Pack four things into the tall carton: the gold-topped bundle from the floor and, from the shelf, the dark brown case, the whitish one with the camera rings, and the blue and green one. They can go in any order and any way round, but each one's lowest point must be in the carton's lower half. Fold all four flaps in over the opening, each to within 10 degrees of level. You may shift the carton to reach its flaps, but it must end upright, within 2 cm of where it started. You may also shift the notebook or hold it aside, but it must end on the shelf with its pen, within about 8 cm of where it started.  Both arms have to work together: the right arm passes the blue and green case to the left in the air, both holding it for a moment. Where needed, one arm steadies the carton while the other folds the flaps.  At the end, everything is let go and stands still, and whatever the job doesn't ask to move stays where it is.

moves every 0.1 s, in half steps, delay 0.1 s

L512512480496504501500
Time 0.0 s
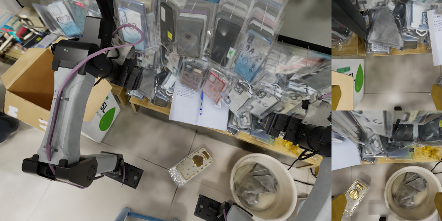C566 R593627289516589543593500464094 L466627336516589542592502461094

L525526458493510503500
L536538439489514504500
L539536429489514504500
L536536426489514504500
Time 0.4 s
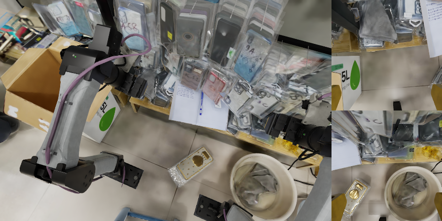C566 R593627289516589543593500464094 L471633329517592536589502454094

L520524447491506504500
L518528446489506504500
L522532442488508507500
L530544428486512508500
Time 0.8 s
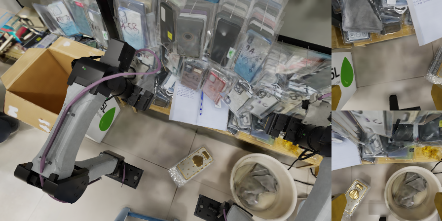C566 R593627289516589543593500464094 L476637322518593531585501448094

L521532443489508504500
L519532445489504504500
L523536444490504506500
L534544433486508508500
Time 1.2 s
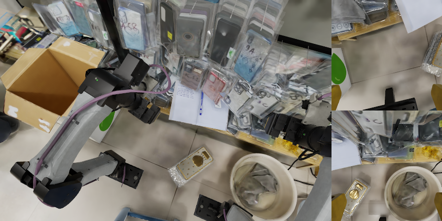C566 R593627289516589543593500464094 L481643313518595524581500441094

L523534450489504504500
L523534459491500505500
L529538459493502505500
L540548448491506505500
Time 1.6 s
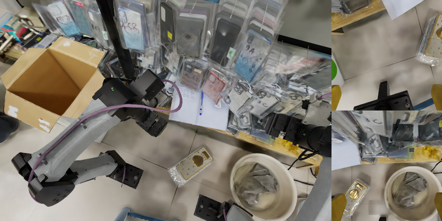C566 R593627289516589543593500464094 L488650303515598516575499434094

L529536463493502503500
L531538469493500505500
L538546470493500505500
L547558460492506507500
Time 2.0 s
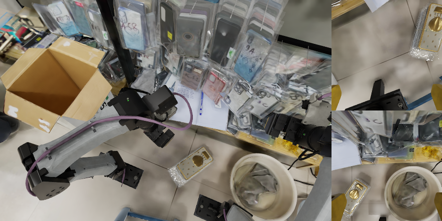C566 R593627289516589543593500464094 L493655297514598512572498431094

L534546472494502507500
L538544477495500504500
L543548479497500503500
L551560471496502506500
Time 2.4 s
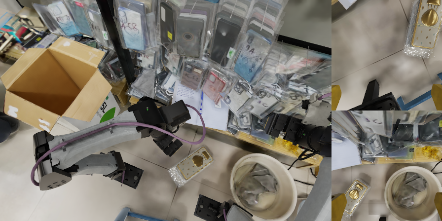C566 R593627289516589543593500464094 L500663291512599508568498427094

L539548478496502506500
L541546484498500505500
L546550486497500503500
L553564482496502506500
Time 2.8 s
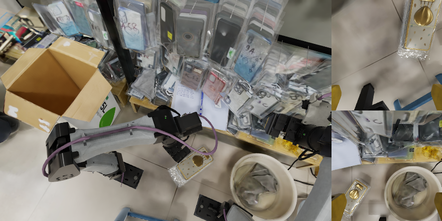C566 R593627289516589543593500464094 L508671288509599505566498425094

L539552485498502505500
L539550485498502505500
L544550485498502505500
L553562482497504508500
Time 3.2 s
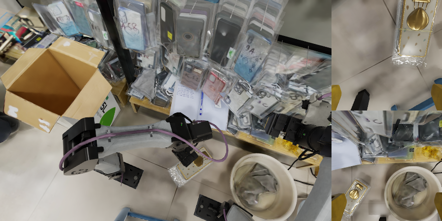C566 R593627289516589543593500464094 L515680285506600504564499423094

L544548487
L551540489498502501500
L560538488497502499500
L564548483496504501500
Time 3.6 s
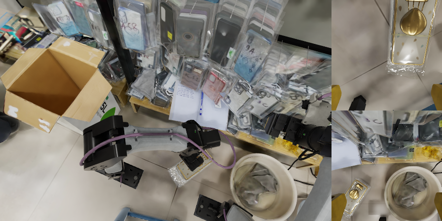C566 R593627289516589543593500464094 L522690283502600503561501421094

L550542485
L540536487497502503500
L536526488
L536526488496502501500
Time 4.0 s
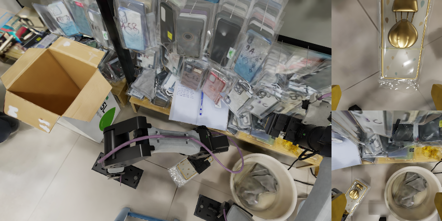C566 R593627289516589543593500464094 L530697281501600502559501419094

L528526489
L520522490497502503500
L515516490
L515514490
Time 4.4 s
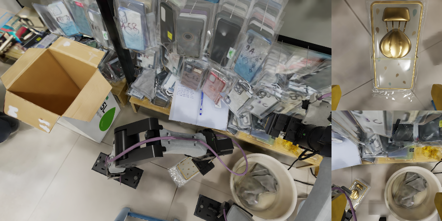C566 R593627289516589543593500464094 L534701280501600502558501418094

L513514490498500505500
L512514491496500506500
L512516491496500506500
L505512492496500506500
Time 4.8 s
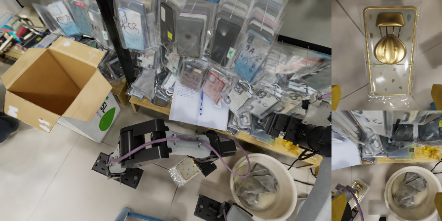C566 R593627289516589543593500464094 L537703280501600502557501418094

L502506493
L498504494
L498502494
L498502494
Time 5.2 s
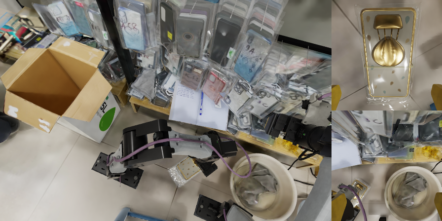C566 R593627289516589543593500464094 L538704279501600502557501418094

L498502494
L495502493
L495504493
L495504493
L495504493498500505500
L495504493498500505500
L495504493498500505500
L493504494498498505500
L493504494496498506500
L494504496498498505500
L494502496
L494502496
L494502496
L503524497498500501500
L511544496499500496500
L511564496
L502574495497502499500
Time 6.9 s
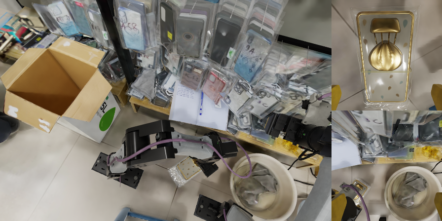C566 R593627289516589543593500464094 L539707279502600502557500418094

L496574495
L494570496
L494564496498500501500
L492562497
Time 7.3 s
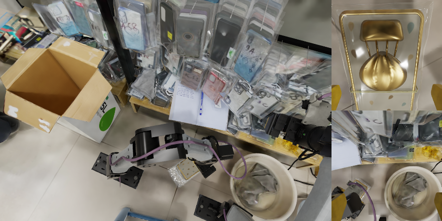C566 R593627289516589543593500464094 L539718279501600501557500418094

L492552497499500503500
L488546496
L485536495498500505500
L483532496498500507500
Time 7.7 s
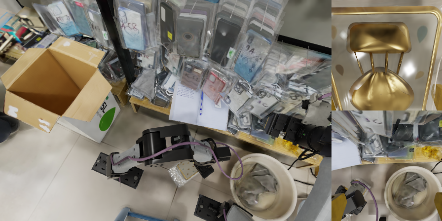C566 R593627289516589543593500464094 L539725279501600501557500418094

L483522496498500507460
L483516496498500505460
L487510494497500503460
L487510494499500503460
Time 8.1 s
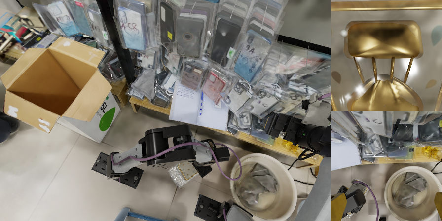C566 R593627289516589543593500464094 L539728279500600501557501418081

L487510494497500503460
L487482494
L485454495
L485410495
L483366494
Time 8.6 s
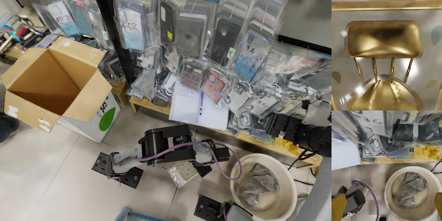C566 R593627289516589543593500464094 L538727279499600501557502418081

L476332494
L467324493
L446330493498498501490
L428340492498494505490
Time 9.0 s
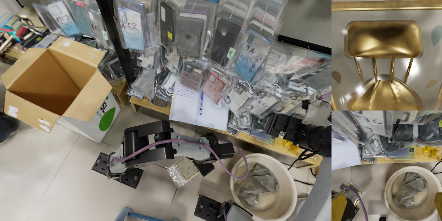C566 R593627289516589543593500464094 L536705278502600501557500418081

L416360500498480505490
L414372506497466503490
L422400513496454500490
L426424520496446500490
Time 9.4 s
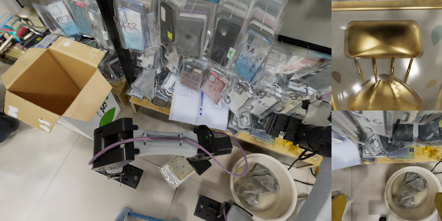C566 R593627289516589543593500464094 L527684278503600501564499423081

L429442521497442497490
L428452519495442498490
L430452519497440497490
L434450519496440495490
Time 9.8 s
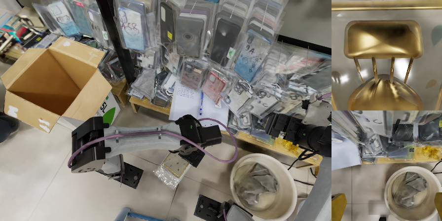C566 R593627289516589543593500464094 L519676282506600502582496443081

L436452518497440493490
L436454518495442493490
L436454517495442493490
L436454517496442495490
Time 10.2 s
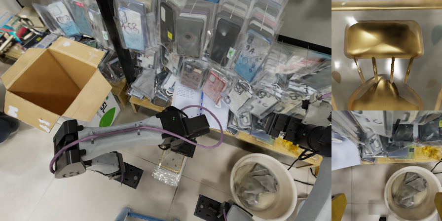C566 R593627289516589543593500464094 L511668286510599504595491469081

L436454517496442495490
L436456517495442493490
L437454516497442493490
L440452517496442491490
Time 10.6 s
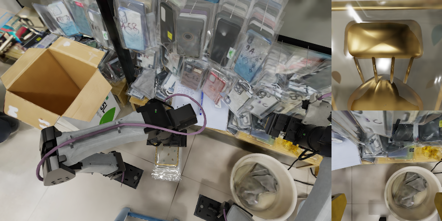C566 R593627289516589543593500464094 L502662290513599506599487501081

L442450516498442490490
L445446519498442490490
L463456510499460492490
L478468504500476494490
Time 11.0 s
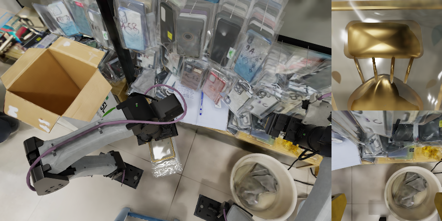C566 R593627289516589543593500464094 L495657293514599508595485526081

L488482496500490496490
L493486498500494496490
L496486500502496495490
L496484500502496495490
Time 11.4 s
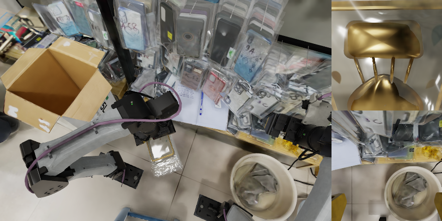C566 R593627289516589543593500464094 L493656293513599508594485531081

L496484500502498495490
L496484501502498495490
L496484501504498494490
L496484501504498494490
L496484501502498495490
L496484501502498495490
L496484501504498494490
L483468517510492494490
L467452532516488492490
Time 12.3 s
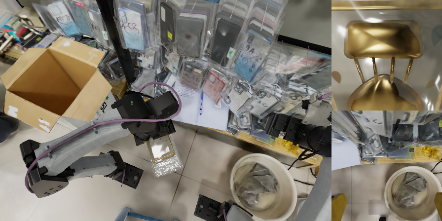C566 R593627289516589543593500464094 L493656293513599508593485532081

L443424559527480492490
L426406574535478491490
L412398584541476495490
L409398585542478497490
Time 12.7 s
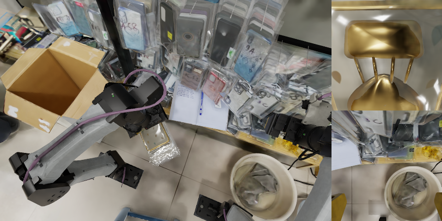C566 R593627289516589543593500464094 L486646302516597519587477543081

L407400581541480501490
L407402581539482502490
L403404576538482504490
L398408574536480505490
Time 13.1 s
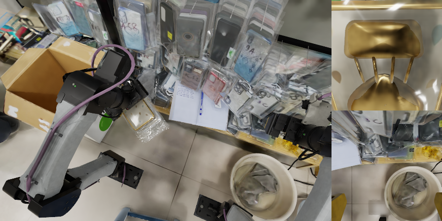C566 R593627289516589543593500464094 L471632316512591539578467554081

L411424558531486507490
L424434547526490507490
L432440540524494508490
L452450532521498505490
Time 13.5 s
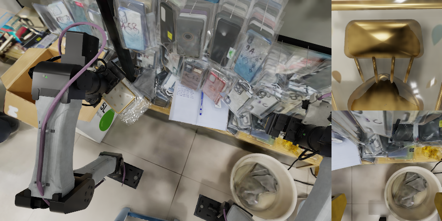C566 R593627289516589543593500464094 L455622325502587549570464561081

L448452527521496505490
L442450527522494507490
L426444531523490508490
L442450527521494509490
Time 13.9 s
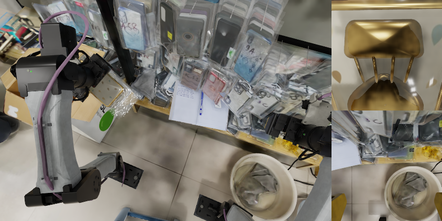C566 R593627289516589543593500464094 L442618329495585552565463567081

L442454523519496510490
L437456520519494510490
L420452520520488512490
L436456518518492512490
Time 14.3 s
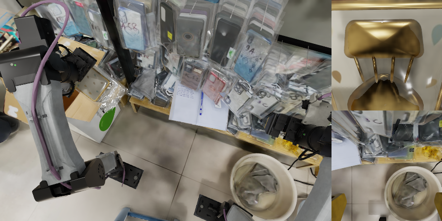C566 R593627289516589543593500464094 L433616330490584553561463570081

L437456520518494514490
L432456518517494515490
L413452519517488517490
L430454519517492517490
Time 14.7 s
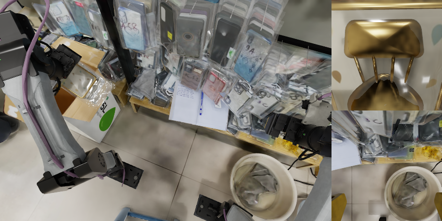C566 R593627289516589543593500464094 L420614331481584552555465576081

L433460520515494518490
L426462520515492518490
L407460521515488518490
L424460521515490518490
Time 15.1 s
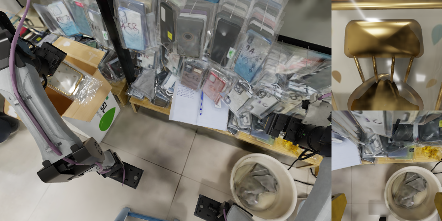C566 R593627289516589543593500464094 L411613332476584549551467580081

L428476526510494515490
L430490525507494512490
L415502525502490512490
L429496521504492511490
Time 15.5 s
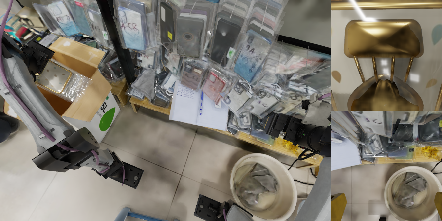C566 R593627289516589543593500464094 L401616334474585545546470584081

L445510524501496508490
L459520522498498505490
L461538522492498501490
L466532518494500502490
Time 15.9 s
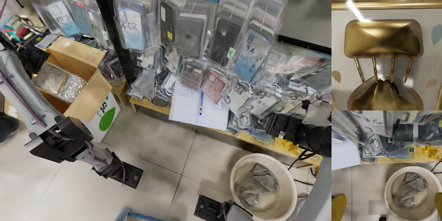C566 R593627289516589543593500464094 L394623336476589539542474587081

L474546515490500497490
L481554512490502495490
L485566512486502492490
L485552512490504495490
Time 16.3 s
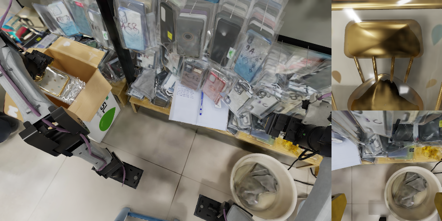C566 R593627289516589543593500464094 L392633338482594530540479589081

L488556513490504495490
L490558513492504497490
L494570511489504494490
L492556512492504495490
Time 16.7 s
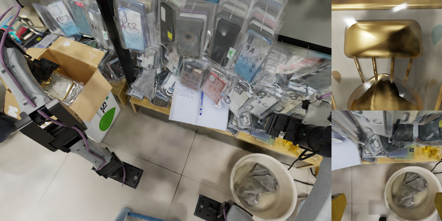C566 R593627289516589543593500464094 L392644338489597522539484591081

L492560514492504497490
L494564511493504498490
L497576508490504497490
L495560508493504498490
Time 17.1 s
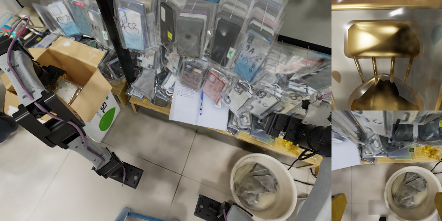C566 R593627289516589543593500464094 L392656339495599515539488591081

L492562507496504500490
L491564505496504500490
L493576503494504500490
L493562503494504500490
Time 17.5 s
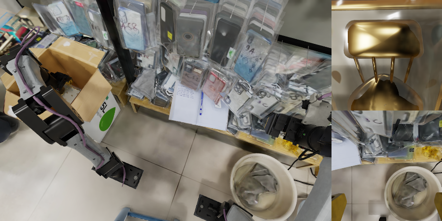C566 R593627289516589543593500464094 L392667339499600509540492591081

L493566503
L493568503497502503490
L494578500
L494562500497502503490
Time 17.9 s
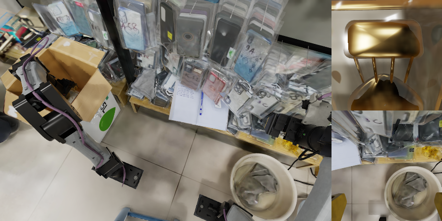C566 R593627289516589543593500464094 L392679339501600506540494592081

L492564501497502503490
L490566502
L493580498497502503490
L495566498
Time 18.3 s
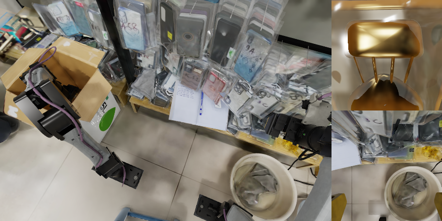C566 R593627289516589543593500464094 L392693339501600504540496592081

L493568498497502503490
L492568501498502505490
L493576498
L494582496494502502490
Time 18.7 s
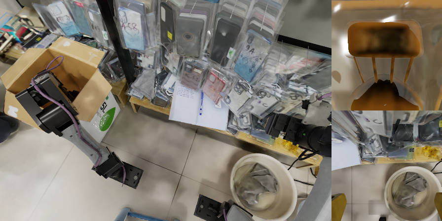C566 R593627289516589543593500464094 L392703338502600502540498592081

L496578495
L494550500
L496540500
L496536500
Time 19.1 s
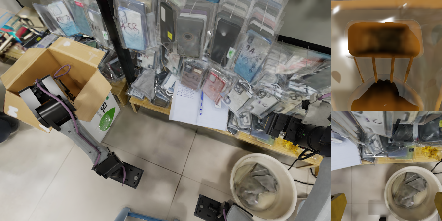C566 R593627289516589543593500464094 L392715338502600499540499592081

L497540497
L502532493
L502528493
L500522494
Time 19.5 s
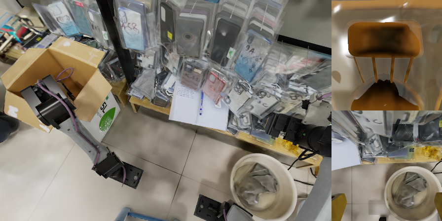C566 R593627289516589543593500464094 L392720338502600500540499592081

L500522494
L503522490
L503522490494502500490
L503522490494502500490
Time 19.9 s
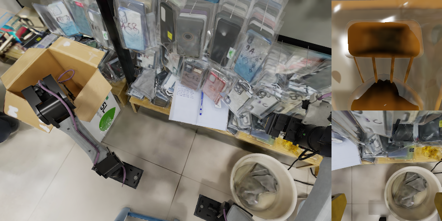C566 R593627289516589543593500464094 L391723338501600501540499592081

L503520490
L500512494
L500508494498502501514
L500508494498502501514
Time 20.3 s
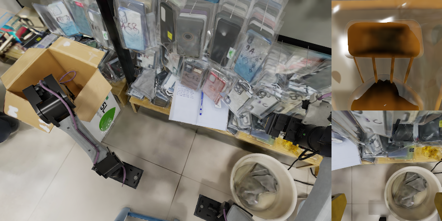C566 R593627289516589543593500464094 L392725338501600500540500592081

L500508494498502501513
L503508490
L504508488
L504508488
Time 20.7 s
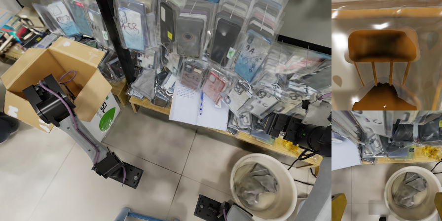C566 R593627289516589543593500464094 L391725339500600501540499592093

L506508487
L506508487
L506508487
L506508487
L506508487
L506508487
L506508487
L505506490
L503504492
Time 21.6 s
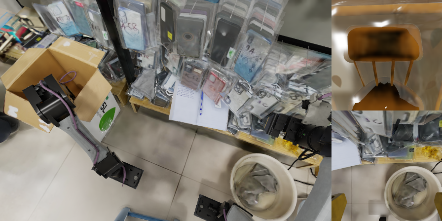C566 R593627289516589543593500464094 L391726338500600500541500591093

L502504493
L502504493
L502504493
L502502495
L502502495
L502502495
L502502495
L502502495
L502502495
L502502495
R502508499501504502500 L502476495
R504514499504508505500 L504448494
R506522498505512507500 L504418499500498500500
R506524498506516510500 L498390507503496503500
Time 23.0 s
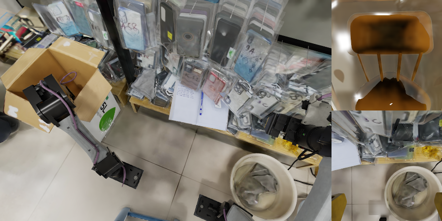C566 R593629288516589543593501463094 L393725336502600497541502591093

R503520501510516509500 L492372514508494505500
R501510502509512507500 L491396514508494505500
R499512503510512509500 L494402513508492505494
R501516504513514510500 L500402511506490504494
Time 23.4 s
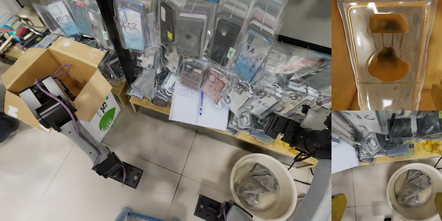C566 R594632288517589542590504456094 L392712337501600499540501591092

R501524502511518513500 L502388512508488505500
R501518502511514511500 L498396518509490507500
R501514504513514510500 L498392518511488506500
R501516504513516510500 L501392514511488506500
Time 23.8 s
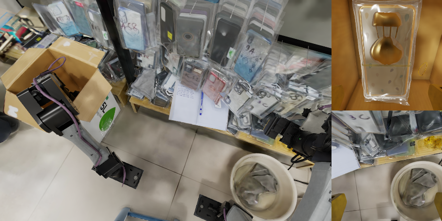C566 R595636287516589544586509450094 L392701338500600500537500593088

R501522502513518512500 L504382511510486505500
R500518504511514511500 L504396509511488506500
R501518504511514511500 L502392512511488506492
R502518506513514510500 L505392509510488505492
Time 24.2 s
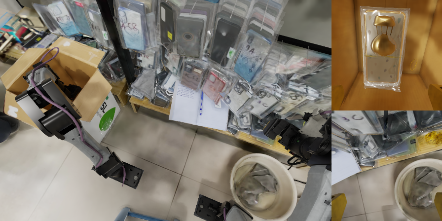C566 R596640287516588545581514444094 L392689339498600503533498594086

R503524503513518512500 L506382510510486505500
R501516504510514509500 L505396509511488506500
R502514506513514510500 L510392505514486508500
R502516506513514510500 L513392499516486507500
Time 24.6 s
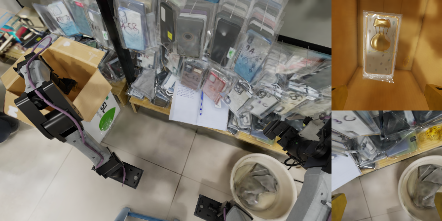C566 R597643287516587546576519438094 L392678341496600505529496596081

R503524501511518513500 L511380500518484508500
R501518502510514509500 L508394503516486509500
R501516504512514508500 L511392500521484509495
R502516506513516510500 L514392497523484508495
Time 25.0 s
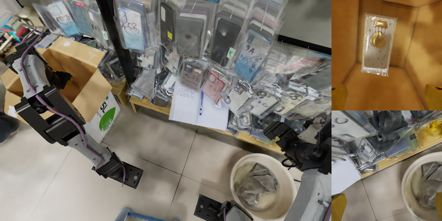C566 R598647286516587547571524433094 L393666341493599510523492597079

R503522503513518512500 L515382494525482510500
R501516504511514511500 L512392498523484510500
R501518504513514510500 L516390496528482513500
R504518505513516510500 L520392492530480512500
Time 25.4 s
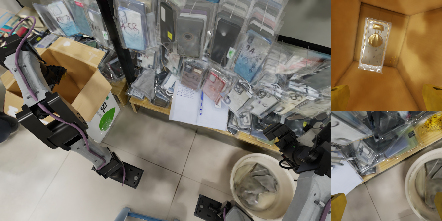C566 R599651286516586549564529429094 L394654340488598516517486598076

R503524503513518512500 L522386489535480512500
R503524503513518512500 L537384490539482511500
R504524505513520512500 L552388490540486510500
R506522504515520511500 L567396489539490506500
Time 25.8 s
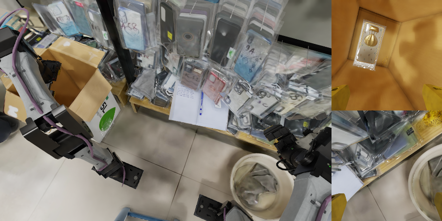C566 R600655285516585550556534424094 L397642338481595525510476597076

R504514505512514508500 L553424492529492504500
R504514505512514508500 L561454491523498498500
R505514507512514508500 L574476492519504493500
R503522503513518510500 L591482492520508490500
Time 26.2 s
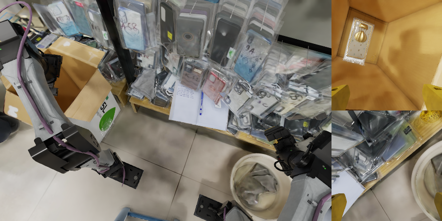C566 R601659285516584552548539421094 L406632336478591536509466593076

R503518503512514508500 L572472493521506494500
R503516503512514508500 L571470496523506493500
R504516505513514510500 L577478498520508492500
R506520504513518510500 L589486497519512488500
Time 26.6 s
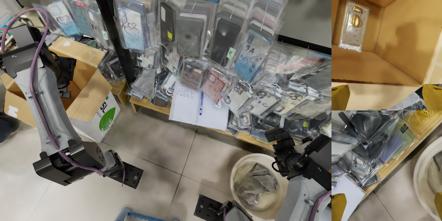C566 R602662285517583553540543419094 L419632335484590540513462592076

R501516504512514508500 L569482501518510491500
R503516503512514508500 L566480500520508492500
R504516505512516508500 L573482500522508489500
R506522504513518510500 L589488497522512489500
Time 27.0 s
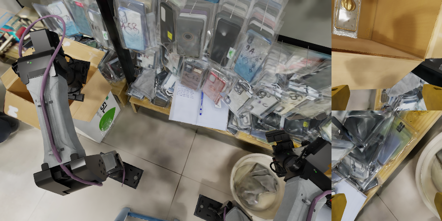C566 R603666285518582554532547418094 L431634334492590543518459590076

R503516503512514508500 L569480501522508489500
R506518504512514508500 L566486504522506489500
R507518506512514508500 L569492507522504489500
R505524507513516510500 L584502506521508488500
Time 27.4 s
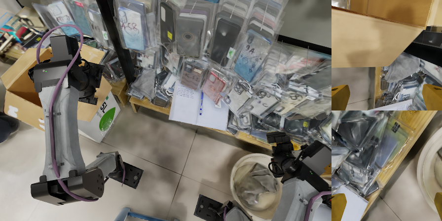C566 R604670285519581555523551417094 L445636332500589546524455586076

R504520505510514509500 L560492506522504489500
R505522509510514509500 L552496512524500491500
R506526510511516511500 L555504515524500491500
R506534510511518513500 L572516515523504489500
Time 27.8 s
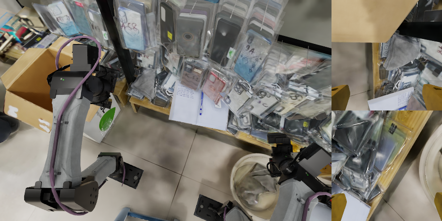C566 R604672285520580557516554418094 L454640331506587548527452584076

R505528507509514512500 L553502516523500489500
R506526510508514510495 L545504523525496488500
R510524513510516509495 L546512525527496487500
R508534514511518511500 L559526524525498488500
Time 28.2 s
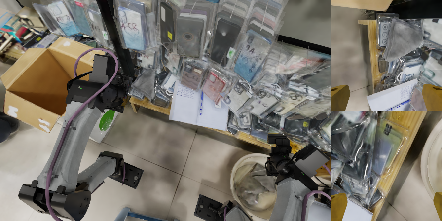C566 R605677286521579557507557418091 L464647331511586550529449581076

R504530511508514510500 L545512523523498489500
R507528512508514510495 L540510532527496487500
R511526517510516509495 L540516536529494487500
R509534518510518509500 L545532534527496487500
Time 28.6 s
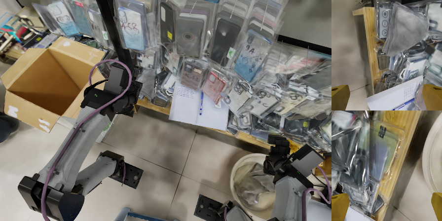C566 R607681287522579558498560420087 L472657331514584552530446579076

R505530513507514508500 L540516532525498486500
R507528517507514508495 L536514537526496485500
R510528520509516507495 L538520541528496485500
R509536522510518509500 L543540539525496486500
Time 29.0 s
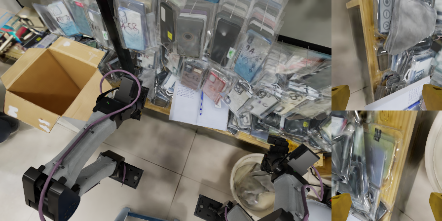C566 R608685289522578559489562422082 L477667332517582555530442576076

R504530516507514508500 L537522535523496487500
R508526516507514506500 L538516541526496485500
R512524519508516503500 L541516544528496485500
R509530518507516506500 L544528541526496485500
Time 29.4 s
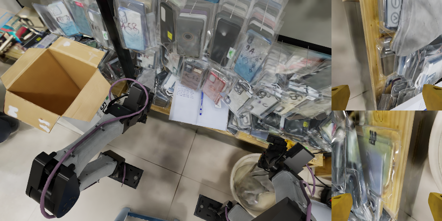C566 R609690292523576560480564426081 L482679334518580558530440574076

R506532515505514507493 L548534539524496484500
R508526514504514505493 L547524544527496481500
R505520513505512502500 L543512545529496480500
R504516509503510501500 L536492542527496481500
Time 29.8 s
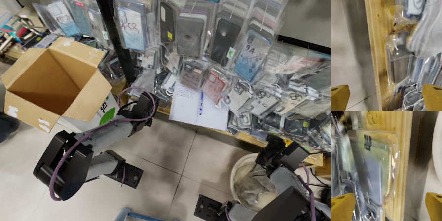C566 R610694294523576560474565428075 L486691335519579558530439573076

R501514504503506501500 L535484540528496483500
R501512502 L532482539524496484500
R500512500501504502500 L529490531520498486500
R497514499 L524490527518496486500
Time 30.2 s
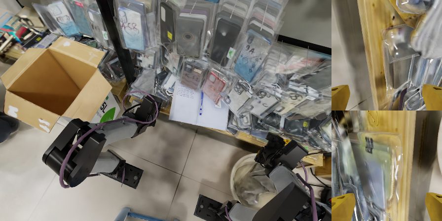C566 R611694295525575561472566430075 L489695337521575562528434570076

R497514499 L523486525516498487500
R497514497 L522484524516498487500
R495514498 L520484524515498488500
R495514498 L521488520515498488500
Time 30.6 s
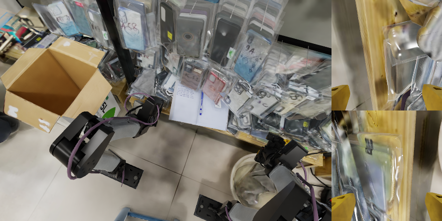C566 R611695296525575561471566431075 L491697338522574564527432568076

R495514498498504501500 L519488521513498490500
R495514498 L515482518513498490500
R494514496 L514476518513498490500
R496514495 L513472516513498489500
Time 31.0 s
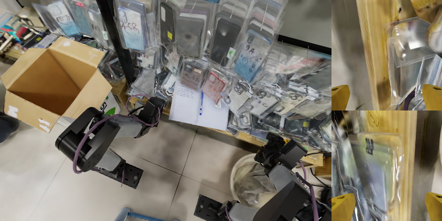C566 R611695296526575562471567431075 L492699339522573565527432568076

R496514495 L512474515512498491500
R496514495 L510476513510498492500
R496514495 L510476513510498492500
R496514495 L510476513510498492500
R496512495 L510476513510498492500
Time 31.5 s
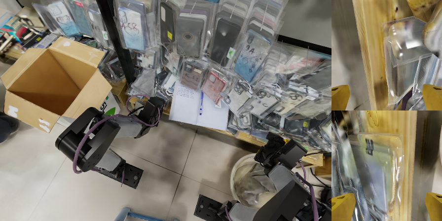C566 R611695296526575561470567432075 L492699339523572565527431567076

R496510495 L510476513510498492500
R494508496 L510476513510498492500
R494508496 L510476513510498492500
R495508498 L509478512508498493500
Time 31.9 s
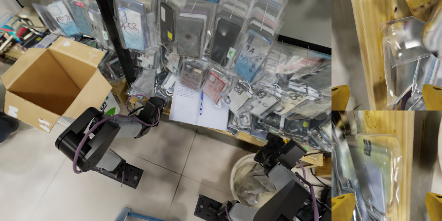C566 R611696296526575561470566431075 L493699340523572566526430567076

R497506497 L508482510508498493500
R497506497 L505484509507498495500
R497506497 L505486507505500496500
R497506497 L503490503
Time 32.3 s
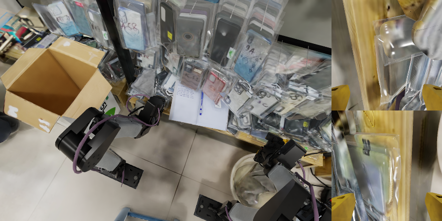C566 R611696296526575561470566431075 L493697341524569568524428565076

R497506497 L503490503
R497506497 L503490503
R497506499 L503490503
R497504499 L503490503
L503490503
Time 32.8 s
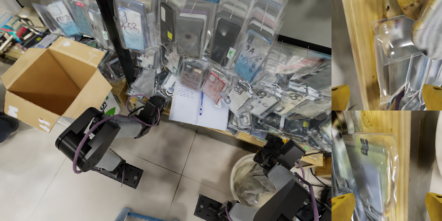C566 R611696295526575561470566431075 L493697341524569568524428565076

L501492504
L501494502
hold
hold
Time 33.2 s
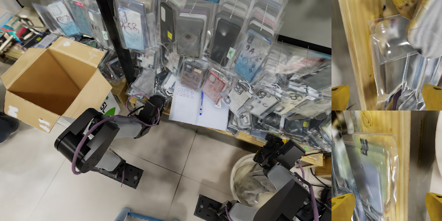C566 R611696295526575560470566431075 L494696341524568569524427564076

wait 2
R507508517499498503500 L502516499494500502500
R513516534495498504500 L502534499489502504500
R515524537493500503500 L501546497485502506500
R518516534494500500500 L504550499483502505500
R515518516494502500500 L504540500486500503500
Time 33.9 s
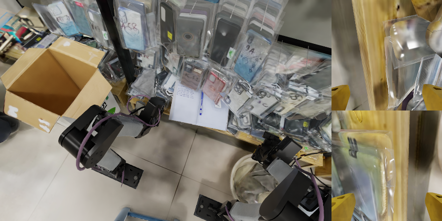C566 R611702299522579557469561427075 L493702339522573564527432568076

R514522508492502501500 L504534499487500501500
R507522497492502501500 L500532489489500500500
R504518494494500500500 L496530480489500500500
R498520479492500501500 L489526466490500502500
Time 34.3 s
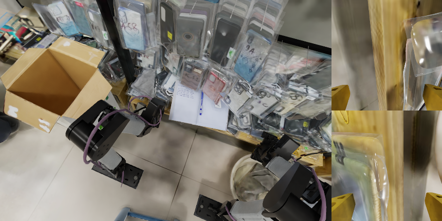C566 R611705299522581555467559426074 L493705339522575562527434570076

R494522468492500501500 L481526452488500502500
R486522454490500502500 L475526441489500504500
R478522444489498504500 L472526438487500505500
R472520434487500505500 L470524439490500506500
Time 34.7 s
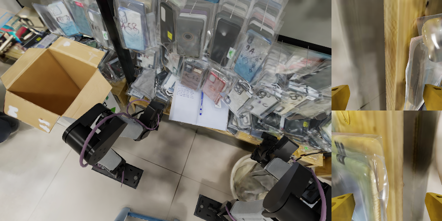C566 R611705298524579556469561427074 L492705335524574563525433570076

R469520431488498507500 L469520443490498506500
R467520431488498507500 L476498460500498504500
R468520433488498509500 L483478479507496502500
R468512440490498508500 L484466498503496503500
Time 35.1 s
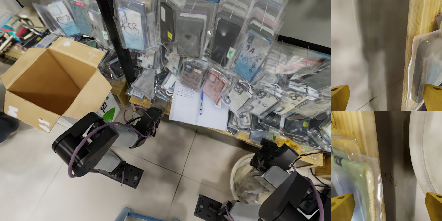C566 R609705291525579556469561427075 L489704328525574563525432569076

R470508450492496507500 L483466505496496506500
R471504460494496507500 L483476505489498511500
R479484474503494503500 L481470512480500514500
R485466484510494498500 L481466512472502515500
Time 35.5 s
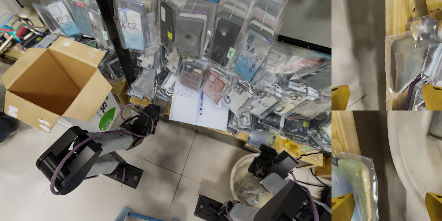C566 R606705284525580554467560427075 L489697330525571566523430568076

R490468491510496498500 L484478504480524531500
R494476500508494499500 L489498487492548546500
R494490500503494501500 L490522474503578568500
R493496498 L489522478513598583500
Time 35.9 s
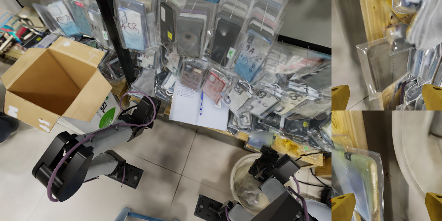C566 R606701283526577557469563429075 L487691333522576561538436566076

R493496498 L495514487520612589500
R496496500 L496510491526620593500
R496496500 L497508493526620593509
R496494500 L498506494527620590509
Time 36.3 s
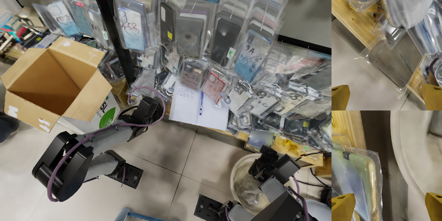C566 R605701283526578557468563429075 L486692331521578559586457528078

R496494500 L499506496523606581514
R496494500 L499504496521592569510
R496494500 L499504498512562547505
R496494500 L499504498505538530500
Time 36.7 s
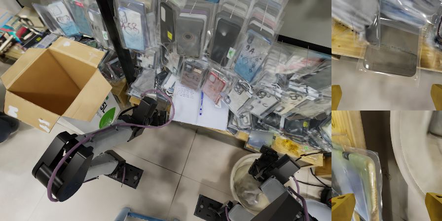C566 R605701283526578557468563429075 L486693331520579558597491478093

R497494499 L499504498502520516500
R498494501 L499502498499512509500
L500502500498508505500
L500502500497504503500
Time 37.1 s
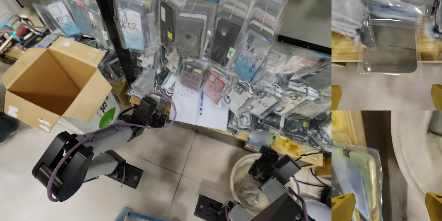C566 R605701283525578558469563429075 L486693331520579558594500467093

hold
hold
R503492503511496500495 L506510515493502503500
R507486506517492500495 L513516529489504504500
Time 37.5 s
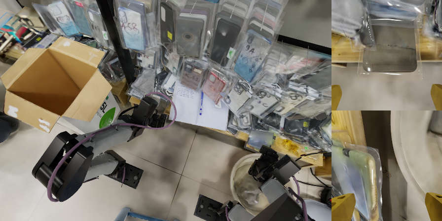C566 R605701283524578558469563429074 L486693331520579558594501466093

R510476509529486497492 L519522544487504505500
R511466517539480496494 L523520549488506502500
R509464522546474493491 L522520541488504502500
R508464527551470493494 L519524533489504500500
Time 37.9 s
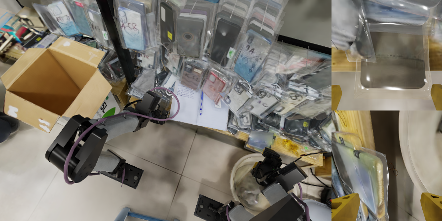C566 R607698282522570568471572436064 L487697336517584552594502466093

R505470528553468492491 L516528524487504501500
R507470529555466492494 L511534517488502502500
R507470529556466489492 L510522513492502501460
R507468529557468486495 L508510510496502500460
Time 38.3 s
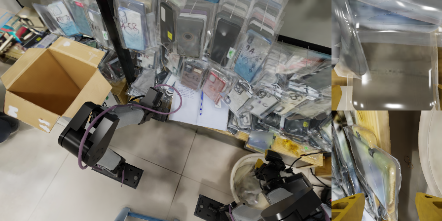C566 R608697284512550586476585453052 L489703339516588545593500464074

R509470533552470484494 L499498487500502500460
R509470535547474482500 L490496463500500500460
R513476540537482484500 L481494434500500500460
R517484543526488485500 L475490420
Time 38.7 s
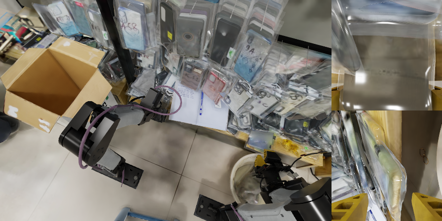C566 R609698287504534594481593467046 L489702336517588545593500464074

R514486535516494487500 L479494442
R509492535512494491500 L475498441
R509502533509498495500 L471500436497494503490
R509512529 L469500433
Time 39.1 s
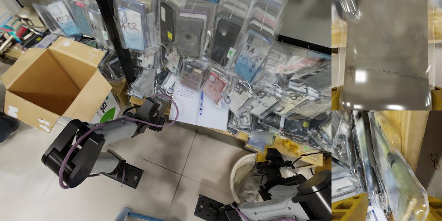C566 R610697292502527596487596474046 L486701325518587545593500463074

R507508519502502499460 L469500431497496503490
R511496511502502499460 L467500431499494503490
R511492506503504497475 L469486437499494503490
R505502502498504505487 L470472445497492503490
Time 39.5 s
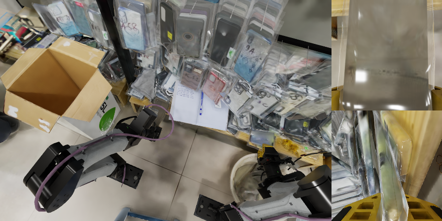C566 R611696295500523597492597477013 L482699315520587546592499461074

R502510499495506510488 L473452463494492507490
R502510499494506511488 L477438475491492510490
R502510499494506511488 L484426487493494509490
R495506487494506511490 L484418493497494508490
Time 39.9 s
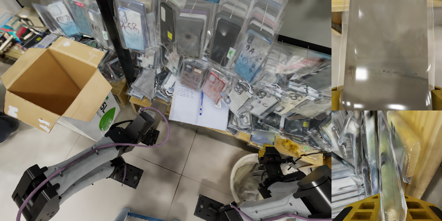C566 R611696295500522597493597478012 L481690310520586546593499463074

R491502476495506510490 L478420493495494508490
R484498465495506510490 L474418493495492508490
R486502469495506515490 L478444493495494508490
R484500459496504517490 L471444498496492506490
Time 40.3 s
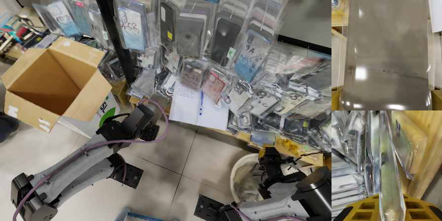C566 R610694294501523597496597477012 L481676310520586547593499464074

R481498452493504516490 L464440501497492508490
R479502452492502514490 L462420508500490504490
R485506467493502509490 L478436504
R486508469494502507490 L475440501499498503490
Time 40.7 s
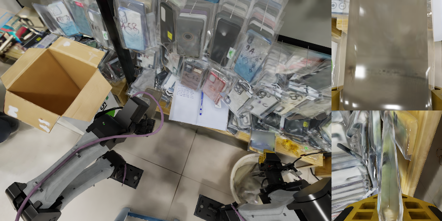C566 R607692287501524597490597476011 L476666312516586549595500469074

R486504469495502504490 L470442499497498503490
R483502462493502505490 L466422507501494502490
R487502473495500504490 L478438504
R491502476 L479442502498500501490
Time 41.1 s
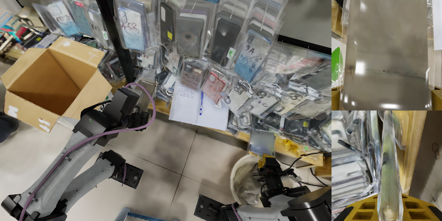C566 R605691282502525597488596475011 L472655314514584552597500474074

R491502476 L475444501494498502490
R487498473496500501490 L471426507496496501490
R490498480 L483442505
R490498480 L482444503498500501490
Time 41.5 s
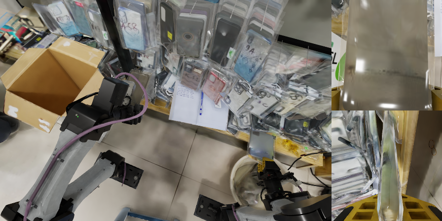C566 R604690279501527596487596474011 L467644316511583554598501478074

R491500478 L477444502496500501490
R491498476499500503490 L471424509498496501490
R493496483 L483442507
R494492485 L484444502499502498490
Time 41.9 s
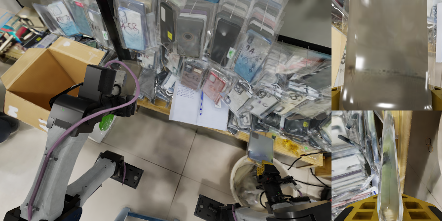C566 R602690275502528596486595473011 L463634318509582556598501483074

R494490485498496501490 L481444501497500499490
R492488484 L473426508499496498490
R493488488 L485444506
R484478491501496504490 L497476499
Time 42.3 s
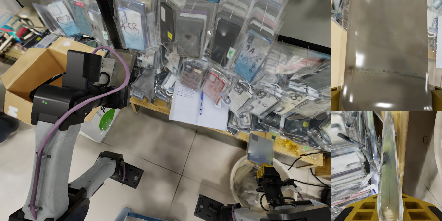C566 R601689273501530595486595471011 L458621320506581559599502487074

R474464493502494506490 L505502492493506498490
R461444504503490507490 L506504493495506498490
R448432514503486514490 L506500498
R443438518505486517490 L506498500
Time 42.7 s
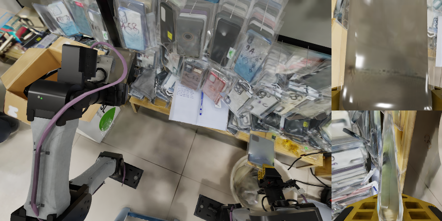C566 R599683272501531595489595469011 L458622320507583556599502485074

R440436523505486524490 L504498500
R443432524504488526490 L504498500
R447428523504488526490 L504498500
R463442516502492523490 L504498500
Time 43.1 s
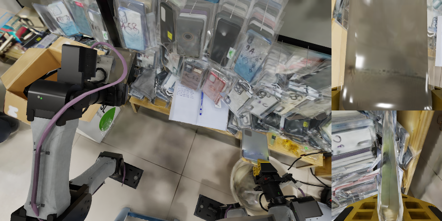C566 R590674275492530595489595469011 L458622320507583556599502485074

R471452513501494525490 L504498500
R471458513501494523490 L504498500
R474456515501494519490 L504498500
R479458512501496514490 L504498500
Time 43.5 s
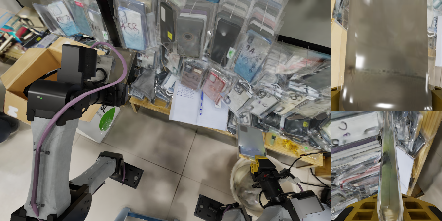C566 R585668277487529595484594469011 L458622320507583556599501485074

R485464510501498514490 L503498501
R488470509501498513490 L503498501
R491472510500498511490
R493472509499498509490 L501496502
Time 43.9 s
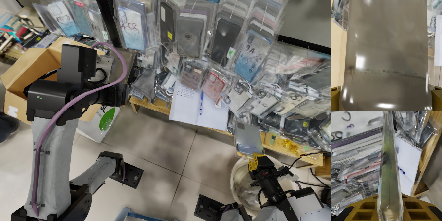C566 R582664279484528595481593469011 L458622319508583555599501484074

R495472508500498506490 L501496502
R495472508500498506490 L501496502
R498478507 L500496500
R500482506 L500496500
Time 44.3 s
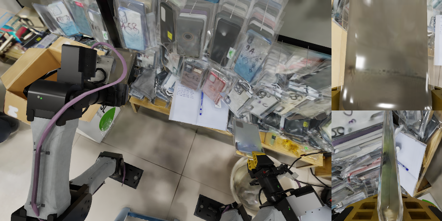C566 R580661279482527594479593469011 L458622319509583555599500484074

R504486505 L501496502
R504486505 L501496502
R506486504
R506486504
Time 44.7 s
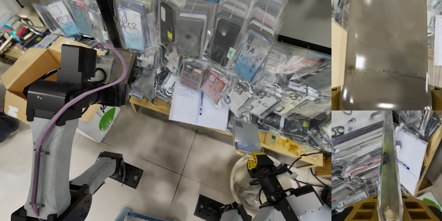C566 R580661280482527594478592469011 L458622319509583556599500484074

R504486505
R504486505
R506488504
R506488504
R506486504
R506486504
R506486504
R495480508500496500508 L477504507497490499508
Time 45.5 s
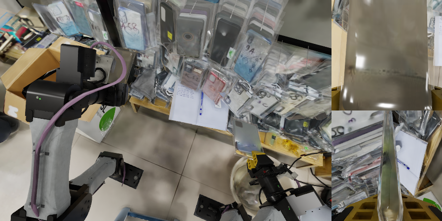C566 R580661280481527594478592469011 L458621319509582556599500484074

R484474513501492502500 L456508515495482498500
R474466516501486504500 L431512522495474498500
R471464520502486506500 L427516526493472498500
R475464518502488506500 L435516525495478498500
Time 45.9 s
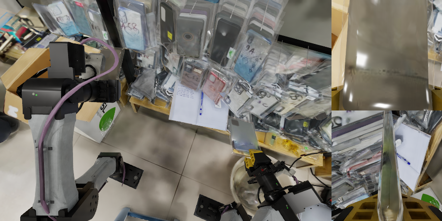C566 R576659281476527593479592468011 L450623321502584554600499498074

R469464521502486506500 L436514529494478496500
R468458521504486505500 L431512533497476497500
R468456523504484505500 L431508533499476496500
R469454525504486505500 L428508537499474498500
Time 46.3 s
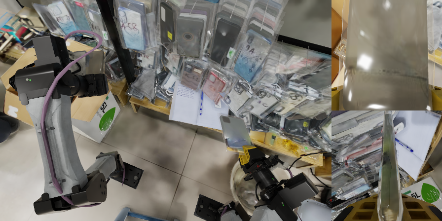C566 R569656283466526591479592466011 L438626325495587548599498514074

R470452527506484504500 L424508536499472498500
R470452527506486504500 L426508535499472498500
R470450527506486504500 L421510535499470498500
R469448529506486504500 L419510536499468498500
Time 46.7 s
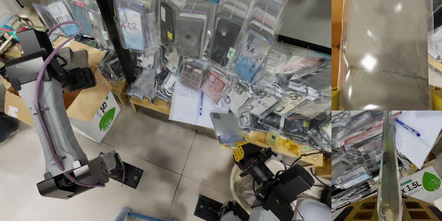C566 R562652286456523587480591465011 L426629329490589544595497530074

R470448529508486503500 L421508533499468498500
R469446529508486503500 L416510533497466499500
R467446532506486504500 L414512532496464500500
R469448531506486504500 L417514528496464501500
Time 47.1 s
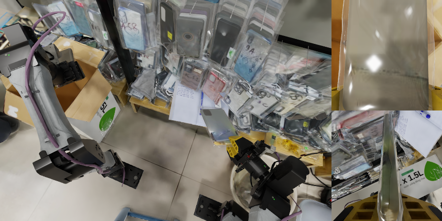C566 R555647289446521582480591464011 L414631335486591540590495544074

R469448531508486503500 L422532520493464498500
R467448532508486505500 L428548513489462498500
R467448532508488505500 L435552508488464496500
R469446531510488505500 L451566500487470494500
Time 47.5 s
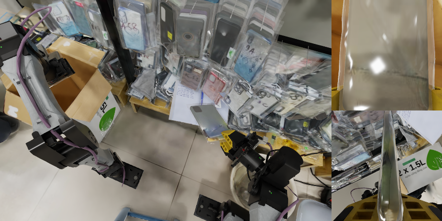C566 R546643292436518574481590462011 L403637338482594531580495560074

R470444533510488503500 L467576492487476494500
R467442532512488504500 L478590483484478491500
R479450528511492502500 L485574484487484494500
R480454525510492503500 L486574486487484494500
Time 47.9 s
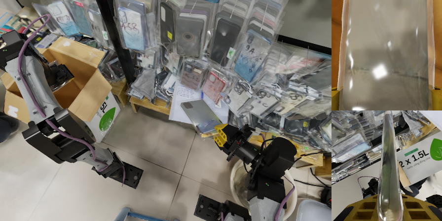C566 R541640295429516569481590460011 L400647337484596524574496567074

R478450526510492503500 L490582487487484494500
R468444528512488504500 L493596483486482491500
R477452524511492502500 L492580484486484492500
R481456522511492502500 L490580487487484494500
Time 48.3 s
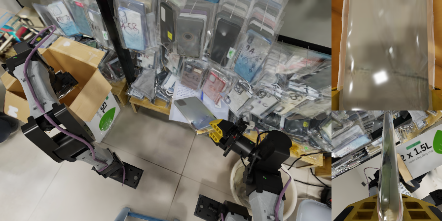C566 R536636298424513563482590459011 L400660335488598516569496572074

R482456524511494502500 L492584490490482495500
R475454525510490503500 L497600486486480492500
R481458522510494503500 L495582487487484494500
R486460520510496503500 L495580491489482494500
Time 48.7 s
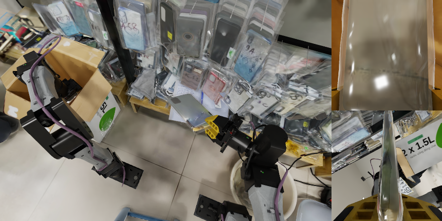C566 R533634299421512560483590459011 L400670335491599512565497576074

R488462518510496503500 L495582491490480495500
R484462519510494503500 L498598490489478494500
R488464518511496502500 L501584487487482494500
R489466517511498502500 L499584487489482494500
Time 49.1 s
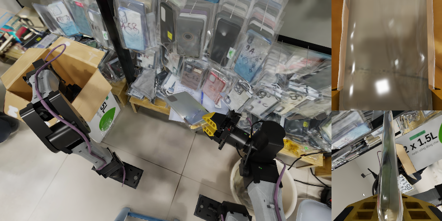C566 R530632301419511557483589459011 L400681335494599508559497581074

R492466514509498501500 L500584489490480495500
R491468514509498501500 L502594489489480494500
R495470515509498501500 L507602484486480492500
R496474512507500502500 L505600485489480494500
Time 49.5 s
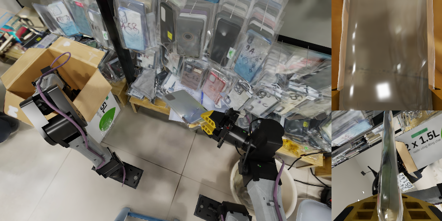C566 R529631301418510556483590460011 L400693335496600505552498585074

R498476511507500502500 L506570487490486495500
R498474511509500501500 L506564487492488497500
R498474511508500499500 L506560487492490497500
R497476510508500499500 L509564484492490495500
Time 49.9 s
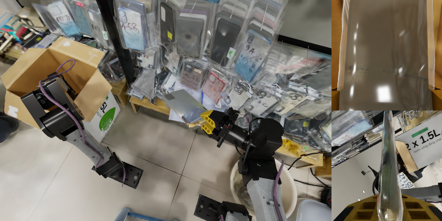C566 R529631302417509556483590460011 L399703336498600503547498588074

R497476510508500499500 L512554480492492495500
R499478509506500500500 L513546478492492495500
R499478509506500500500 L515542477492494495500
R499478509506500500500 L516546475489494494500
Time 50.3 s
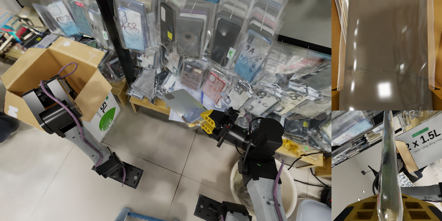C566 R529630302417509556483590460011 L398708337497600504545498589074

R499478509506500500500 L519546471488494492500
R499478509506500500500 L522546468486494491500
R498482507 L525544465486496491500
R498490505 L524546463485496489500
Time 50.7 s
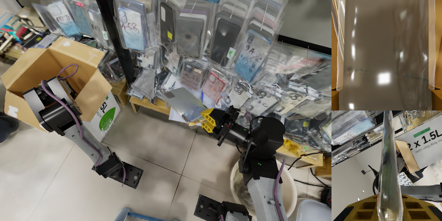C566 R529629302417508556483591461011 L397711338496600505543497590074

R500496504 L526544462485496489500
R500496504 L526538462485496489514
R500496504 L527532459485496489512
R501494502 L526526462486496491507
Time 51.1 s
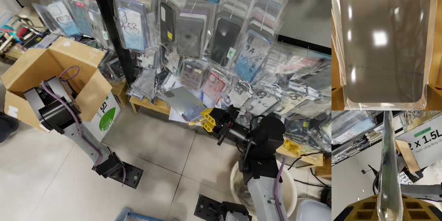C566 R529628303417508555483591461011 L398714338497600505543497590083

R501494502 L523522465486496492500
R501494502 L521522466486496492500
R501494502 L521522466486498492500
R501496502 L522522468488498492500
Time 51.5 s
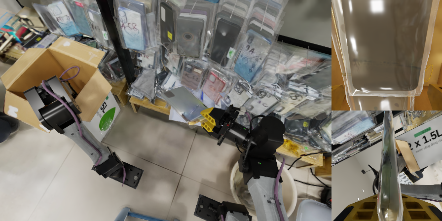C566 R529628303417508555483591461011 L398714337497600504543498590087

R501496502 L522522468488498492500
R501496502 L522522468486498492500
L522522468486498492500
L521522466486498492500
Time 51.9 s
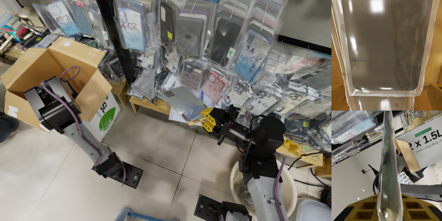C566 R529628303417508556483591462011 L398714337497600504543498590087

L522522468488498492500
L522522468488498492500
L522522468488498492500
L522520468486498492500
L520520469486498492500
L519518471489498494500
L516514475489498494500
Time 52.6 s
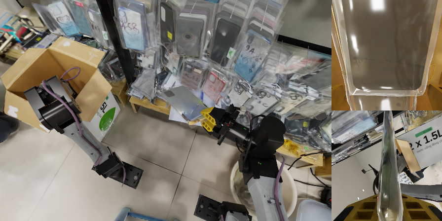C566 R529628303417508556483591462011 L399715337498600503542498591087

L516514475492498495500
L515512477492498495500
L515512477492498495500
L512510480492498495500
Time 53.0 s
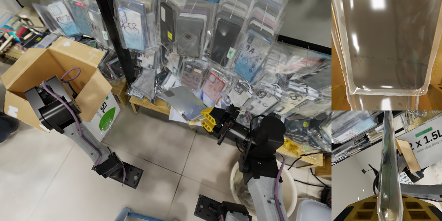C566 R529628303417508556483591462011 L399716336498600502542499591087

L512510480492498495500
L512510480492498495500
L512510480492498495500
L512510480492498495500
L512510480492498497500
L509508484495498498500
L506506489
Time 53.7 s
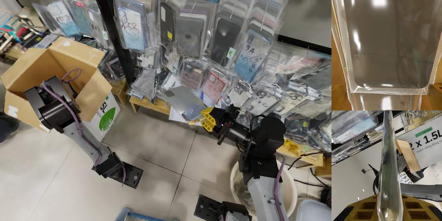C566 R529628303417508556483591462011 L400717335500600500542500591087

L503502492
L502502495
L502502495
L502502495
L502502495
L502502495
L502502495
L501500497
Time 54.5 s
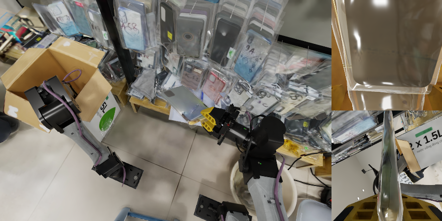C566 R529628303417508556483591462011 L401717334500600499542500591087

hold
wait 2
L498472501
L497446503
L491402510503498503500
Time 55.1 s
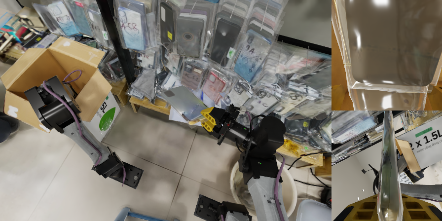C566 R529628303417508556483591462011 L402717333502600498541501591087

L482360524509498507500
L474332534515496511495
L475328529513496510495
L484336519509496507494
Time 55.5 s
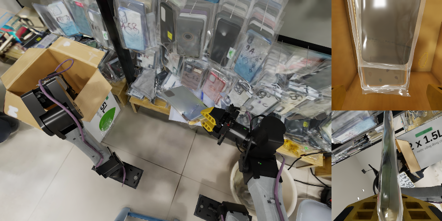C566 R529628303417508556483591462011 L399699337498600502540499591083

L489342511506496504500
L494342507508494505500
L493338505509494507500
L499334498515494511500
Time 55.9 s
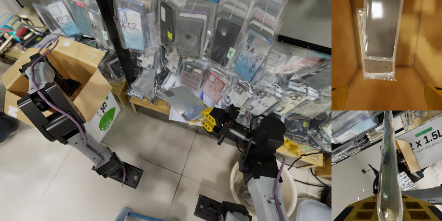C566 R529628303417508556483591462011 L395677341495600507539495592079

L503332492520494514500
L514332480526494518500
L517330476532494522500
L534336472540494521500
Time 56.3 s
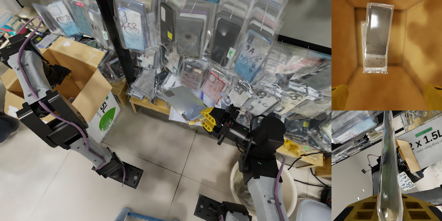C566 R529628303417508556483591462011 L395654341488598517536489592079

L549342472545496521500
L566374476543500511500
L577404483538504504500
L584432489534506500500
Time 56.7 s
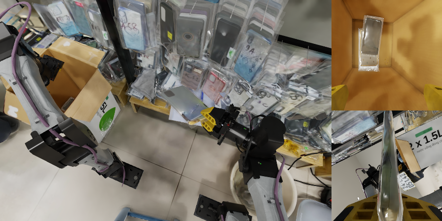C566 R529628303417508556483591462011 L402633336478591534535475590079

L562460495525506497500
L565470496523506493500
L571470496525508492500
L587470492529508491500
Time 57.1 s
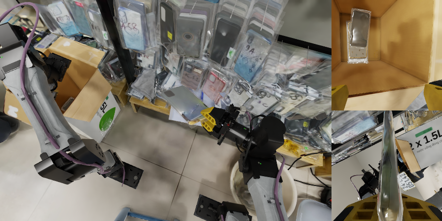C566 R529628303417508556483591462011 L414628333483589543536465586079

L570464498528508495500
L566460500530508495500
L567462502529508493500
L581468498531510490500
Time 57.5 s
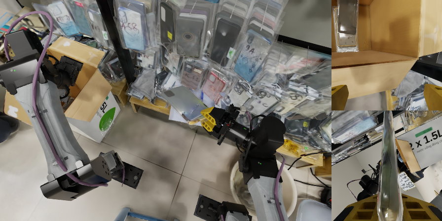C566 R529628303417508556483591462011 L425626330489585551537456582079

L565466501529508493500
L566464498529506491500
L568464499530508488500
L582468496531512486500
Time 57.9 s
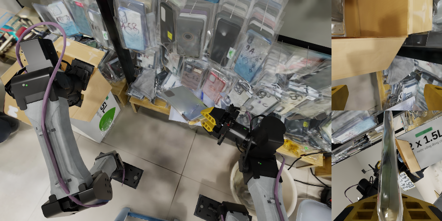C566 R529628303417508556483591462011 L438625328497581558538447576079

L561468498528508489500
L562466495526508485495
L569466495528512483495
L583472491526516479500
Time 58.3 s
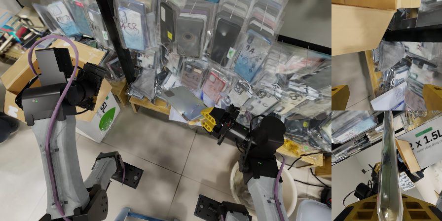C566 R529628303417508556483591462011 L448624325506577563538440570075

L562470493524512484500
L559468492524512480500
L565468490525514475500
L572474487522518474500
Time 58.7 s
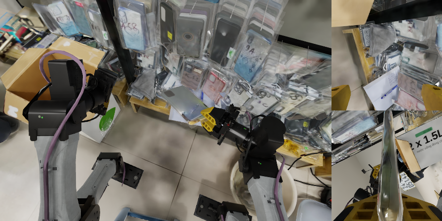C566 R529628303417508556483591462011 L459623321518572567538432563074

L581472481523522470500
L579470478521524466500
L563470484521520470500
L566468483519522467500
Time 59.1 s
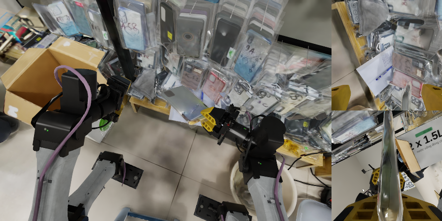C566 R529628303417508556483591462011 L470624316535567565537426557074

L576468479520526464500
L566466481520522469500
L569464478521524466500
L573460478522524462500
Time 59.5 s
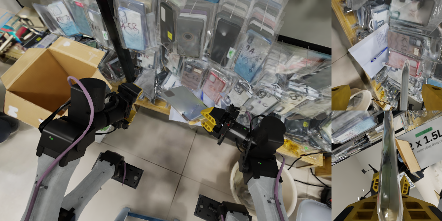C566 R529628303417508556483591462011 L480626311551561561533421552074

L562462482519520467500
L567458480518522463500
L573454478520522458500
L559458481520520464500
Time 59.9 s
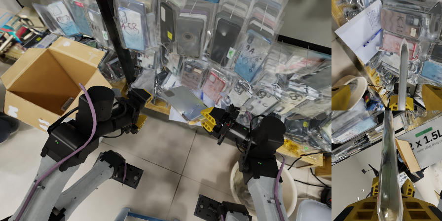C566 R529628303417508556483591462011 L490627306565553554529417547074

L560456489519516465500
L562452504520510464500
L567462512519510471500
L559464524518504476500
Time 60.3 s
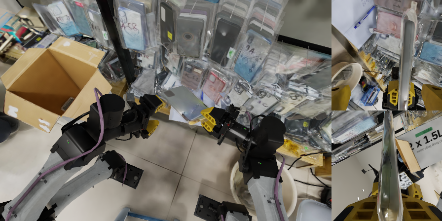C566 R529628303417508556483591462011 L501630302578545544526414543074

L547460538517496478500
L533458530518496480500
L528460523517498483500
L525458520518498485500
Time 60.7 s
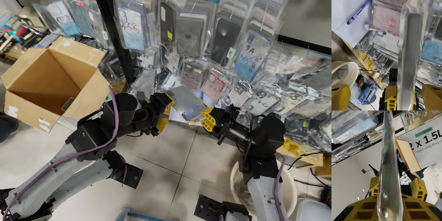C566 R529628303417508556483591462011 L506631306578543545523413543074

L526462518516498485500
L525466516514498486500
L521468515514498486500
L521466515514498486500
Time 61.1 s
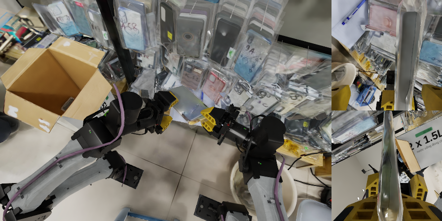C566 R529628303417508556483591462011 L509631307578542546522412542074

L521466515516500487500
L518464514515500488500
L513464510515500488460
L509460507515500488460
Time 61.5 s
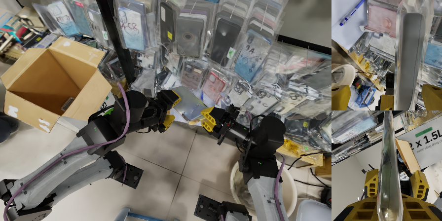C566 R529628303417508556483591462011 L511632309578542546522412543064

L507458506516500485460
L505466502513500489464
L504472500512502491475
R501494504 L502482495507502495489
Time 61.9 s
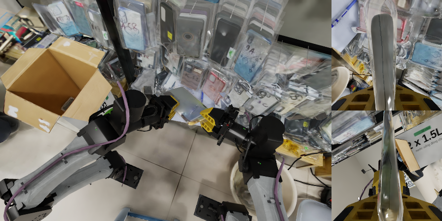C566 R528628303417508555483590460011 L512629311579538549518410540011

R501494502 L502482495507502495489
R501494502 L502482495509502495489
R501494502 L502482495509504495490
R501494502 L502482495509504495490
R503494501 L502482495509504495490
R503496501 L502482495509504496490
R501496502 L502482495509504496490
R501496502 L502482495509504495490
R501496502 L502484495507504497490
R501496502 L502484495507504497490
R501496502 L502482495509504496490
R503496501 L502484495507504497490
R501496502 L500484496507504497490
R501496502 L502484495507504497490
R501496502 L502484495507504497490
R501496502504502499531 L502484495507504497490
R501496502504502499531 L502484495507504497490
R500500500502500499518 L502480495509504495490
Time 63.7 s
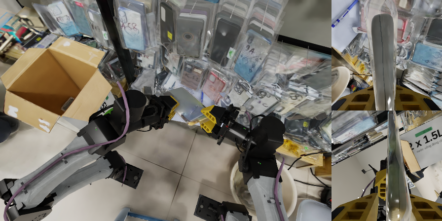C566 R529627303417507556483591463033 L511630310578539549519411541011

R499504496 L505472496512504491490
R499506496 L506470498512504491490
R499506496 L506470498512504491490
R521504483496500501500 L482460486512502493490
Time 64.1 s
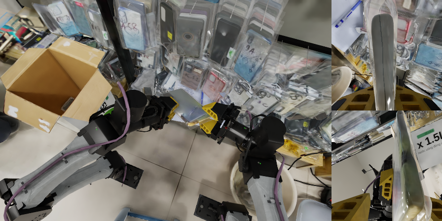C566 R529627303418507557483592464042 L511631310578540548520411542011

R542504471 L458450475512502493490
R566502470496510500500 L433448481510494503490
R575502473497518497500 L414446488509488512490
R566506476494516496500 L419452495507488517490
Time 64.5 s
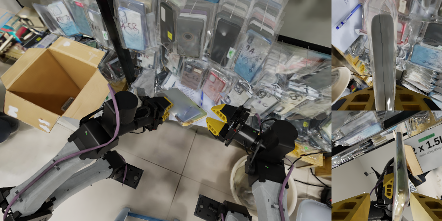C566 R537625302422506562481592467042 L504627309576539552518411541011

R558508484490518497500 L423460506506486521490
R557512491489522498500 L424462515506484526490
R544516491489520500500 L440462512507488523490
R551514493489526498500 L440462517507488523490
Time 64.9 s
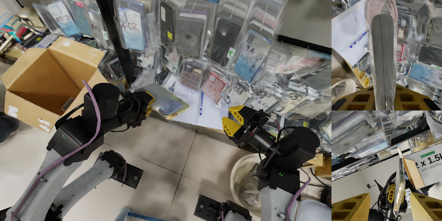C566 R549624301432508573480593471042 L491623312563549561523414546011

R558512495490530497500 L435464521506486526490
R554512494490528497500 L442462521509486522490
R557514491490530497500 L442458521509488524490
R560516489489532498500 L435460521511486528490
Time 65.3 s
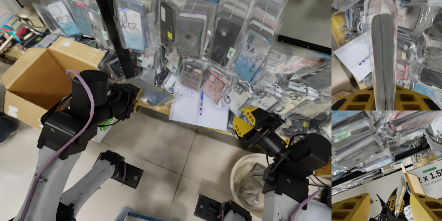C566 R558623301445511583478594474042 L480621316548559565527420553011

R554514490489530498500 L438458522512486525490
R546514486489526498500 L436458523510486526490
R539516485489522500500 L430460525509484529490
R537516485489520500500 L428460526511484528490
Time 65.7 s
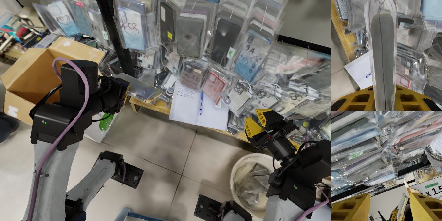C566 R568623300460513590478594476042 L470618320533566568531425558011

R527516487490516502500 L424460525509484529490
R517516489490510502500 L419462523509486529490
R513516489491508504500 L413458523508484531490
R506516489493506503500 L440464517510492526490
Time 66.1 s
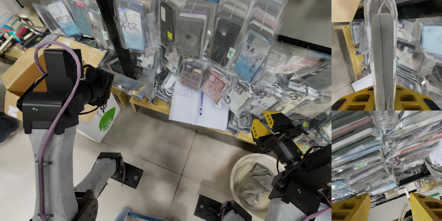C566 R573623299468515594477595477042 L457616325516571569531430565011

R501514491493502505500 L441464514509496524490
R496514491493500505500 L433464515508494525490
R497516493493500505500 L415458518508488527490
R495516493493498505500 L437458516509494522490
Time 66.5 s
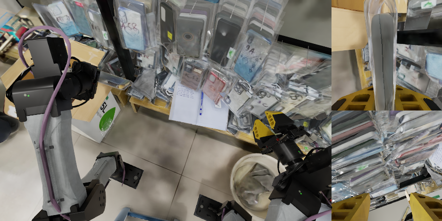C566 R574623299470516594477595477042 L445616328503575566531436571011

R495516493493498505500 L437462514507496523490
R495516493493498505500 L430462512507496523490
R495516493492498507500 L416462516505494524490
R495516493492498507500 L437464514506498521490
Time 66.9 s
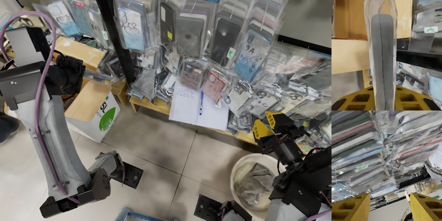C566 R574623299470516594478595477042 L433614330492577563530441575011

R495516493492498507500 L439466515506500521490
R495516493494498507500 L434464513506498521490
R495514493493498505500 L415460514505494524490
R495514493493498505500 L433462515506498521490
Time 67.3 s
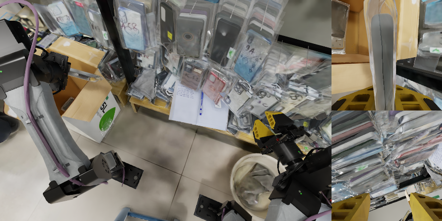C566 R574623299470516594477595477042 L420613332483579559528446580011

R495514493494498507500 L434470517502498521490
R495514493494498507500 L429472515500496522490
R495514493494498507500 L414472516500494522490
R495514493494498507500 L428474513500494522490
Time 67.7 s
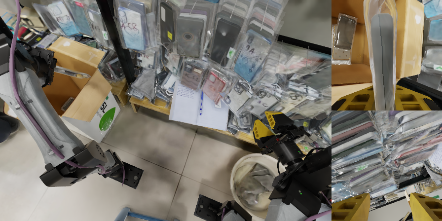C566 R574623299470516594478595477042 L410613334479580556527450582011

R495514493494498507500 L438494518496496517490
R495514493494498507500 L444510522491496514490
R495514493494498507500 L435526525487494511490
R493512494495498504500 L446516521492494512490
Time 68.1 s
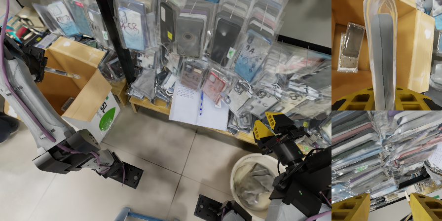C566 R574624299471517594476594476042 L401617336476584549524456587011

R494508496 L461524522493496509490
R492506497 L477530524492498507490
R495506498 L483548528488498502490
R495504498 L483544528490498502490
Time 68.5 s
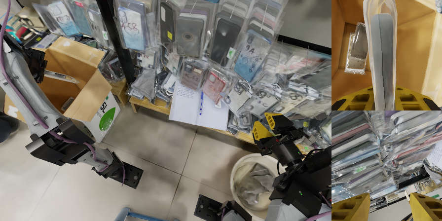C566 R574624298471518594475594475042 L397625338476589540521465591011

R495506498 L486552531492500501490
R495504498 L488554530494500500490
R495504498 L492562533491502499490
R495504498 L490548534
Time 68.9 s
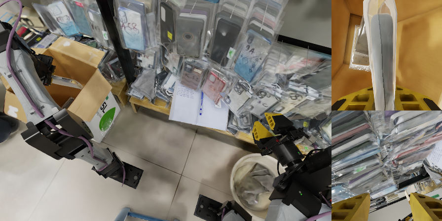C566 R574624298471518594475594475042 L397638341483594529518474595011

R495504498 L490552534495504504490
R496504500 L491556531495504504490
R496504500 L490566534495506504490
R496504500 L488554530497506503490
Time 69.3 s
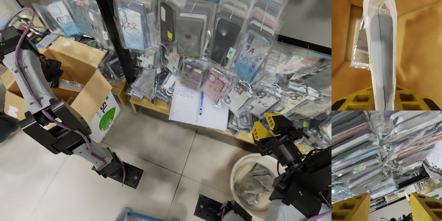C566 R574624298471518594475594475042 L397648343487596523519479596011

R496504500 L488556530498508505490
R496504500 L489556532501512508490
R496504500 L492568533498514507490
R496504500 L491556531498514507490
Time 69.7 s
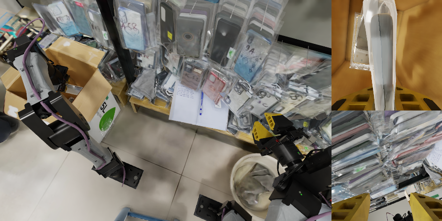C566 R574624298471518594476594475042 L398662345491598518521484596011

R497504499 L487556533501514508490
R497504499 L487560533503516507490
R499504498 L489572532502518506490
R498504501 L491558531502516506490
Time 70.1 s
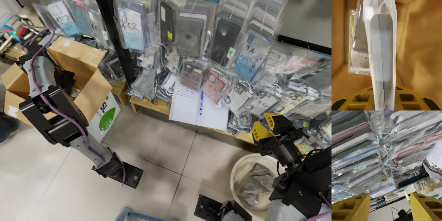C566 R574624298470518594476594475042 L398672346493599515525487596011

R500504500 L492560535505516502490
R498504501 L494560539508518499490
R500504500 L496572540509518495490
R500504500 L498560533507516495490
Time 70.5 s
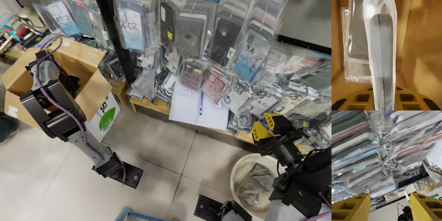C566 R574624298470518594476594475042 L398683348496599513530489595011

R500504500 L500562534509516495490
R500504500 L499562537512516493490
R500504500 L500574539512516491490
R500504500 L501584536511516489490
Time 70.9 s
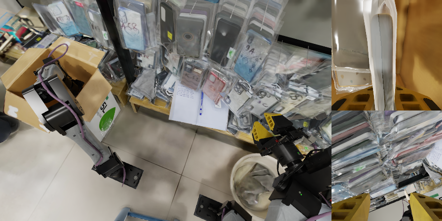C566 R574624298470518594476594475042 L399695351502599513535487593011

R498504501 L500580534510514492490
R498504501 L496550529511510496490
R500504500 L496540529513508499490
R502504499 L495534530511506502490
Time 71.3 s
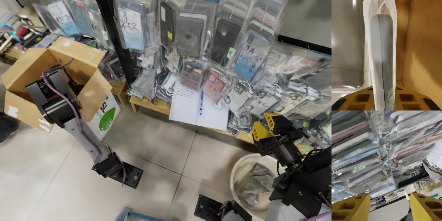C566 R574624298470518594476594475042 L400708353509599512538485591011

R502504499 L498540527511506500490
R500504500 L498532522509506501490
R498504501 L501526519507506502490
R498504501 L500520522507506502490
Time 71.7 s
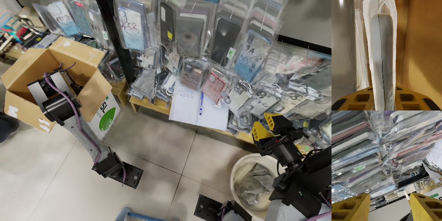C566 R573624298470518594476594475042 L399714355510599514538483591011

R500504500 L500520522507506502490
R502504499 L501522519507504502490
R502504499 L501520519507504502490
R500504500 L501518519507504502490
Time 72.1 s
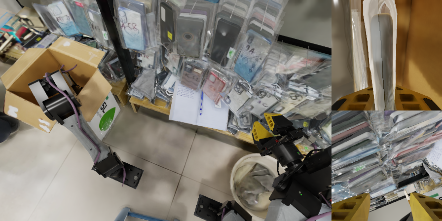C566 R573624298470518594476594475042 L399717355509598514538483591011

R498504501 L503518518504504500490
L504516516504504500490
L504510516504504500517
R502504499 L502502516507504502517
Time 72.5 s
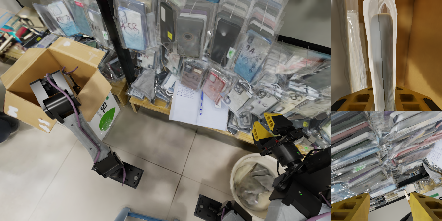C566 R573624298470518594476594475042 L399720355510598514538483591012

R502504499 L502500516505504502515
R500504500 L502500512
R500504500 L502500512
R500504500 L502500512
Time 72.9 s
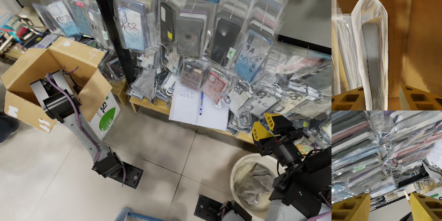C566 R573624298470518594476594475042 L399720356509598516538482591028

R500504500 L502500512
R500504500 L502500512
R500504500 L502500512
R500504500 L502500512
R500504500 L502500512
R500504500 L502500510
R500504500 L501502508
R500504500 L500500504
R503504501 L500500504
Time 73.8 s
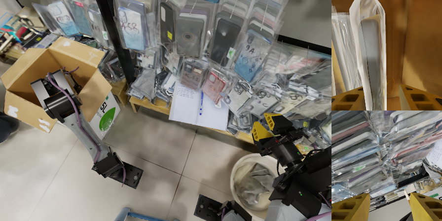C566 R573624298470518594476594475042 L399720357509598516539482590028

R503504501 L500500504
L500500504
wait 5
L499498503
hold
L498472501
L498446501
L493404494501496502500
L489362487502492506500
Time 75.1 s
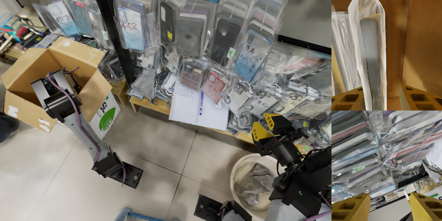C566 R574625298470518594475593474042 L400719357510598515539482590028

L484330476502486510507
L480320465499480513507
L480330448494474513508
L481342434489472511500
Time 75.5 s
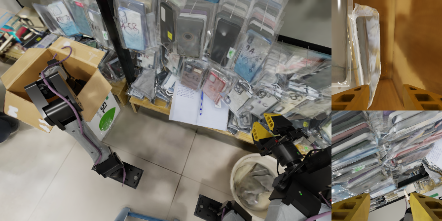C566 R574625298470518594475593474042 L399697356506598519537481591035

L484350425487470511506
L484346427487470511500
L489342427492470514505
L492340430498470516500
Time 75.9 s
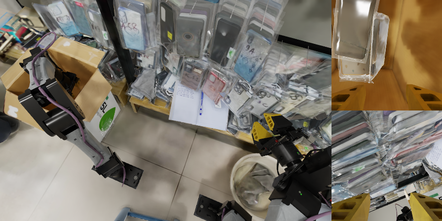C566 R574625298470518594475593474042 L396676350499599517527484595043

L501340431507468517500
L504340434515468518500
L514342441524468518500
L522344446531468520500
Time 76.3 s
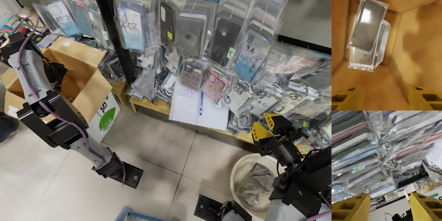C566 R574625298470518594475593474042 L396653344490597522516480597045

L553364456534476515508
L582384462534484510508
L598426470525494503513
L600464476516500496509
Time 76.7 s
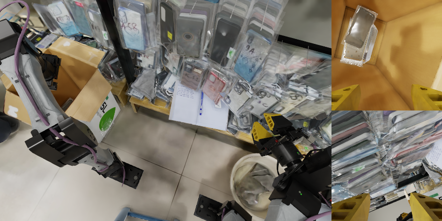C566 R574625298470518594475593474042 L405632340480590538511464592055

L591494480509502490500
L558504484503500492500
L561502485505502492508
L570496486508504493508
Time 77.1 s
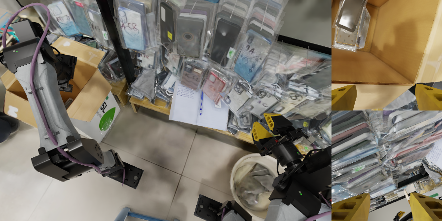C566 R574625298470518594475593474042 L419631339485590542514460591063

L584498484510508492500
L563492486509504495500
L558492488510502494508
L563496491510504494508
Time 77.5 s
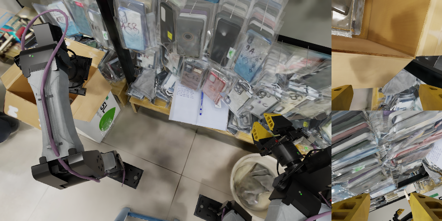C566 R574625298470518594475593474042 L431632338492590544519458589071

L578502491510508492505
L557496493510504494500
L554498496512502493507
L558504501512502493507
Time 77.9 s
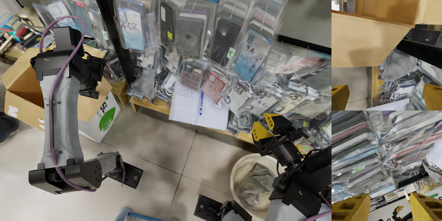C566 R574625298470518594475593474042 L443634337500589545523456587079

L575510501512506493500
L552502501511502496500
L543504507513498495505
L546510512513498495505
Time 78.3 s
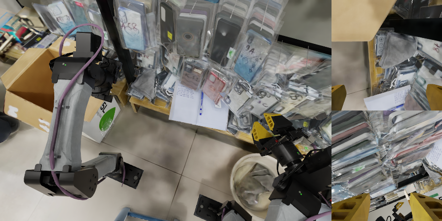C566 R574625298470518594475593474042 L456637337507589545528454585085

L563520512513502495500
L545510510511500496500
L539512517513498495500
L539518523513498495500
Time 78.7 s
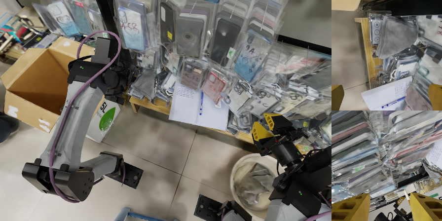C566 R574625298470518594475593474042 L466642338513588545531453583088

L554534524513502495500
L540524521511500496500
L537528529511498496505
L537532535511498496505
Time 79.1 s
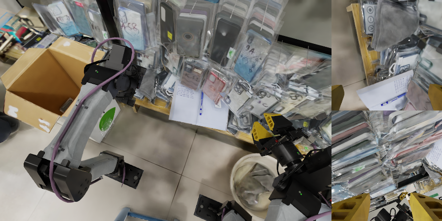C566 R574625298470518594475593474042 L475648339518587545534451580089

L547546538511500496500
L538532530509500496500
L533532534511498496500
L534532538513498495500
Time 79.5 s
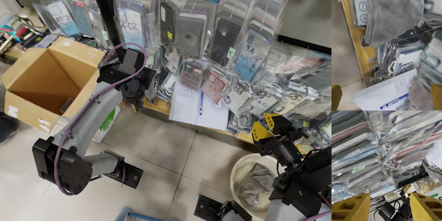C566 R574625298470518594475593474042 L483656342521587544536451579093

L541550540511502496500
L532538533510500498500
L533534536511500496500
L537534539513500495500
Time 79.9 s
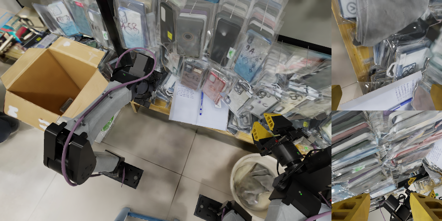C566 R574625298470518594475593474042 L489665346523587543538451578093

L541544540511502496500
L532538533507500497500
L527528530509500495500
L524518529510500494500
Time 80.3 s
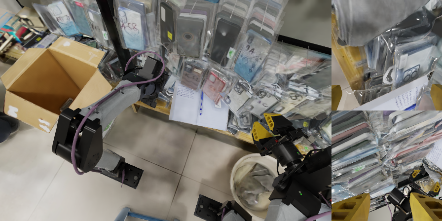C566 R574625298470518594475593474042 L495673350525587543540450577093

L523518525509500495500
L521520520507500495500
L517516517507500495500
L514510514507498495500
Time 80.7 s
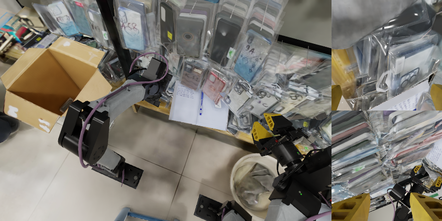C566 R574625298470518594475593474042 L499677353527586544541449575093

L511508513505498496500
L511508511505498496500
L508508510
L510508509505500496500
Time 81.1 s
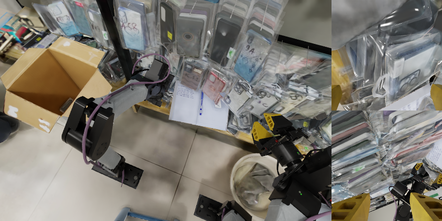C566 R574625298470518594475593474042 L501680354528585544541448575093

L507504508
L502502506
hold
hold
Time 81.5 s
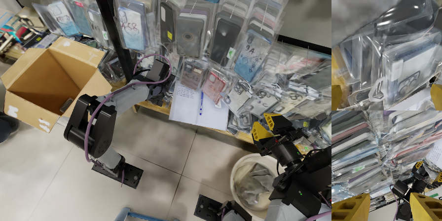C566 R574625298470518594475593474042 L502681355529585545541447574093

hold
hold
hold
L498496501
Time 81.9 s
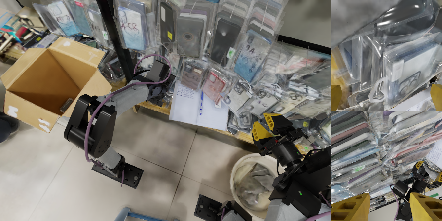C566 R574625298470518594475593474042 L502681355529585545541447574093

L501494502
L501494502
L501492502
L500494500
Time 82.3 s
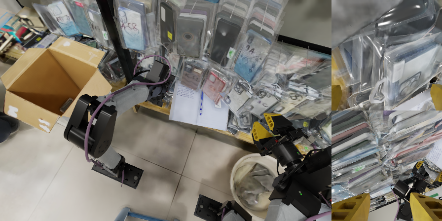C566 R574625298470518594475593474042 L502681355529584545540446574093

L500494500
L500494500
L500494500
L500494500
L503510507498500501500
L508524514495500504500
L508538514491500505500
L507544512490500506500
L503536507491500505500
L502526506495500504500
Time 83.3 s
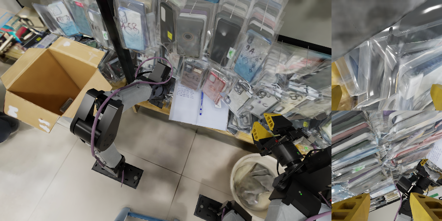C566 R574625298470518594475593474042 L502688355527587541542451577093

L496526495493500505500
L487532484490500506500
L476534471488500507500
L468538461486500508500
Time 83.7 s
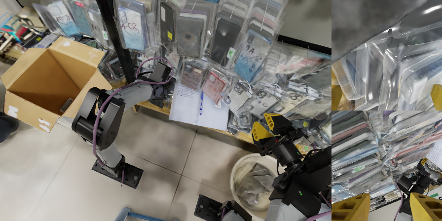C566 R574625298470518594475593474042 L502689356527587541542451576093

L457536450486500508500
L448534443485500510500
L437534439481500512500
L436534439482500514500
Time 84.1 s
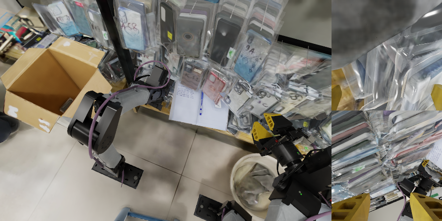C566 R574625298470518594475593474042 L500689354529585544541448575093

L434534440480500514500
L433534438480500514500
L436528441482500514500
L439520442485500510500
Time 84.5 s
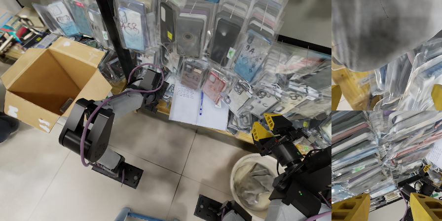C566 R574625298470518594475593474042 L494688349530585544541447574094

L453504450492500507500
L468488461499500503500
L484480476513500495491
L497476493525500488491
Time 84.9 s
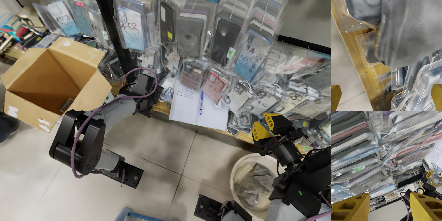C566 R574625298470518594475593474042 L489687344529585544540448575092

L503480501536500482485
L511474513544500476490
L519464521552500473485
L524454527557500469490
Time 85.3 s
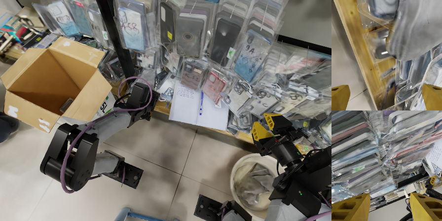C566 R574625298470518594475593474042 L487688340534577554536436568073

L525448531557500469486
L526442533557500469491
L526438533557500469488
L525440531555500470492
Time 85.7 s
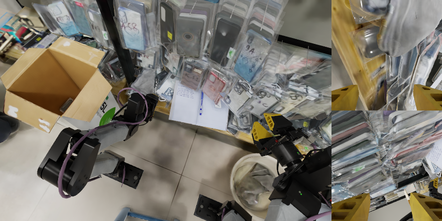C566 R574625298470518594475593474042 L490686341543556571526417550053

L521446526550500474490
L518442525548500475493
L518438525548500475491
L516438524548500475494
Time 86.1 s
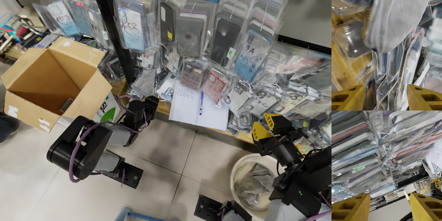C566 R574625298470518594475593474042 L491686342547543577520410538042

L512442519540500480500
L508442516530498484500
L508442516525498488500
L504458511518498491500
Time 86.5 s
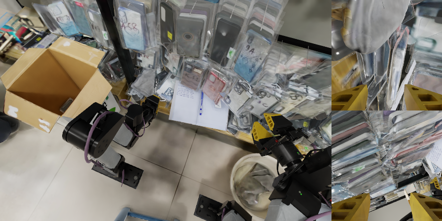C566 R574625298470518594475593474042 L493683343550530581513405527038

L502472510513498495500
L499478509509498496500
L498484507507498497500
L498486507506498498500
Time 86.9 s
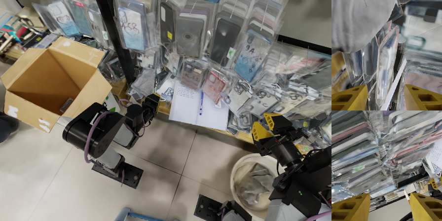C566 R574625298470518594475593474042 L494680344551525582511403523038

L500486506506498498500
L500488506506498498500
L500486506506498500500
L498486507506498500500
L498486507506498500500
L498488507506498500500
L498486507506498500500
L498488507506498500500
L498488507506498500500
L506494515504504500500
L512500525503510501500
L520506535503514501500
L525506542503518501500
L529504536504516500500
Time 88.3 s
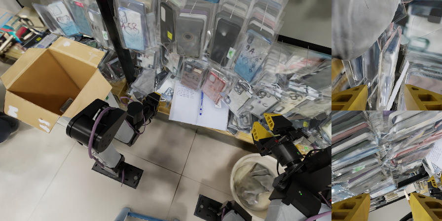C566 R574625298470518594475593474042 L495682347553527580512404524038

L528496534507512502500
L528496532507508502500
L526492535509506501500
L525496535506504500500
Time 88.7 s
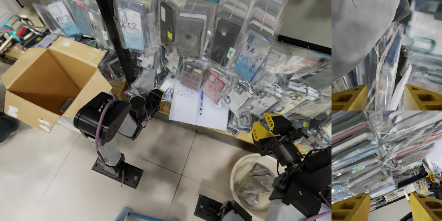C566 R574625298470518594475593474042 L498683351557526578512404524038

L525498535506504500500
L518494525506504500462
L515490516504504500462
L509486507504502500485
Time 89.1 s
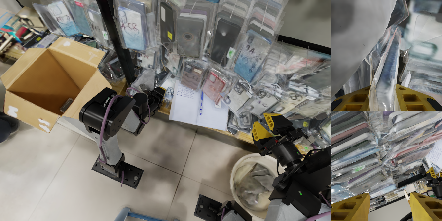C566 R574625298470518594475593474042 L501681356558522579511403519014

L502520495490502506489
L502516495491502505489
L500516496491502505489
L491516493491492505490
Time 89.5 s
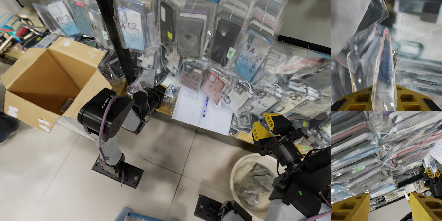C566 R574625298470518594475593474042 L501679357558520579510402517011

L481516490491484505490
L463514478493472505490
L445510470493460503490
L433504460491456504490
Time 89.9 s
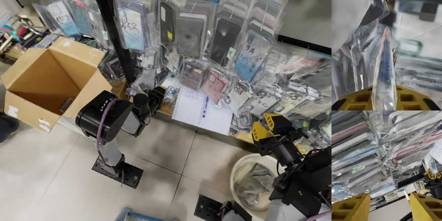C566 R574625298470518594475593474042 L500678354555521581510402518011

L421496456491454505490
L420490460490460506490
L431484460488470507490
L450480466488480507490
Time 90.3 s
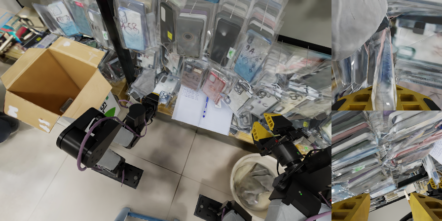C566 R574625298470518594475593474042 L491675345540523589508403522011

L464486467484488508490
L469500469479492512490
L471508470475494514490
L475498473475496514490
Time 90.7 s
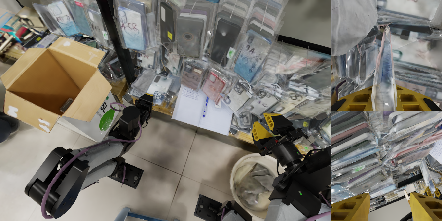C566 R574625298470518594475593474042 L486668340536525590506403524011

L476480477477496513490
L475462480480496514490
L472454479480496514490
L463446478477496518490
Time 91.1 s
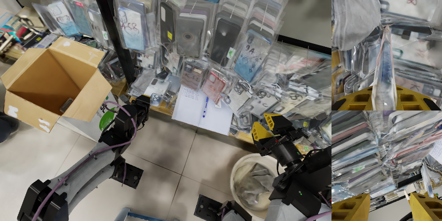C566 R574625298470518594475593474042 L483663336534532588510405531011

L461436477476496520490
L458422474475498523490
L458412469475502523490
L454408464473502525490
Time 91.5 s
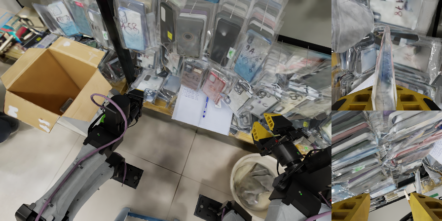C566 R574625298470518594475593474042 L477648333529541587514409538011

L452408461470502527490
L454410458468504528490
L454412458468504528490
L455418455469504525490
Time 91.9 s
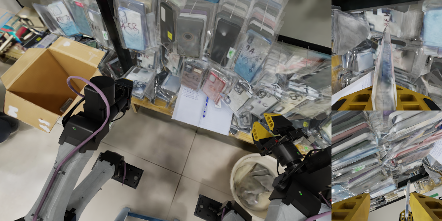C566 R574625298470518594475593474042 L470628330522551583521414547011

L458420454471506524490
L472456462477506518490
L486490469482506514490
L497516475486506508490
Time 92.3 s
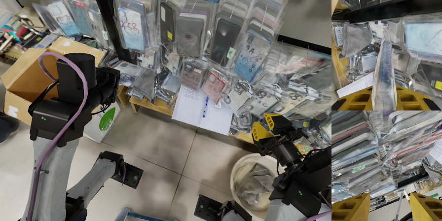C566 R574625298470518594475593474042 L464614326517561578528421555011

L499512486491506505490
L500500494497504503490
L499494498
L498492501
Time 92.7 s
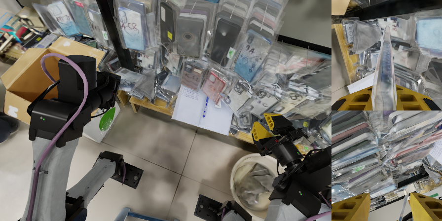C566 R574625298470518594475593474042 L464617324517565574530425559011

L499492503
L499490503
L498488501
L498488501
L499488503
L499488503
L499488503
L471482503503496507490
L443476503501490513490
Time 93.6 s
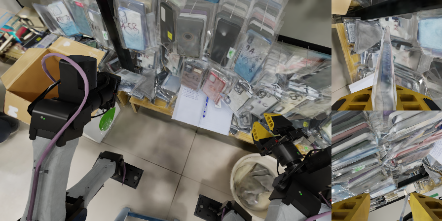C566 R574625298470518594475593474042 L463617324517566573530426560011

L419472502498484518490
L416472499495486521490
L419478495493490522490
L448486494493498516490
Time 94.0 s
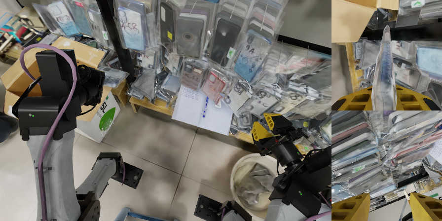C566 R574625298470518594475593474042 L450613325502568573527429565011

L448486492493498516490
L441482493494496517490
L423476496495488519490
L441480497496494517490
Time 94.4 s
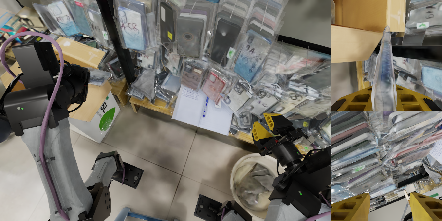C566 R574625298470518594475593474042 L439612324491571570527434570011

L444482498494494517490
L435480498494492517490
L419476497493488522490
L437478497496492519490
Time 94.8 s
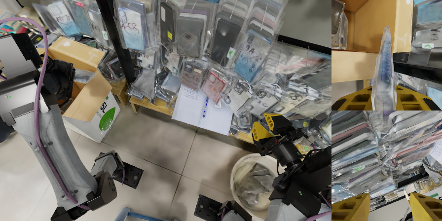C566 R574625298470518594475593474042 L427610325481573566525439575011

L439490502491494516490
L432498507489492517490
L414504512485488517490
L431504510489490515490
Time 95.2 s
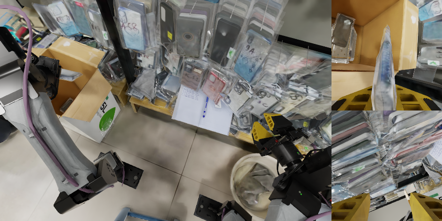C566 R574625298470518594475593474042 L417610326473575561524444579011

L443516518488494513490
L452528525485498510490
L447546534481498505490
L454542531483500505490
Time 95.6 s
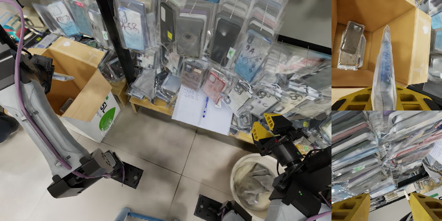C566 R574625298470518594475593474042 L409615329470579553523452585011

L465552531484502502490
L476558531483504500490
L480570536480506497490
L483560533483506496490
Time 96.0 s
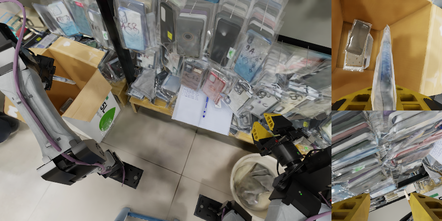C566 R574625298470518594475593474042 L404624333473585545522460589011

L484564532485506495490
L487566528485508495490
L489576532484510493490
L489564528487508494490
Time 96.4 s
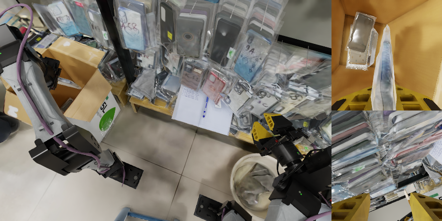C566 R574625298470518594475593474042 L403635338478590538523467592011

L493568526489510494490
L496570527493510492490
L498582529492512490490
L499570526492512490490
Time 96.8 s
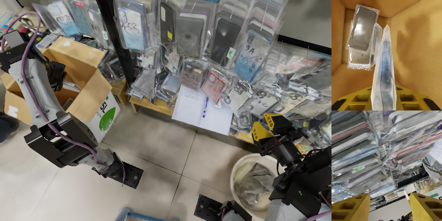C566 R574625298470518594475593474042 L402646341484593532525473593011

L499572524495514491490
L501572523496514491490
L502586523498516488490
L502570521498512488490
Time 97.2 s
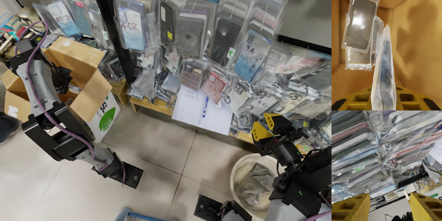C566 R574625298470518594475593474042 L402658343491595529529475593011

L502572521498512490490
L500572522500512489490
L502586521498514488490
L502574516498512488490
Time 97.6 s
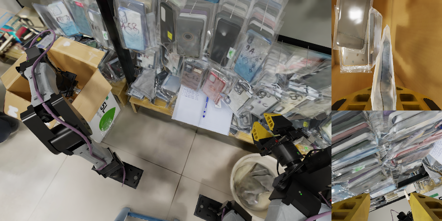C566 R574625298470518594475593474042 L402669346498596527532475591011

L501576514498512488490
L502576516500510489490
L502580516498510490490
L504588516498510488490
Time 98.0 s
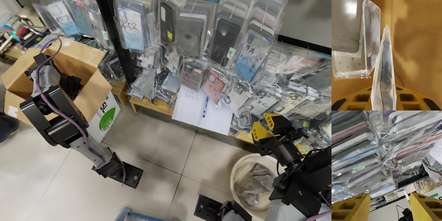C566 R574625298470518594475593474042 L403681349504597525536475590011

L504584516498510490490
L504558511500508494490
L506552510500506494490
L506548510500504494490
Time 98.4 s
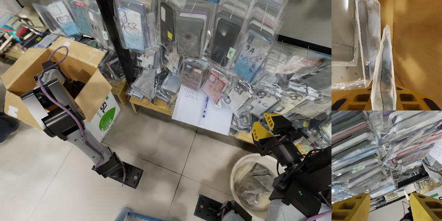C566 R574625298470518594475593474042 L403692351508597523538475589011

L508552510500504494490
L510546503497504493490
L511540500498504494490
L510532503498504494490
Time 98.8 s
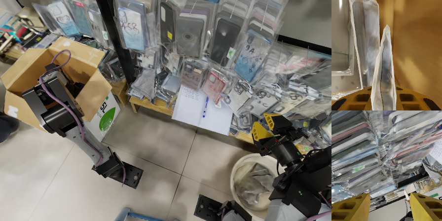C566 R574625298470518594475593474042 L402698352509597524538474589011

L511534502498502494490
L513534501496502495490
L514534499496502495490
L514532499496502495490
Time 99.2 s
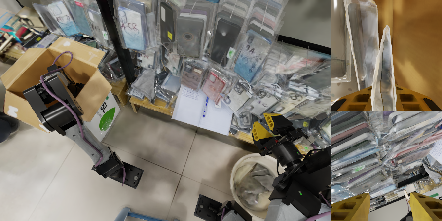C566 R574625298470518594475593474042 L402701354509596525539474588011

L514532497496502495490
L513530495495500493490
L512524493495500493522
L512520493495500493522
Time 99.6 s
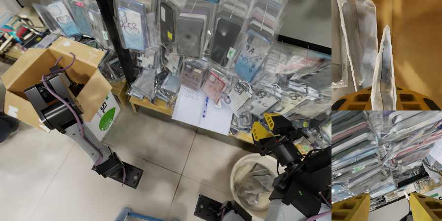C566 R574625298470518594475593474042 L403704354509596525540473588013

L512516493495500493518
L513516490495500493500
L513516490495500493500
L513518490495500493500
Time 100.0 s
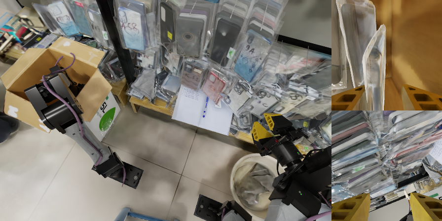C566 R574625298470518594475593474042 L402704355509596525540473588032

L513518489493500494500
L513516489493500494500
L513516489493500494500
L513516489493500494500
L513516489493500494500
L513516489493500494500
L513516489493500494500
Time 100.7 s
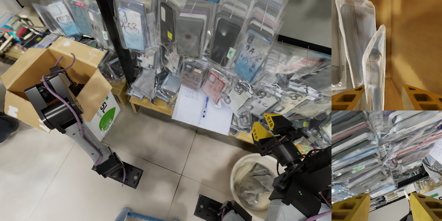C566 R574625298470518594475593474042 L403704355509596525540473588032

L511512489495500493500
L508508493
L507502495
L505502496
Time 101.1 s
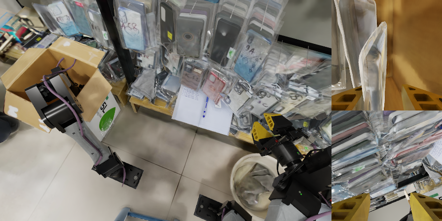C566 R574625298470518594475593474042 L403706354511596524540473588032

L504502494
L504502494
L504502494
L504502494
L504502494
L503502497
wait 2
L499474496
L499446496498500501500
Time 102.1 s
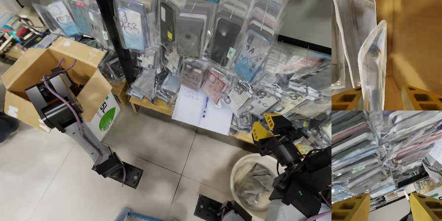C566 R574625298470518594475593474042 L404706354512596524539473588032

L489400489496500506500
L476356488497500514500
L461326477496500523492
L467362476498500522492
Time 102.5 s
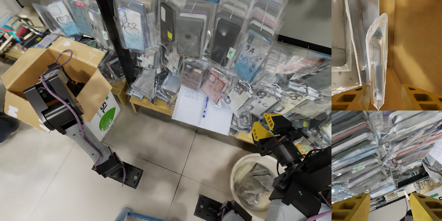C566 R574625298470518594475593474042 L403692353511597521539476589029

L465374456489500521500
L467380442483498522500
L461356438482500526500
L464332441494500534494
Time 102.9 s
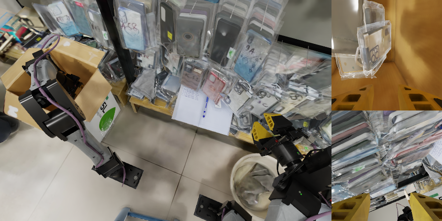C566 R574625298470518594475593474042 L400678349505598517540483590025

L477368451498502529494
L487370449502502527500
L493366454509504529500
L494344457520506535500
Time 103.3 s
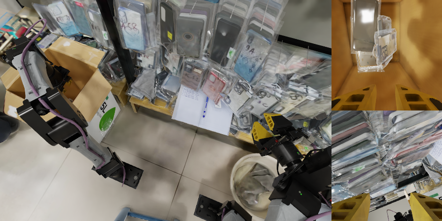C566 R574625298470518594475593474042 L397659344494598517542487590019

L511334457532510543500
L525338460538514547500
L546378463535518546500
L561422470530522544500
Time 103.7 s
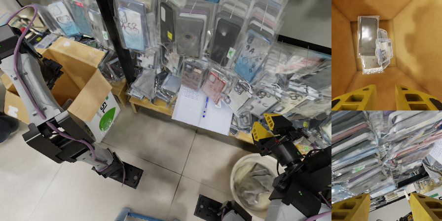C566 R574625298470518594475593474042 L401637338479592532548481585019

L543458483520516535500
L538470494521516537492
L540474497524514540492
L543478494524514540500
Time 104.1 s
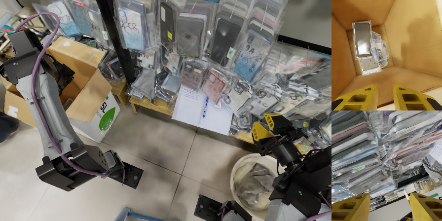C566 R574625298470518594475593474042 L412634333473587542560482577014

L548468492529514542500
L547464494534512543500
L541468495532508539500
L545468495534508538500
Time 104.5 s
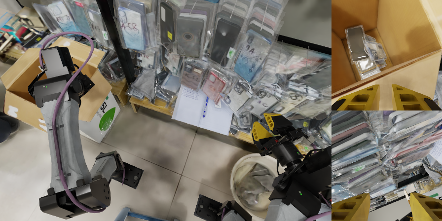C566 R574625298470518594475593474042 L426636330468579552574486566012

L545468493536506537500
L535468495532502533500
L536470493534502532494
L536472494536500533494
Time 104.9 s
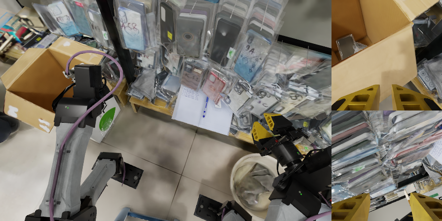C566 R574625298470518594475593474042 L438638328465569564584493554010

L524476495532496526500
L517486500536494527500
L512496504541492529500
L519504505536496527500
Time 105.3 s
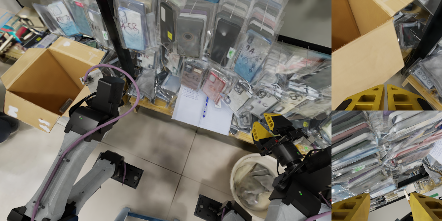C566 R574625298470518594475593474042 L446641327463558572589500546002

L511510513537494524496
L500512522543490522500
L497512520539490517500
L497512525538492515500
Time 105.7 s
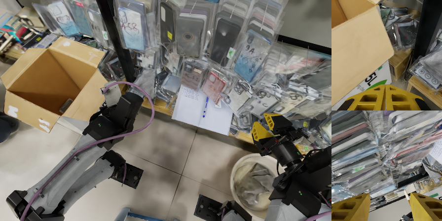C566 R574625298470518594475593474042 L451652327459547578590511541000

L495502530539492511500
L495496526533494508500
L496490523533494507500
L497484525532494505500
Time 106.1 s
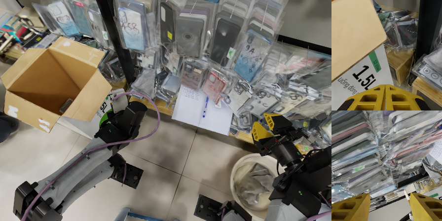C566 R574625298470518594475593474042 L451660330456538582590515541000

L495492521527494504500
L494486517523494504500
L493478516524492501500
L492474514524492501500
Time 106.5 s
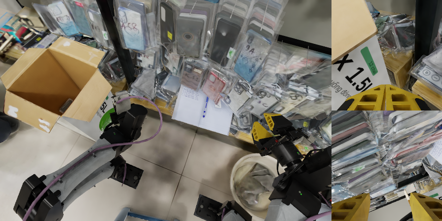C566 R574625298470518594475593474042 L452665332456532584590517540000

L491480510522492500500
L491482510520492501500
L489482511520492501500
L488482509520492501500
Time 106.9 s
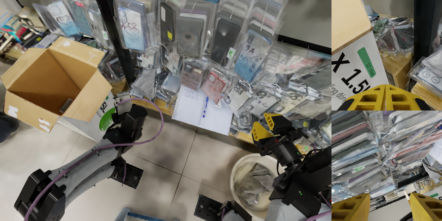C566 R574625298470518594475593474042 L452667333456528585590518540000

L490476506519492499500
L491470505518492497500
L491466505517490495500
L489468504516490496500
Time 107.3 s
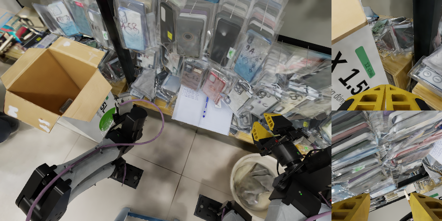C566 R574625298470518594475593474042 L452668334456527586590519540000

L488470502514492497500
L490470502514492497500
L490474502512492498500
L490474502512492498500
L490474502512492498500
L490474502512492498500
L490474502512492498500
L490474502512492498500
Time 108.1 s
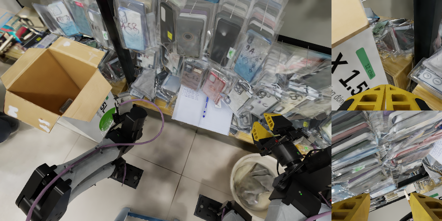C566 R574625298470518594475593474042 L452668334455526586589518541000

L492476501512492498500
L494480500510494498500
L496486501506496498500
L498490501
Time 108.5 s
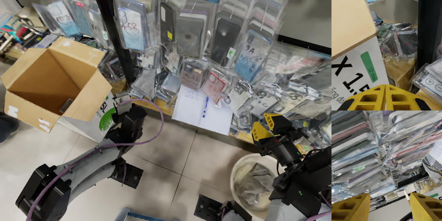C566 R574625298470518594475593474042 L451666334453523585588516544000

L500492500
L500492500
L501492502
L501494502
L501494502
L501494502
L501494502
L501494502
L501494502
L501494502
L482492514504498500500
L462490528507496502500
L449490539510498503500
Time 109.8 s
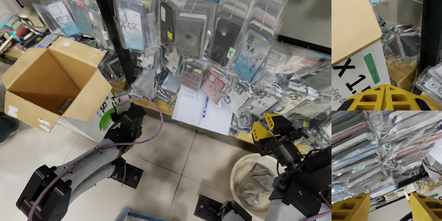C566 R574625298470518594475593474042 L448664335450521584586515548000

L453494544508504505500
L486476529507510506500
L511444513510512505500
L522408500514508499500
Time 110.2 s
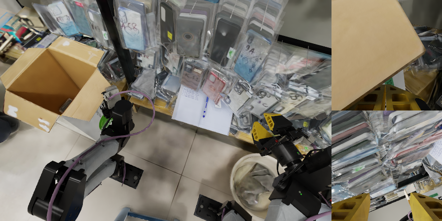C566 R574625298470518594475593474042 L439664339444519581583517553000

L519394495514502497500
L505402492506498493500
L495424487498496490500
L481440490492496484500
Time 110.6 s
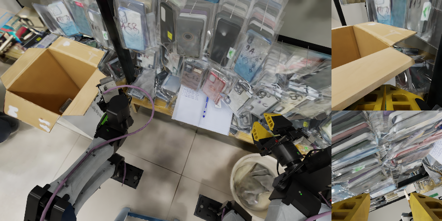C566 R574625298470518594475593474042 L441644339446511584584507553000

L471442492488496481500
L455456500479498480500
L447470508471502481500
L440496517464506480500
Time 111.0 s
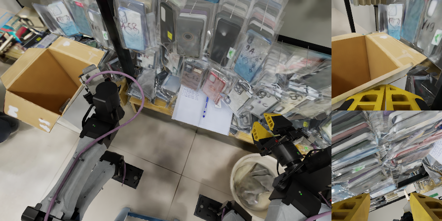C566 R574625298470518594475593474042 L433629338441516579580499560000

L441518525459510477500
L472536526465516481500
L479552530465518477500
L477560535464518473500
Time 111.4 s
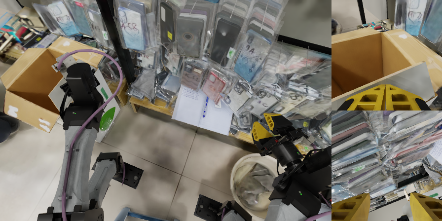C566 R574625298470518594475593474042 L420627340439533572577501564000

L479540530474514478500
L479546528474514478500
L485566527471516475500
L483574524468514474500
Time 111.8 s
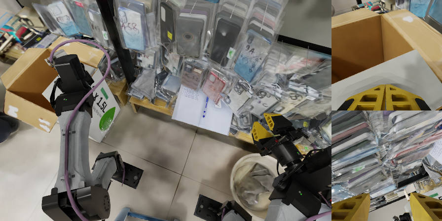C566 R574625298470518594475593474042 L413634343444549567577502563000

L487584522468514474500
L506562515479514480500
L514534509489512487500
L524484508503506486514
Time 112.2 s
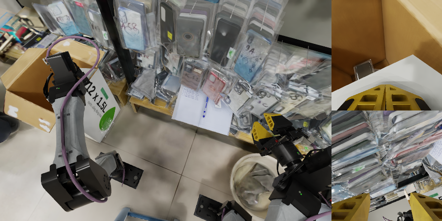C566 R574625298470518594475593474042 L409644346450563560578502562000

L530454510512498482508
L536448514525488475510
L541460516532480472500
L541482512533476468511
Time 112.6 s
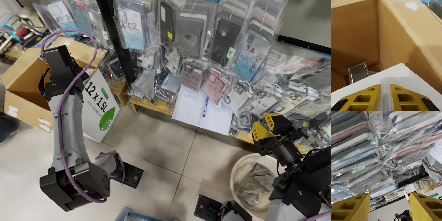C566 R574625298470518594475593474042 L412637347453561563576492564011

L538482509537470468508
L533478507540468470512
L531478509542466471508
L528480511544464470512
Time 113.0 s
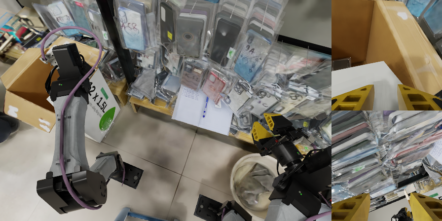C566 R574625298470518594475593474042 L418633349453557567565471570025

L526482511543464468508
L527484513544464470513
L527484513544466470509
L532490516547466471514
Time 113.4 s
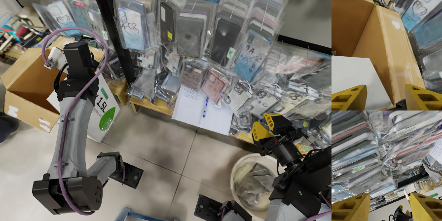C566 R574625298470518594475593474042 L424629351449549571547447571044

L533494517549468470509
L538504522549468470515
L540508525551470471510
L542512531551470471516
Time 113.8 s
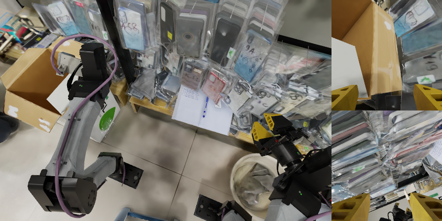C566 R574625298470518594475593474042 L430628354446541573532429563060

L544518535552470473511
L527514526538478481506
L525510520536480482511
L522506517534480482510
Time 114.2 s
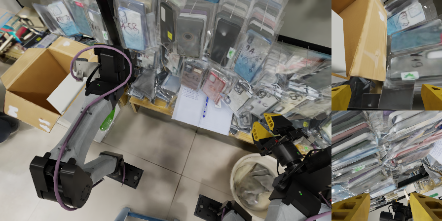C566 R574625298470518594475593474042 L437631359442532575517415549076

L527512520532482483505
L523520515522488489500
L516520509518490491511
L516516507518490491511
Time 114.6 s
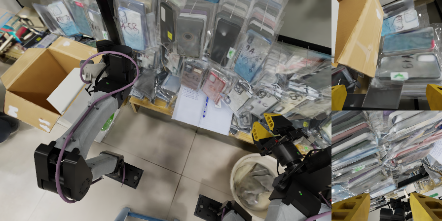C566 R574625298470518594475593474042 L440630362438525574508408537086

L521516509516492492506
L521522511514494492500
L519524510512494493500
L518522508512494493500
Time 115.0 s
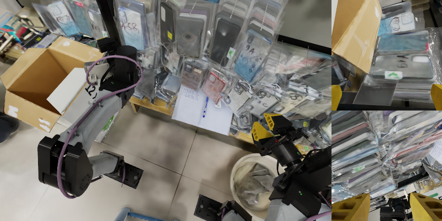C566 R574625298470518594475593474042 L443630363436521574502404529093

L517522506509496495500
L514520503505498496500
L509520501
L506522500
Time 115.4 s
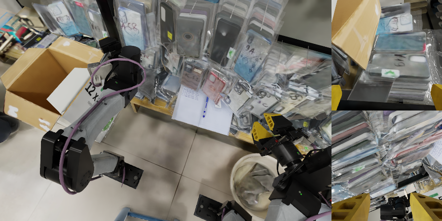C566 R574625298470518594475593474042 L444630364434518573499403523093

L506522500
L507524502
L507524502
L509524501
L507524502494502502500
L507526502494502502500
L509526501494502502500
L509526501494502502500
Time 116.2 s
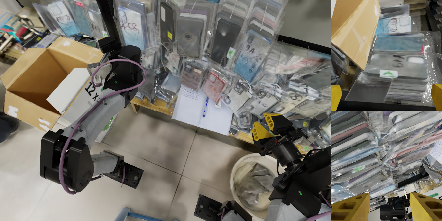C566 R574625298470518594475593474042 L444630364434517573498402521093

L508526499493502503500
L509526501493502503500
L509526501493502503500
L509526501493502503500
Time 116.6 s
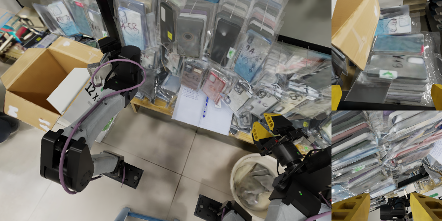C566 R574625298470518594475593474042 L444630364434517573498402521093

L509526501494504502500
L509526501494504502500
L509526501494504502500
L509524501493504503500
L509522501493504503500
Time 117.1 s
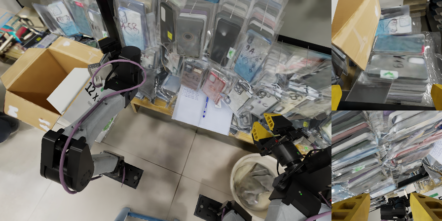C566 R574625298470518594475593474042 L444630364433517573498402521093

L509522501493504503500
L491538514504496499500
L473554530515488494500
L459560544519486493500
L451550549520486492500
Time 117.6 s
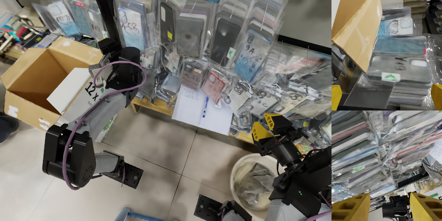C566 R574625298470518594475593474042 L442634367431516571496402518093

L453520555519492493500
L457502560515500494500
L474472549509506496500
L490446536506510500500
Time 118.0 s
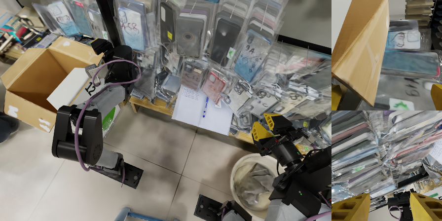C566 R574625298470518594475593474042 L431639374425513565492401511093

L504428520502510499500
L502428510496508500500
L493424498492504497500
L487416488493500492500
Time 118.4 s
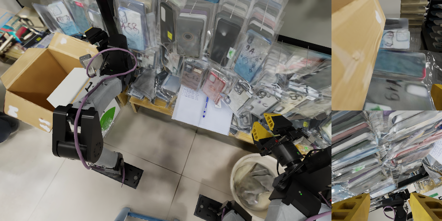C566 R574625298470518594475593474042 L430628377426513566491401509094

R474508499501494497500 L472440477486494486500
R449514501502490495500 L460472468478492483500
R425522501503484492495 L456504465469496482500
R419526502503486490495 L463520465465502481500
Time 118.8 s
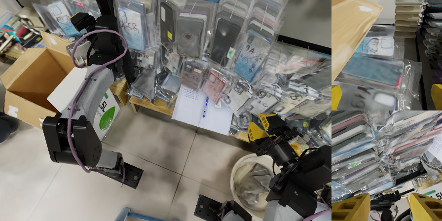C566 R568626298465518592478594474042 L425616375423517562485402509094

R426526503502488489495 L472520468466506483500
R429526506504490488495 L481526469466512483500
R432526507504492488495 L485534472464516484500
R430528508504492488495 L485542474464518484500
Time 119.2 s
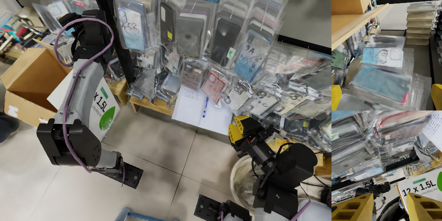C566 R552630297454519587487595472034 L418616371425531558478405522094

R458518508503498492495 L495536483472516487500
R459518512505500492495 L500540483472518487500
R453518512507500491495 L501544485472522487500
R431524510506492489495 L495548483470524488500
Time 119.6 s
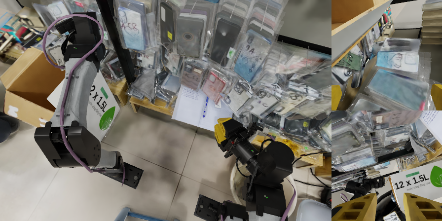C566 R541633297448520583494596473027 L415622368429543556473410535094

R456516509505498492495 L499536486477520490500
R460512513507500491495 L501540485477522490500
R453514516509500490495 L502548484475524490500
R430524514507492491495 L496556480472526489500
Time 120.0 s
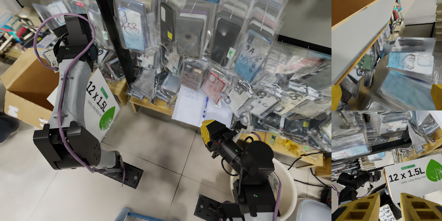C566 R530636297442521579501597475020 L412626367435551556472415545094

R454520514505498492495 L502552484477522492500
R458518519508500493495 L504556483475522490500
R450514520510498492495 L505558485474524489500
R430516519512494491495 L499564481472526487500
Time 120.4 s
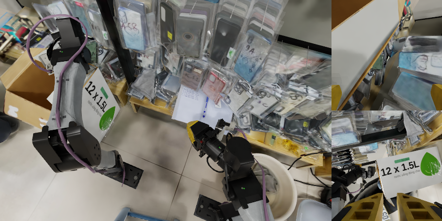C566 R519641298438524574506596474013 L409630365441558556472420553094

R451510517510496494500 L502558484477522490500
R455508522513500495500 L513548489482518492500
R449506522513498495500 L519538493485514495500
R428508524513494495500 L518538491485512495500
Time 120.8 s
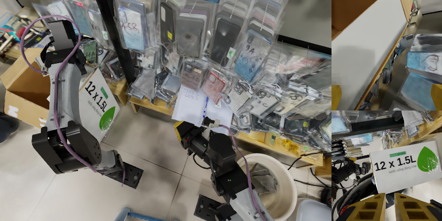C566 R508645299434527570512596475009 L407633363446562556473424559094

R448504520511496496500 L516538492487510494500
R448492527514498499500 L509516484483516496500
R441478531519496504500 L500496478482520498500
R421482535518494502500 L494476472479524502500
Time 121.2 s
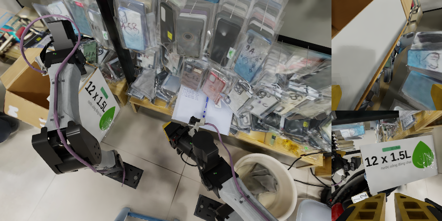C566 R498651301431530566517595475009 L407633363447563556475425561094

R440482528516496502500 L498474479484522504500
R443482529517496504495 L497480482487528505500
R438482535517496504495 L496494478483534507500
R420490538515494505500 L485492472482538509500
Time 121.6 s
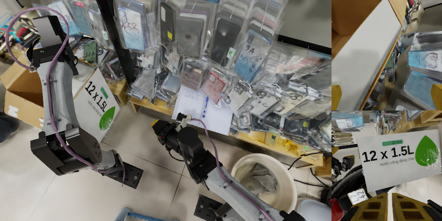C566 R487653304427529563519596478002 L404629360449566556482428567094

R439490530512496504500 L495488481488532507500
R441488530513496506500 L494484485490536508500
R437488535513498506500 L489484487490540508500
R419494540513494506500 L476484482489542511500
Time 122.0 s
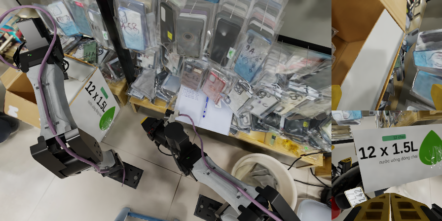C566 R477656307425528559520596480000 L399628356453568557492433574094

R441496530510496505500 L487486488493534509500
R443498529510496505500 L483492496491538510500
R437498531510496505500 L471500496490542508500
R418502536510494505500 L450498494489544511500
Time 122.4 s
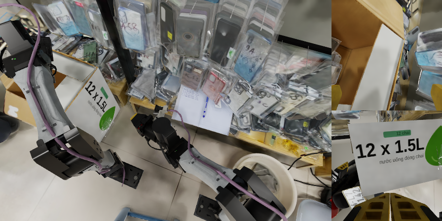C566 R467658312422526557519596482000 L392625352457567560505436576094

R437504527508496503500 L464508501490536508500
R441506525508496503500 L467516509490538506500
R436504529508494503500 L461518509491542505500
R421508535508492505500 L438516507492542507500
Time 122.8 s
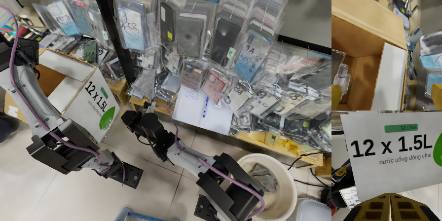C566 R456660316420525554519597484000 L382625349460568562518440578094

R437510525506494504500 L450516504494536507500
R437514520505492502500 L457518510494538507500
R433514522505492502500 L457516510494540507500
R419516529506490504500 L440512511497542508500
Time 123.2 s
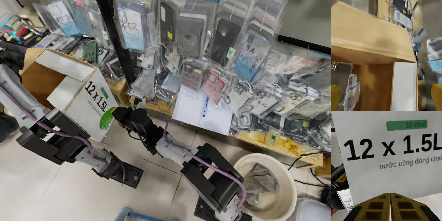C566 R446662321418522553518597486000 L370626348465569563529444578094

R436522518504492500500 L451516506496534506500
R445526513502492499500 L455526507496536506500
R449524511501492497500 L459530510495538504500
R444522515502492499500 L447530512498540505500
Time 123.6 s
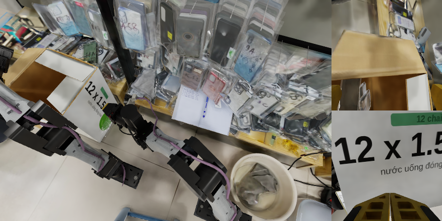C566 R437664325416520550516598489000 L358628346468569565541448575094

R452524510501492497500 L454530509499532503500
R467530502500494496500 L474544510500528500500
R477528501498494494500 L491544516503526497500
R481524501500496496500 L495540519506524498500
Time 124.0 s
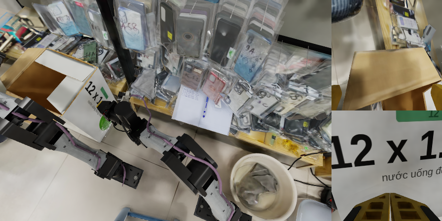C566 R431665327414518548515598490000 L348631346473570566551452572094

R483520500 L490542519506520498500
R485522499 L488538518506516498500
R485522499 L489534517508514499500
R485522499 L492534518507514497500
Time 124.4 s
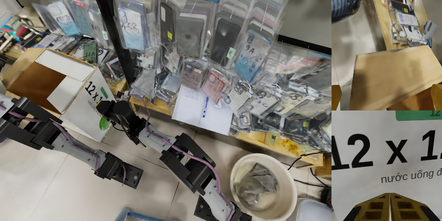C566 R429665328414518548515598490000 L346635346476570568555452569094

R485520499 L492534518507512497500
R487520499 L492534518505512496500
R487522501 L492536518505512496500
R489522500 L495534515505512496500
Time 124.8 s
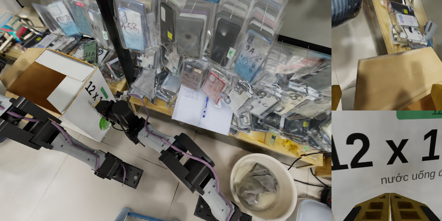C566 R428665328414518547515598490000 L344637346476569569556452567094

R489522500 L497526514507510495500
R491522499 L501518514507510495500
R490520497 L504520516507510495500
R491520499 L506520515505510496500
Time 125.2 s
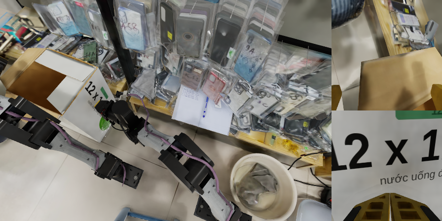C566 R428665328414518547516598490000 L343638346477568569557452567094

R490520497 L506520515505510496500
R491520499 L506522515504508494500
R491520499 L506522515504508494500
R491520499 L506522515504508494500
R491520499 L506522515504508494500
R491520499 L506522515504508494500
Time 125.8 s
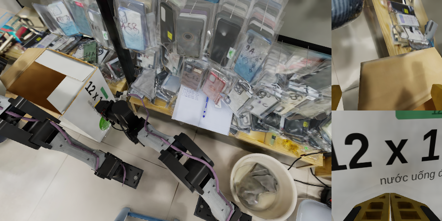C566 R428666328414518547516598490000 L343638347476568569558452567094

R493518498 L506522515504508494500
R495512498 L505522513504508494500
L506518510502506495500
R498496501 L505508507
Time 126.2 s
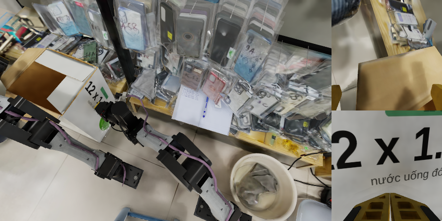C566 R427668327414520547517598490000 L343640348479568570558450565094

R501496502 L504500505
L504498505
L503498503
L503498503
L503498503
L503498503
L503498503
L503498503
hold
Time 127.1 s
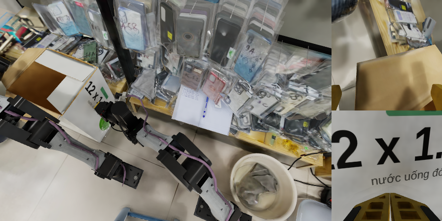C566 R427668327414520547517598490000 L344641348480568571558450564094

R488496502 L498514518501504497500
R475496503 L495528532502506495500
R465496505 L490540545503508490500
R462506502 L491542553503508490500
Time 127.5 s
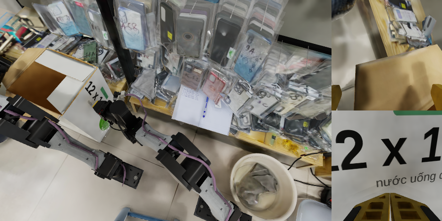C566 R425666328413518546516598492000 L343644350483568571558448563094

R477514501 L491532555503508492500
R490518502494504496500 L494526552505508492500
R501518504494506496500 L500484534508508499500
R504514505497506497500 L510450515508508503500
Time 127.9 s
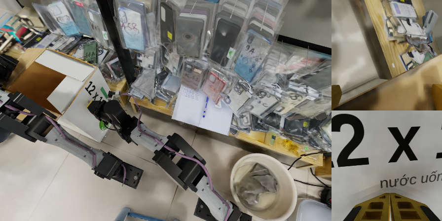C566 R421666328413518545516598492000 L341653359490567573560445559094

R501510504497504499500 L520422496509512512500
R501510504 L526406490510518520500
R501510502 L536412482508526527500
R501510504 L547404477509532533500
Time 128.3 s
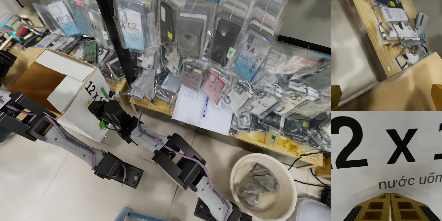C566 R421666328413518546516598492000 L342647360491565576567448553094

R501510502 L559394470508538538500
R501510504 L569388467510542541500
R501510504 L581398464504546539500
R501510504 L588414461501546536500
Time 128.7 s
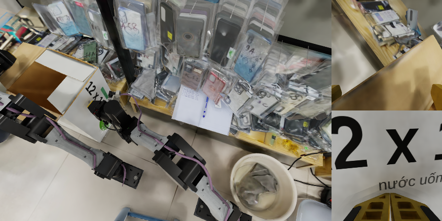C566 R421666328413518546516598492000 L345638357492562578582460540094

R501510504 L600436459493546531500
R501510504 L605450457490546530500
R501508502 L616464455486544525500
R501504502 L622476455485540521500
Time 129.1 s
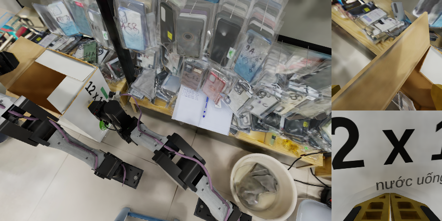C566 R421667328413519546517598491000 L354631351496563577595477523094

L595482467488530513500
L593494470490518506500
L592508471490508502500
L577508472491502499500
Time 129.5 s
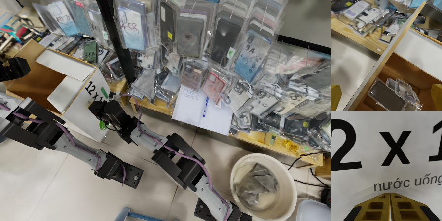C566 R421668328414519547517598491000 L370632346505568573598482510094

L567508478492490497500
L556518485495478491500
L548544486490466480500
L532550494488458475500
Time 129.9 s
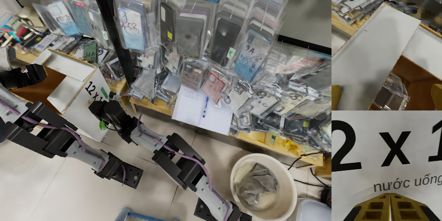C566 R421668328414519547517598490000 L380637344507570571597478513094

L508526499492466484500
L499512496495474491500
L500484483494478485500
L504456471497478482500
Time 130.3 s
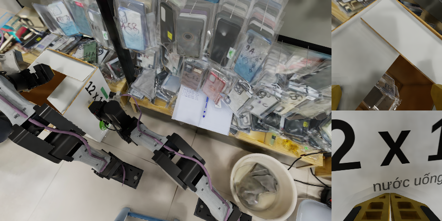C566 R421668328414519547517598490000 L382640345502570571593472524094

L507448467499480481500
L507442457506476476500
L513450446513472467500
L519452433517468461500
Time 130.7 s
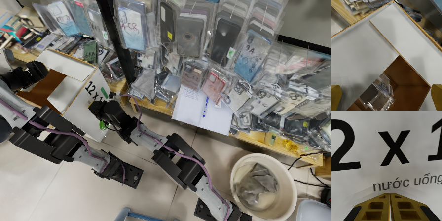C566 R421668328414520547517598490000 L380635340501569572586463534094

L525446426523468461500
L529456420525470460500
L529468416525472458500
L526478413524472456500
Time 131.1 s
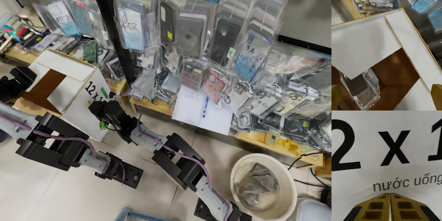C566 R421668328414520547517598490000 L380630329499562578574448543094

L526482413524474456500
L529482443519484467500
L532484445520484469500
L532484438522484468500
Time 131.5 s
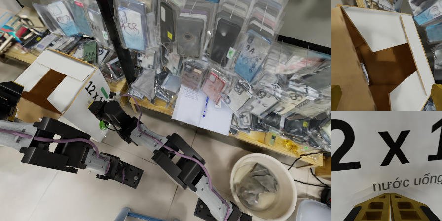C566 R421668328414520547517598490000 L379630316496555584556432547094

L532484449518488474500
L525502447517486472500
L524520456516488470500
L521528460516488470500
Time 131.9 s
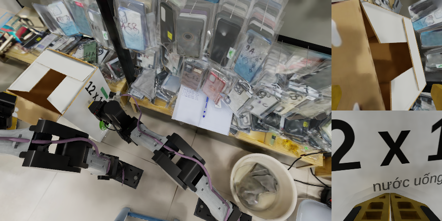C566 R421668328414520547517598490000 L379631307494549587544423546094

L513532467513490473500
L511532483511494479500
L510530492508496482500
L509524495508496486500
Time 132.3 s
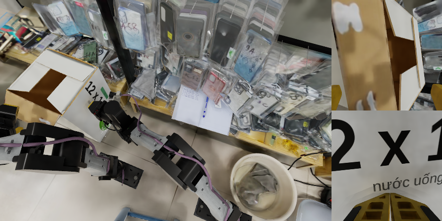C566 R421668328414520547517598490000 L379638301494546589532417545094

L504516494506496489500
L504512494505496492500
L504512494505496492500
L505512496505496492500
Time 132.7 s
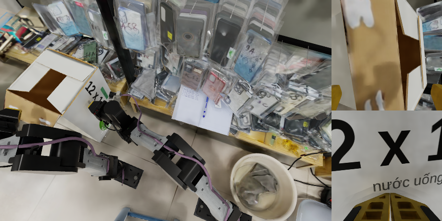C566 R421668328414520547517598490000 L379642300495545589529415545094

L505512496505496490500
L504510494506496489500
L505504496505498492500
L507500497505498492500
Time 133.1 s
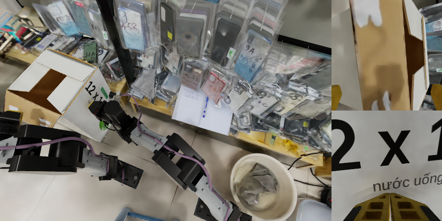C566 R421668328414520547517598490000 L378644300494545589527415545094

L509496501506498493500
L511494500506498493500
L511494500505498492500
L511492500503498492500
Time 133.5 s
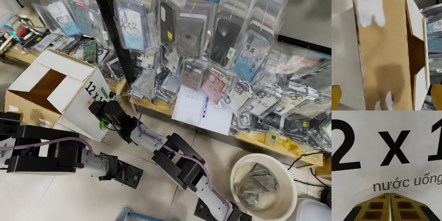C566 R421668328414520547517598490000 L378645299494545589527415545094

L511492500504498494500
L511492500503498492500
L511492500503498492500
L511492500503498492500
L511492500503498492500
L511492500503498492500
L511492500503498492500
L511492500503498492500
L511492500503498492500
L509492501504498494500
L507494502
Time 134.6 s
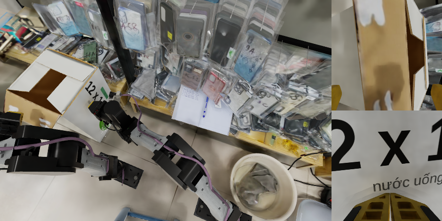C566 R421668328414520547517598490000 L379645299495544589525414544094

L504494500
L504496500
L504496500
L504498500
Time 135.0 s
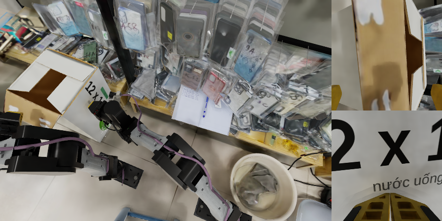C566 R421668328414520547517598490000 L379645299495544590524413543094

L504498500
R523500489 L501508519
R546498476 L500518539
R572496463500500500508 L497522546
R582472462503500503508 L491514549500498506500
R583446465507500508506 L484508541499494509500
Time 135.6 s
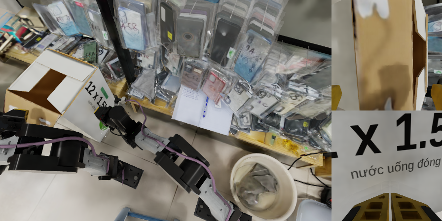C566 R429674322415526546522596486005 L381649305498544590520412543094

R586434473508504510515 L483486524500494511500
R587438475508506510515 L485462510502496510500
R586448473507506506509 L487446499502498510500
R559464481506504504500 L491450499500498511500
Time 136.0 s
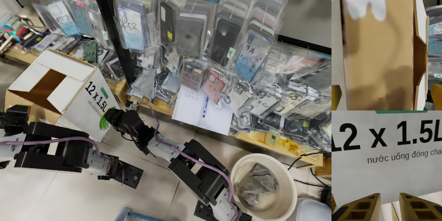C566 R441668318416524548520597487020 L380649308496543590519412543094

R562466482503506503518 L497440497501500508500
R570466481503508503518 L503434497
R579470476502510499510 L504422499502500506500
R586462479503512501519 L508420503500502506500
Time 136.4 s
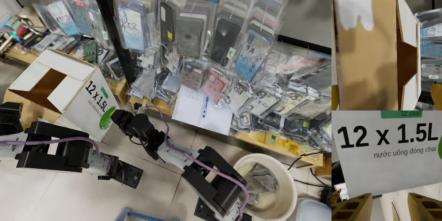C566 R450664314417524550520597486038 L378641307494543590521412543094

R587462481502514499518 L514422508
R586476479499514498510 L514424509
R588484478498514494519 L517428521499502503500
R590488478496514495519 L519432533496502501500
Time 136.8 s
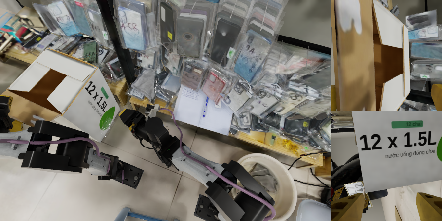C566 R462656310419521555517598487060 L378631307493543590522412543094

R588494478495514493510 L520438540493502503500
R588492478495514493515 L522444551486500503500
R589494476495514491514 L525452559482496503500
R571506479493512492508 L516466547483494505500
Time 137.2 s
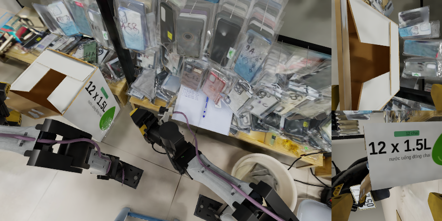C566 R474650307423522560517598486084 L382623315497545590521413544094

R558512484493510492507 L514480552479492506500
R546522486493508492506 L510492558477490507500
R537530490492506490500 L503494546480492510500
R527526492495504493500 L502504549477490513500
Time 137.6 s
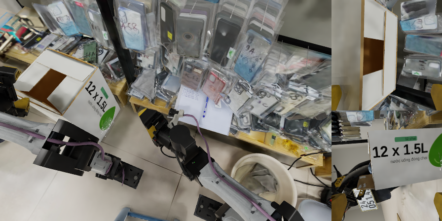C566 R482648305426523563517597485093 L388622325501553585519416551094

R517522495496502495500 L498516550473488513500
R516522496496502495500 L494512539478490515500
R514520497496502495500 L494528539475490514500
R514518497 L483544534469488514500
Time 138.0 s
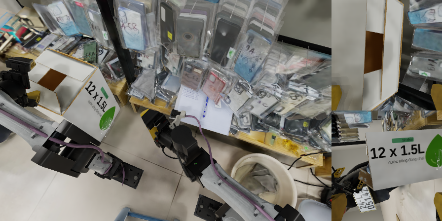C566 R483648304426524563518597484093 L392625333503562579519423560094

R514516497 L479540528474488515500
R514514497 L480560525470492512500
R512514498 L474574521468490510500
R511512496 L474564515472490511500
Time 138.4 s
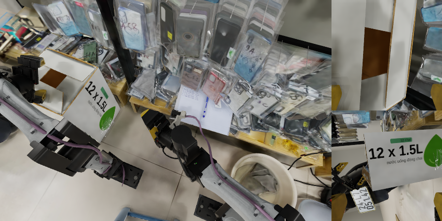C566 R483649304427525563518597483093 L394631337502571570520431569094

R509512496 L474544510480492510500
R509512495 L473520502489492511500
R509512496 L479494491491492514500
R509512496 L486466480492490518500
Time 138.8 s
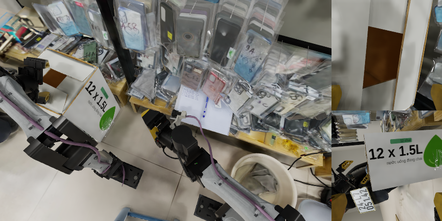C566 R484649304427525563518597483093 L394636338501575566519435574094

R507512497 L489448472493490522500
R507512495 L500432455498490527500
R507512495 L512428442502488533500
R507512495 L516432431503488535500
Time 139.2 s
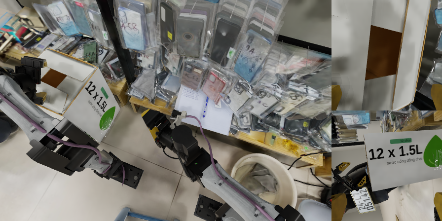C566 R484649304427525563518597483093 L395631335496577564520438576094

R507512495 L508450448501490530500
R507512495 L502470456499492524500
R506510498 L495484465495492519500
R504504499 L493486466495492519500
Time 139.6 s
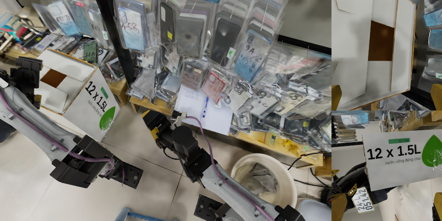C566 R484650304427526563519597482093 L399622327486573567524437574094

L496478467497492520500
L495478470497492520500
L494482474497494520500
L491486478496494519500
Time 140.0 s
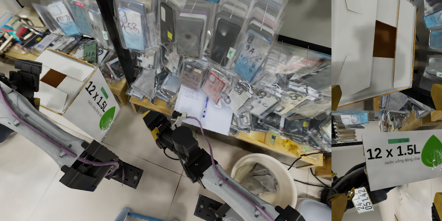C566 R484650304427526563519597482093 L400620323482572567525438574094

L491486478496494519500
L489486478496494519500
L490486480498494516500
L487490484497494514500
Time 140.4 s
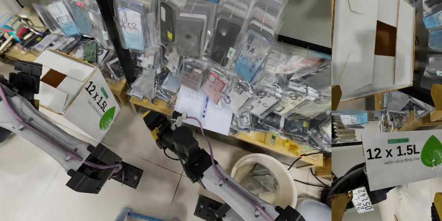C566 R485650304427526563519596482093 L401618321480571567527438574094

L487492488497494514500
L486494492497496514500
L486492492497496514500
L486492492497496514500
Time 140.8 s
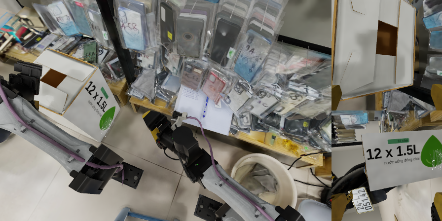C566 R485650304427526563519596482093 L402618320479572567526438574094

L484492493497496514500
L484492493497496514500
L484492493497496514500
L484492493497494514500
L484492493496494512500
L487492494498496511500
L488492496500496511500
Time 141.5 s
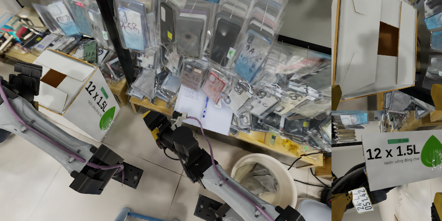C566 R485651304427526563519596482093 L401618320478572566527440575094

L489492498500496511500
L489492498500496511500
L487492499500496511500
L487492499500498511500
L487492499499498509500
L487492499500498511500
L487492499499496509500
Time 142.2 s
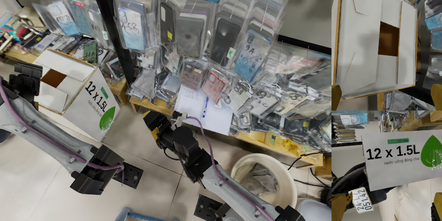C566 R485651304427526563519596482093 L401618319477572566527440575094

L487492499499496509500
L487492499499496509500
L487492499499496509500
L487492499499496509500
L487492499499496509500
L489490500501498508500
L490490502501498508500
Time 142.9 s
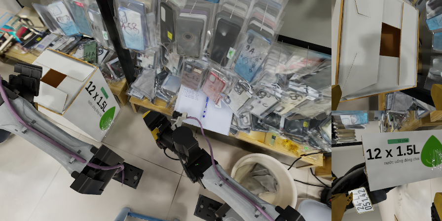C566 R485651304427526563519596482093 L401618319476572565527441576094

L493490503502500506500
L494492502
L497492503
L497492503
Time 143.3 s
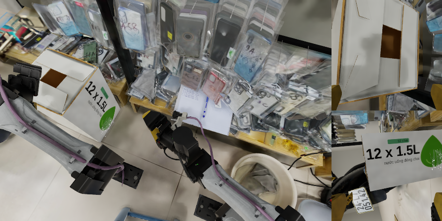C566 R485651304427526563519596482093 L400618319475572564527441576094

done
